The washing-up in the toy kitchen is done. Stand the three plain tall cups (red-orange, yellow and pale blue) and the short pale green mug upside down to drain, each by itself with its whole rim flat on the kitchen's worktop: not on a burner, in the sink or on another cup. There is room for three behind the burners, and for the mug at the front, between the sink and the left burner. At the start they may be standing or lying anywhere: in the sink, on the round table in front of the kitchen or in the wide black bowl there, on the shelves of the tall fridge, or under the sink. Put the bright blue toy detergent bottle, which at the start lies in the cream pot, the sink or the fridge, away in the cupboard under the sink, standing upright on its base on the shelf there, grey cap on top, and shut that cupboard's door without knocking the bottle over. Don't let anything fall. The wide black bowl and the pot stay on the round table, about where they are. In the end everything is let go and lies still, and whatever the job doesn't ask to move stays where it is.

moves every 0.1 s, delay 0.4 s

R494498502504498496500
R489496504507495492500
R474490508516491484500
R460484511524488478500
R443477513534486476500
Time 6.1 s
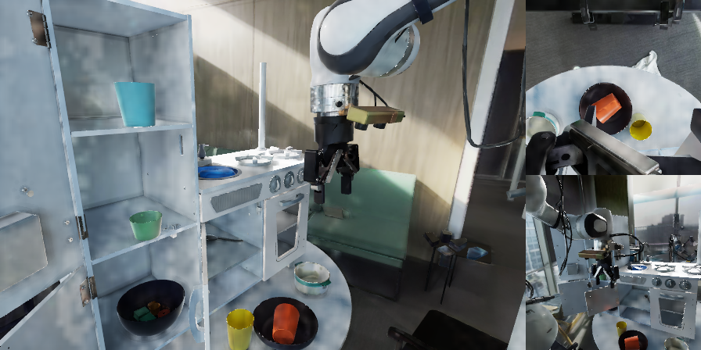C515 R537548383508599491425500434087e611453302

R431473513540485476500
R424468512545487481500
R421465511548489487500
R422461509549491497500
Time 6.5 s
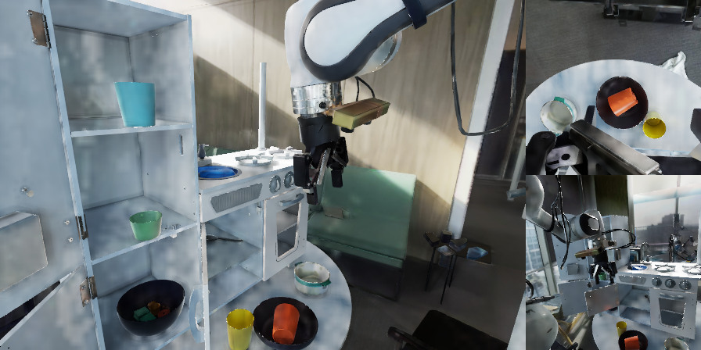C515 R531546384523597509434522428087e606452303

R424458509550492505500
R427456507548493514500
R430455506547492521500
R432455503543490528500
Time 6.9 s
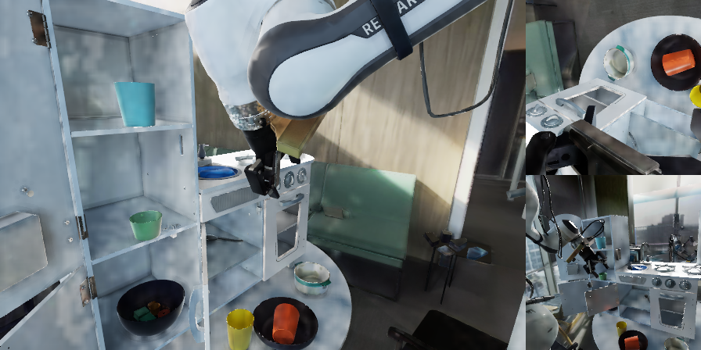C515 R511537387534575556453566441087e595451306

R434455501540488532500
R438455499536486537500
R440455497533483540500
R442456495528480542500
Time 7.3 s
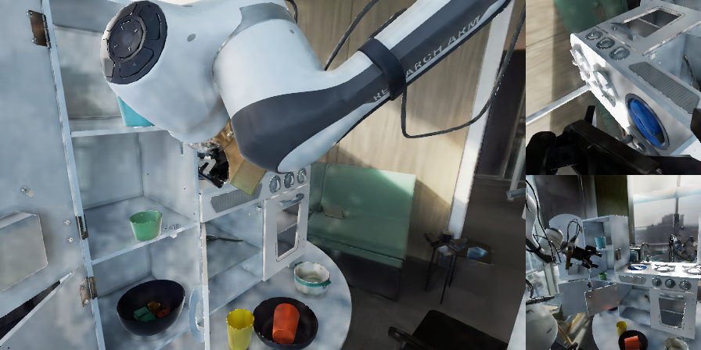C515 R490525388518540590448582474087e587451310

R445458493525477542500
R449460491521475542500
R453461489519472541500
R459466487515472538500
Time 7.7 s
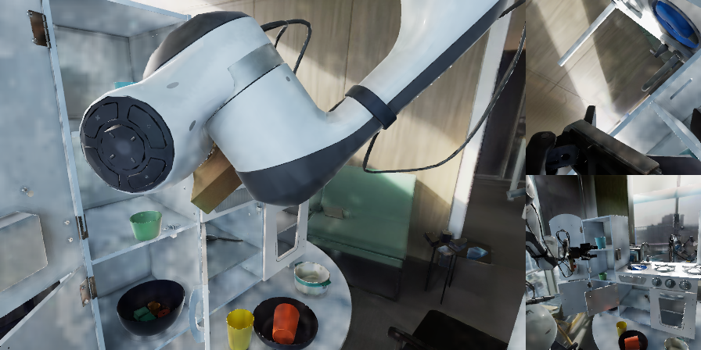C515 R471511387494504600424565492087e581451314

R465470486512472534500
R473476487509475528500
R479480489507478524500
R486484491505483518500
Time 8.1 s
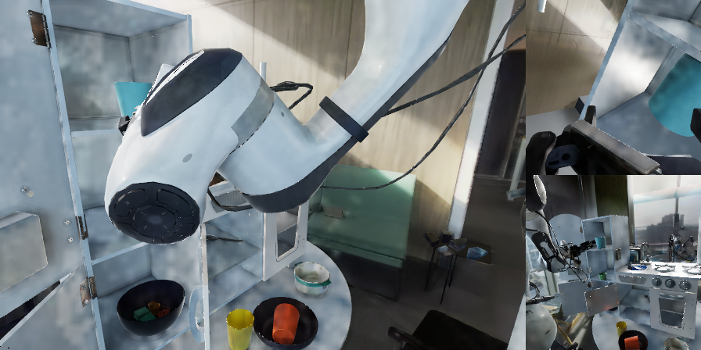C515 R455498384472474592407532480087e576452319

R490487493504486515500
R495491496503491510500
R498494498502495506500
R501496500501497503500
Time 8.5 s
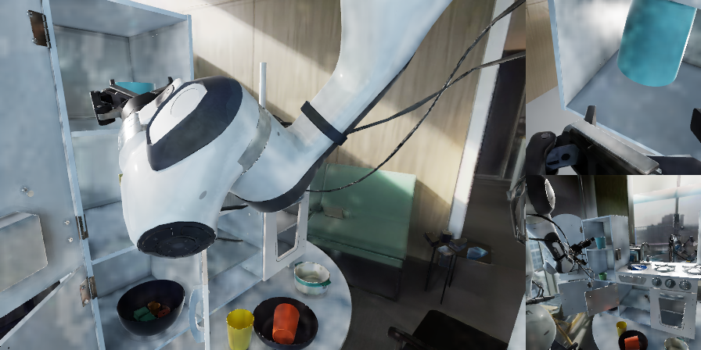C515 R446491380459457580409509459087e573453324

R502497501501498502500
R502497501
R502497501
R502497501
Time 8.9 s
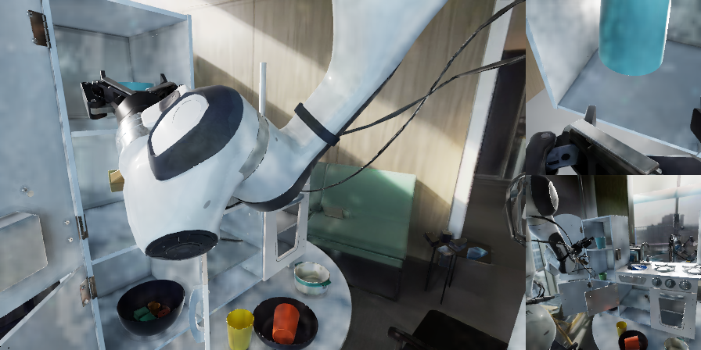C515 R444489378456452576413502451087e571454325

R503498501
R503498500
R502498499
R502497499
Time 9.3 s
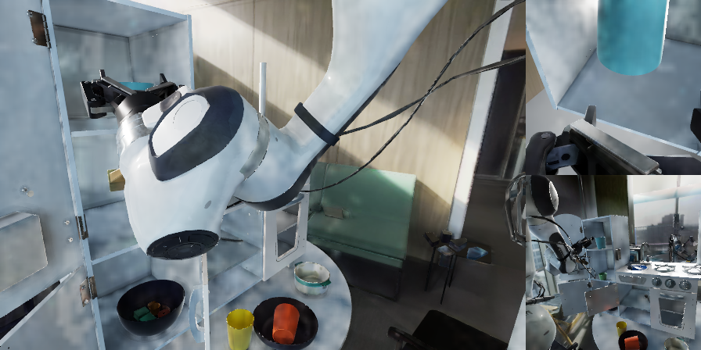C515 R443489378456451575413501450087e571454325

R502497499
R502498499
hold
hold
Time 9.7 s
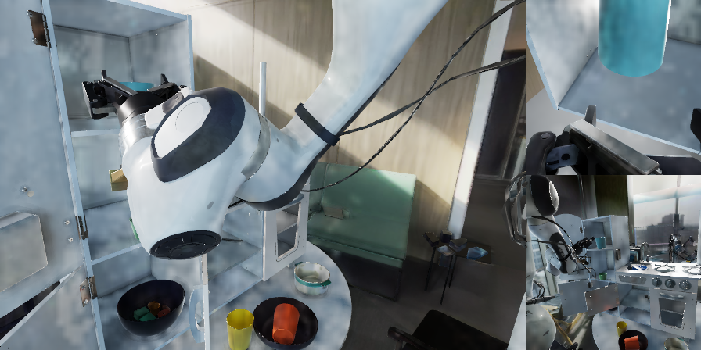C515 R444489379456451575414501449087e571454326

hold
hold
hold
R498506508
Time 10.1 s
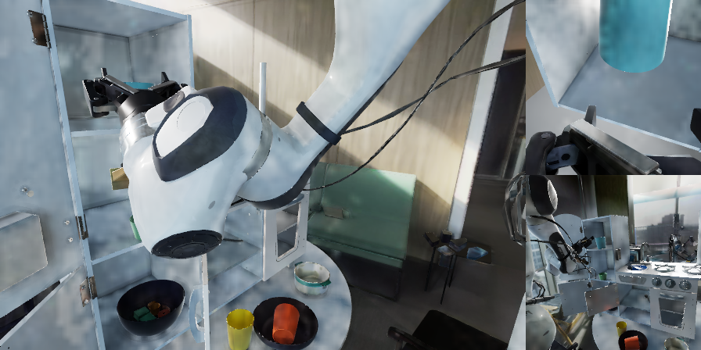C515 R444488379456450575414501449087e572454325

R496511514501500499500
R493516522
R489520526
R485521529
R481519530
R477515531
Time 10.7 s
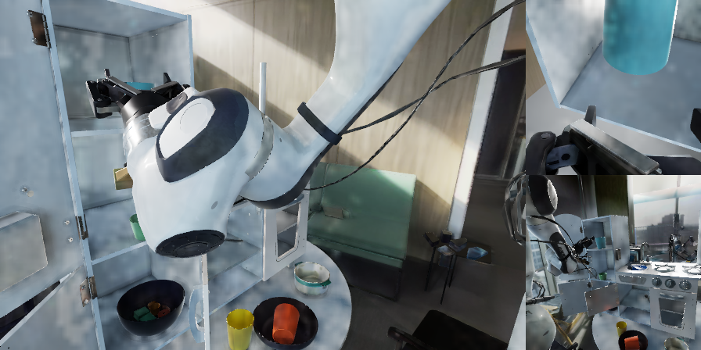C515 R445489380456450574414502449087e572454326

R474512532
R474511530
R474511528
R479509520
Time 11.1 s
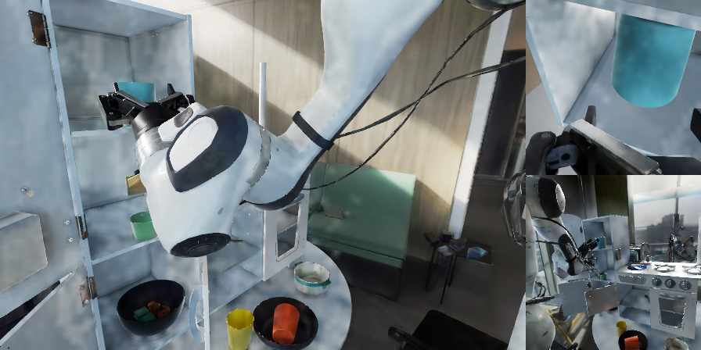C515 R443493388454449573414504449087e569455331

R483507513
R487505508
R489504504
R490503503
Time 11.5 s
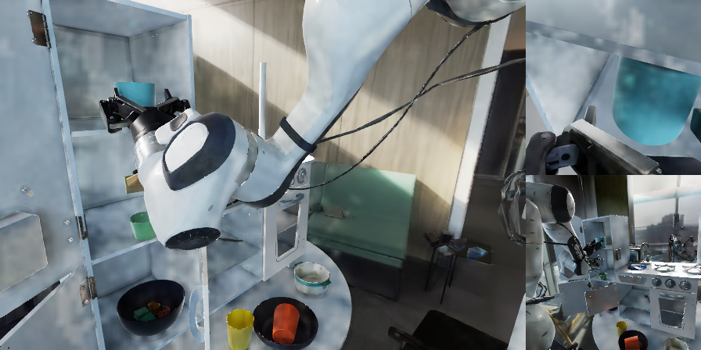C515 R439495394454449573414503448087e565458337

R491503503
R493503502500502499460
R495502500500501499460
R498501499500501499460
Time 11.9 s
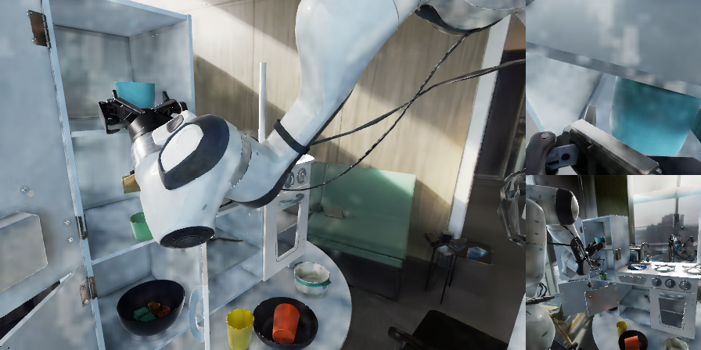C515 R437496397455449573414501448087e563459339

R500499498500500499460
R502499498501500500460
R502499498500500500460
R502499499500500500460
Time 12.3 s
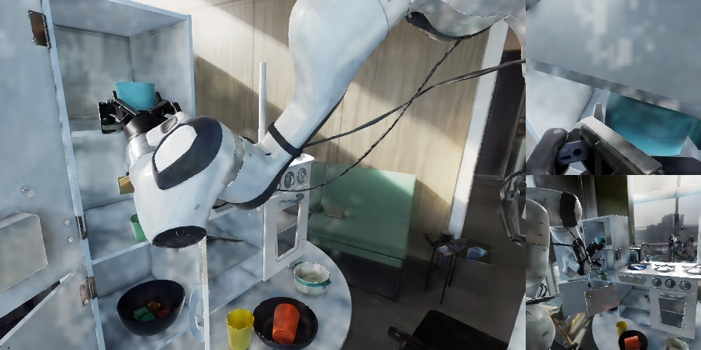C515 R435497398455450574414502449073e562460341

R502499499
R503499499
R503499499
R503499499
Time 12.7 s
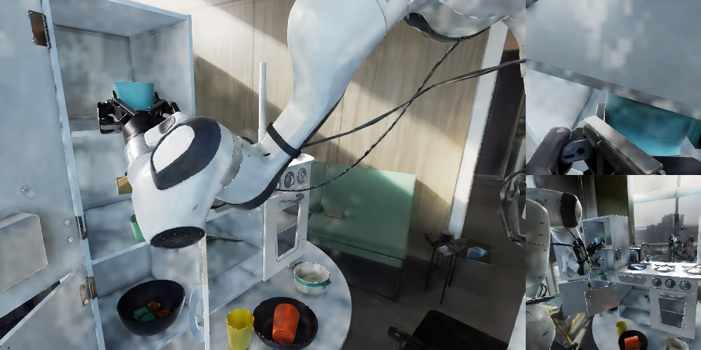C515 R435497398455450574414502449071e562460341

R503489499
R503478500
R503470500
R502465501
R501474502
R501484503
R500494503
R500500504
R500501504
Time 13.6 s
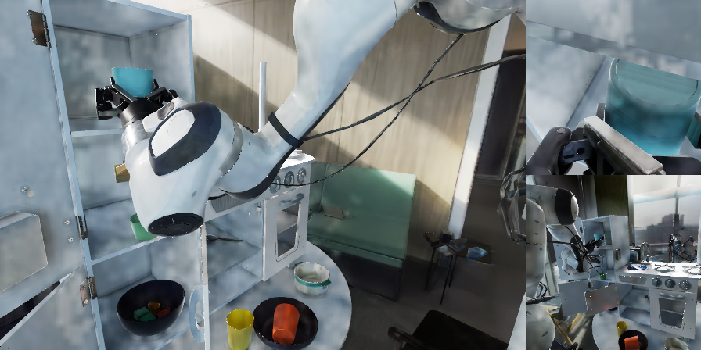C515 R435491397456449574414502450071e564459339

R500500502
hold
hold
hold
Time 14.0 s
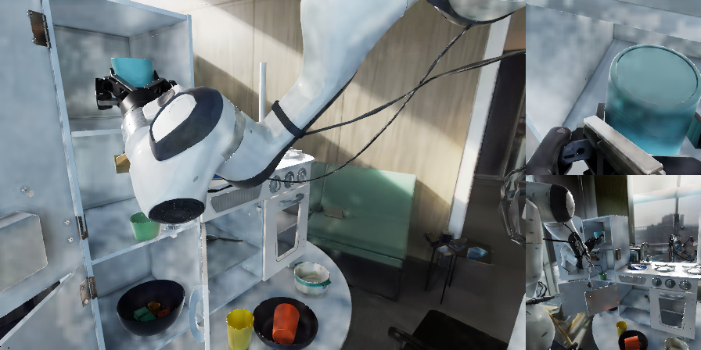C515 R435487397455449574414502449071e566457336

hold
hold
hold
R507500501500504499490
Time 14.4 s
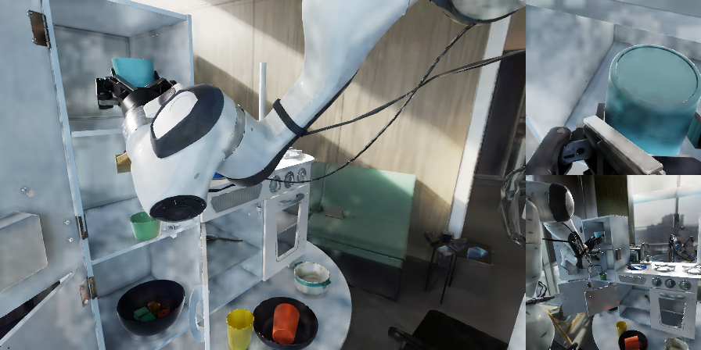C515 R435487398455450574414502449071e566457336

R514500500499507498490
R530501497497516495490
R545502493496522492490
R566509491494531487490
R582516491493536482490
R591524504489538478490
R594529517486538476490
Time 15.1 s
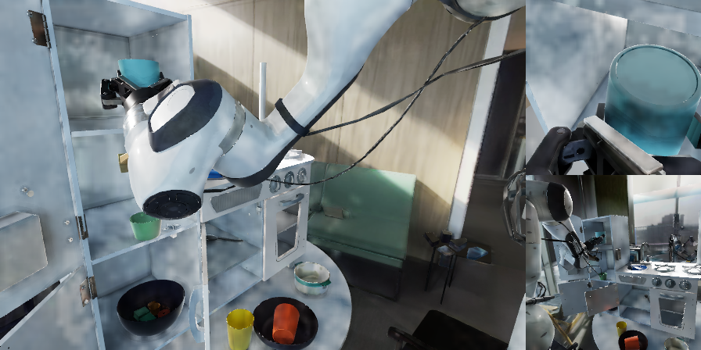C515 R438488399459453578411503455071e567457335

R588531537481535478490
R581532552478532480490
R569533567473527486490
R559534576469524490490
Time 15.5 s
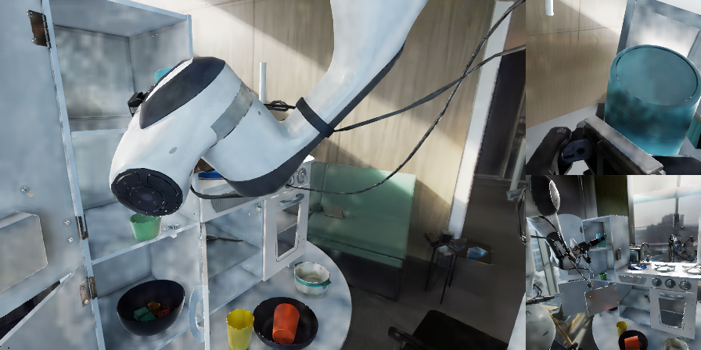C515 R460494399486472595402517490071e572454326

R547532583466519499490
R538531586465516506490
R527530588465513517490
R520530590466512525490
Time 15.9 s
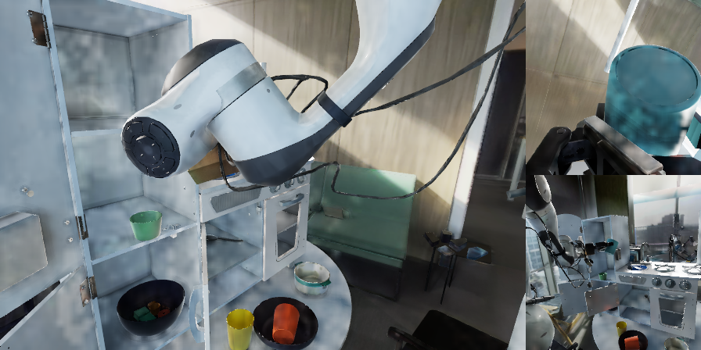C515 R483505414514497599408536514071e577452323

R505530585469511534490
R493530581472512539490
R480529572475513543490
R472529565477514544490
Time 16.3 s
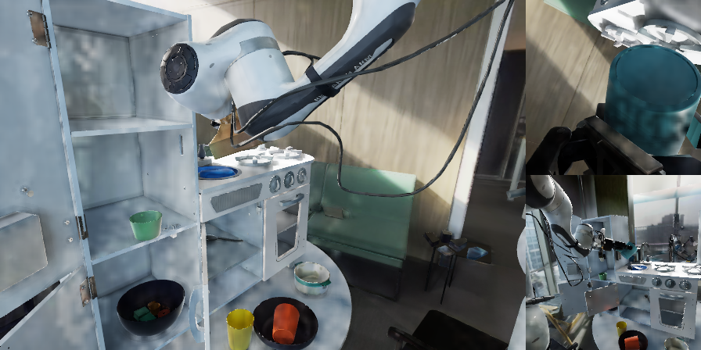C515 R495514438527534590407533516071e578452328

R466528558479515545490
R464527553479517545490
R464527550479519545490
R465526547479522545490
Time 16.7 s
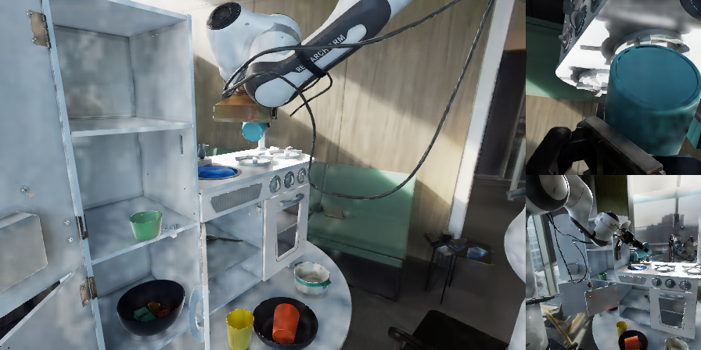C515 R494518460513566574402496521071e578454339

R466526545478524545490
R467527543476524544490
R468527540474525543490
R468527538472525543490
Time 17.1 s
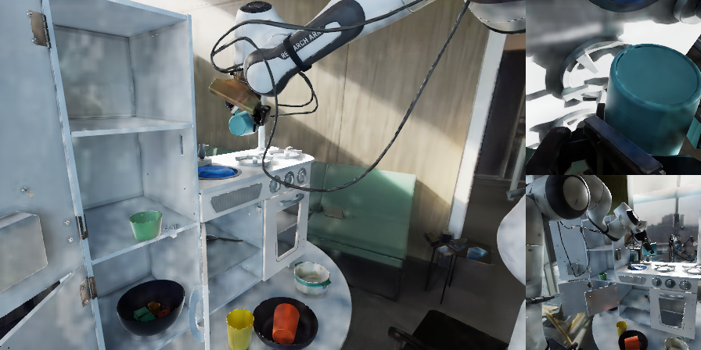C515 R485520474486579559418457538071e577459352

R469526535471525542490
R469526533469524542490
R469527530467524541490
R470528527465524541490
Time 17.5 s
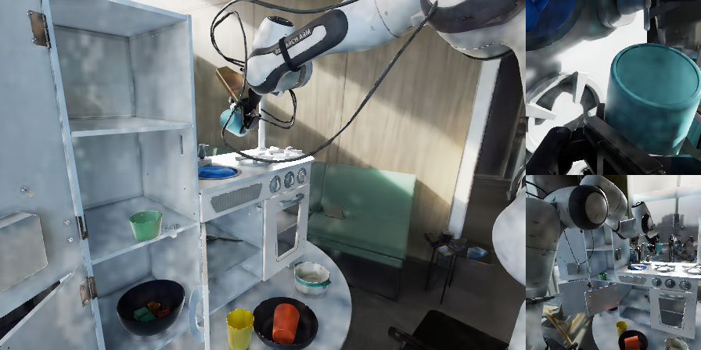C515 R476521486460577549455437563071e577466364

R470530524464523540490
R469532521462522539490
R470542514466518533490
R471552508470514527490
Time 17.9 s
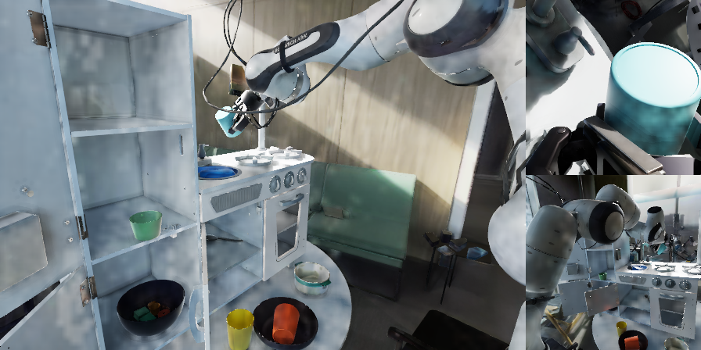C515 R471522495442569543494443582071e577473373

R474559499478508518490
R477563493484504511490
R481554491489501506490
R485545490492500503490
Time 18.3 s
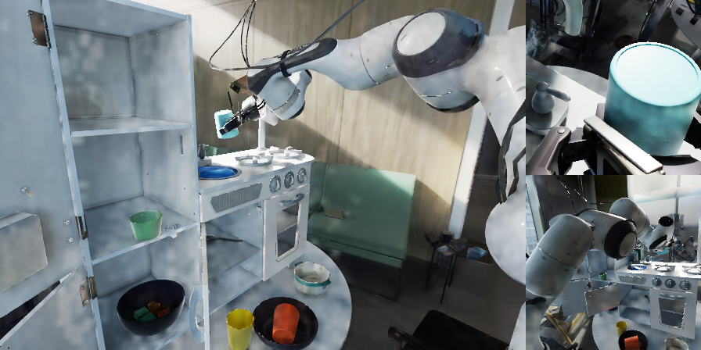C515 R464527503425553539533478592071e577483383

R488532490494498502490
R490525490495498501490
R490521489495497500490
R491520489495497500490
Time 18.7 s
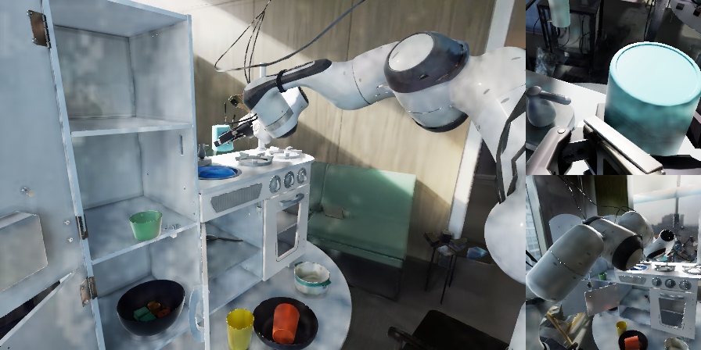C515 R460539504422549539541493591071e577490388

R491521489495497500490
R491521489495497500490
R492520490496497499490
R494516492497497499490
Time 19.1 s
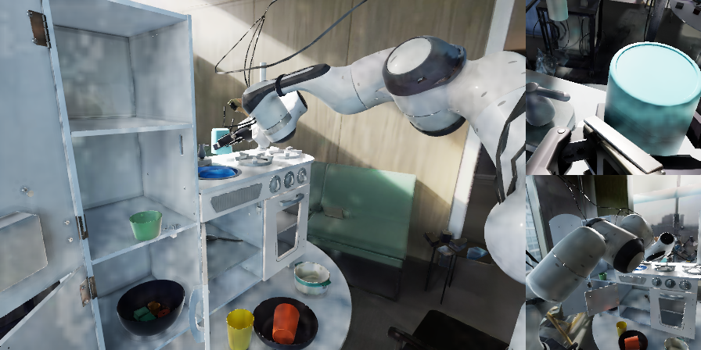C515 R460541504421548539542495591071e576492388

R496509495
R499502498
R500498500
R500498500
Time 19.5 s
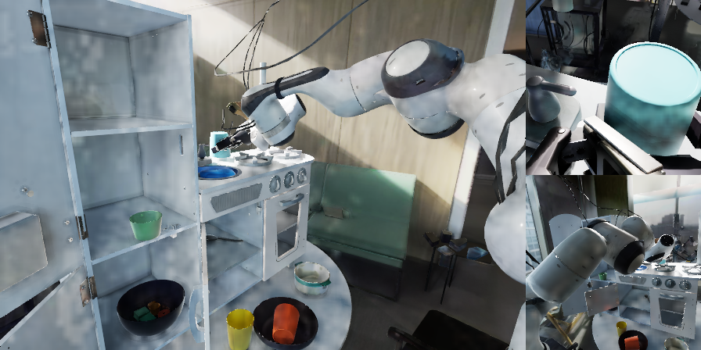C515 R458545502421549537541497591071e576493389

R501498500
R501497501
R501497501
R501498501
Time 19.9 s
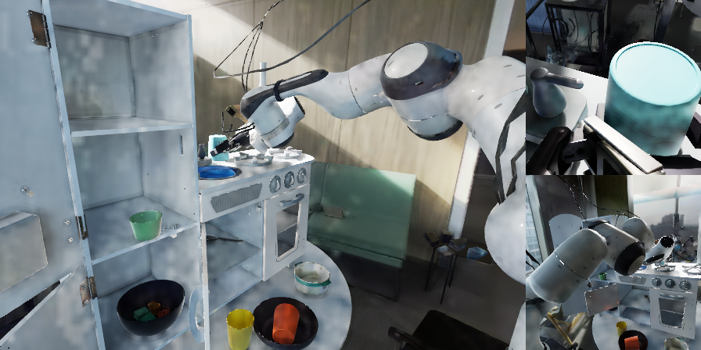C515 R457547501420550535539498592071e576494389

hold
hold
hold
hold
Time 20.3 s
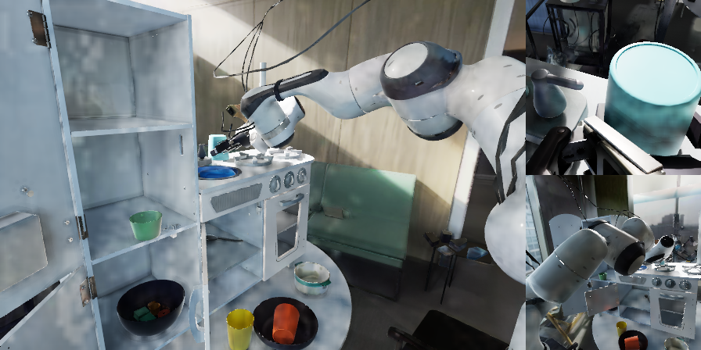C515 R457547501420549535539498592071e576494389

R501500500500500499514
R501500500500500499513
R501500500500500499513
R500500500500501500507
hold
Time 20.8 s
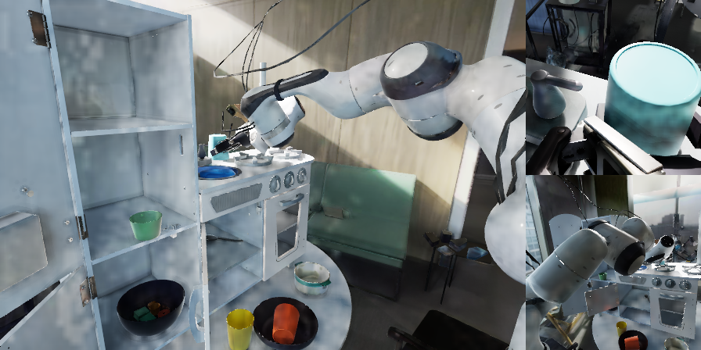C515 R457546501420549535539498592071e576494389

hold
hold
hold
hold
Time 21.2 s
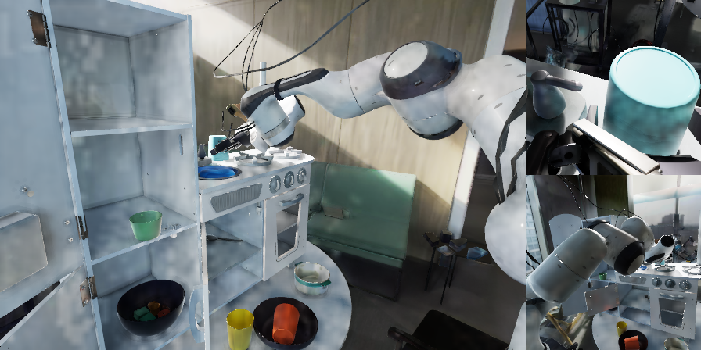C515 R457546501420550535539498592084e576494389

hold
hold
hold
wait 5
R501501499
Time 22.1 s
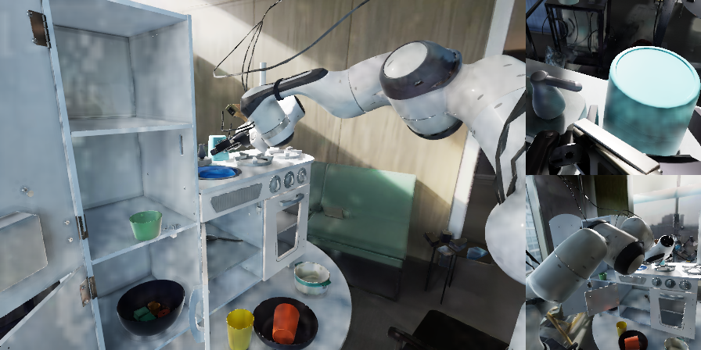C515 R457546501421550535539498592083e576494389

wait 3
R515491493
R529482487
R544473469503492497500
R555466453506483493500
R550474434513469488500
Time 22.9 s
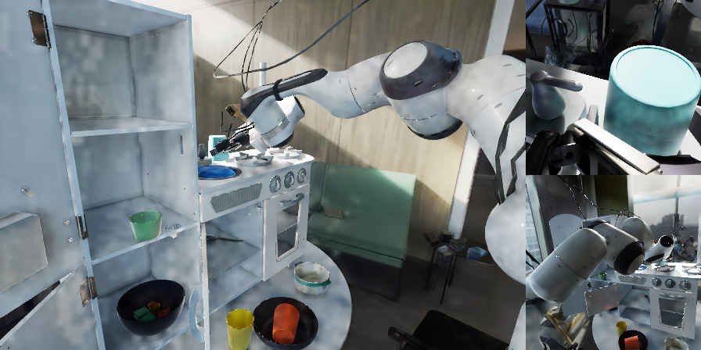C515 R457546501421549536540498592083e577493389

R541485421517458484500
R531496413522452484500
R525502412525449485500
R522505413528448488500
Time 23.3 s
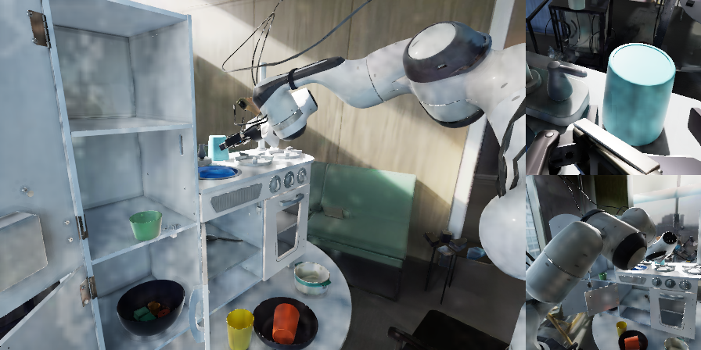C515 R468539496419549532535495594083e586486386

R522504416529448491500
R522506420530449494500
R522508424531450497500
R519512433530453499500
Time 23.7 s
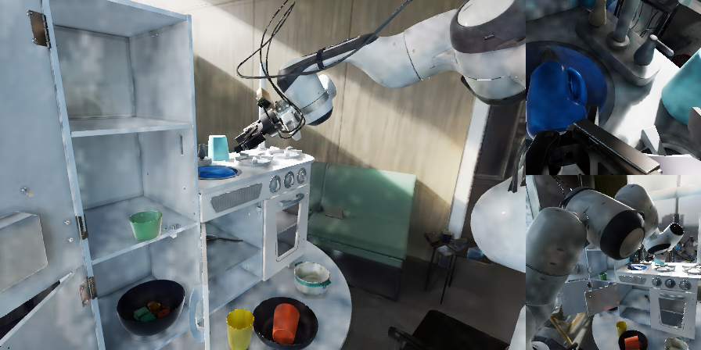C515 R476537473418557505490476596083e599475379

R517514440528457500500
R515517448527460502500
R513518452526462503500
R512521456526463504500
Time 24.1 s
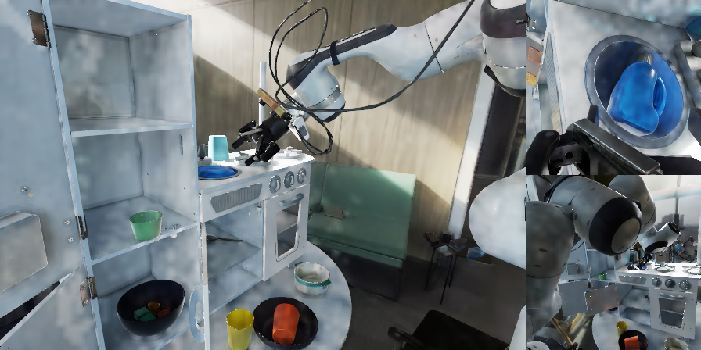C515 R481541450424563482446455571083e606471374

R510522458526463505500
R509526462525464506500
R507529466525466507500
R505535473525468508500
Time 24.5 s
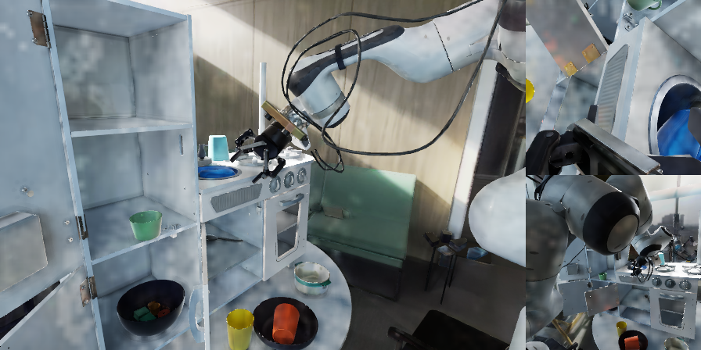C515 R485550433433568471426443535083e610470372

R502539478526470510500
R500544483526471510500
R499548488526472510500
R498560490529470510500
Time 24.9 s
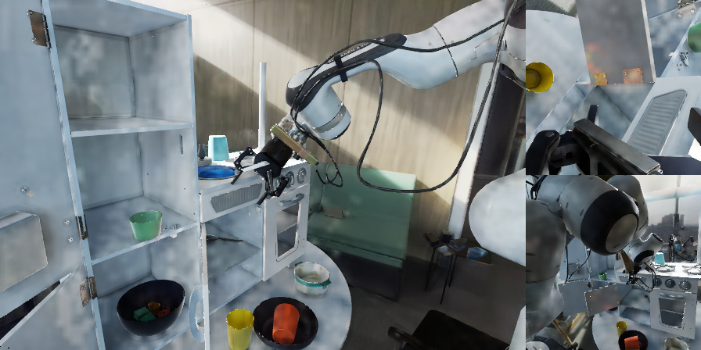C515 R488562419443574465421439497083e611470371

R496570491532468511500
R495580493535463510500
R495585494537459509500
R494582498536455507500
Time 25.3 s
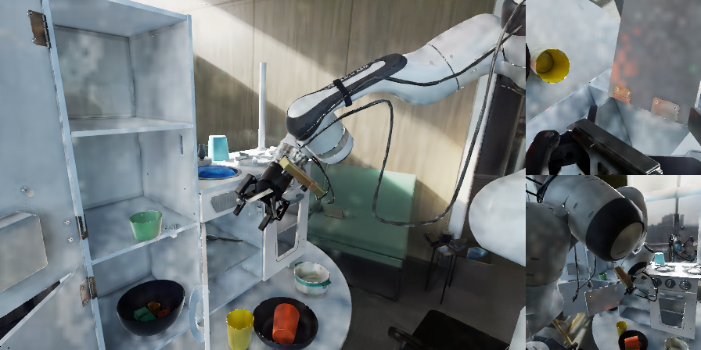C515 R491578412449580468429440464083e612473374

R493576501535453505500
R491564506532454503500
R489554511530455501500
R485541516526459500500
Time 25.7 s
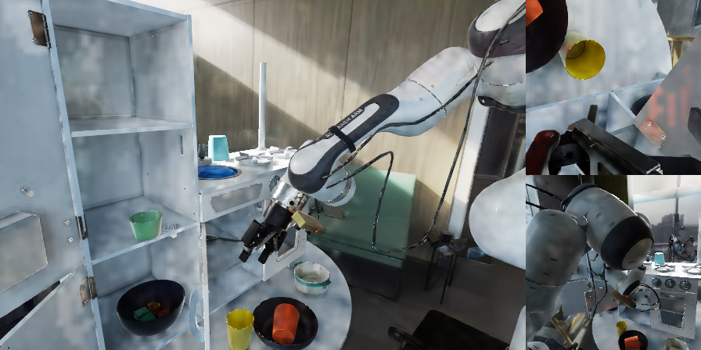C515 R494604407454586478450454426083e607479381

R483533519523462500500
R482523519519468500500
R483518517516473501500
R484512514511481502500
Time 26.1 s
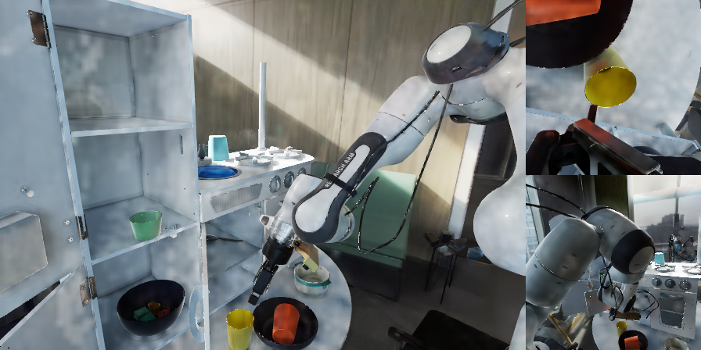C515 R497626405462591485486478403083e595486388

R484507511508486502500
R485503509505490503500
R485502508504492503500
R485501507504493503500
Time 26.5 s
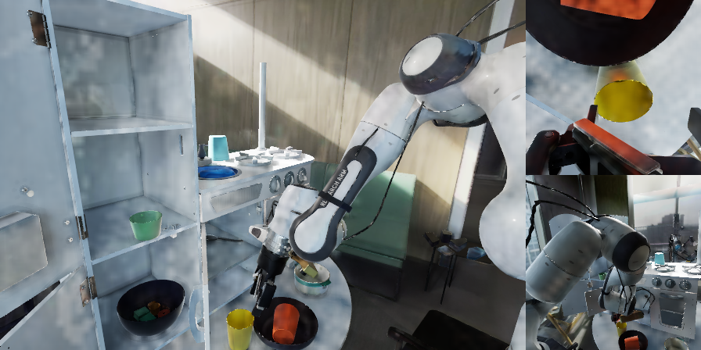C515 R497633408468594490512494401083e587489389

R486501506504493503500
R487502505503495502500
R490502503502497502500
R494502502
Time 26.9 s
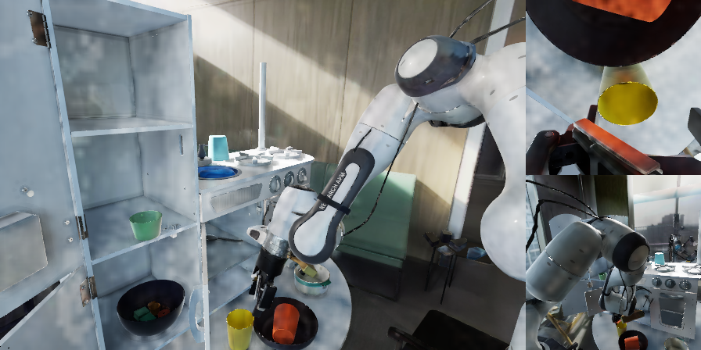C515 R496634409468594491517497401083e585490389

R498501501
hold
R502499500
R502498500
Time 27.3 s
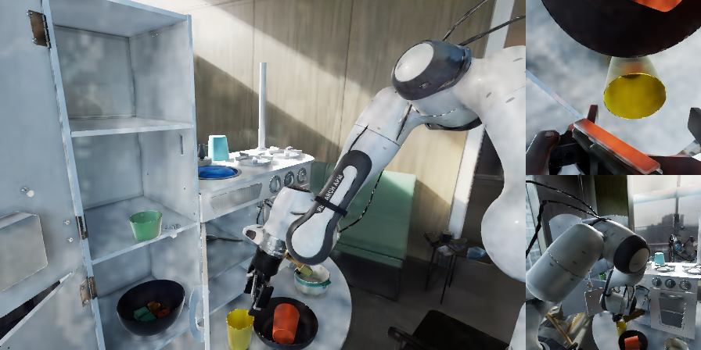C515 R493634410467594493521500402083e584491390

R502498499
R502498499
R502498499
R502498499
R502498499
R502498499
R502498499
R502498499
R502498499
R502498499
R502498499
R502498499
R501499499
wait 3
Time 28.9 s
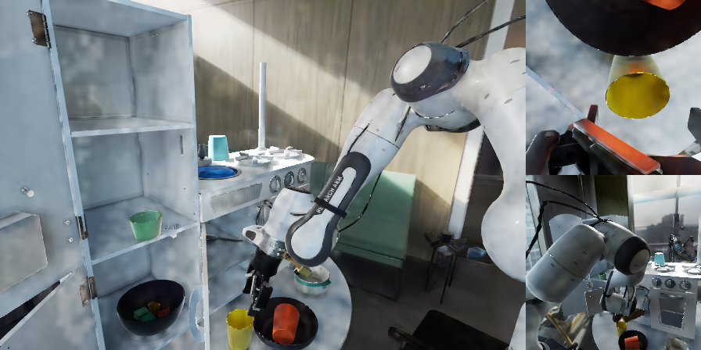C515 R493635411466594493522500402083e584492390

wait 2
R494517499
R489534498
R483551497
R475563496
R473561498
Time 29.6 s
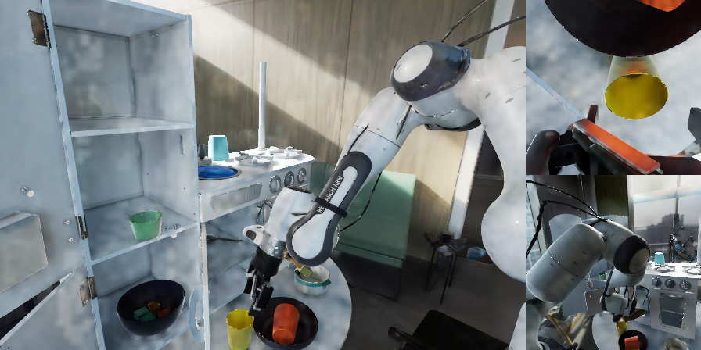C515 R493635410466594493522500402083e583492390

R475555500
R481540504
R487527506
R491518506
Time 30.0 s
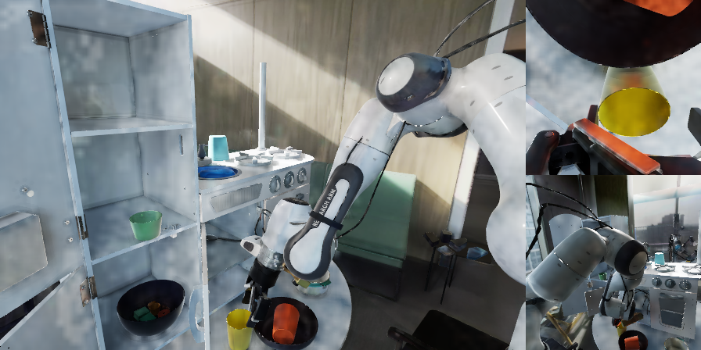C515 R492642409467594493521500402083e578496391

R494513506
R495512504
R495511502
R496509500500499500460
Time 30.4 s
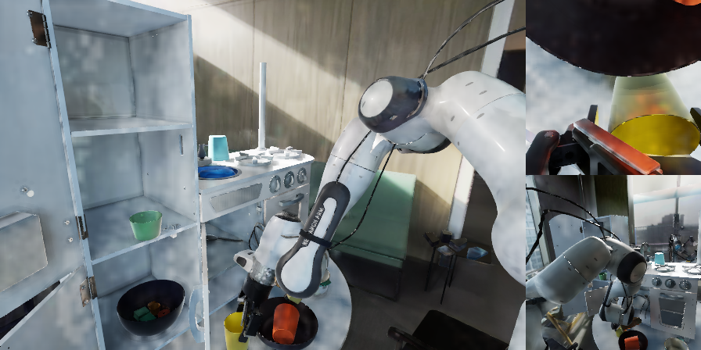C515 R487653408467594492521500402083e572505393

R497506499500499500460
R499502500500499500460
R501500501500499500460
R502500500500500500460
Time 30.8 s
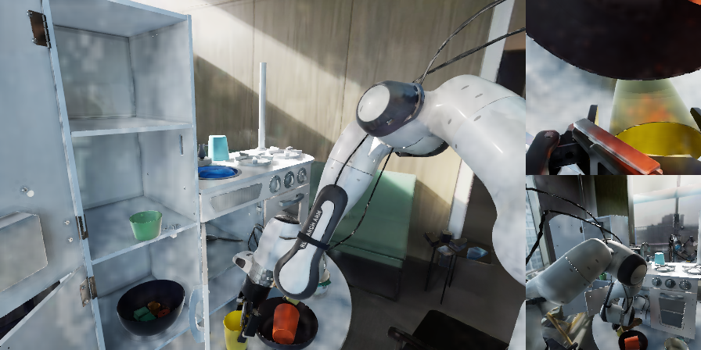C515 R486654409467594493521500402083e571507393

R503500499500500500460
R503500499
R503500499
R503500499
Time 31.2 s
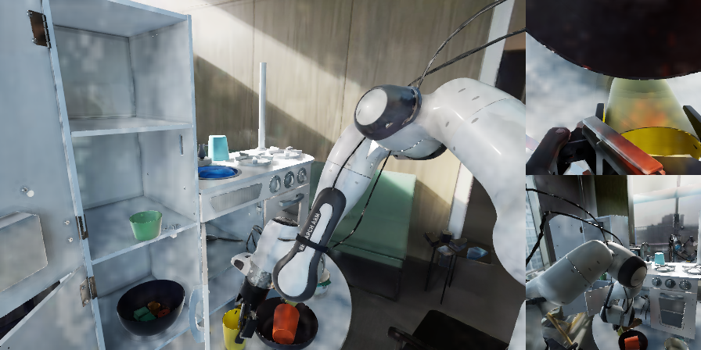C515 R485656409466594493522501402072e570508394

R503500499
R501491497
R499482496
R497466492
R494450489
R494442487
R497440487
R504455489499500496490
R508469490499500496490
R510481491498501496490
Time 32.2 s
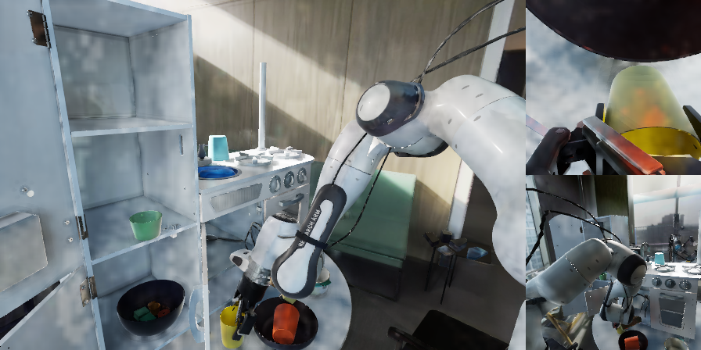C515 R483651409464593493522501402072e571506393

R508488492498501497490
R507490492498501497490
R505489493498501497490
R504489495
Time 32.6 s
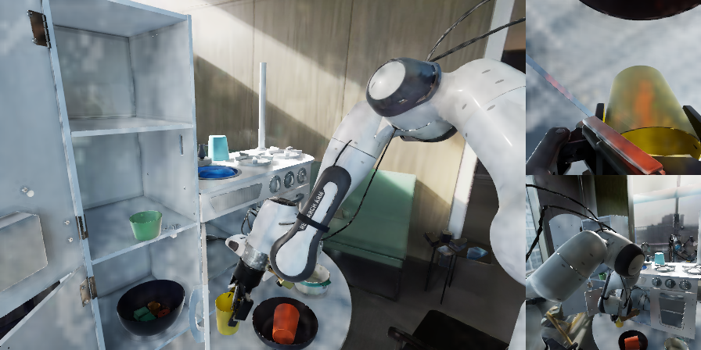C515 R481640408464593494523503403072e573498390

R503491497
R502494499
R502498500
hold
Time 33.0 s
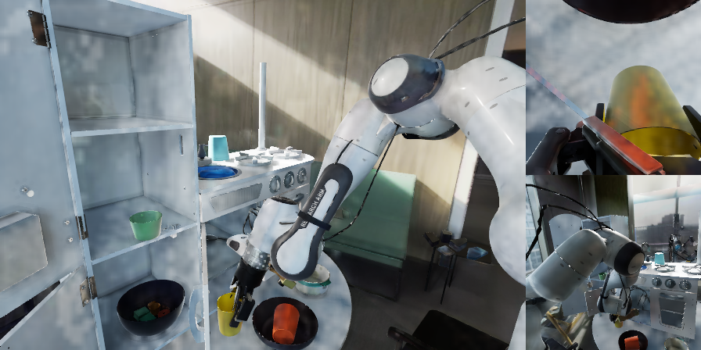C515 R482639406465594493522500402072e574496390

R499502501
R498503501
R498502501
R498502501
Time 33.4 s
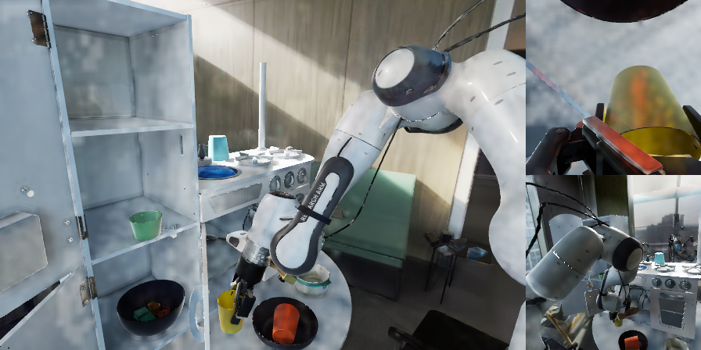C515 R483637405467594493522500402072e574493389

R498502501
R498502501
R498502501
R498502501
R498502501
R498502501
R498502501
R498502502
R498501502
R498501502
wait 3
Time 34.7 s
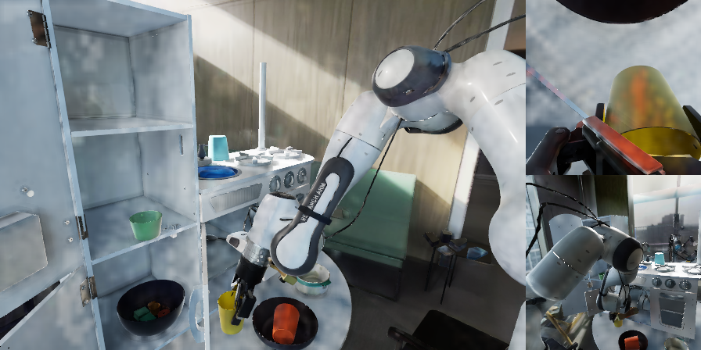C515 R483637405467594492522500402072e574494389

hold
hold
R508498501500502498490
R517497502499505496490
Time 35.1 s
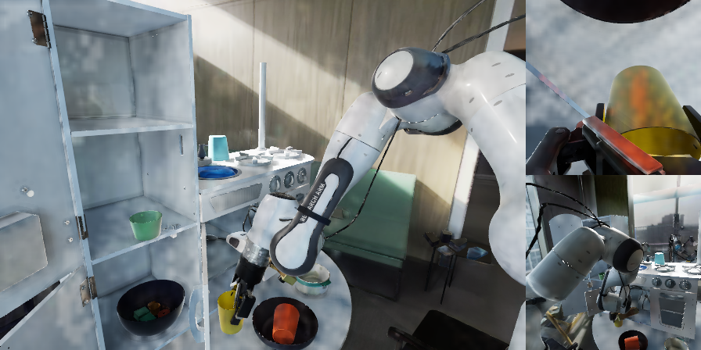C515 R483638406467594492522500402072e574494389

R528494506499509494490
R538491508499512491490
R555478517500519487490
R568464524502525484490
R573446535504530482490
R575433541506533482490
R570422543507533483490
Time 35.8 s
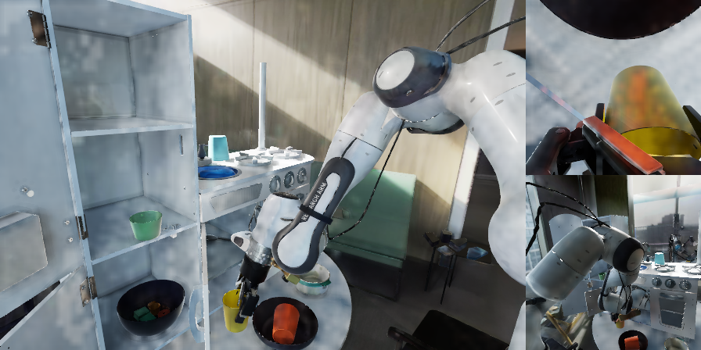C515 R487638408469595493515498401072e576492388

R566417543508532484490
R561414540508530486490
R558414538507529487490
R554414536505527488490
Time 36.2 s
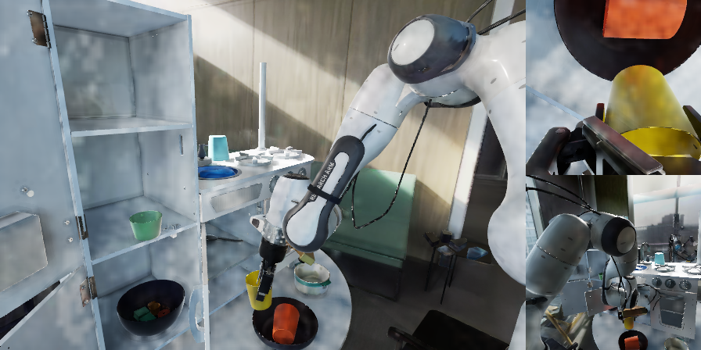C515 R503628421481598502489500401072e578480380

R551414535503525489490
R545412536501521491490
R540410537499518493490
R532409538497514497490
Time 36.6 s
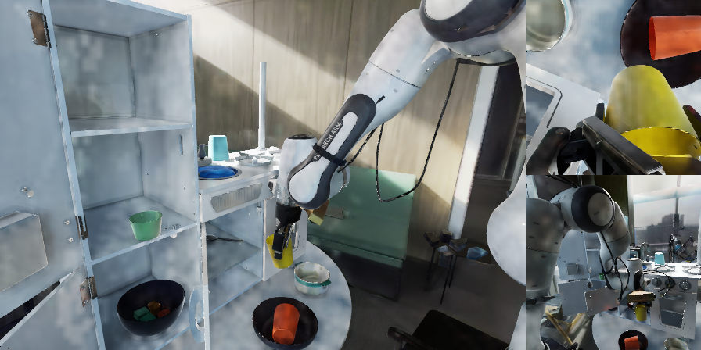C515 R518605437495599512463510408072e582465365

R526409539496509500490
R517411542496504505490
R510412544497500508490
R500416549498496511490
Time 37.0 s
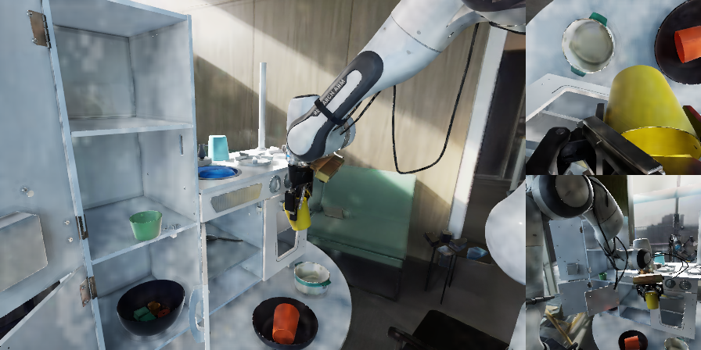C515 R529583447504599514448514416072e584458354

R493420553500493514490
R481434559501490517490
R474449565502487519490
R470478562502487518490
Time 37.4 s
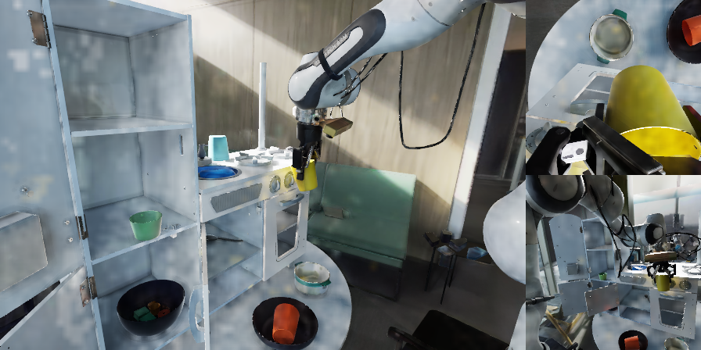C515 R534553462500599512443510418072e586457351

R468501559502488516490
R475525543500492511490
R482537530500495508490
R488533518500498505490
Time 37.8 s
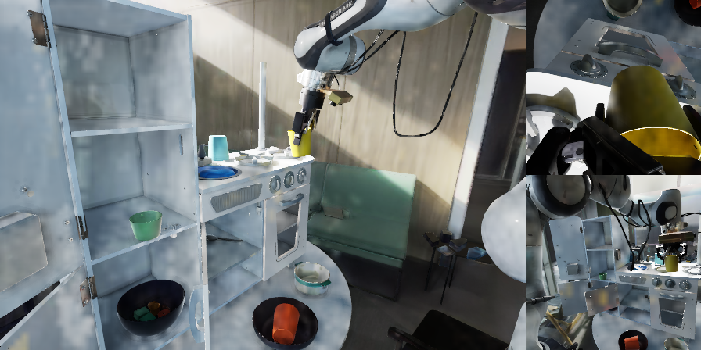C515 R531533475485598515449505414072e587458354

R493524510500499503490
R496509505
R497500503
hold
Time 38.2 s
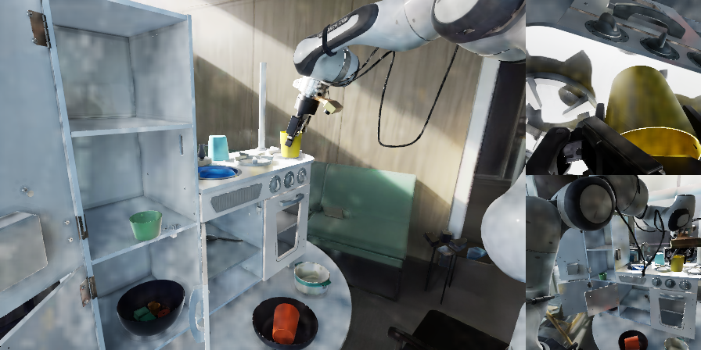C515 R524537488472595514458501409072e587466367

hold
hold
hold
R499500501500501501515
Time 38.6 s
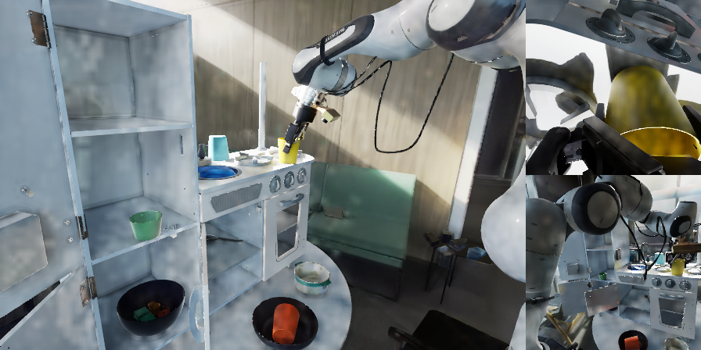C515 R522543490470594513460500409072e587468370

R499500501500501501515
R500500501500501500515
R500499501500501500510
hold
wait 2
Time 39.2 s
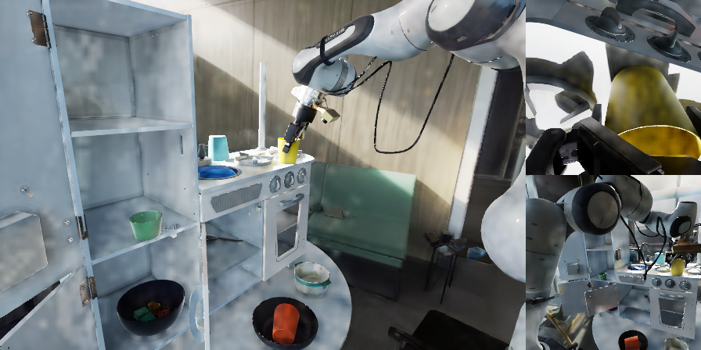C515 R522543490469594513459499409077e587468370

hold
hold
hold
hold
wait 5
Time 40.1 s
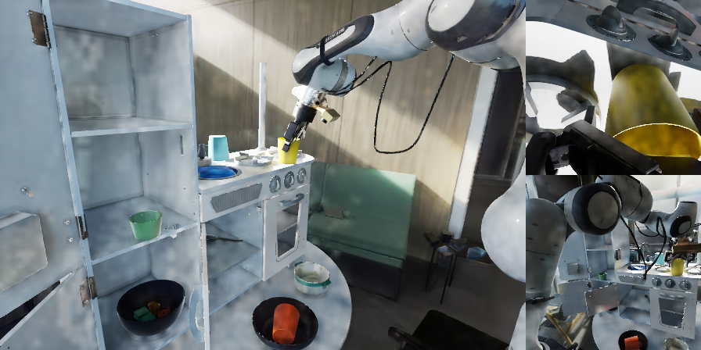C515 R522543491469594514459500409087e587468371

R508490496499501501500
R515479493498503503500
R526472482492511512500
R535468470486518521500
R535469461482520530500
R532475455481520536500
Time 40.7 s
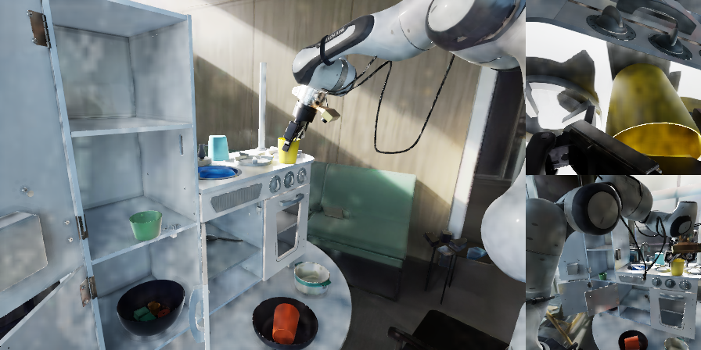C515 R522542491469594514458499409087e587468371

R523483458486515540500
R515490463491511542500
R510497472499507544500
R507501480505506546500
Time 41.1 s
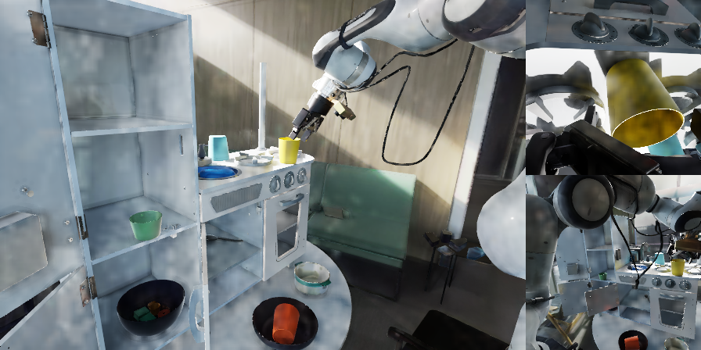C515 R529533488448585509446476419087e593464366

R505505489515505544500
R505507496522506542500
R502509502530507536500
R499510506535509532500
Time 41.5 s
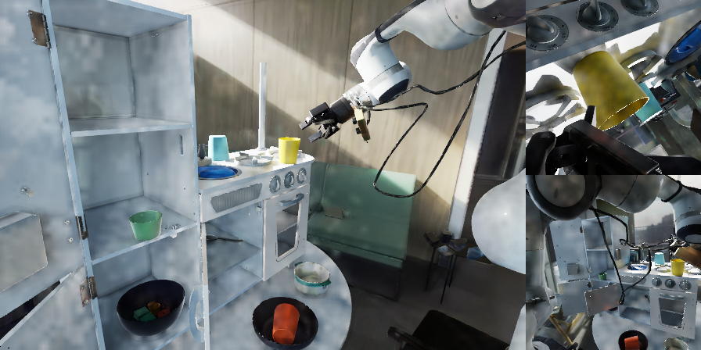C515 R532527482416553510456444430087e599461360

R498510508539512526500
R497510508541514522500
R499510508542517517500
R501510507542519514500
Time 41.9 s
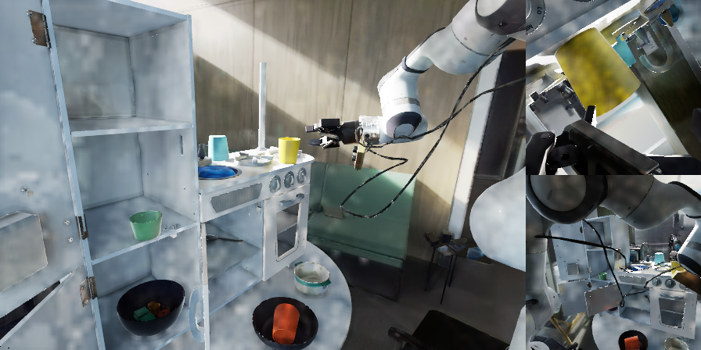C515 R533528482403510522476444420087e605463363

R503509505537519510500
R504508504531518507500
R504504502521513504500
R503500501512508502500
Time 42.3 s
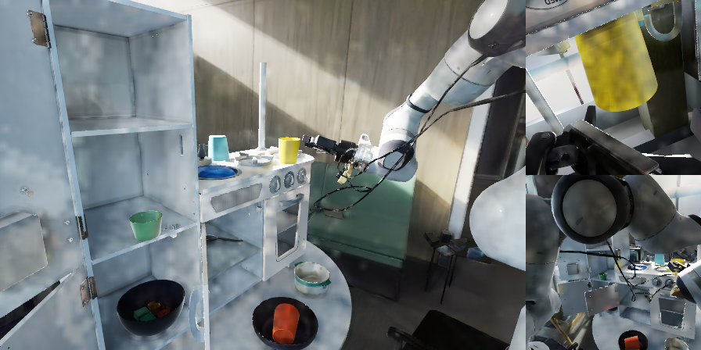C515 R531530485408478531475473407087e610471372

R502497500507505500500
R502496500505503500500
R502496499504503499500
R502498498503502499500
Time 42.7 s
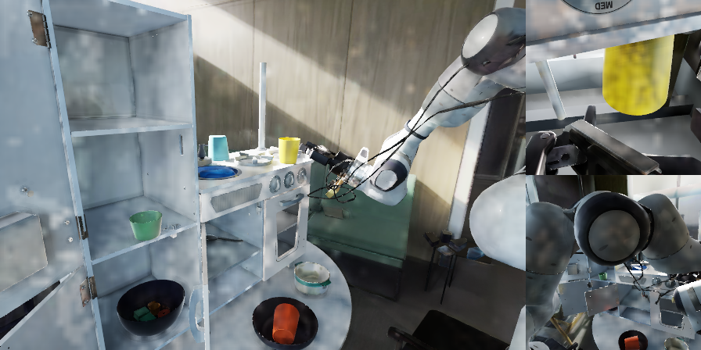C515 R531533486415462536464495407087e612477378

R502499498
R501500498
R501500498
R500500497
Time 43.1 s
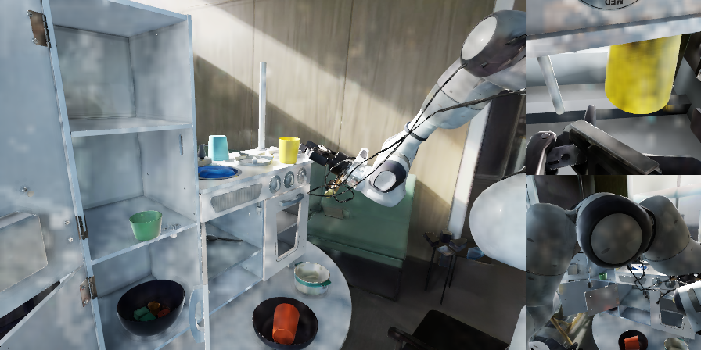C515 R531533487416460536461498408087e613478379

R500500497
R500500497
R500500497
R500500497
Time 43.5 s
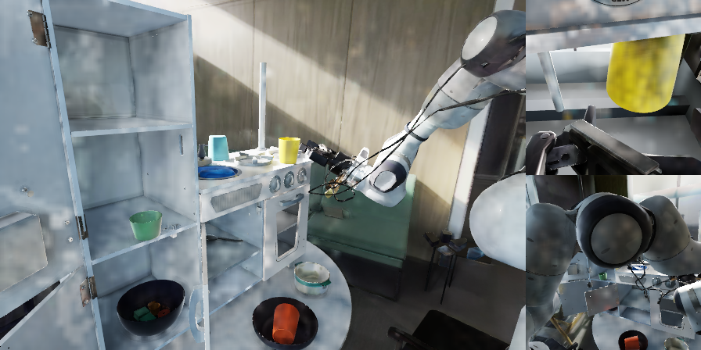C515 R532532487416460536460501408087e613478379

R500500498
hold
hold
hold
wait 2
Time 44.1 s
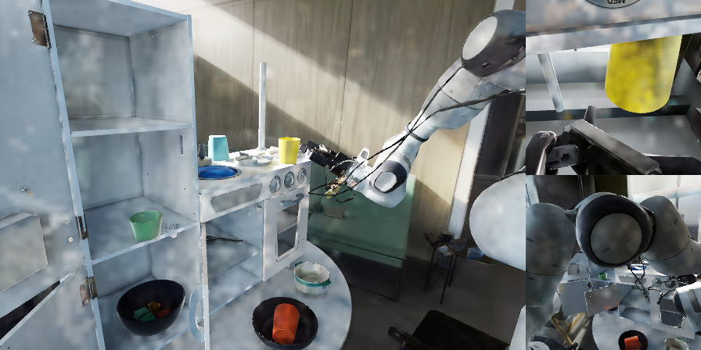C515 R532533487416460536460500408087e613478379

hold
hold
R489504506
R478507511
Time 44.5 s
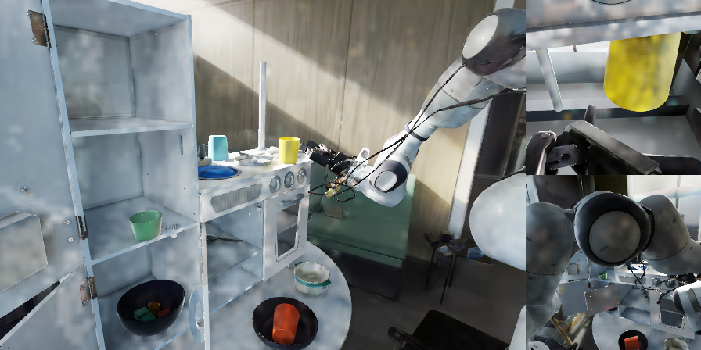C515 R532532486416460536460501408087e613478379

R468511515
R460515520
R463515522
R470515523e484523522
R482513521e488519518
R491512518
R496510515
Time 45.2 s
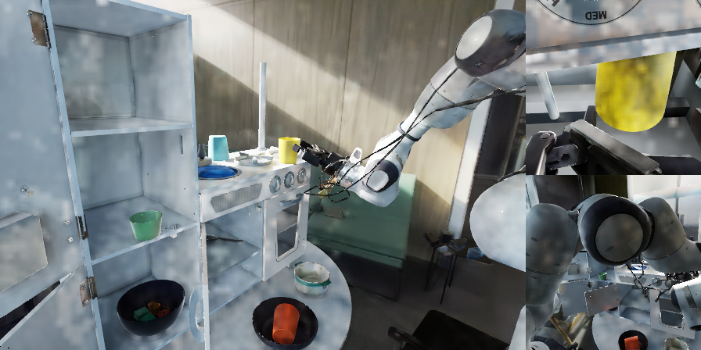C515 R524533487416460536460500408087e610478380

R498508513
R498508512
R496507510
R496506507499500500460
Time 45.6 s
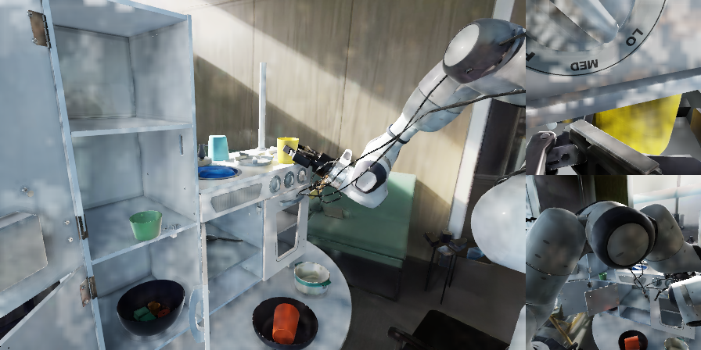C515 R519535489416460536460500408087e607481383

R497504504499500500460
R499501501499500500460
R500499500500500500460
R501498499500500500460
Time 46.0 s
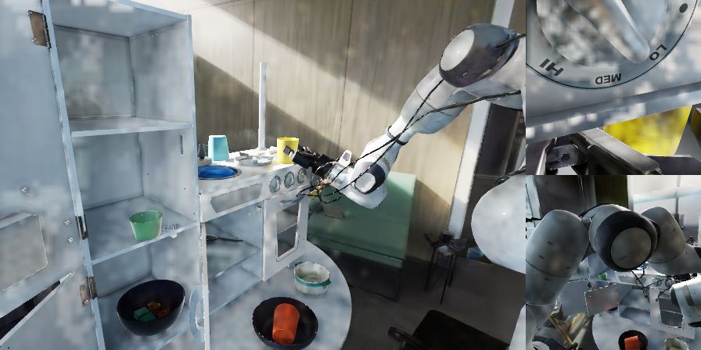C515 R519536492416460537460500408086e606483384

R501498499500500500460
R501499498500500500460
R501499498
R501499498
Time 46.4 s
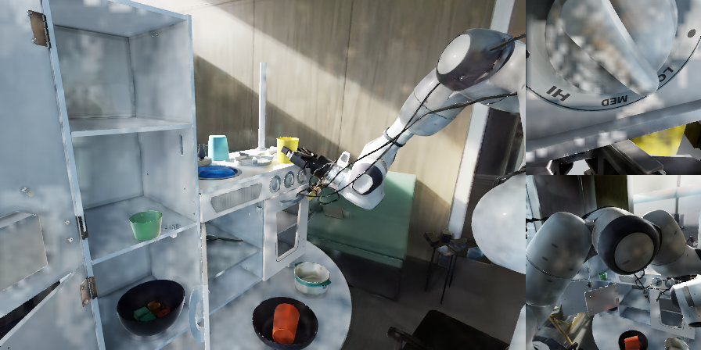C515 R518537493416460537460500408070e606484385

R501499498
R501499498
R510491494
R519484490
R535481483
R548480474
R549484469
R545488467498497500490e505471473
R528492472498497499490e499477479
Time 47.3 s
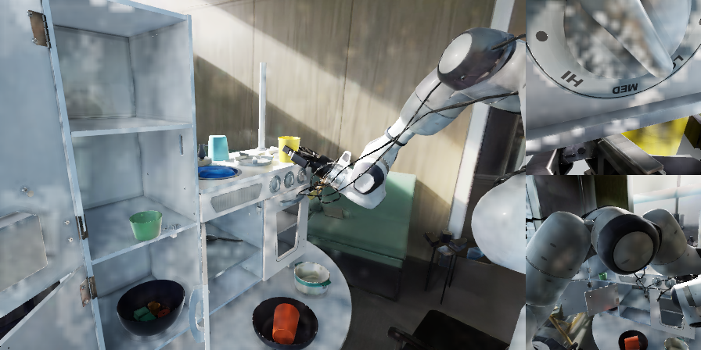C515 R519537493416460537459500409070e606484385

R512494477498496499490
R499495481499496499490
R495495484499496500490
R495496486499496500490
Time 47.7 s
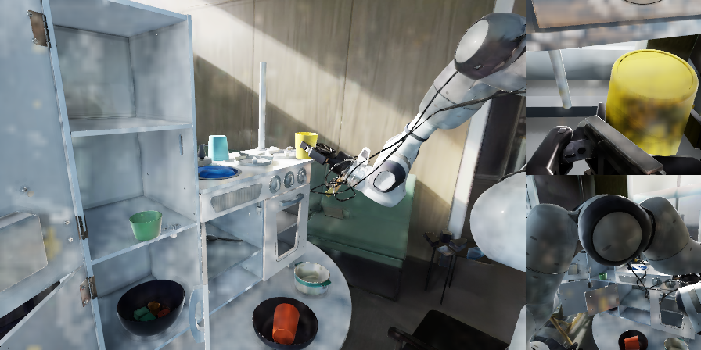C515 R535532490418459539457501410070e611478380

R497497488499497500490
R499498490
R500498493
R500498496
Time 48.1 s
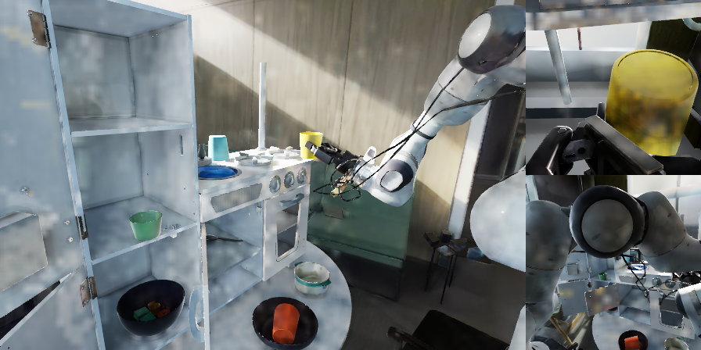C515 R537531488417460539457501410070e610476377

hold
hold
hold
hold
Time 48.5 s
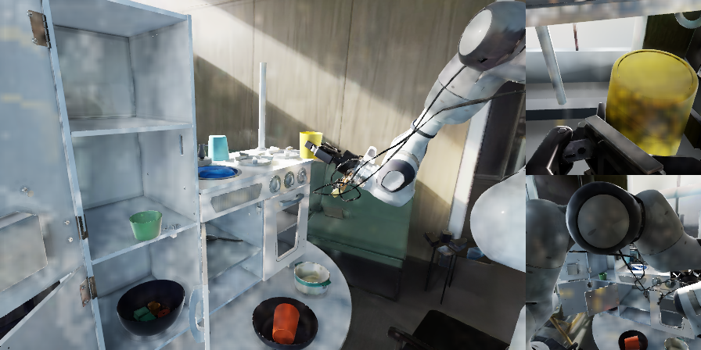C515 R537531485416460537460500409070e610474376

R500501502
R500501502
R500501502
R500501502
R500501502
R500501502
R500501502
R500501502
R500501502
R500501502
R500501502
R500501502
R496498502495495501490
R491495503490491501490
R483490507481484501490
R476487510473478501490
R472486513467475500490
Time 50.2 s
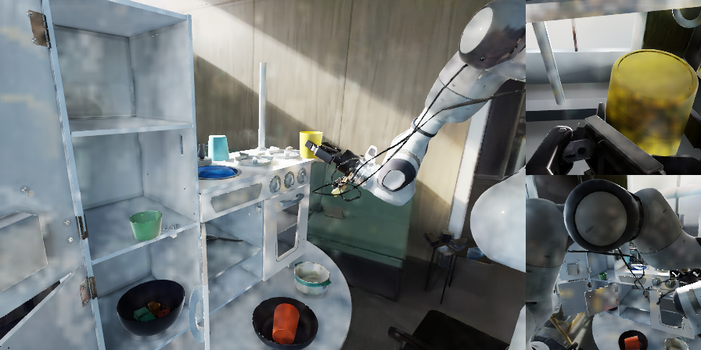C515 R536530484416460537460500408070e609474376

R470486514463475499490
R470487515461477497490
R471488516460478496490
R472489516459481496490
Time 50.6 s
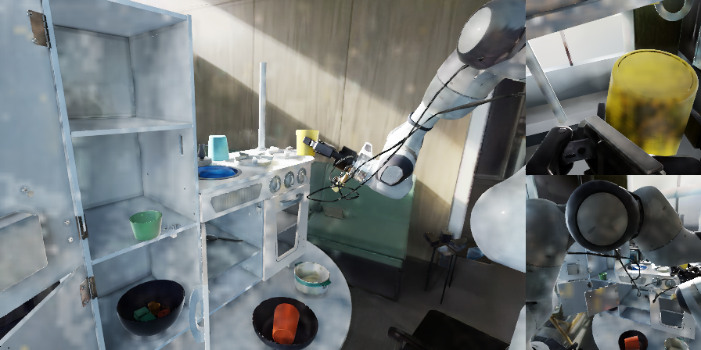C515 R533529484413463532472485405070e609474376

R472490517458483495490
R473492518457485495490
R472494519457487494490
R473496520456490493490
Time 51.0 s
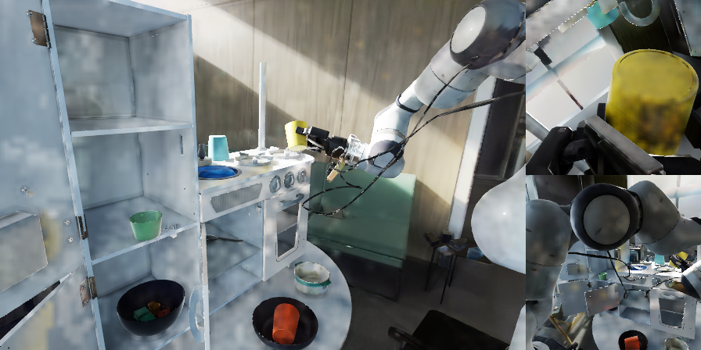C515 R524525487405476519497445416070e605474377

R473497522456492493490
R474499523455495492490
R474501525455497492490
R475504526455500492490
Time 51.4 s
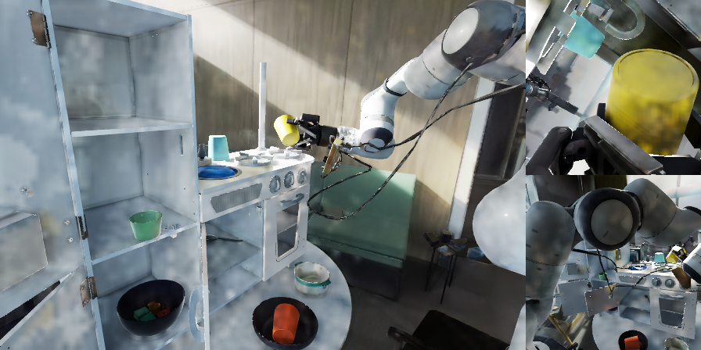C515 R516522490401488511504415447070e602475378

R474506528456502492490
R474507529456504492490
R474507530456506492490
R473506531456509493490
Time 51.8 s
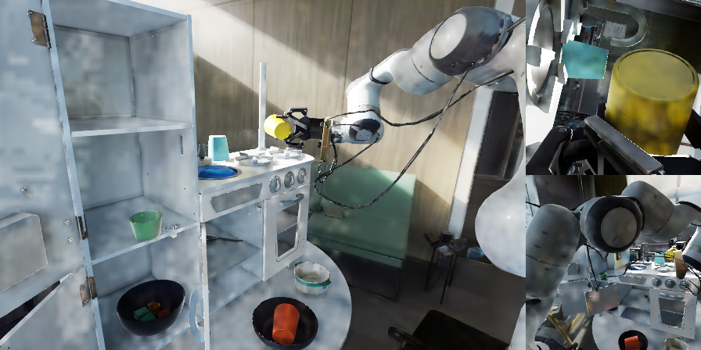C515 R507521494400501507498401490070e597477380

R473506532457511493490
R472506532458513494490
R472506532458514494490
R471508532459517496490
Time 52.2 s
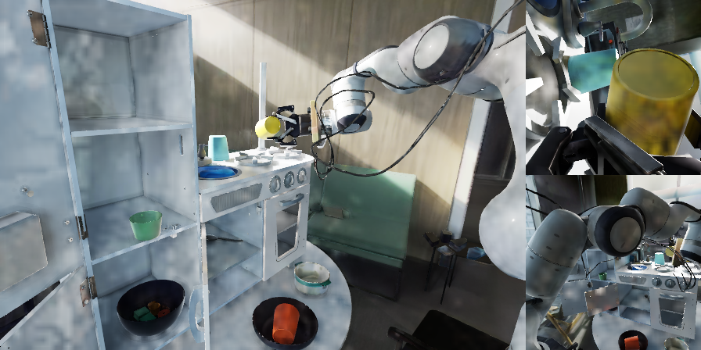C515 R500523500401513507490406534070e592481383

R471509533460518497490
R470510532461521498490
R469511532461522499490
R469512531462524500490
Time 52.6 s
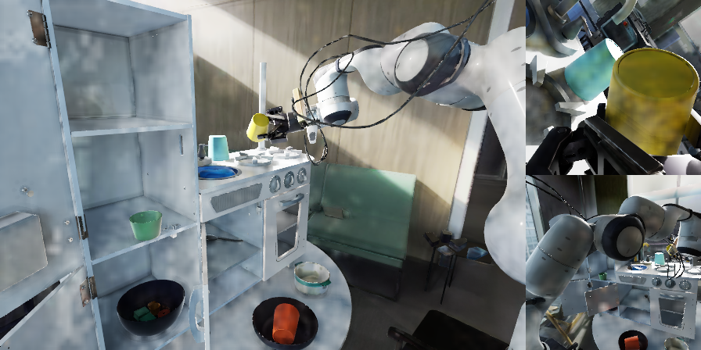C515 R491525506403524510490430571070e584486386

R469512530463525501490
R472522525468521501490
R474531519474517502490
R483537513482511501490
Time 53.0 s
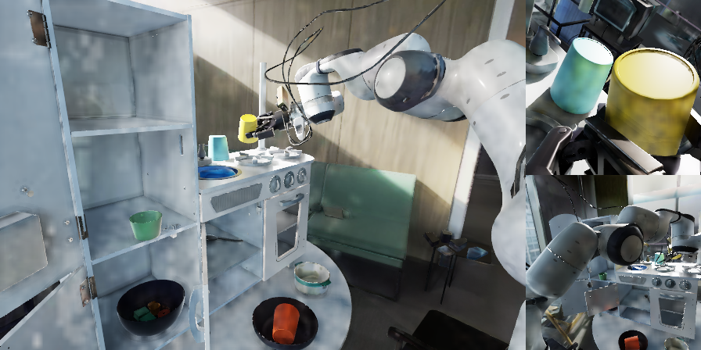C515 R482528513407533517504463593070e576492388

R490540510489506501490
R497531508494503501490
R501521508496502501490
R503509508498502501490
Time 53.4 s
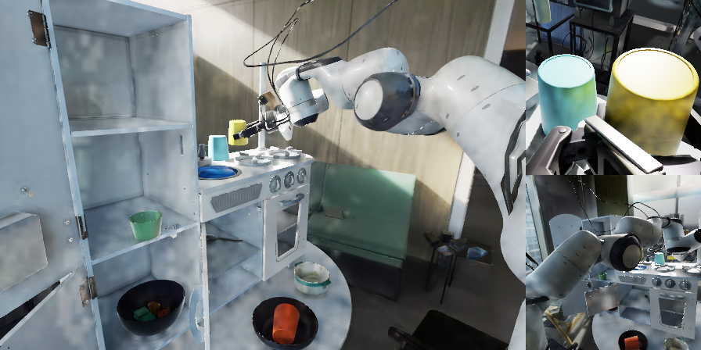C515 R472534516411540522521493597070e569500390

R503501507
R503499506
R503499505
R503500505
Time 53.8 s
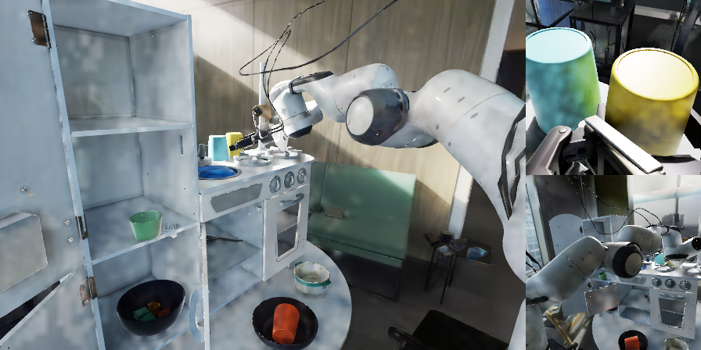C515 R470544517412542521523499597070e566506391

R503500505
R503501505
R502501504
R502501503
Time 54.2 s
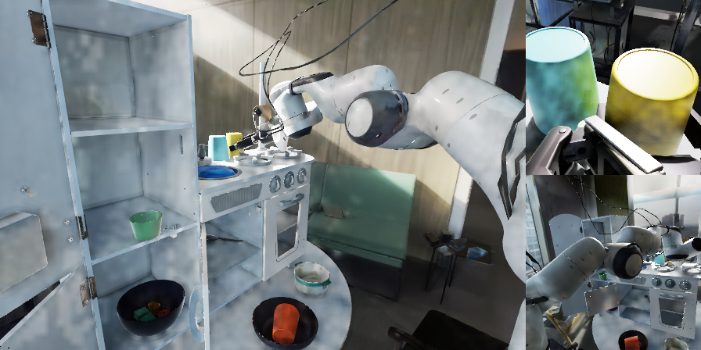C515 R470545517412542521523499597070e566507392

hold
hold
hold
hold
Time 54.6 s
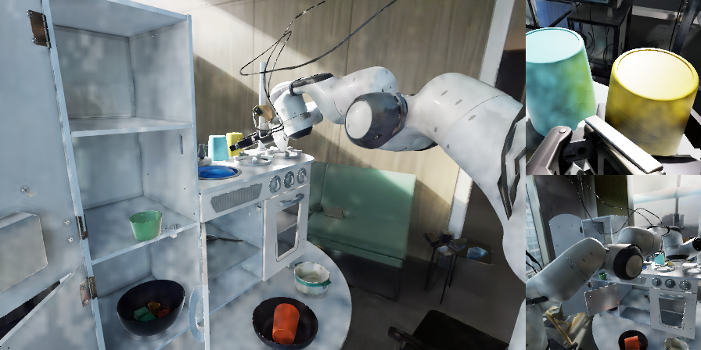C515 R470545518412542522524500597070e566508392

hold
hold
hold
hold
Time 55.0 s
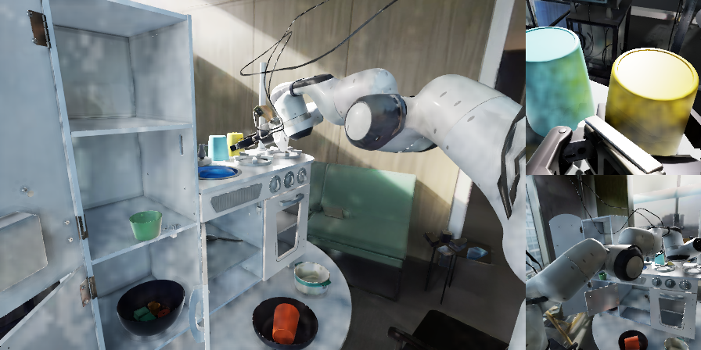C515 R471545519412542522525500597070e566509392

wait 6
R499500499499500500514
R500500499499500500512
R500500499500500500512
R500500499500500500507
hold
hold
hold
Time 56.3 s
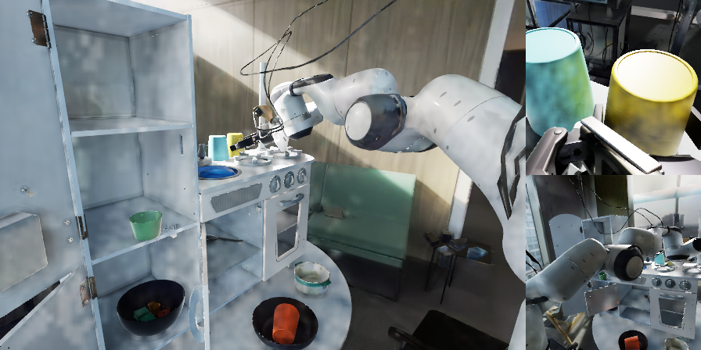C515 R471545519412542522525500597075e566509392

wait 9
R512489497
R524479494
R545468488503502497505
R561460482505504493505
R568467473510508487500
R569477466513511481500
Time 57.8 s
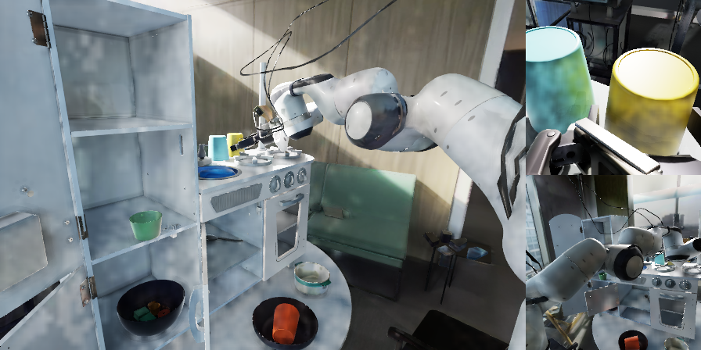C515 R471545518412542522525501597082e567506392

R565494457513512478500
R563515449511512477500
R563531445509512476500
R563530447509511477500
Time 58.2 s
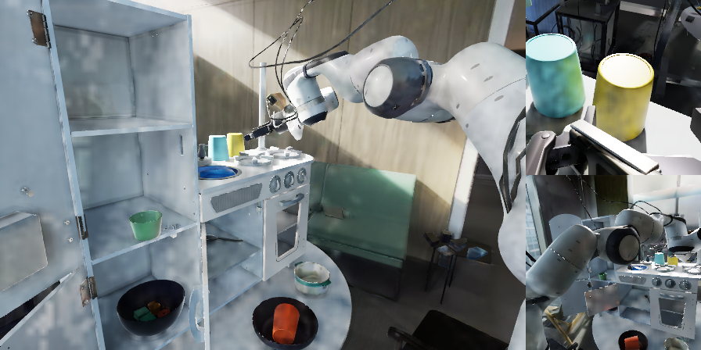C515 R486532519416545530530491595087e573490386

R561521449510509478500
R558512450511508479500
R555513451510506479500
R551516451510505479500
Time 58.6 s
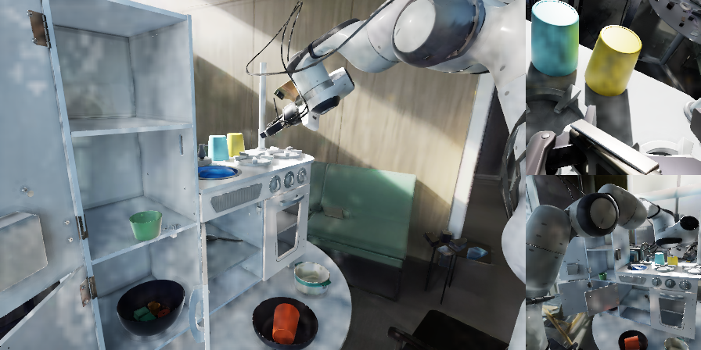C515 R502531509431555547538473588087e576470370

R544524452508503479500
R539530454507502479500
R530536456505499480500
R524539458504498480500
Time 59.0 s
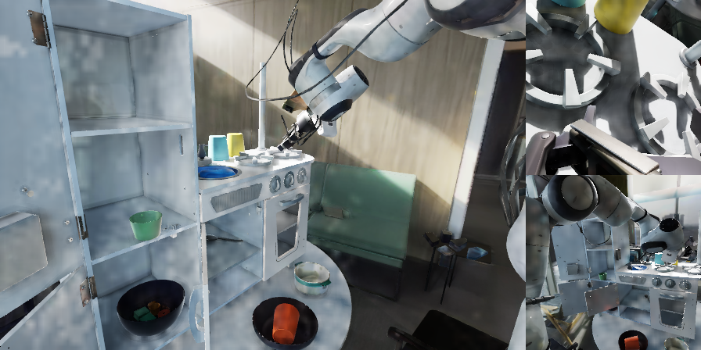C515 R517536498446561557540458582087e579461358

R517543458503495480500
R511545458502493480500
R505551456501490479500
R500555455500487478500
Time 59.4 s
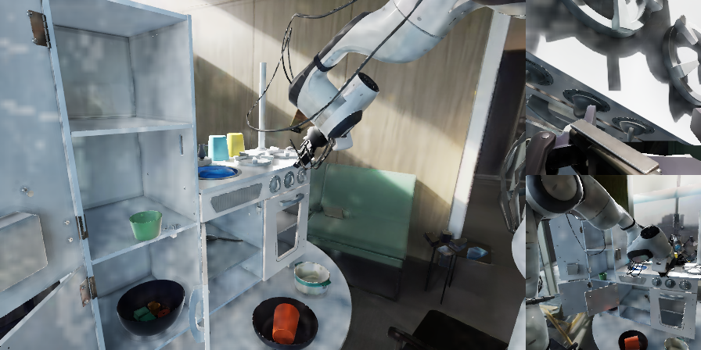C515 R530548482463568563531445578087e581456348

R493560454499481476500
R488565455499477474500
R483569457498472473500
R480571459498469473500
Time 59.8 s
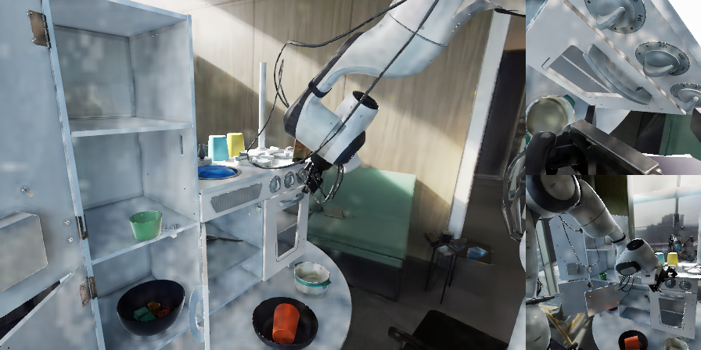C515 R534565466474575560514441580087e579456346

R477572460497466473500
R476573461496463472500e446528510
R474572461496461473500
R473572460495459473500
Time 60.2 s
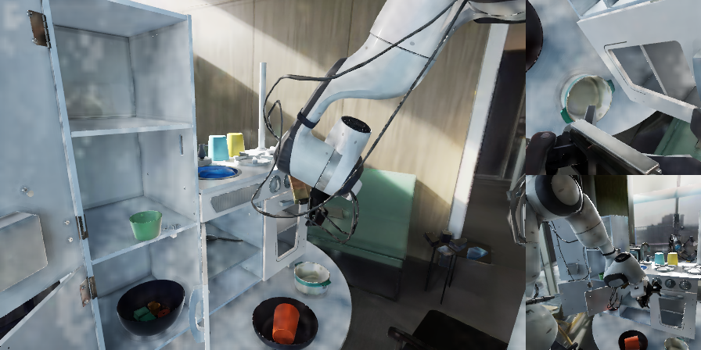C515 R532585447480584551481446582087e573458347

R474567461494460475500
R477562465494461477500
R479553472494465479500
R480546478495468482500
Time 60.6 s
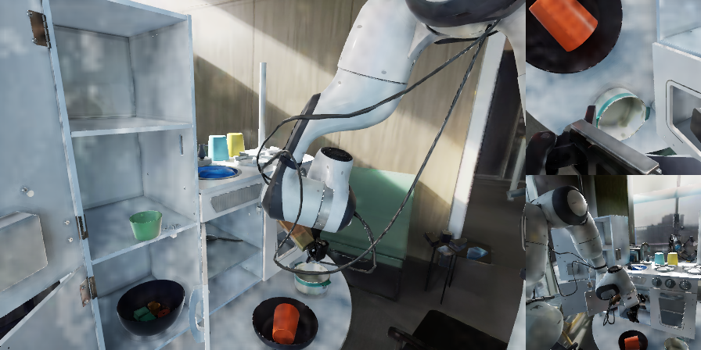C515 R527607430487591539440462570087e560464348

R481538486496472485500
R481532492497475487500
R482525499498480490500
R483519504499484492500
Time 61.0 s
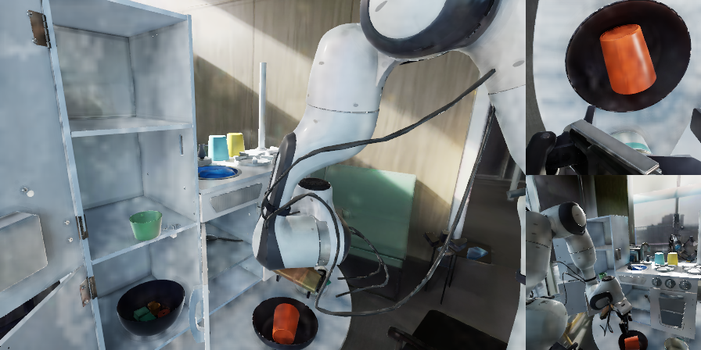C515 R523625413496596527412484545087e547472345

R483512509500489495500
R484507514500493497500
R484504516501495499500
R484502517501496499500
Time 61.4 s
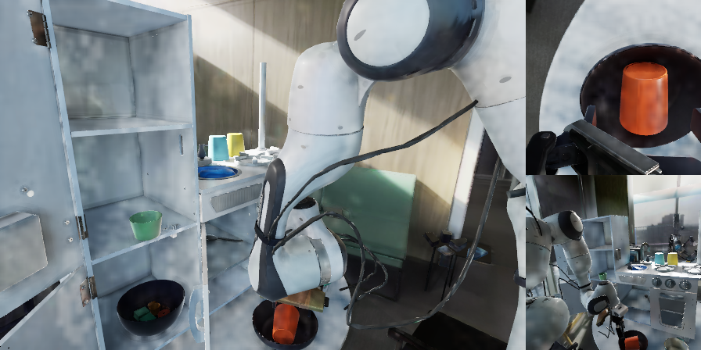C515 R522634405503598522404497527087e539477341

R484502517501496500500
R484502516501496500500
R485502514501497500500
R488502511
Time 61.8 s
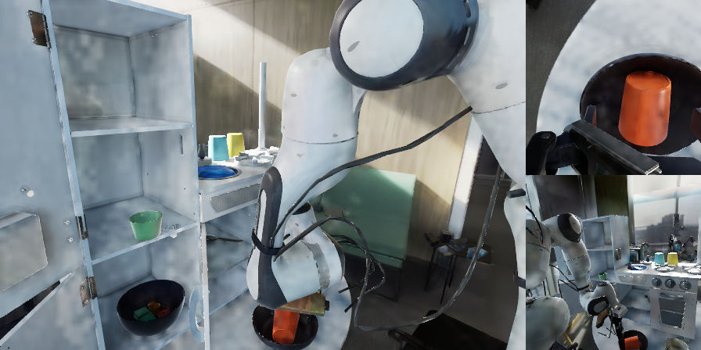C515 R522636403506598521402501521087e537479340

R492501507
R496501502
hold
R501499498
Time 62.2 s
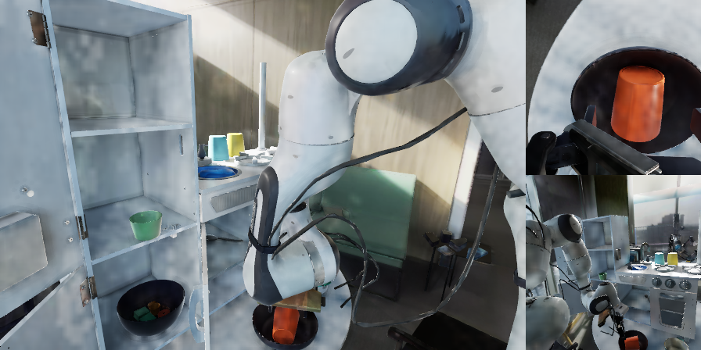C515 R519636406505598521402501518087e536480340

R501498498
R501498499
R501498499
R501498499
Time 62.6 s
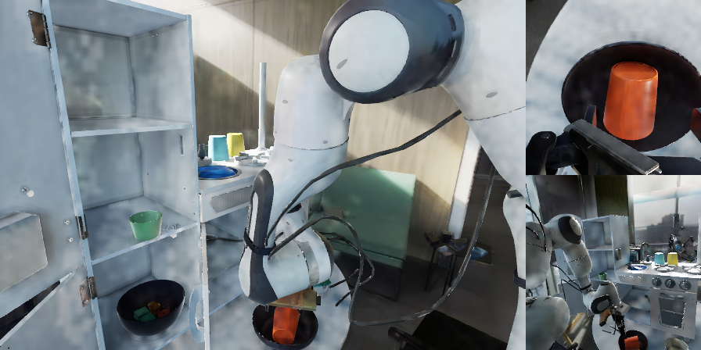C515 R518637408505597522402502517087e534482340

R501498498
R501498498
R501498498
R501498498
R501498498
R501498498
R501498498
R501498499
R500498499
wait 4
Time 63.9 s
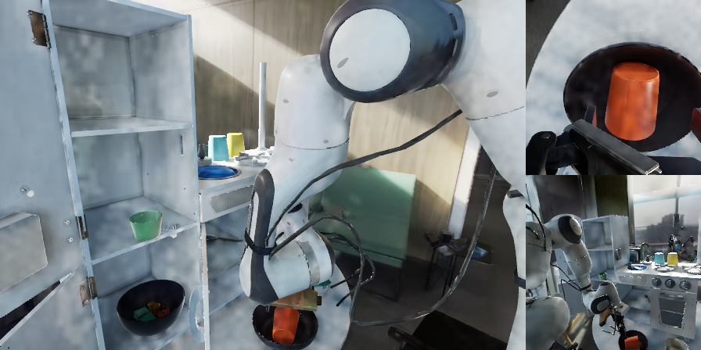C515 R518637407506597522402502517087e535481340

hold
R501517504
R502534507500501500500
R502551512
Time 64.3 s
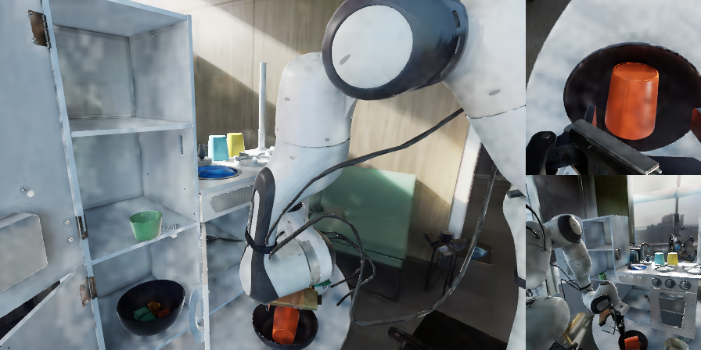C515 R518636407505597522402501518087e535481340

R503563518
R501562520
R499557518
R496542514
R494528510
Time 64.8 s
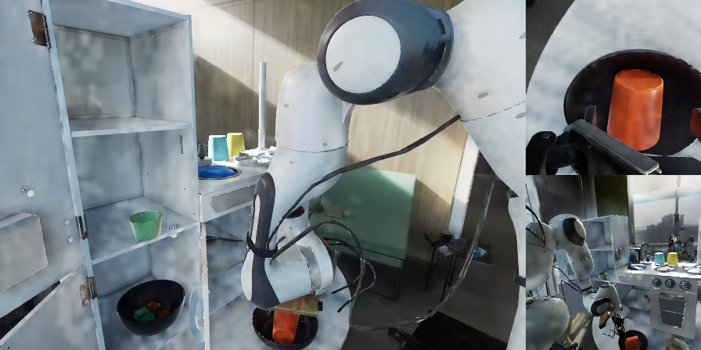C515 R519642407505598520402501519087e534484345

R493518507
R493512505
R495510505
R497510504
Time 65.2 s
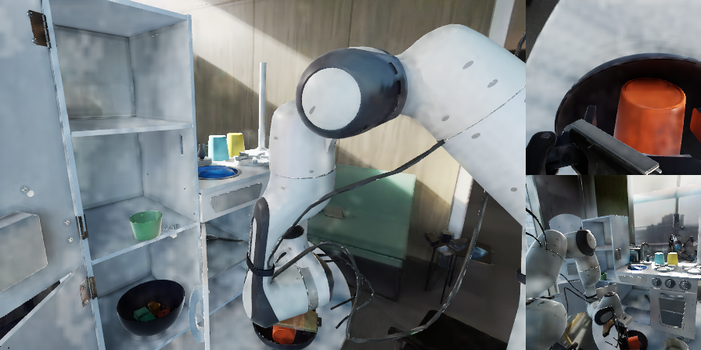C515 R521654410506598521402502521087e531494353

R498510504501498500460
R500509503501499500460
R500506502500500500460
R500503501500500500460
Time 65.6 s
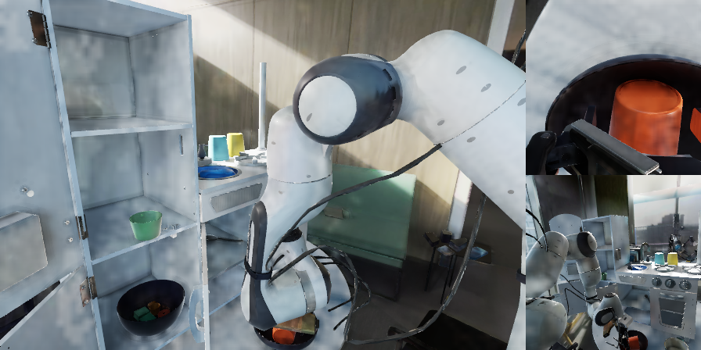C515 R519655411505598521402501520087e531496354

R499500501500500500460
R499500499500500500460
R500500499500500500460
hold
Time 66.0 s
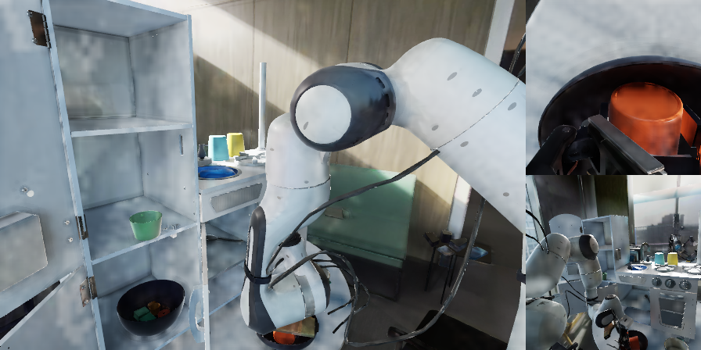C515 R519658412505597522402501519065e530498355

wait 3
R500487499
R500475499
R500465499
R501456498
R503461494
R505470491497501499490
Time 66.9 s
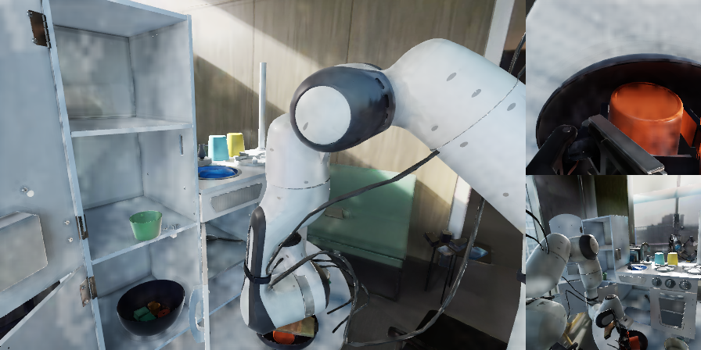C515 R519658412505597522402501519065e530498355

R507479489497502499490
R508485490497502499490
R508488492498502499490
R507489492
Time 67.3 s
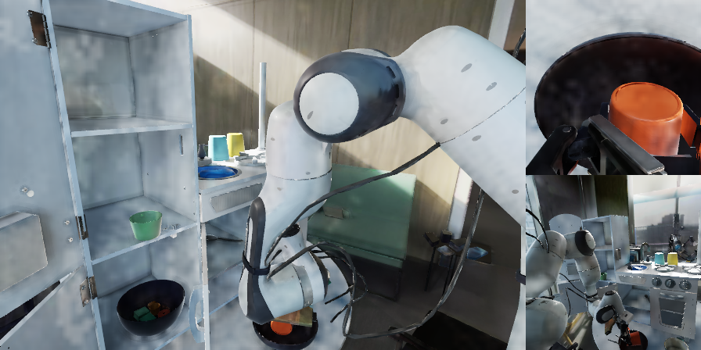C515 R517652414504597524402500518065e530495352

R505489494
R502491495
R500494496
R500498498
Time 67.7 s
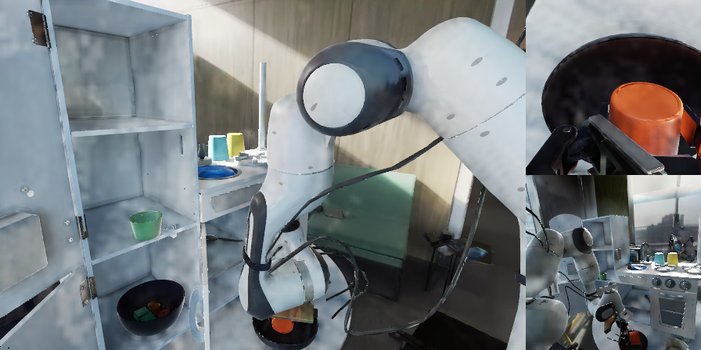C515 R518649413505597523402501517065e531492350

hold
R500503502
R500503502
R499503502
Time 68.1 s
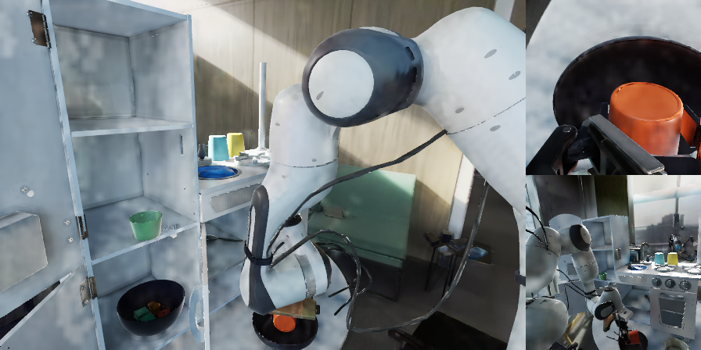C515 R519646411506597522402502518065e532489348

R499503502
R499503502
R499503502
R499503502
R499503502
R499503502
R499502502
R498502503
R498501503
R498500502
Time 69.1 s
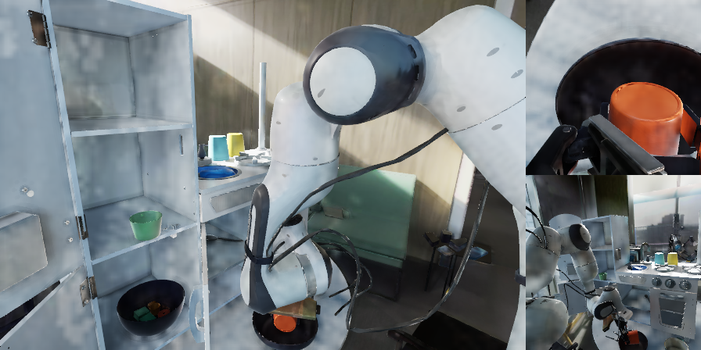C515 R519646411506597522402502519065e532488348

hold
hold
hold
hold
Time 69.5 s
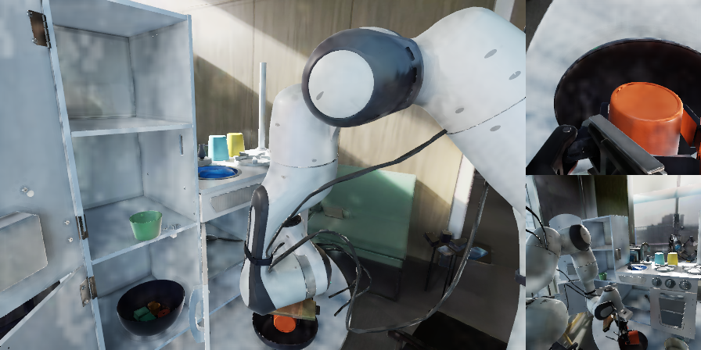C515 R519646411506597522402502519065e532489348

R502494505501503502490
R503489510501506503490
R506475522503514507490
R508462531504521511490
R512442543505529516490
R516427549506534520490
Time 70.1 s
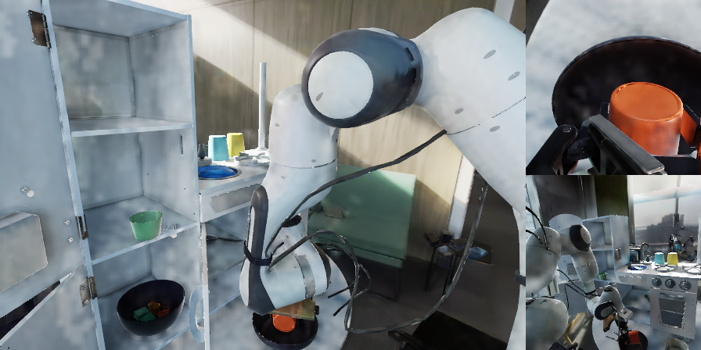C515 R519646412506597522402501520065e532489348

R520417552506536523490
R523412550507537525490
R526410546507536525490
R526411542508535525490
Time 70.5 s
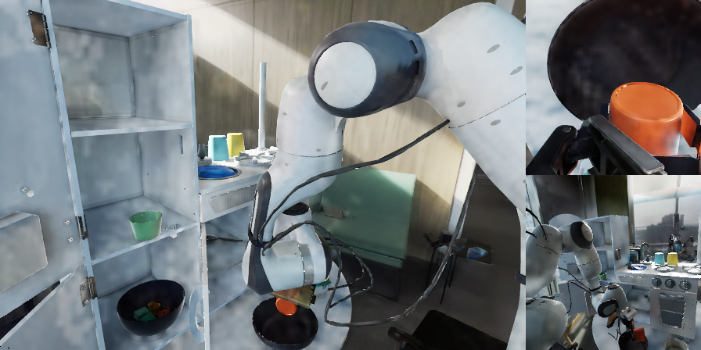C515 R521641421503596527407493537065e535487351

R525411538508533525490
R525412537509532525490
R526413536509530525490
R527413537510528525490
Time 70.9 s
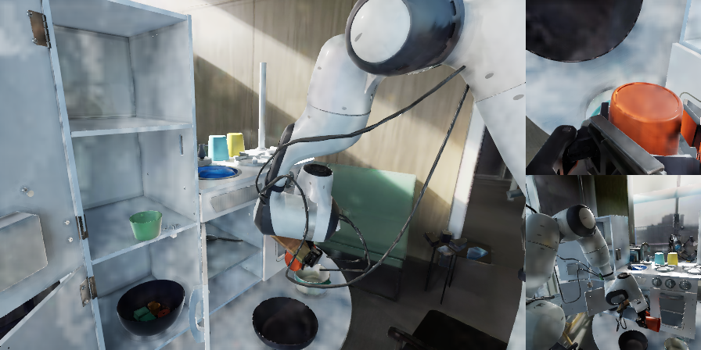C515 R527618441494593537432469566065e549474355

R525412539510526524490
R521411542511525524490
R514409545512522524490
R508410546512520524490
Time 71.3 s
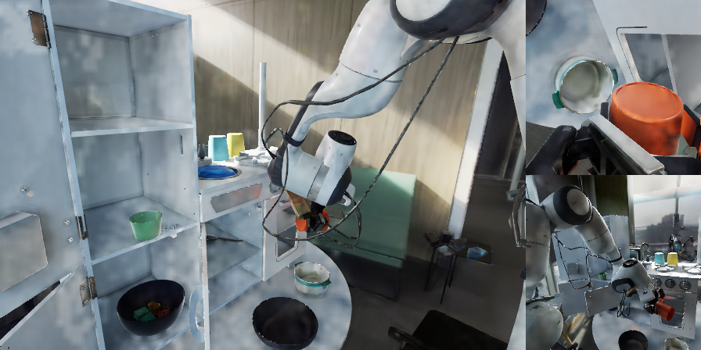C515 R535594457487586550467449579065e563464352

R496412548512517524490
R487413550511514524490
R473418552510510525490
R463423554509507526490
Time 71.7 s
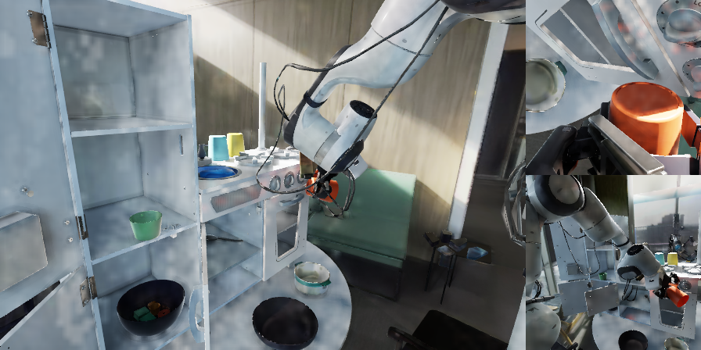C515 R543566472482574565506435576065e574458348

R451433558505504529490
R443441564504502531490
R435459570500500534490
R429474574496499537490
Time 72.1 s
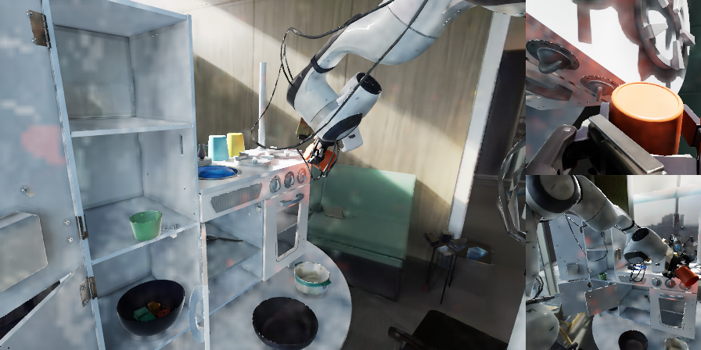C515 R542543485478562575530431566065e578457347

R426489577493497540490
R425499578491495542490e478559572
R429503573490494542490e483565572
R435504569490494541490
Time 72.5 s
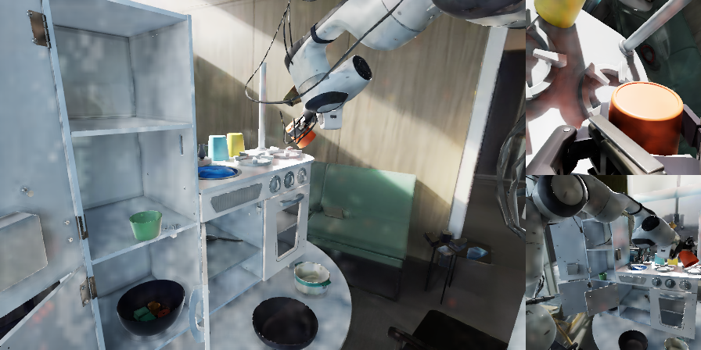C515 R524522502460549578554444563065e575460353

R447511559493495533490
R455518551495496526490
R469528536498498517490
R480535524499499511490
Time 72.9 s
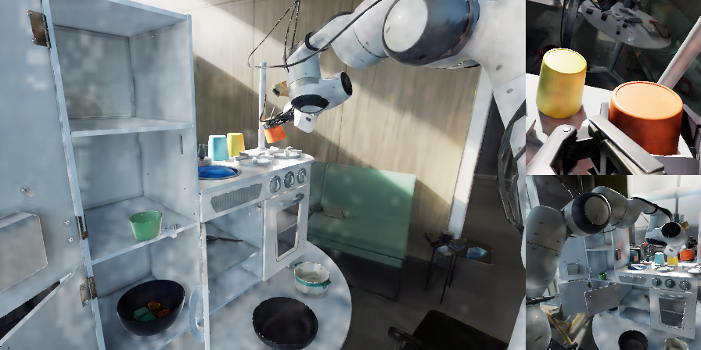C515 R503522519439536570567476571065e569473369

R489528515500500507490
R494518510502499504490
R496504507503499503490
R497501504503499502490
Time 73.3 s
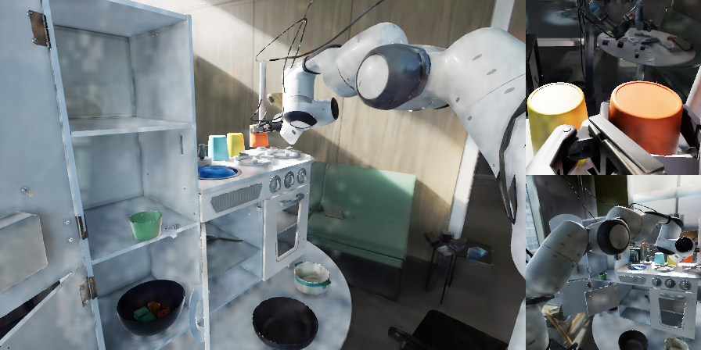C515 R492530531429526566568497574065e566488382

R497501502
R498501502
R498501501
R498501501
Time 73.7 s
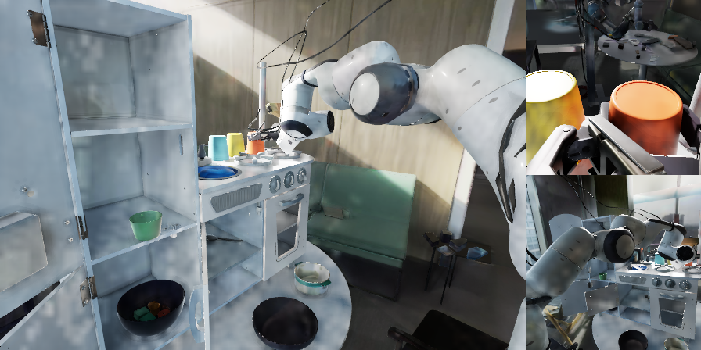C515 R490536533429524566568500573065e565495386

R498501501
R499501501
hold
hold
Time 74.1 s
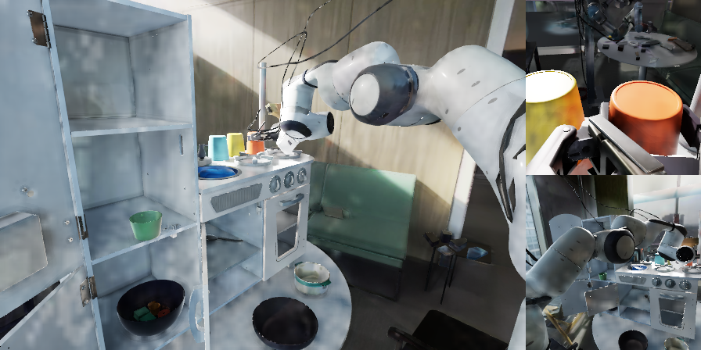C515 R490536533429523566568500573065e565495386

hold
hold
hold
R499501499499500500514
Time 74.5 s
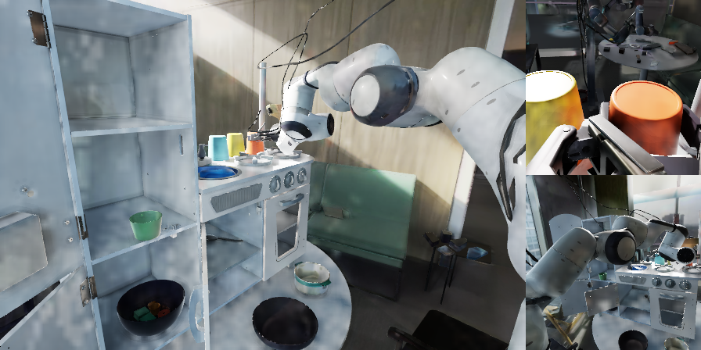C515 R490536534428521566567499574065e566496386

R499501500499500500512
R500501500499500500512
R500500500499500500507
R500497500
R500495500
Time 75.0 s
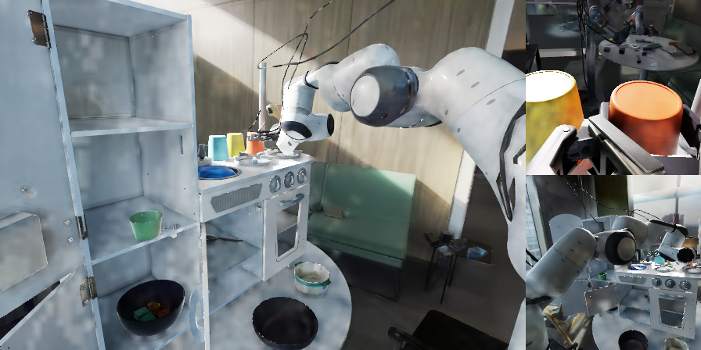C515 R490536534428521566567499574065e566496387

R500495500
R500497499
hold
hold
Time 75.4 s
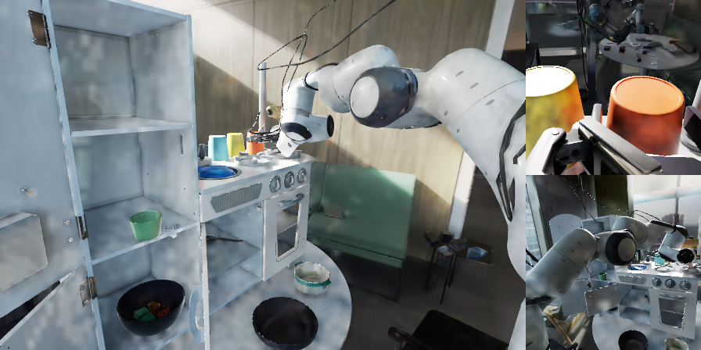C515 R490537534428522566567499574077e565496387

hold
hold
hold
hold
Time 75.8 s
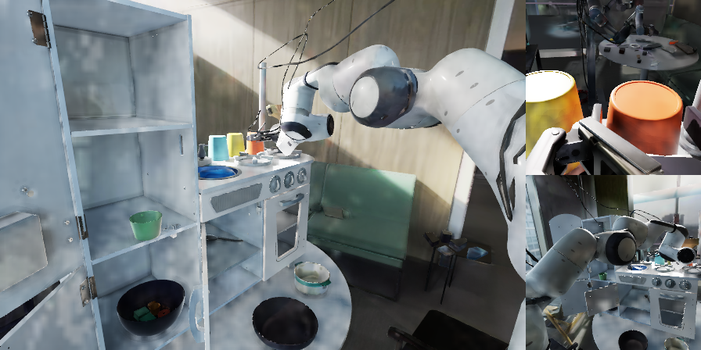C515 R490536534428521566567500574077e565496387

hold
R512496489
R523493478
R533488459502495495510
R538483441505490491510
R520483429509479482508
R499485422512471474500
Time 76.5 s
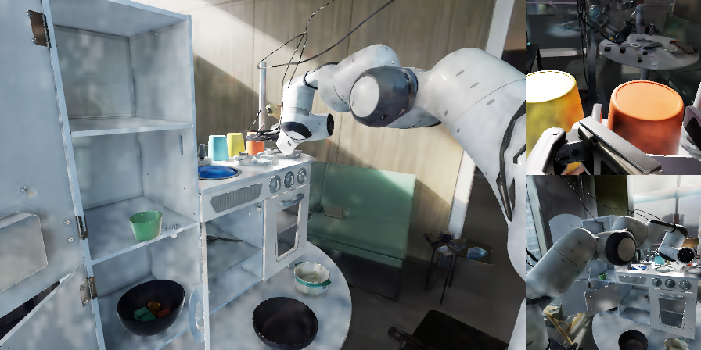C515 R490536534428522566568500574077e566494386

R482491419515465469500
R473495421516462467500
R472498425517462467500
R474499429518462467500
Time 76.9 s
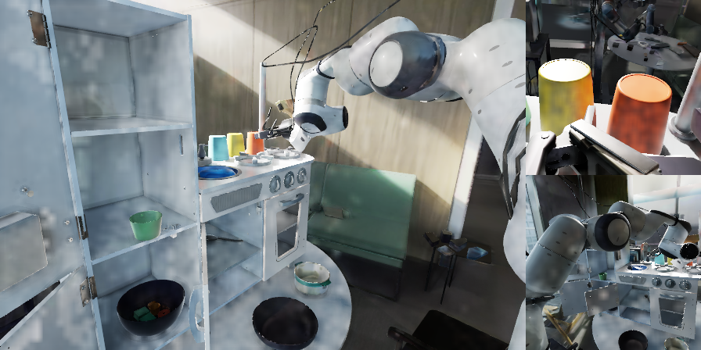C515 R497531523423526559558490581087e572482380

R477498432519462467500
R479497434519461468500
R480496435520460469500
R481495437521460469500
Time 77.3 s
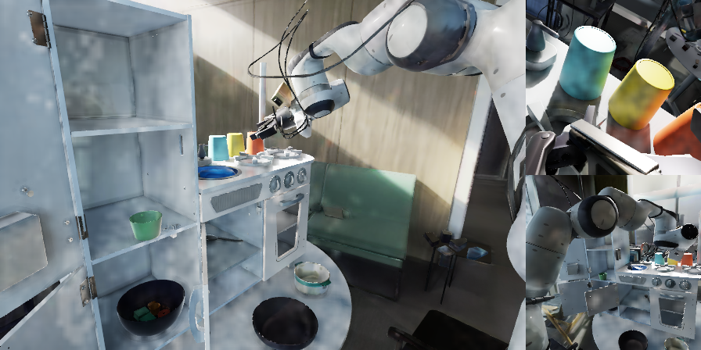C515 R488528503418546534517464592087e573472371

R481494441521460470500
R480493444521460471500
R481492450519462473500
R483493456518464475500
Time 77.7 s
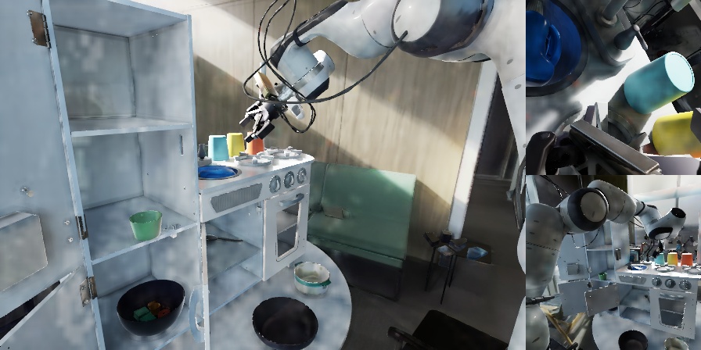C515 R480528483428569513468452582087e571468365

R486494465515469479500
R488494471513472482500
R491495478510477486500
R493495483508480488500
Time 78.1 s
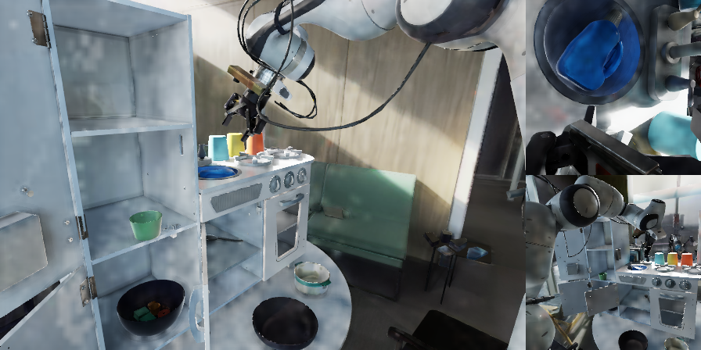C515 R475527465450586505428455553087e568465358

R495495490506485493500
R497495495504489496500
R498496499502492498500
R499496500501493499500
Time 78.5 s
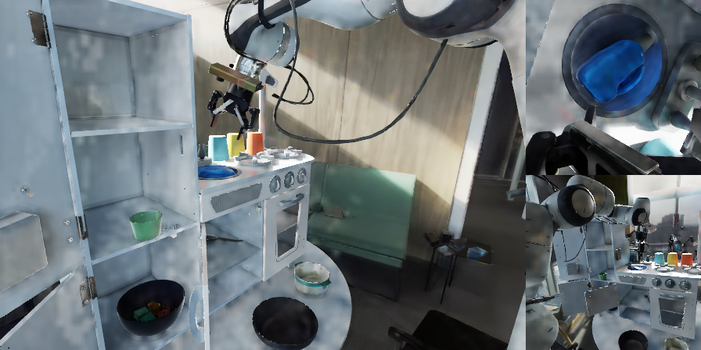C515 R471526456466594506411466530087e566464355

R498496499501494500500
R497496499501494500500
R496497499501495500500
R496498499500497500500
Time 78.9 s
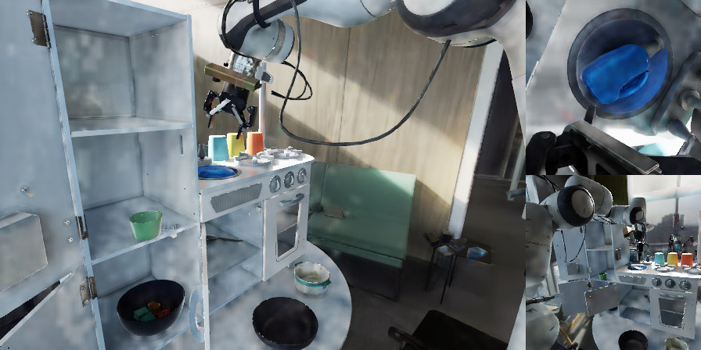C515 R471526454471595507408470524087e565464354

R497499500
R497501501
R498502502
R498502502
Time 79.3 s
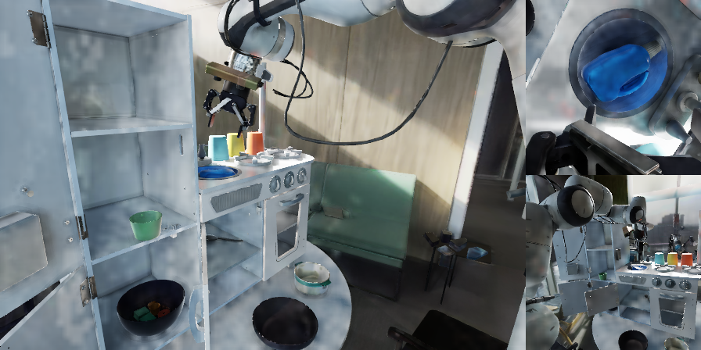C515 R471525454471595507407470519087e565464354

R498502501
R498501501
hold
hold
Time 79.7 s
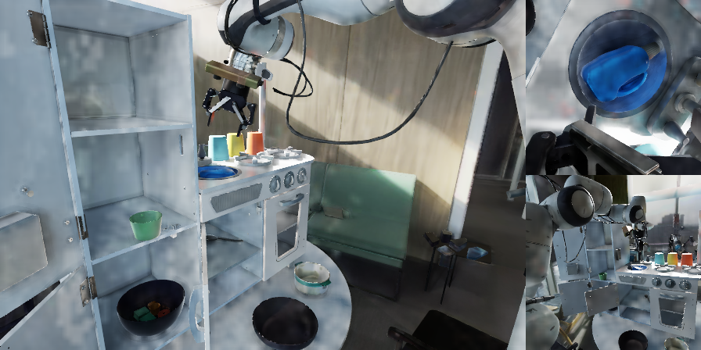C515 R471525454471596506406470518087e565464354

hold
hold
hold
hold
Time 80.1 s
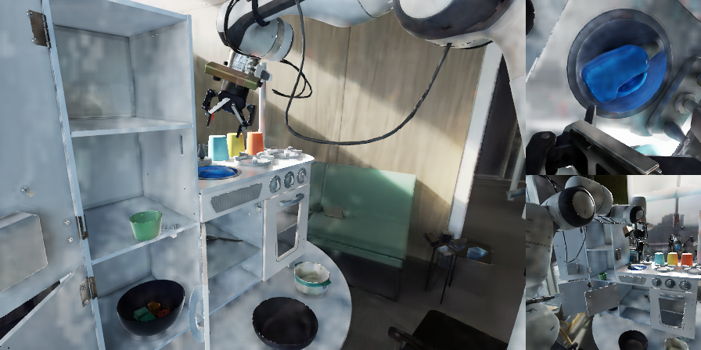C515 R470525454471596506406470519087e564465355

hold
R499505499497509502500
R497510499494518503500
R495518498489532506500
R492524497486542508500
R490529497484548509500
R489532496483550509500
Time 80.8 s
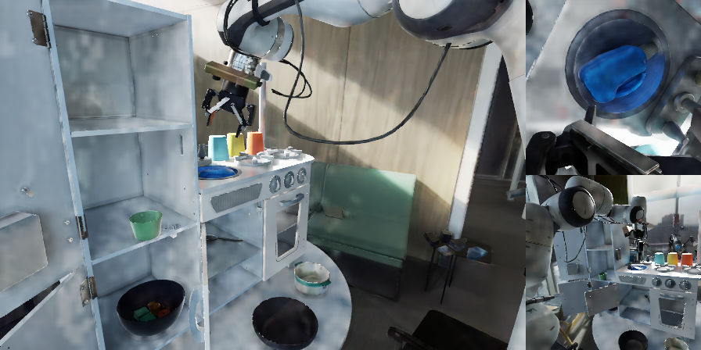C515 R470525454470595506407470522087e564465355

R491531496484547509500
R492528497485544509500
R495523497487536507500
R497518497489530506500
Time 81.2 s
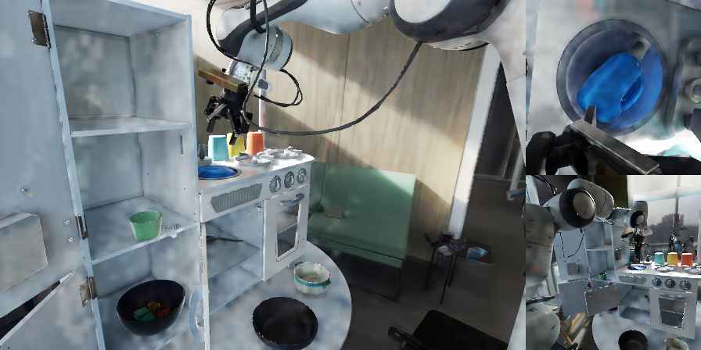C515 R468530454466594504421469553087e563466355

R494524497493520504500
R490531497497513503500
R488539498499508502500
R488545499500506501500
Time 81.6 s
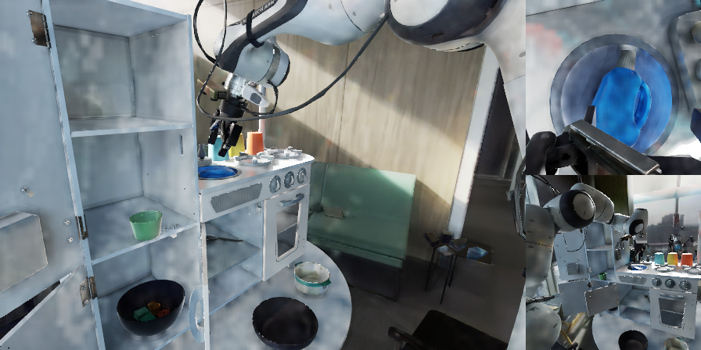C515 R464539453460592504455477587087e562466355

R490542499500505501500
R491537500500504501500
R494523499501503501500
R497511499501503501500
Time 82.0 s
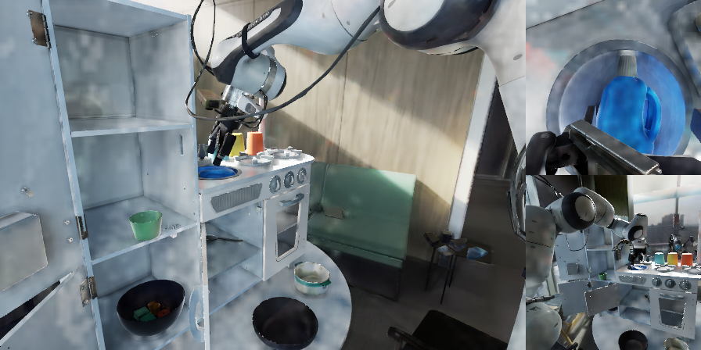C515 R461546453458591504466480592087e560468356

R498503498
R499499497
R500499497
R500499497
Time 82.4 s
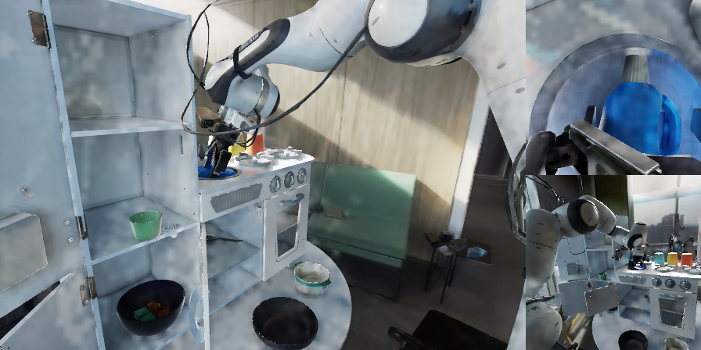C515 R459557453459591504467481592087e556471358

R500499496500502501460
R502500495500502501460
R503499496499501501460
R504498497500501500460
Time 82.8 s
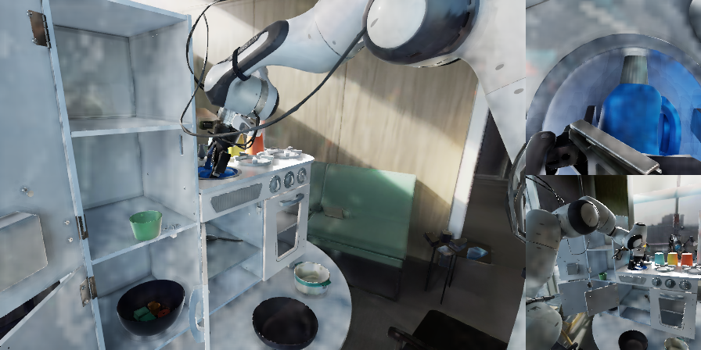C515 R458557454459591505467480592087e556471358

R504498498499500500460
R502499499500500500460
R501499500500500500460
hold
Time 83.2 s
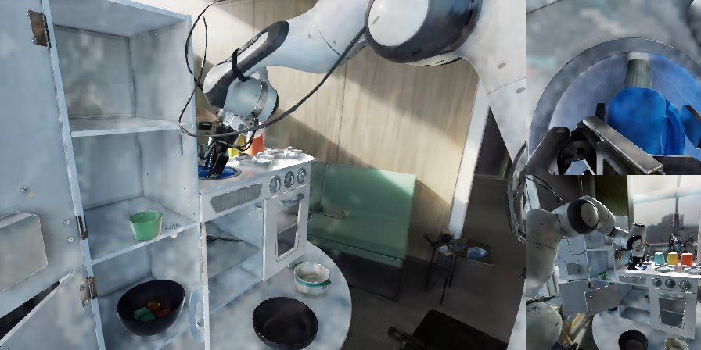C515 R458558453458591506469479593072e556471357

hold
hold
hold
R500493501
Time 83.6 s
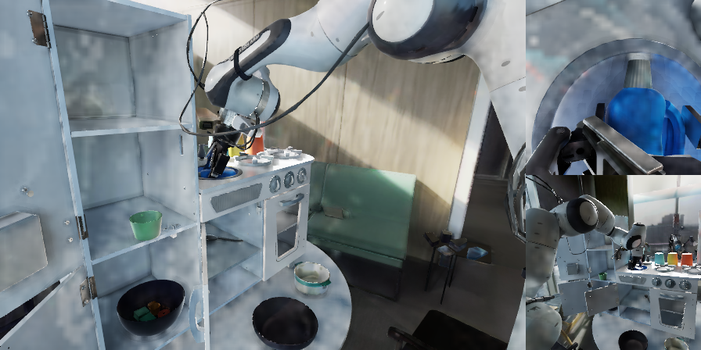C515 R459557453458591506470480593072e557470357

R500486501
R500475501
R500467501
R500461500
R501459501
R501471502
R502484503499499497490
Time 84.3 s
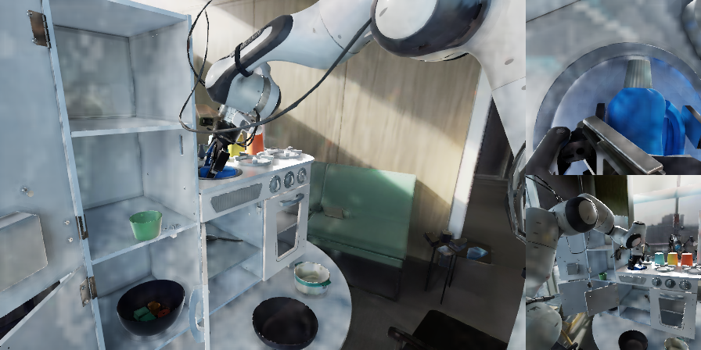C515 R458554453457590507470479593072e558469356

R502495504499499497490
R502501504499500497490
R501502504499500497490
R501502504499500497490
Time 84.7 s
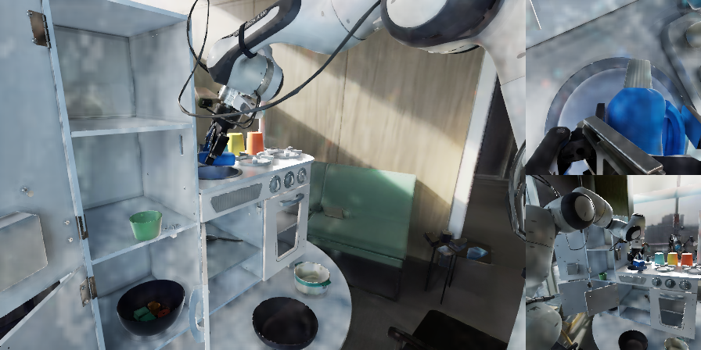C515 R458543452456589507470478593072e560467355

R500501505
R498501505
R497502504
R496502502
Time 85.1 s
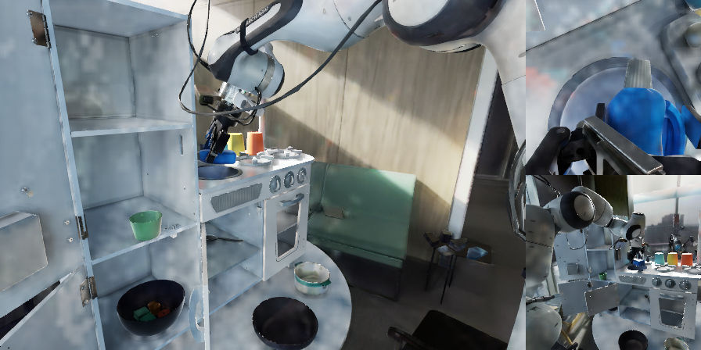C515 R459542452456590506470479593072e560467354

R497502501
hold
hold
R502498500
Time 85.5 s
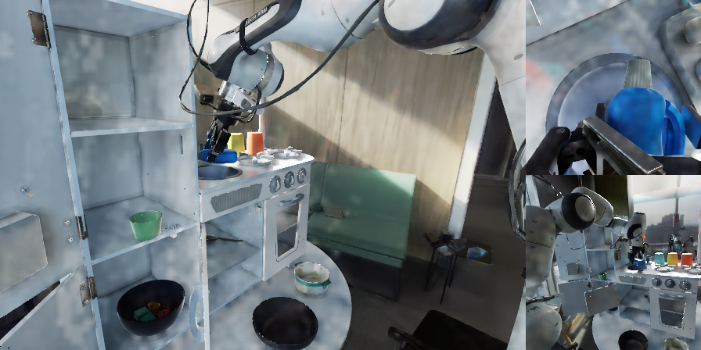C515 R459542453458591506470480593072e560468355

R502498499
R501499499
R501499498
R501499498
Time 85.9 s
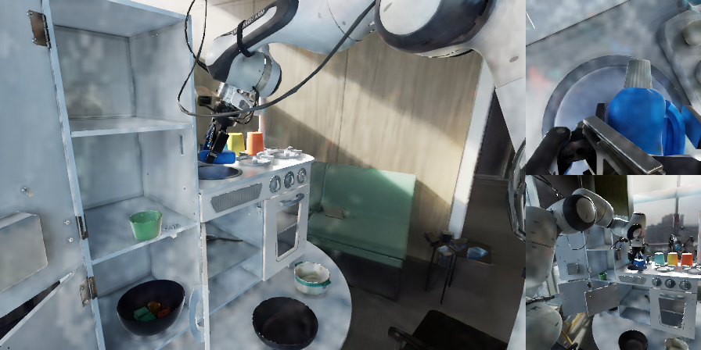C515 R458543453458591506469480593072e559468356

R501499498
R501499498
R501499498
R501499498
R501499498
R501499498
R501499498
R508496494496499501490
R515492490493498503490
R529487481486496506490
R540482473481495509490
R547482465478493512490
R550484460477492515490
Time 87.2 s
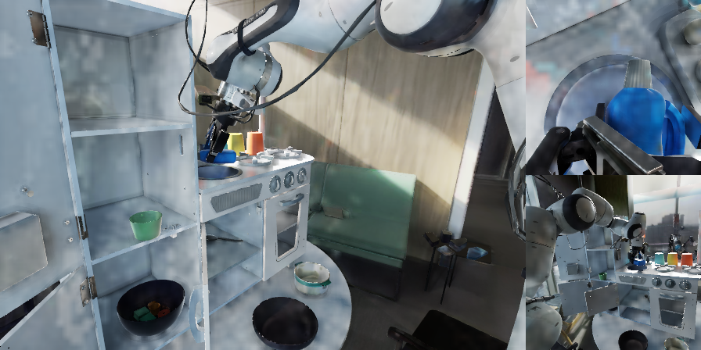C515 R459542453459591504469481593071e559468356

R548489457477491518490
R546494456478492520490
R543502458478493522490
R541508459478494523490
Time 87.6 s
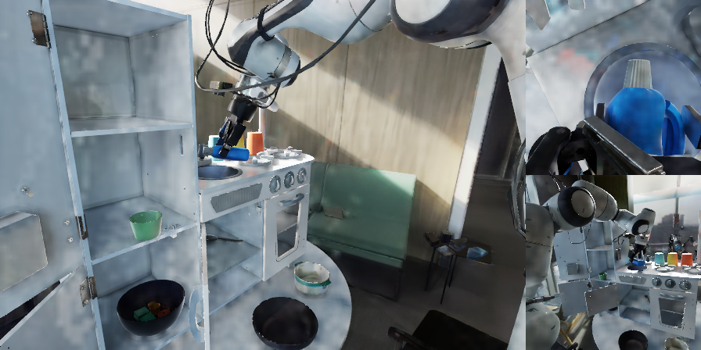C515 R470537446454587486467498594071e566465355

R537516462478496526490
R533522465479499528490
R528530471481503531490
R523537476482506532490
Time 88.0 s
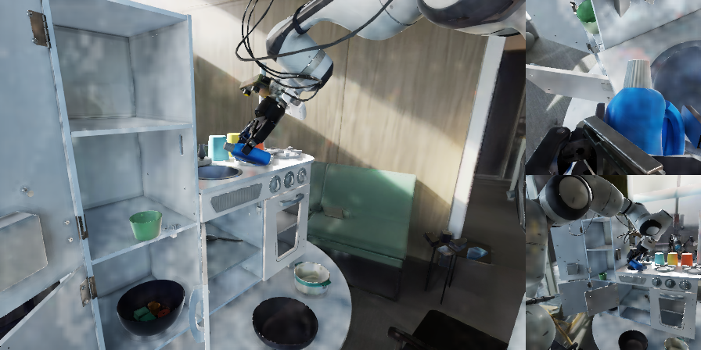C515 R485535434442572461459515590071e574461355

R514549485484513535490
R507560492485519538490
R499570500489526538490
R493578505492532537490
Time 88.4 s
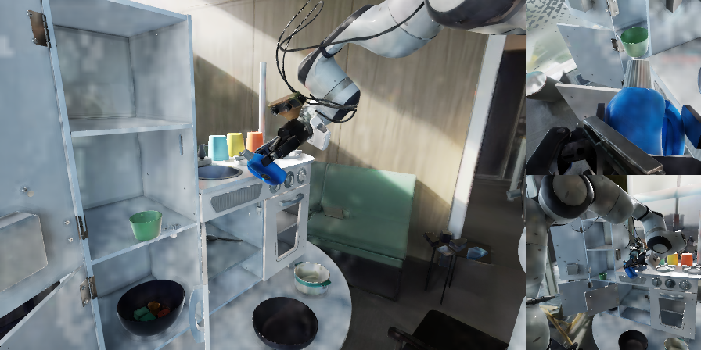C515 R494539424430548447452524584071e579460356

R487578511497536533490
R484575514501539529490
R480569520507542524490
R477564525511544520490
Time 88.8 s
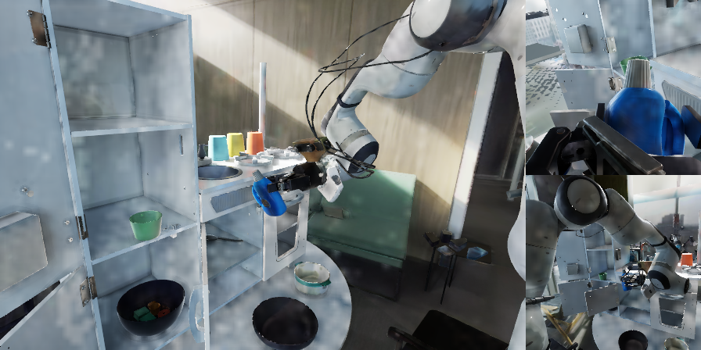C515 R498555419410505456458521588071e579467366

R472557532513545514490
R469553537514544510490
R463544543511535505490
R457537550508525502490
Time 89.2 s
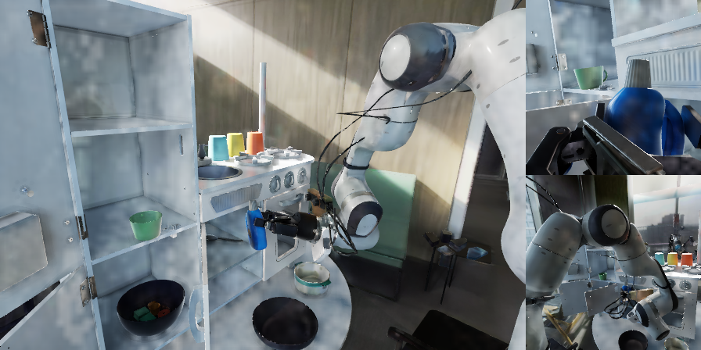C515 R492574421403476491488513598071e575481380

R457531551506515500490
R457529549504509499490
R469531536502505497490
R480533524501504497490
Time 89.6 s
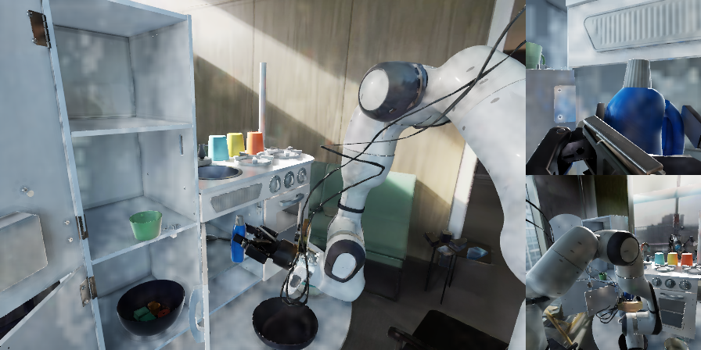C515 R482586430410464526526503596071e570496388

R490531514499503497490
R496528510498503497490
R498524508498503497490
R498520507498503497490
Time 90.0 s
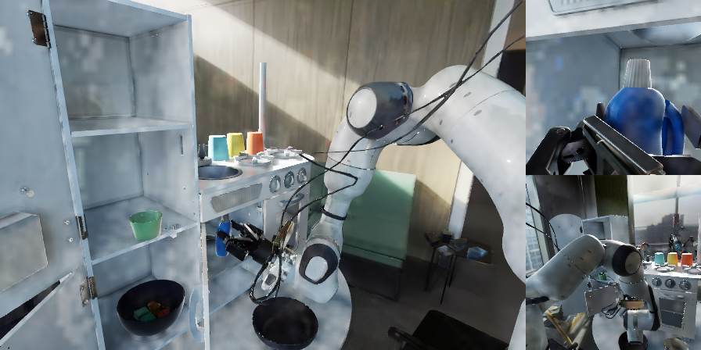C515 R471589441413460530534499594071e566504390

R498517506498503497490
R498517506498503497490
R498515505499502497490
R498511503
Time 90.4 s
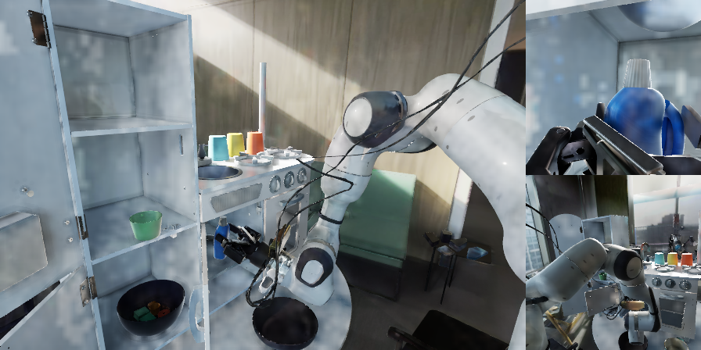C515 R470592442414460531534499594071e565508391

R499506502
R499502501
hold
hold
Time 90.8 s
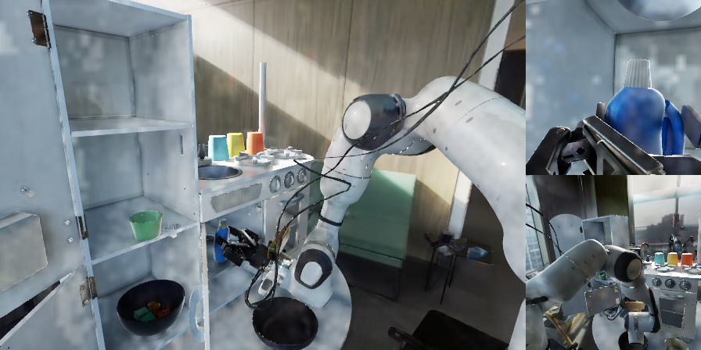C515 R470596443413462532535499594071e565509392

hold
hold
R501500499500501500514
R501500499500500500512
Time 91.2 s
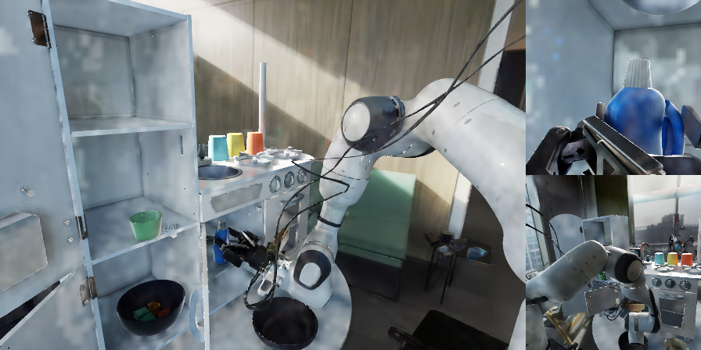C515 R469597444413463533536499593071e564510392

R501500499500500500512
R501500499499500500507
hold
hold
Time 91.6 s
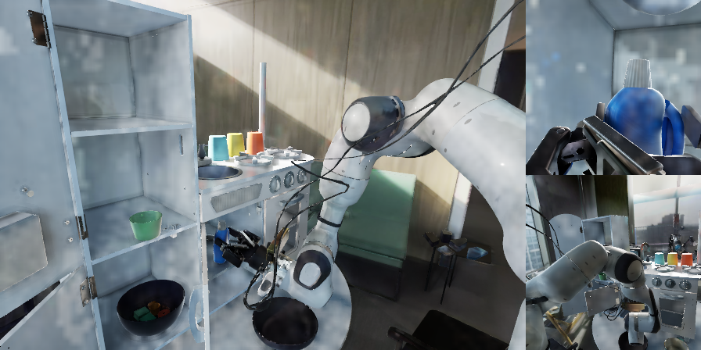C515 R469597444413463533536499593074e564510392

R501498499
R501498499
R501498499
R501498499
R501499500
R501498500
R501498500
R501498500
R501498500
R501498500
R501498500
R500498500
R500498500
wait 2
R514505494
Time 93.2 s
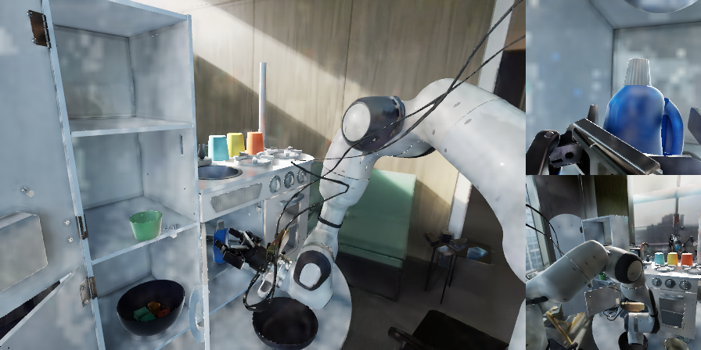C515 R469597444413463534536499593083e565510392

R528512489
R542514477499495498500
R552514467498489495500
R539499460496481491500
R523483458494475487500
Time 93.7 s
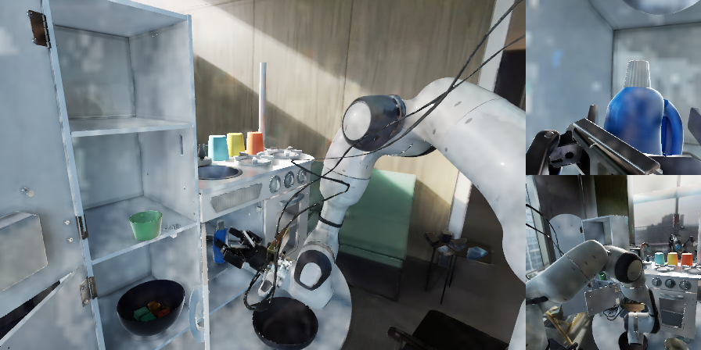C515 R470597443413464534537500593083e565510392

R506470459495473485500
R495465460497473482500
R492467460500474480460
R493471460502475480460
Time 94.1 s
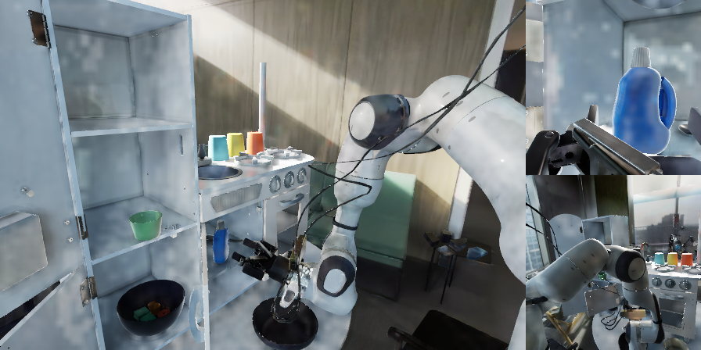C515 R483602435409469527527502596083e569507392

R496475461505476480460
R499478462507477480460
R501480464511478481460
R502480465513478482460
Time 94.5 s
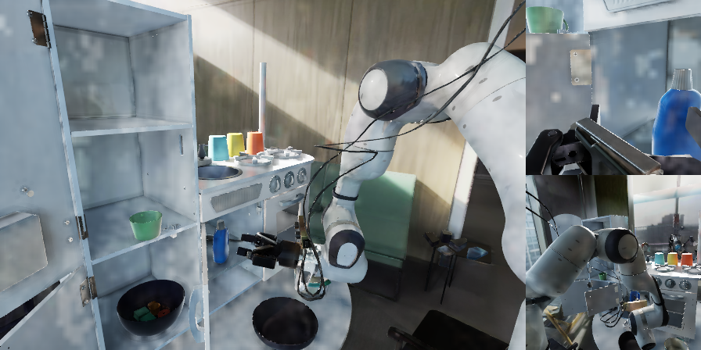C515 R483593425401484503503503600076e570492386

R502481467516478482460
R502482469518477483464
R502482471521477484473
R502482473523476485482
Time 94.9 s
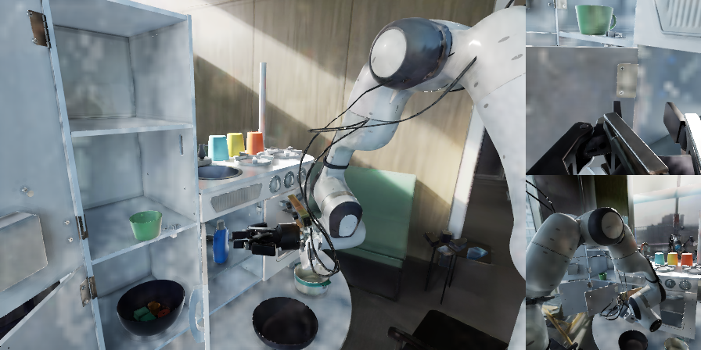C515 R482586414402502481481498598040e569478375

R501481473528473485491
R501479472532470485500
R498478473537466485500
R496476476540463487500
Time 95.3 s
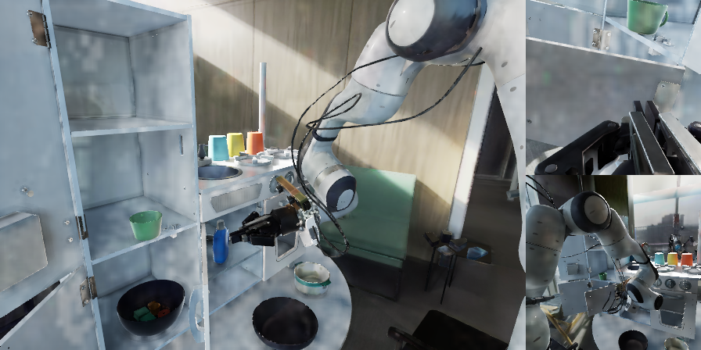C515 R482581406409519464461488591008e570470366

R493477479541461489500
R491479482541460490500
R490483484541458492500
R488486485540457493500
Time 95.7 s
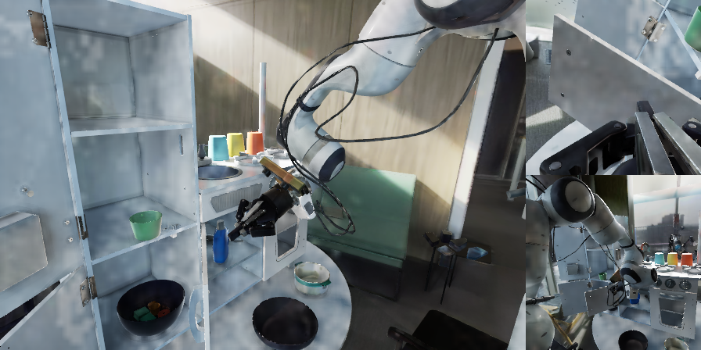C515 R482576396426544449435472570000e572462355

R486489486539455494500
R485490488538454494500
R483492489536452494500
R482493489535451494500
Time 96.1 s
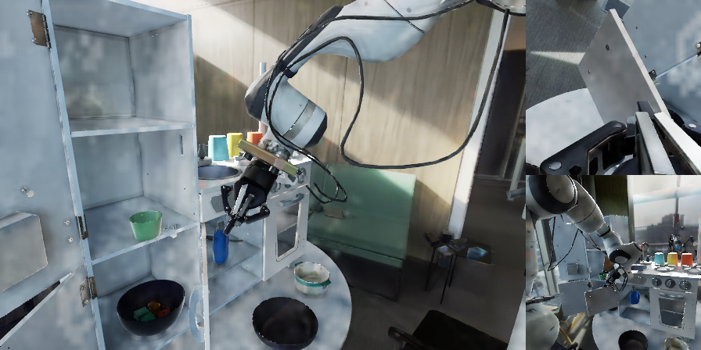C515 R481569387457575450410462520000e575456342

R480495490533450494500
R478497491532449493500
R476499491531449492500
R474499492530448492500
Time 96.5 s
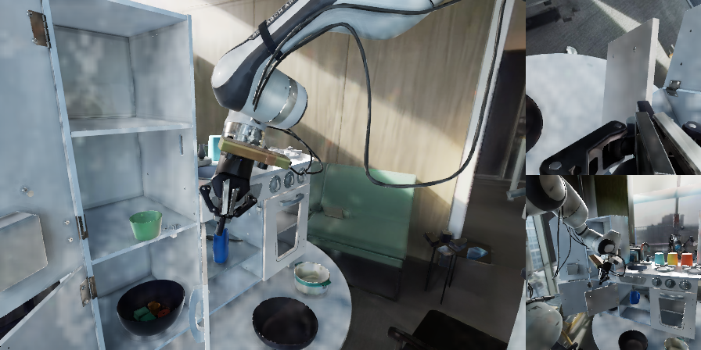C515 R478566380483593469410472467000e576454334

R472500493529447491500
R470502493528447490500
R472517498524453490500
R475532502520460491500
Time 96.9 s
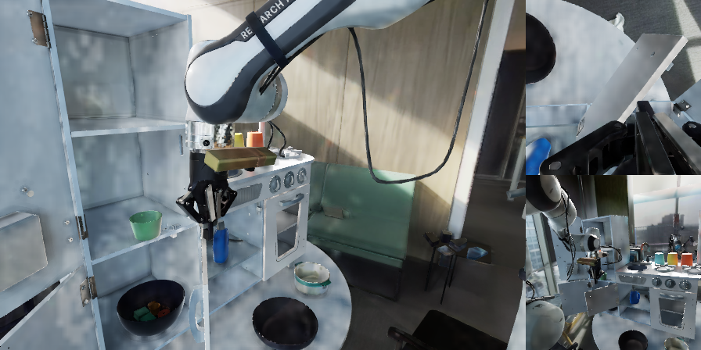C515 R474565375499600497436497424000e575453330

R483546509512472493500
R489555514507482495500
R491542514503489497500
R491526513502493498500
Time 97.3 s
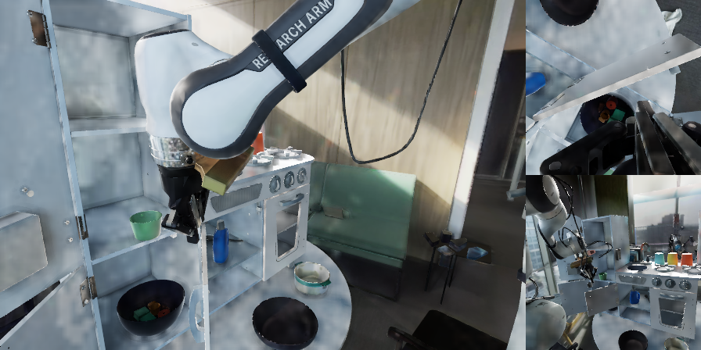C515 R469565371503597523473523406000e574453328

R490510511501496499500
R489502509502496499500
R489499508502497500500
R489499508502497500500
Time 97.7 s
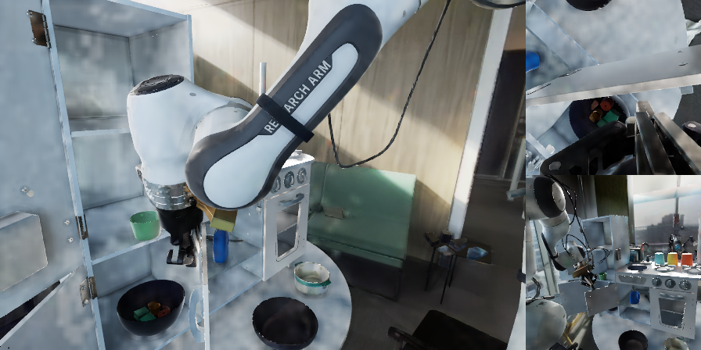C515 R467579372502594533495533406000e567456330

R490500507501497500500
R491501506
R493503504
R496503502
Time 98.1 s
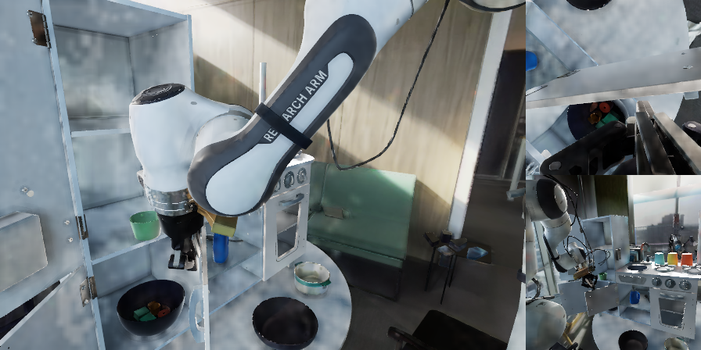C515 R467580373502594533496533406000e566456331

R498502500
hold
hold
R501498498
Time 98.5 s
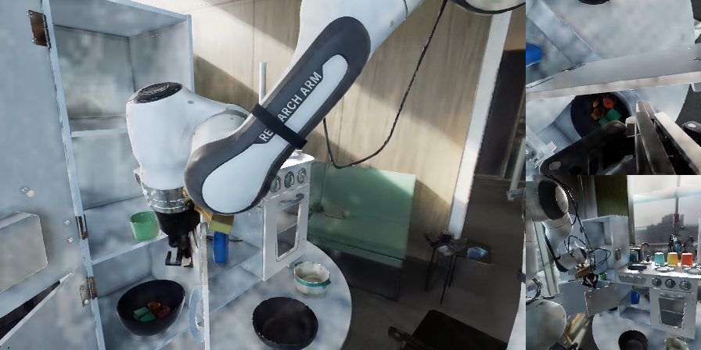C515 R465580374501594534497534406000e565457332

R501498499
R502499499
R502499500
R502499500
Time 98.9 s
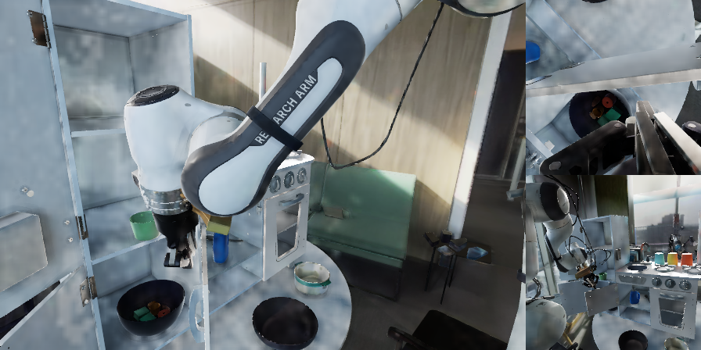C515 R464581375501594534498534406000e564457332

R502499499
R502499499
R502499499
R502499499
R502499499
R502499499
R502499499
R511499501
R520500503
R533500507503498499500
R543500509505495500500
R554499517508492500500
R564498524510490501500
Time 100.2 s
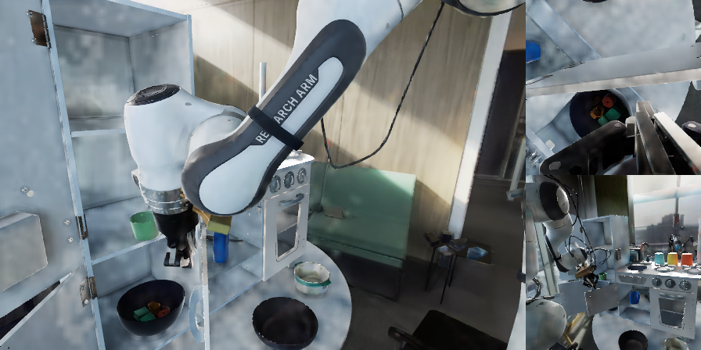C515 R465580375501594534498534406000e565457332

R567497534510490501500
R566497540510490502500
R558496546510491502500
R550497551511491503500
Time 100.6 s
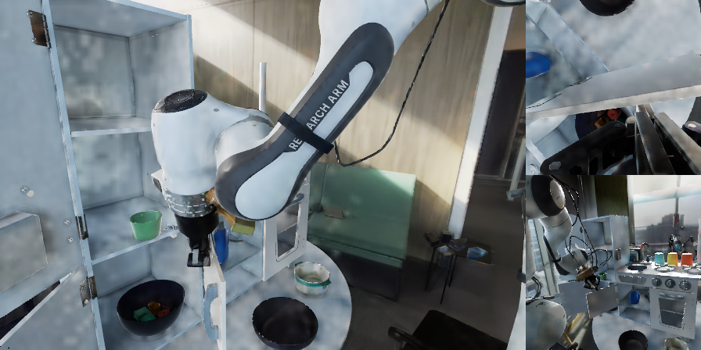C515 R475581378500592539503539408000e570455330

R538498556511491503500
R529499560510491503500
R517500564509491503500
R507501567509491504500
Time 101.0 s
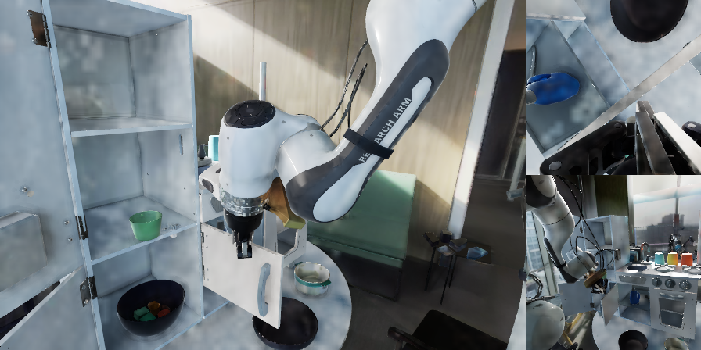C515 R490580389495588547513547413000e580452328

R492503569509491504500
R480506571509491504500
R472509562507492504500
R469511554505493504500
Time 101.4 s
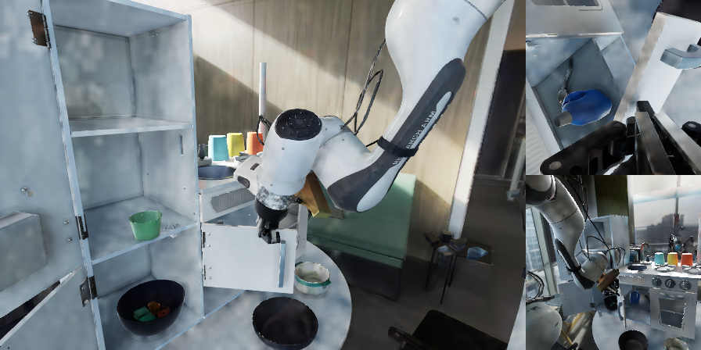C515 R502578409487581557522558422000e584452331

R470512541503495503500
R473511533502496503500
R477510525501497503500
R481509520501498503500
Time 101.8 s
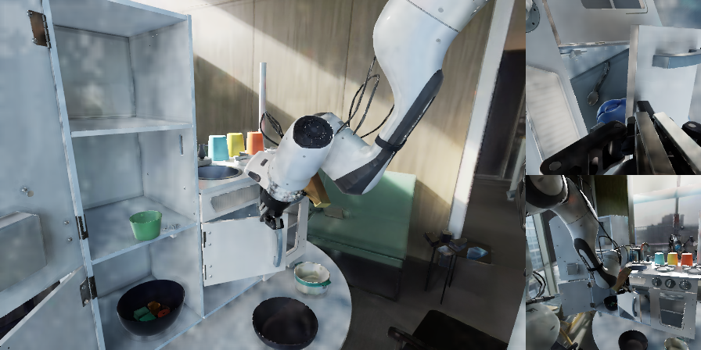C515 R501577426479574563527567431000e580454338

R484508517
R486507514
R487507512499499502500
R488507511
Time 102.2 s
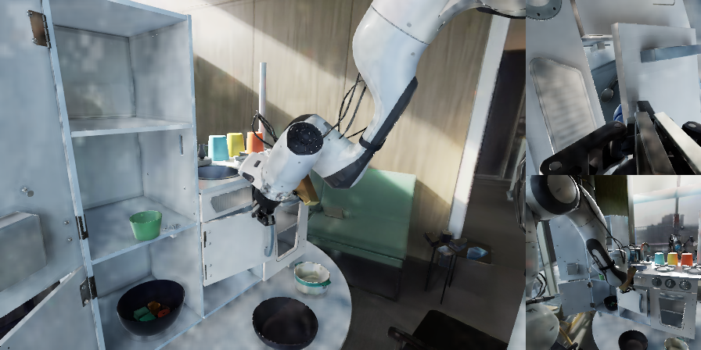C515 R496578434475572565529570435000e575457345

R490507509
R491507508
R493507507
R493507506
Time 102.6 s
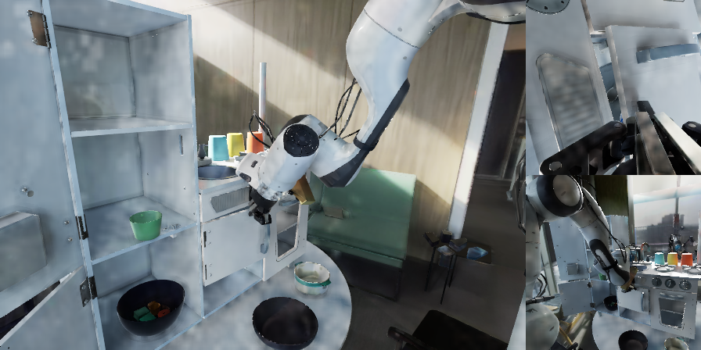C515 R494578437474571566530571436000e573458346

R494507506
R494507506
R494506505
R495505504
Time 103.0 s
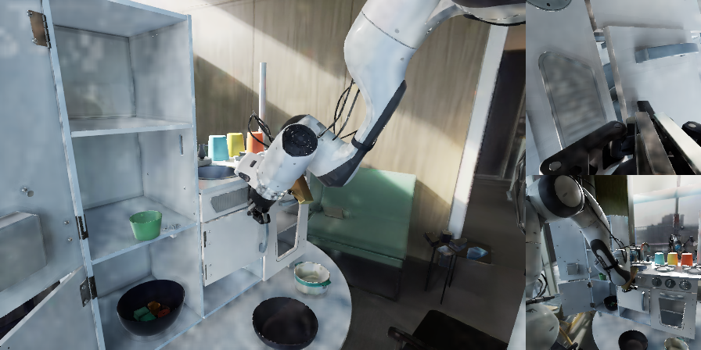C515 R493578438474571566530571436000e572458347

R496503502
R498501500
R498498500
R498497500
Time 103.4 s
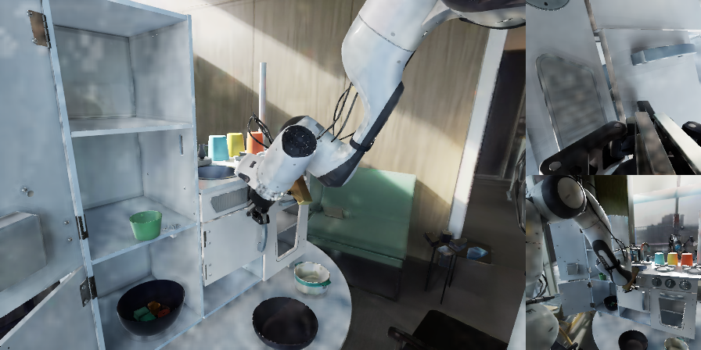C515 R492579439473571565530570435000e571459348

R498496500
R498496500
R498496500
R498496500
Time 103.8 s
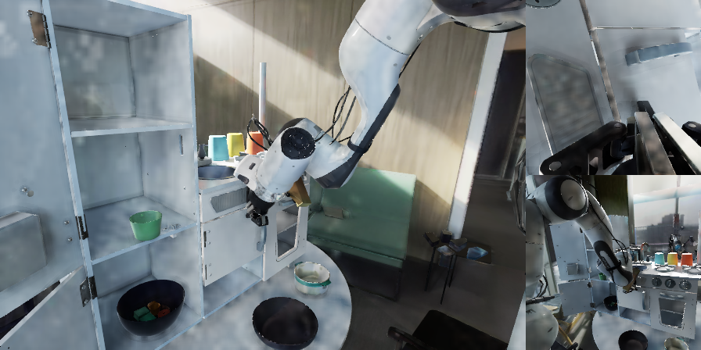C515 R492581439473572564529570435000e571460349

R506491490
R513486481
R516486461506495495540
R521488443510490489540
R512494435520482480540
R502498435528477473540
R489497440534474469540
R480494446537473468540
R475491450539473467540
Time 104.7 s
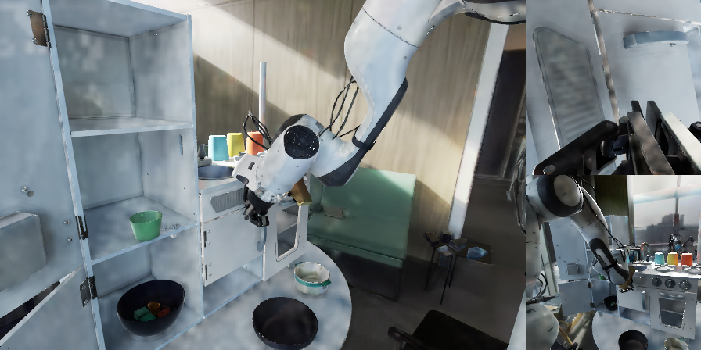C515 R490578431470569566536572440015e573457345

R472489454540474467540
R470489453542476467534
R467491452543478468525
R465491452543482470517
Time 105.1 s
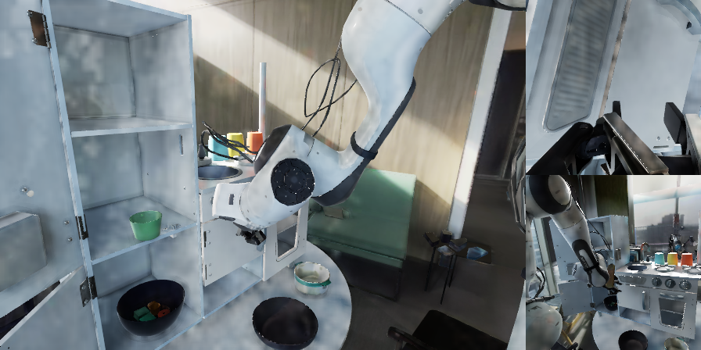C515 R481576414467554578566572478049e572455336

R464491453543485472508
R465489460539490476500
R465489466535493480500
R469489475530497484500
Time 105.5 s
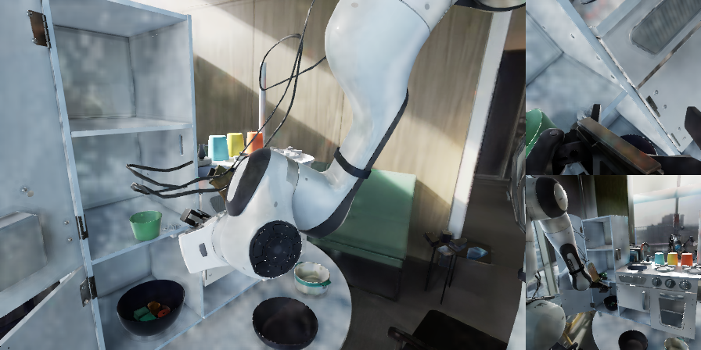C515 R467570398458529586583550524082e566457332

R474491480526499487500
R482494487521501490500
R488496491517502492500
R496499497512502493500
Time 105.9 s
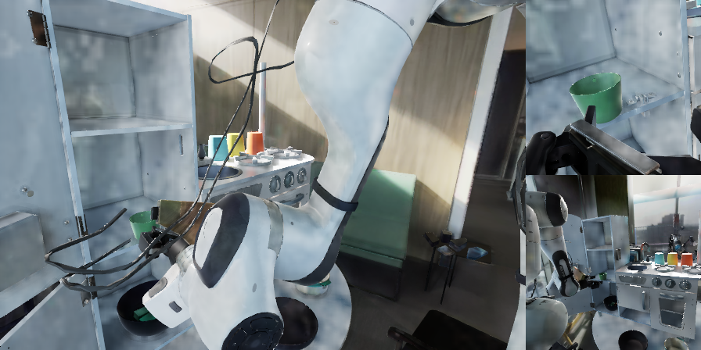C515 R454564383450505586585520548087e556461329

R502502501508502494500
R506503504506502495500
R508502506505502495500
R509502506504502496500
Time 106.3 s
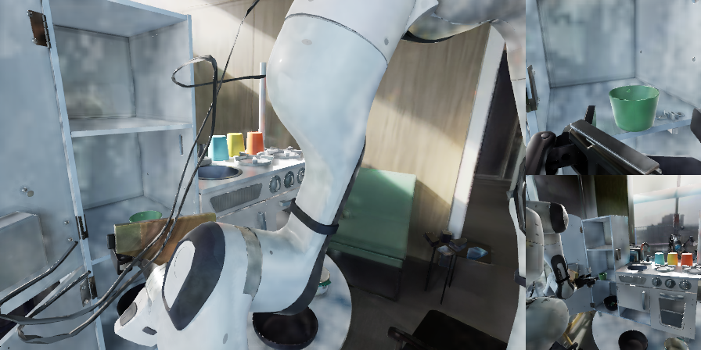C515 R446560377448493585585506552087e549465328

R509503506504502496500
R509503505503502496500
R508503504502502497500
R507502501
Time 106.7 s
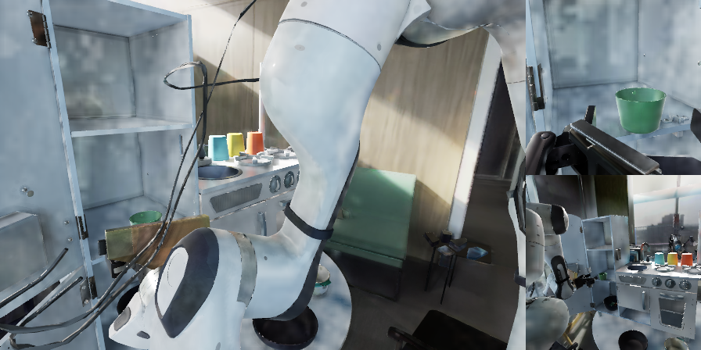C515 R445560377448491585585504552087e547467328

R505500499
R504499498
R503499499
R502498500
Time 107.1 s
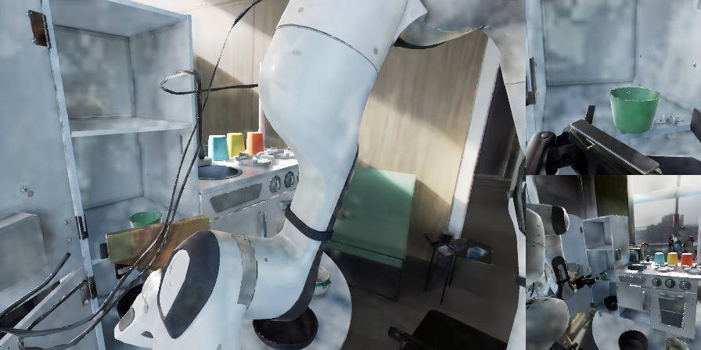C515 R446561378449490586586500551087e546467328

R502498501
R501498501
R501498500
R500497500
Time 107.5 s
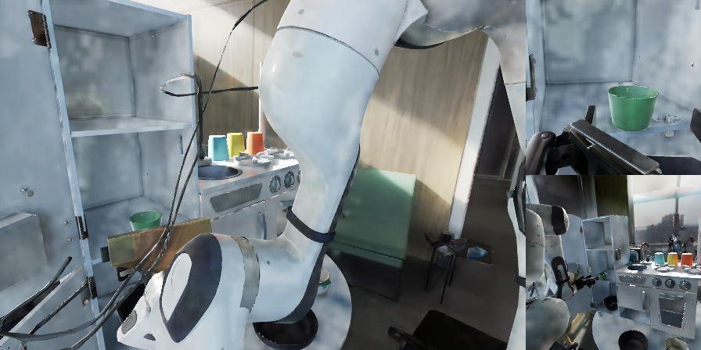C515 R446561378449490586586499551087e546467328

R500498500
hold
hold
hold
hold
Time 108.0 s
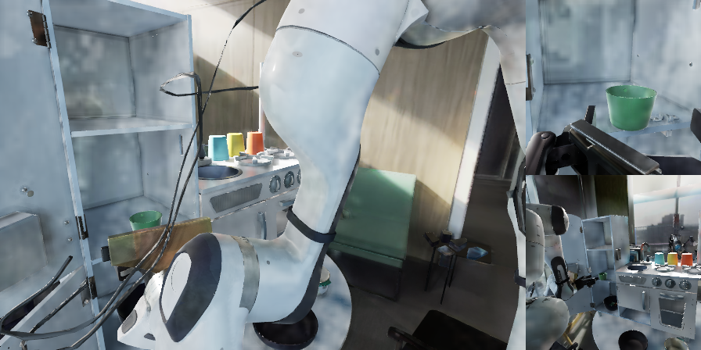C515 R447561378450490586586499550087e546467328

hold
R491504513
R481506527
R471510540
R462514549
R463517546
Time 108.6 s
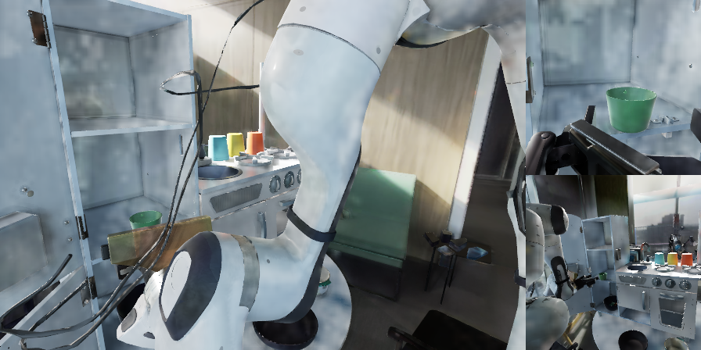C515 R447561378450490586586499550087e547467328

R466520539
R473518524
R479515512
R483512505
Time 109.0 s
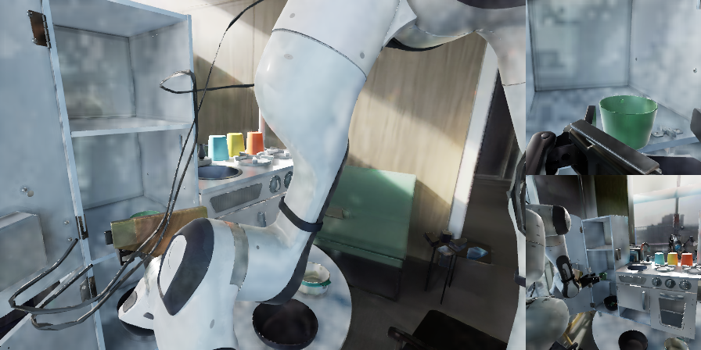C515 R443560388451490586587500550087e545468330

R486510503
R487509502
R487509502
R489509503501498499460
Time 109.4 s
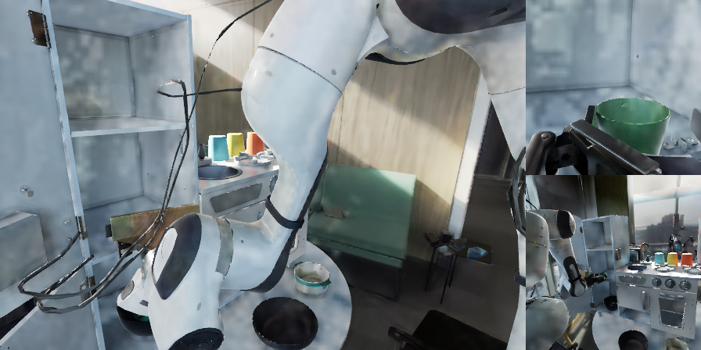C515 R439562395451490587587500549087e542471333

R493507503501499499460
R496505503500500500460
R499502501500500500460
R500498499500500500460
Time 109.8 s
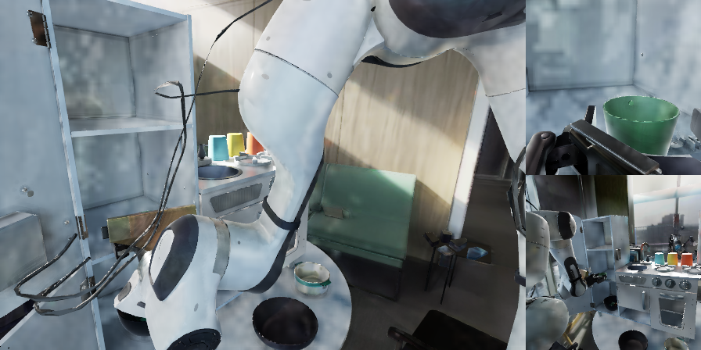C515 R437563395450490586586500550085e541472334

R501499498500500500460
R502498498500500500460
R502498498500500500460
R502498499
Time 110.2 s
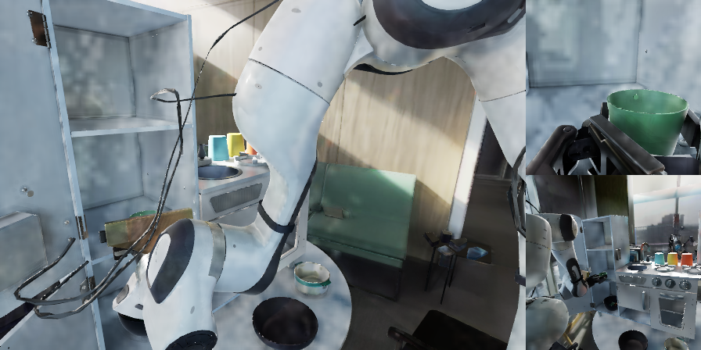C515 R435565396450490586586499551064e539474335

R502498499
R502498499
R502498499
R502486499
R502474499
R503464500
R504460500
R506470501
R509483500
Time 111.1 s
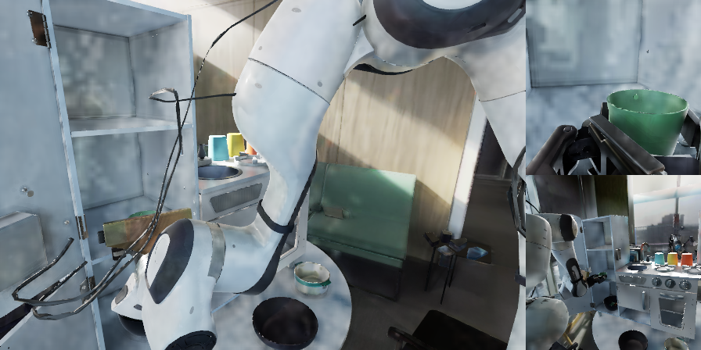C515 R435564396449490586586499551064e540474335

R510494500
R510501500
R509502500
R508501500
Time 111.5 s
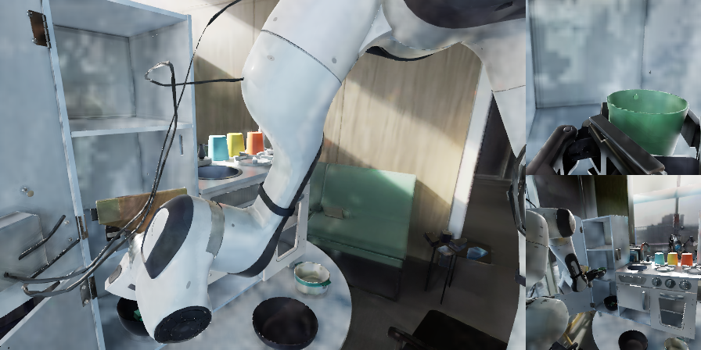C515 R433554396449488585586499552064e544470334

R506499500
R504498500
R502498500
hold
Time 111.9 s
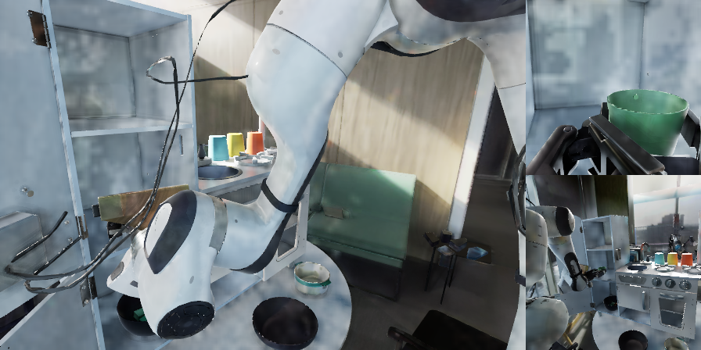C515 R434554396449489585586499552064e545469333

hold
hold
hold
R505499500497500506490
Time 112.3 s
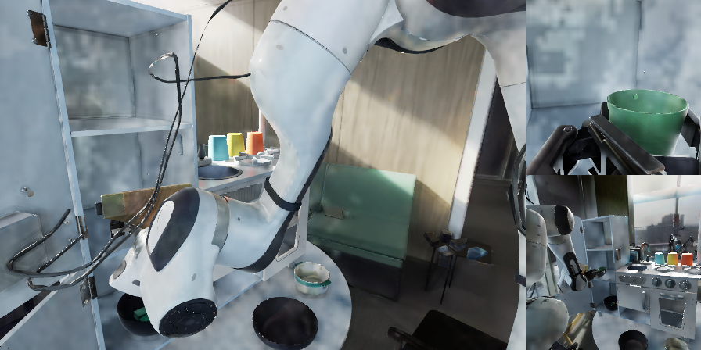C515 R435554396449490586586499551064e546468333

R510497500495501512490
R521494500489501525490
R531491499486501535490
R540488498483501544490
R545486497482500549490
R548484497482500552490
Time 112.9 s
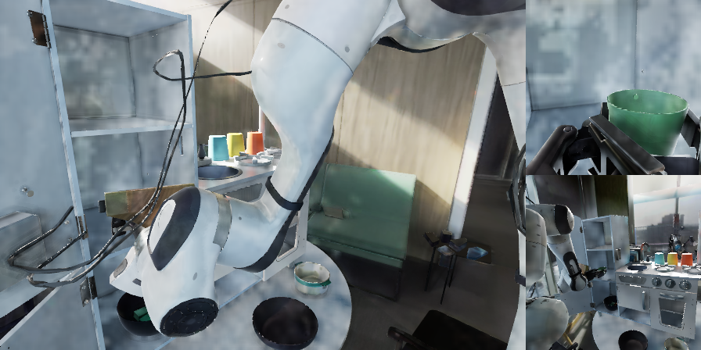C515 R437554396450490586586505550064e547467333

R550483499483500553490
R550481501484499554490
R550480503484498555490
R549478509485498555490
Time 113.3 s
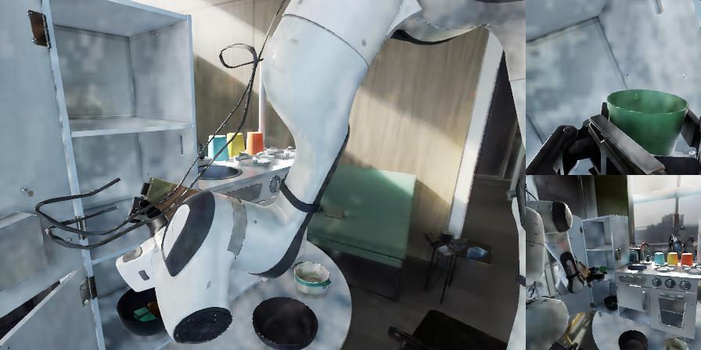C515 R447552396456487589577547544064e550465332

R548476514486499556490
R545473524487499556490
R541470531488499556490
R535468541489498556490
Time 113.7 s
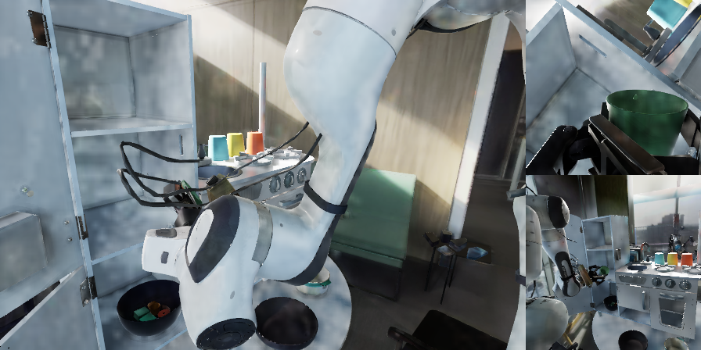C515 R461548397465483592542585532064e555462330

R530467547490498556490
R525469555489497556490
R519472561488495555490
R513478570486493554490
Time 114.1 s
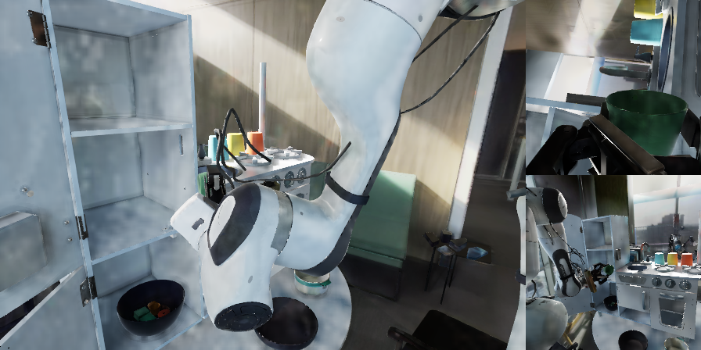C515 R472543403474481595498598519064e560459330

R509483577485492554490
R509491583483491551490
R509498585482491548490
R510502580482491543490
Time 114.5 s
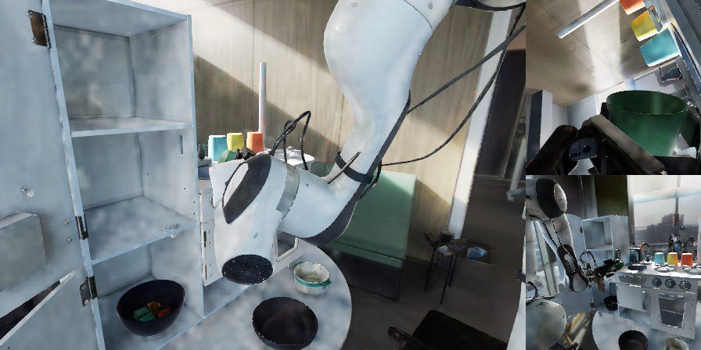C515 R483534420486482597440580506064e567456332

R511503574483491539490
R510508561485492532490
R509512552487493526490
R503523536491495518490
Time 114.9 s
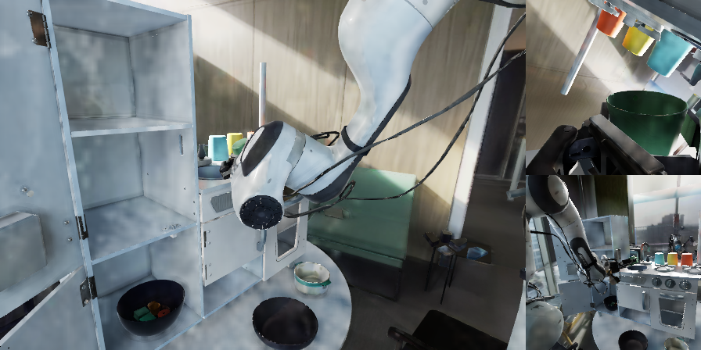C515 R489533443486493599409541490064e573455335

R497534524495496511490
R491535515498497506490
R488533511500497503490
R488520511501498502490
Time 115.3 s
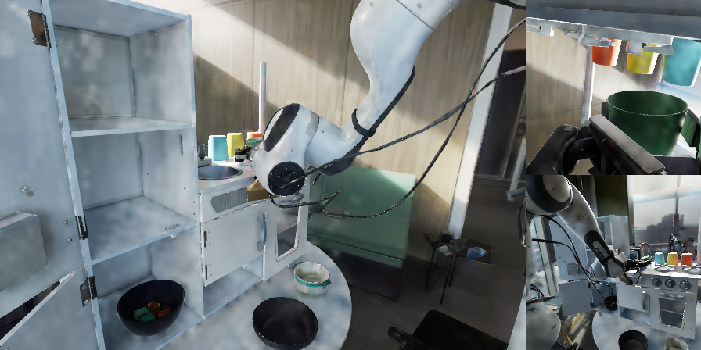C515 R495535460480504598402508480064e575455339

R489509512503498502490
R489502511504498502490
R490499511504498502490
R491499510504499501490
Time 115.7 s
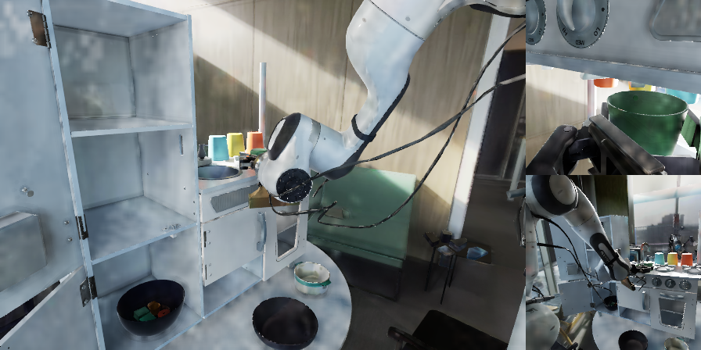C515 R497543462479508597402501478064e574456342

R491500510503499501490
R492502509
R494503507
R497502504
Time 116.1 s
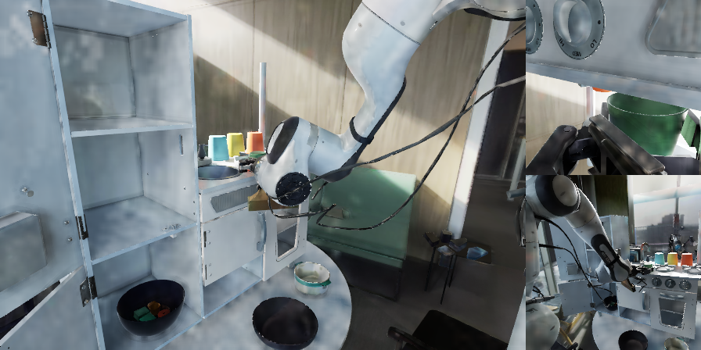C515 R496545463478508597402500478064e572457344

hold
hold
hold
hold
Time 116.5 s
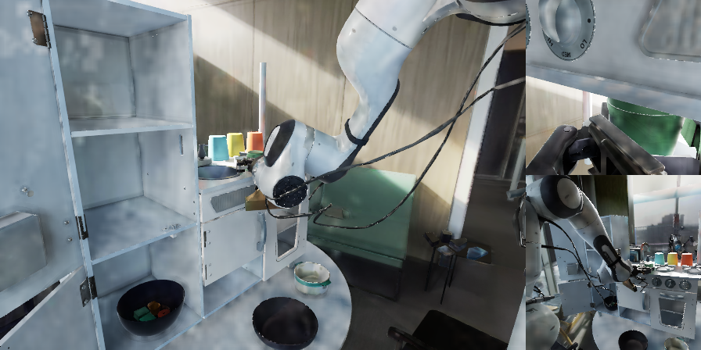C515 R494545465477506597403500477064e571458346

R502500499
R502500499
R501500498500497500490
R500501497500494500490
R499502495500491500490
R500504493499489500490
R501505492498489500490
R502504491498490499490
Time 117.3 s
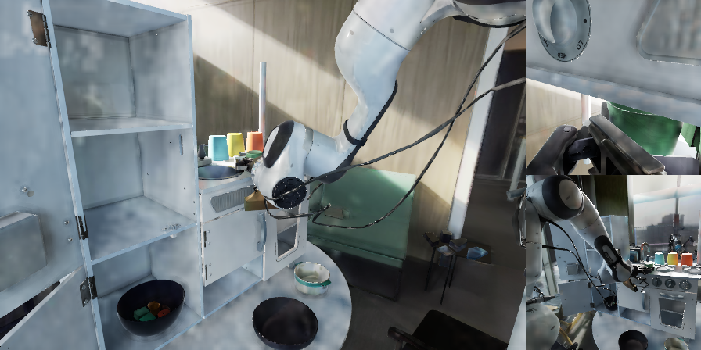C515 R493545465477505597403500477064e570459346

R503502491498494499490
R504500491498497500490
R504498491
R504498491
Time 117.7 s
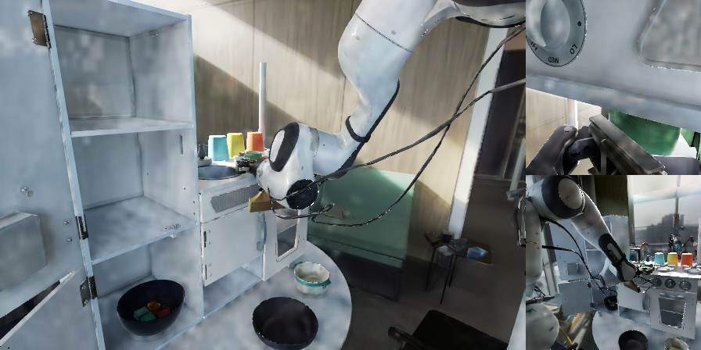C515 R491546466466504594406500466064e571459347

R504498491
R504497492
R503496493
R502497496
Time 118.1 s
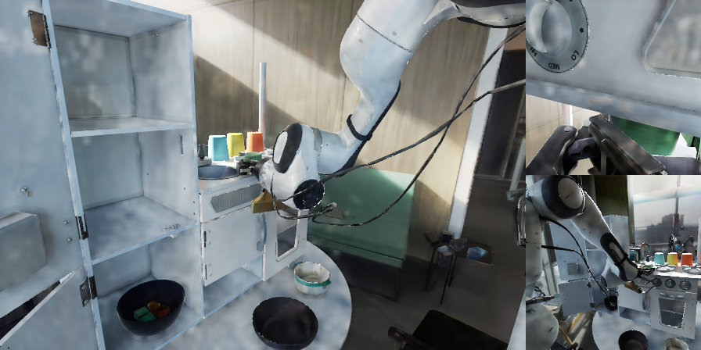C515 R491546465463505593407500463064e571459347

R501498498
hold
R499502501
R498502501
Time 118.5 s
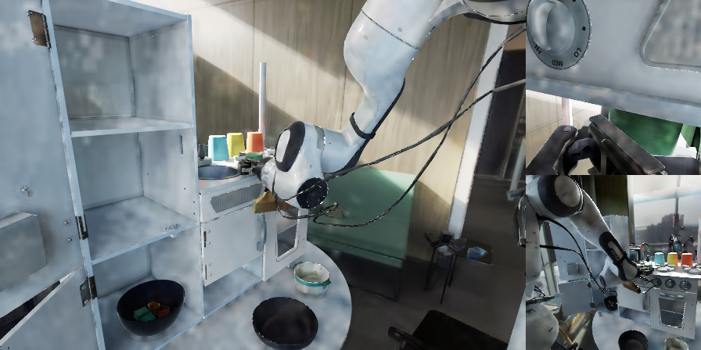C515 R492546464462506592407500462064e573458346

R498502501
R498502502
R499502502
R499502502
R499502502
R499502502
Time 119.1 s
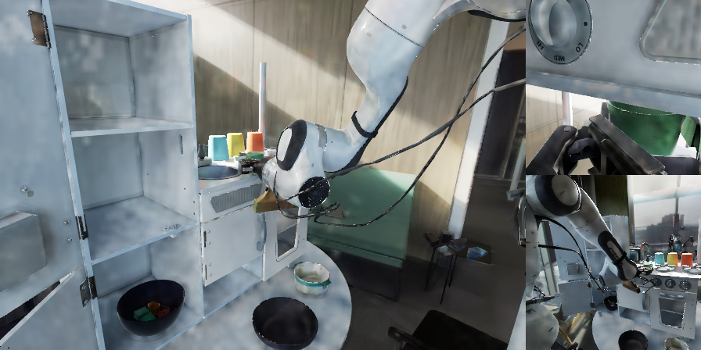C515 R493545463462506592407500462064e573457345

R499501502
R499501502
R498500502
R498500502
R498499502
R498499502
R499499502
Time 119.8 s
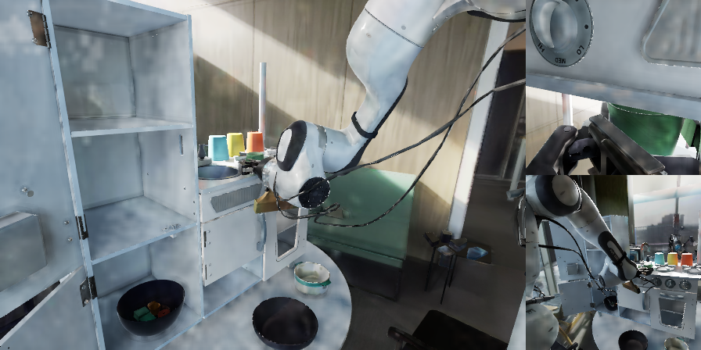C515 R493546463462506592407500462064e573457345

hold
hold
hold
hold
hold
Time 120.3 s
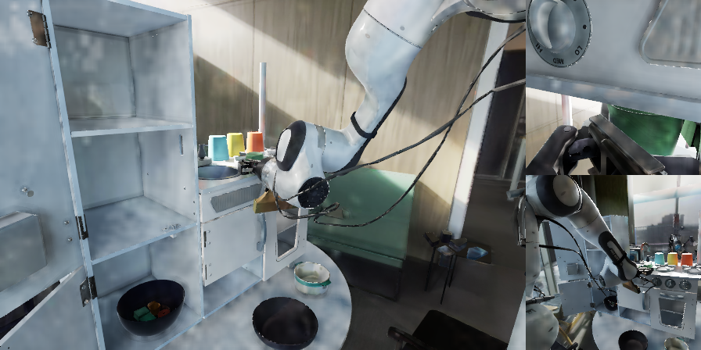C515 R492546463462506592407500462064e573457345

R500499500501500500514
R500499500500500500512
R500500499500500500512
R500500499500500500507
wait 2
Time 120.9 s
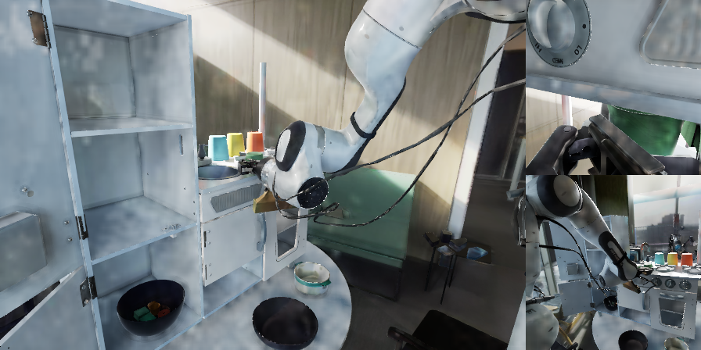C515 R492546463462506592407500462066e573458345

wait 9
R506495486
R511490473
R521479453500500500511
R530468436500500500511
R537458431500501500508
R541452431
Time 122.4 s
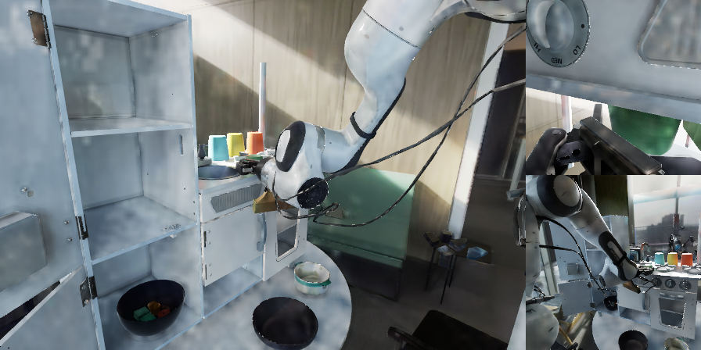C515 R492546463462506592407500462076e574457344

R539456441
R535462450501501497500
R526475465500501497500
R518486477500501497500
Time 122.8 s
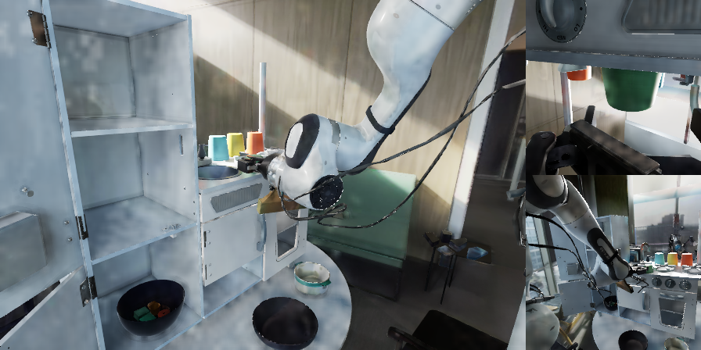C515 R495541452461506592408498461087e579453337

R511495486500501496500
R506500491499501496500
R504502494499501496500
R503501495499501497500
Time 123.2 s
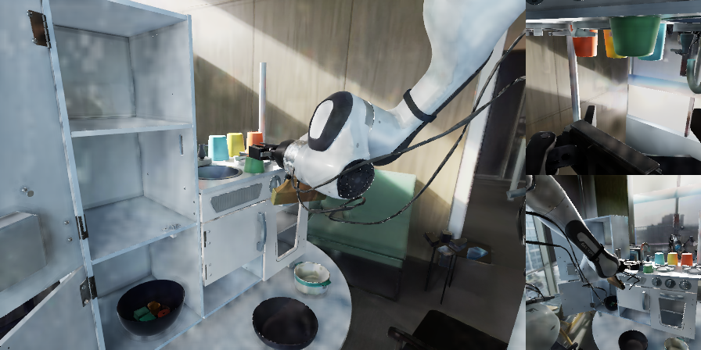C515 R503530438461504592408497461087e594450322

R503499495
R503498496
R503498498
R503498499
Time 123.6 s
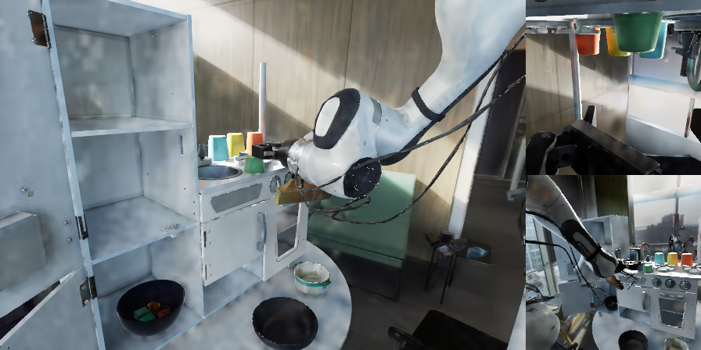C515 R505529436462505592408498462087e597450319

R502500501
R501501502
R501501502
R500501502
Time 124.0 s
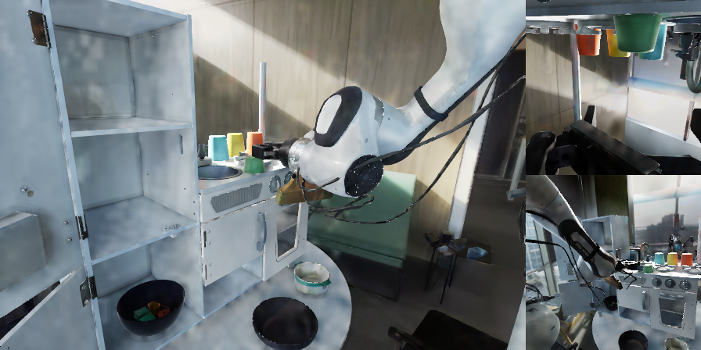C515 R506528435462506592408500462087e598450318

hold
hold
hold
hold
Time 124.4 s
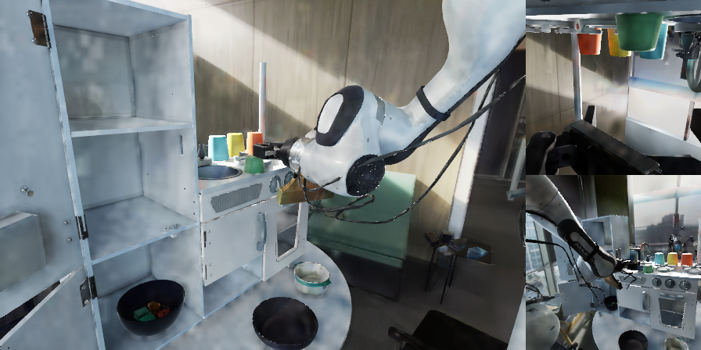C515 R506528435462505592407500462087e598450317

hold
hold
hold
hold
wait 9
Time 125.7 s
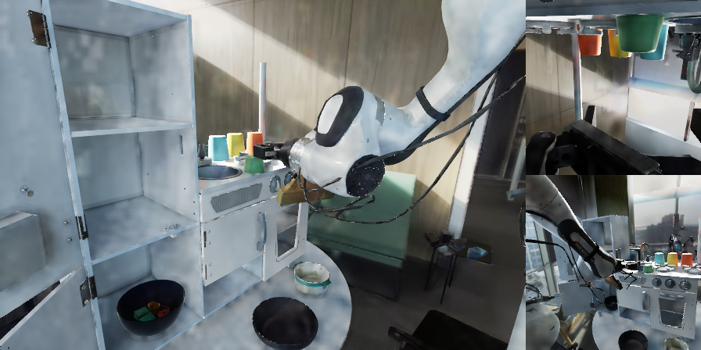C515 R506529435462506592407500462087e598450317

hold
hold
hold
hold
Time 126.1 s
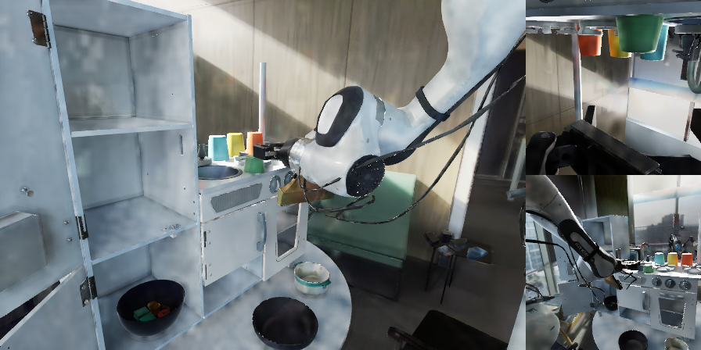C515 R506529435462506592407500462087e598450317

hold
hold
hold
hold
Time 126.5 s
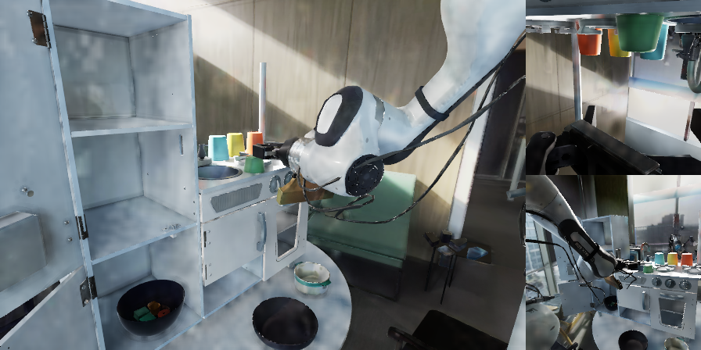C515 R506528435462506592407500462087e598450318

hold
hold
hold
hold
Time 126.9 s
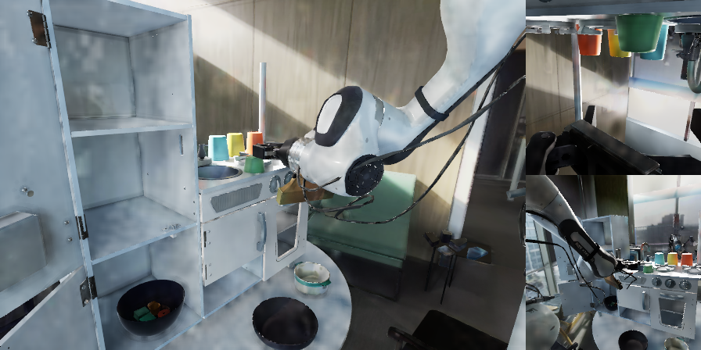C515 R506528435462506592407500462087e598450318

done
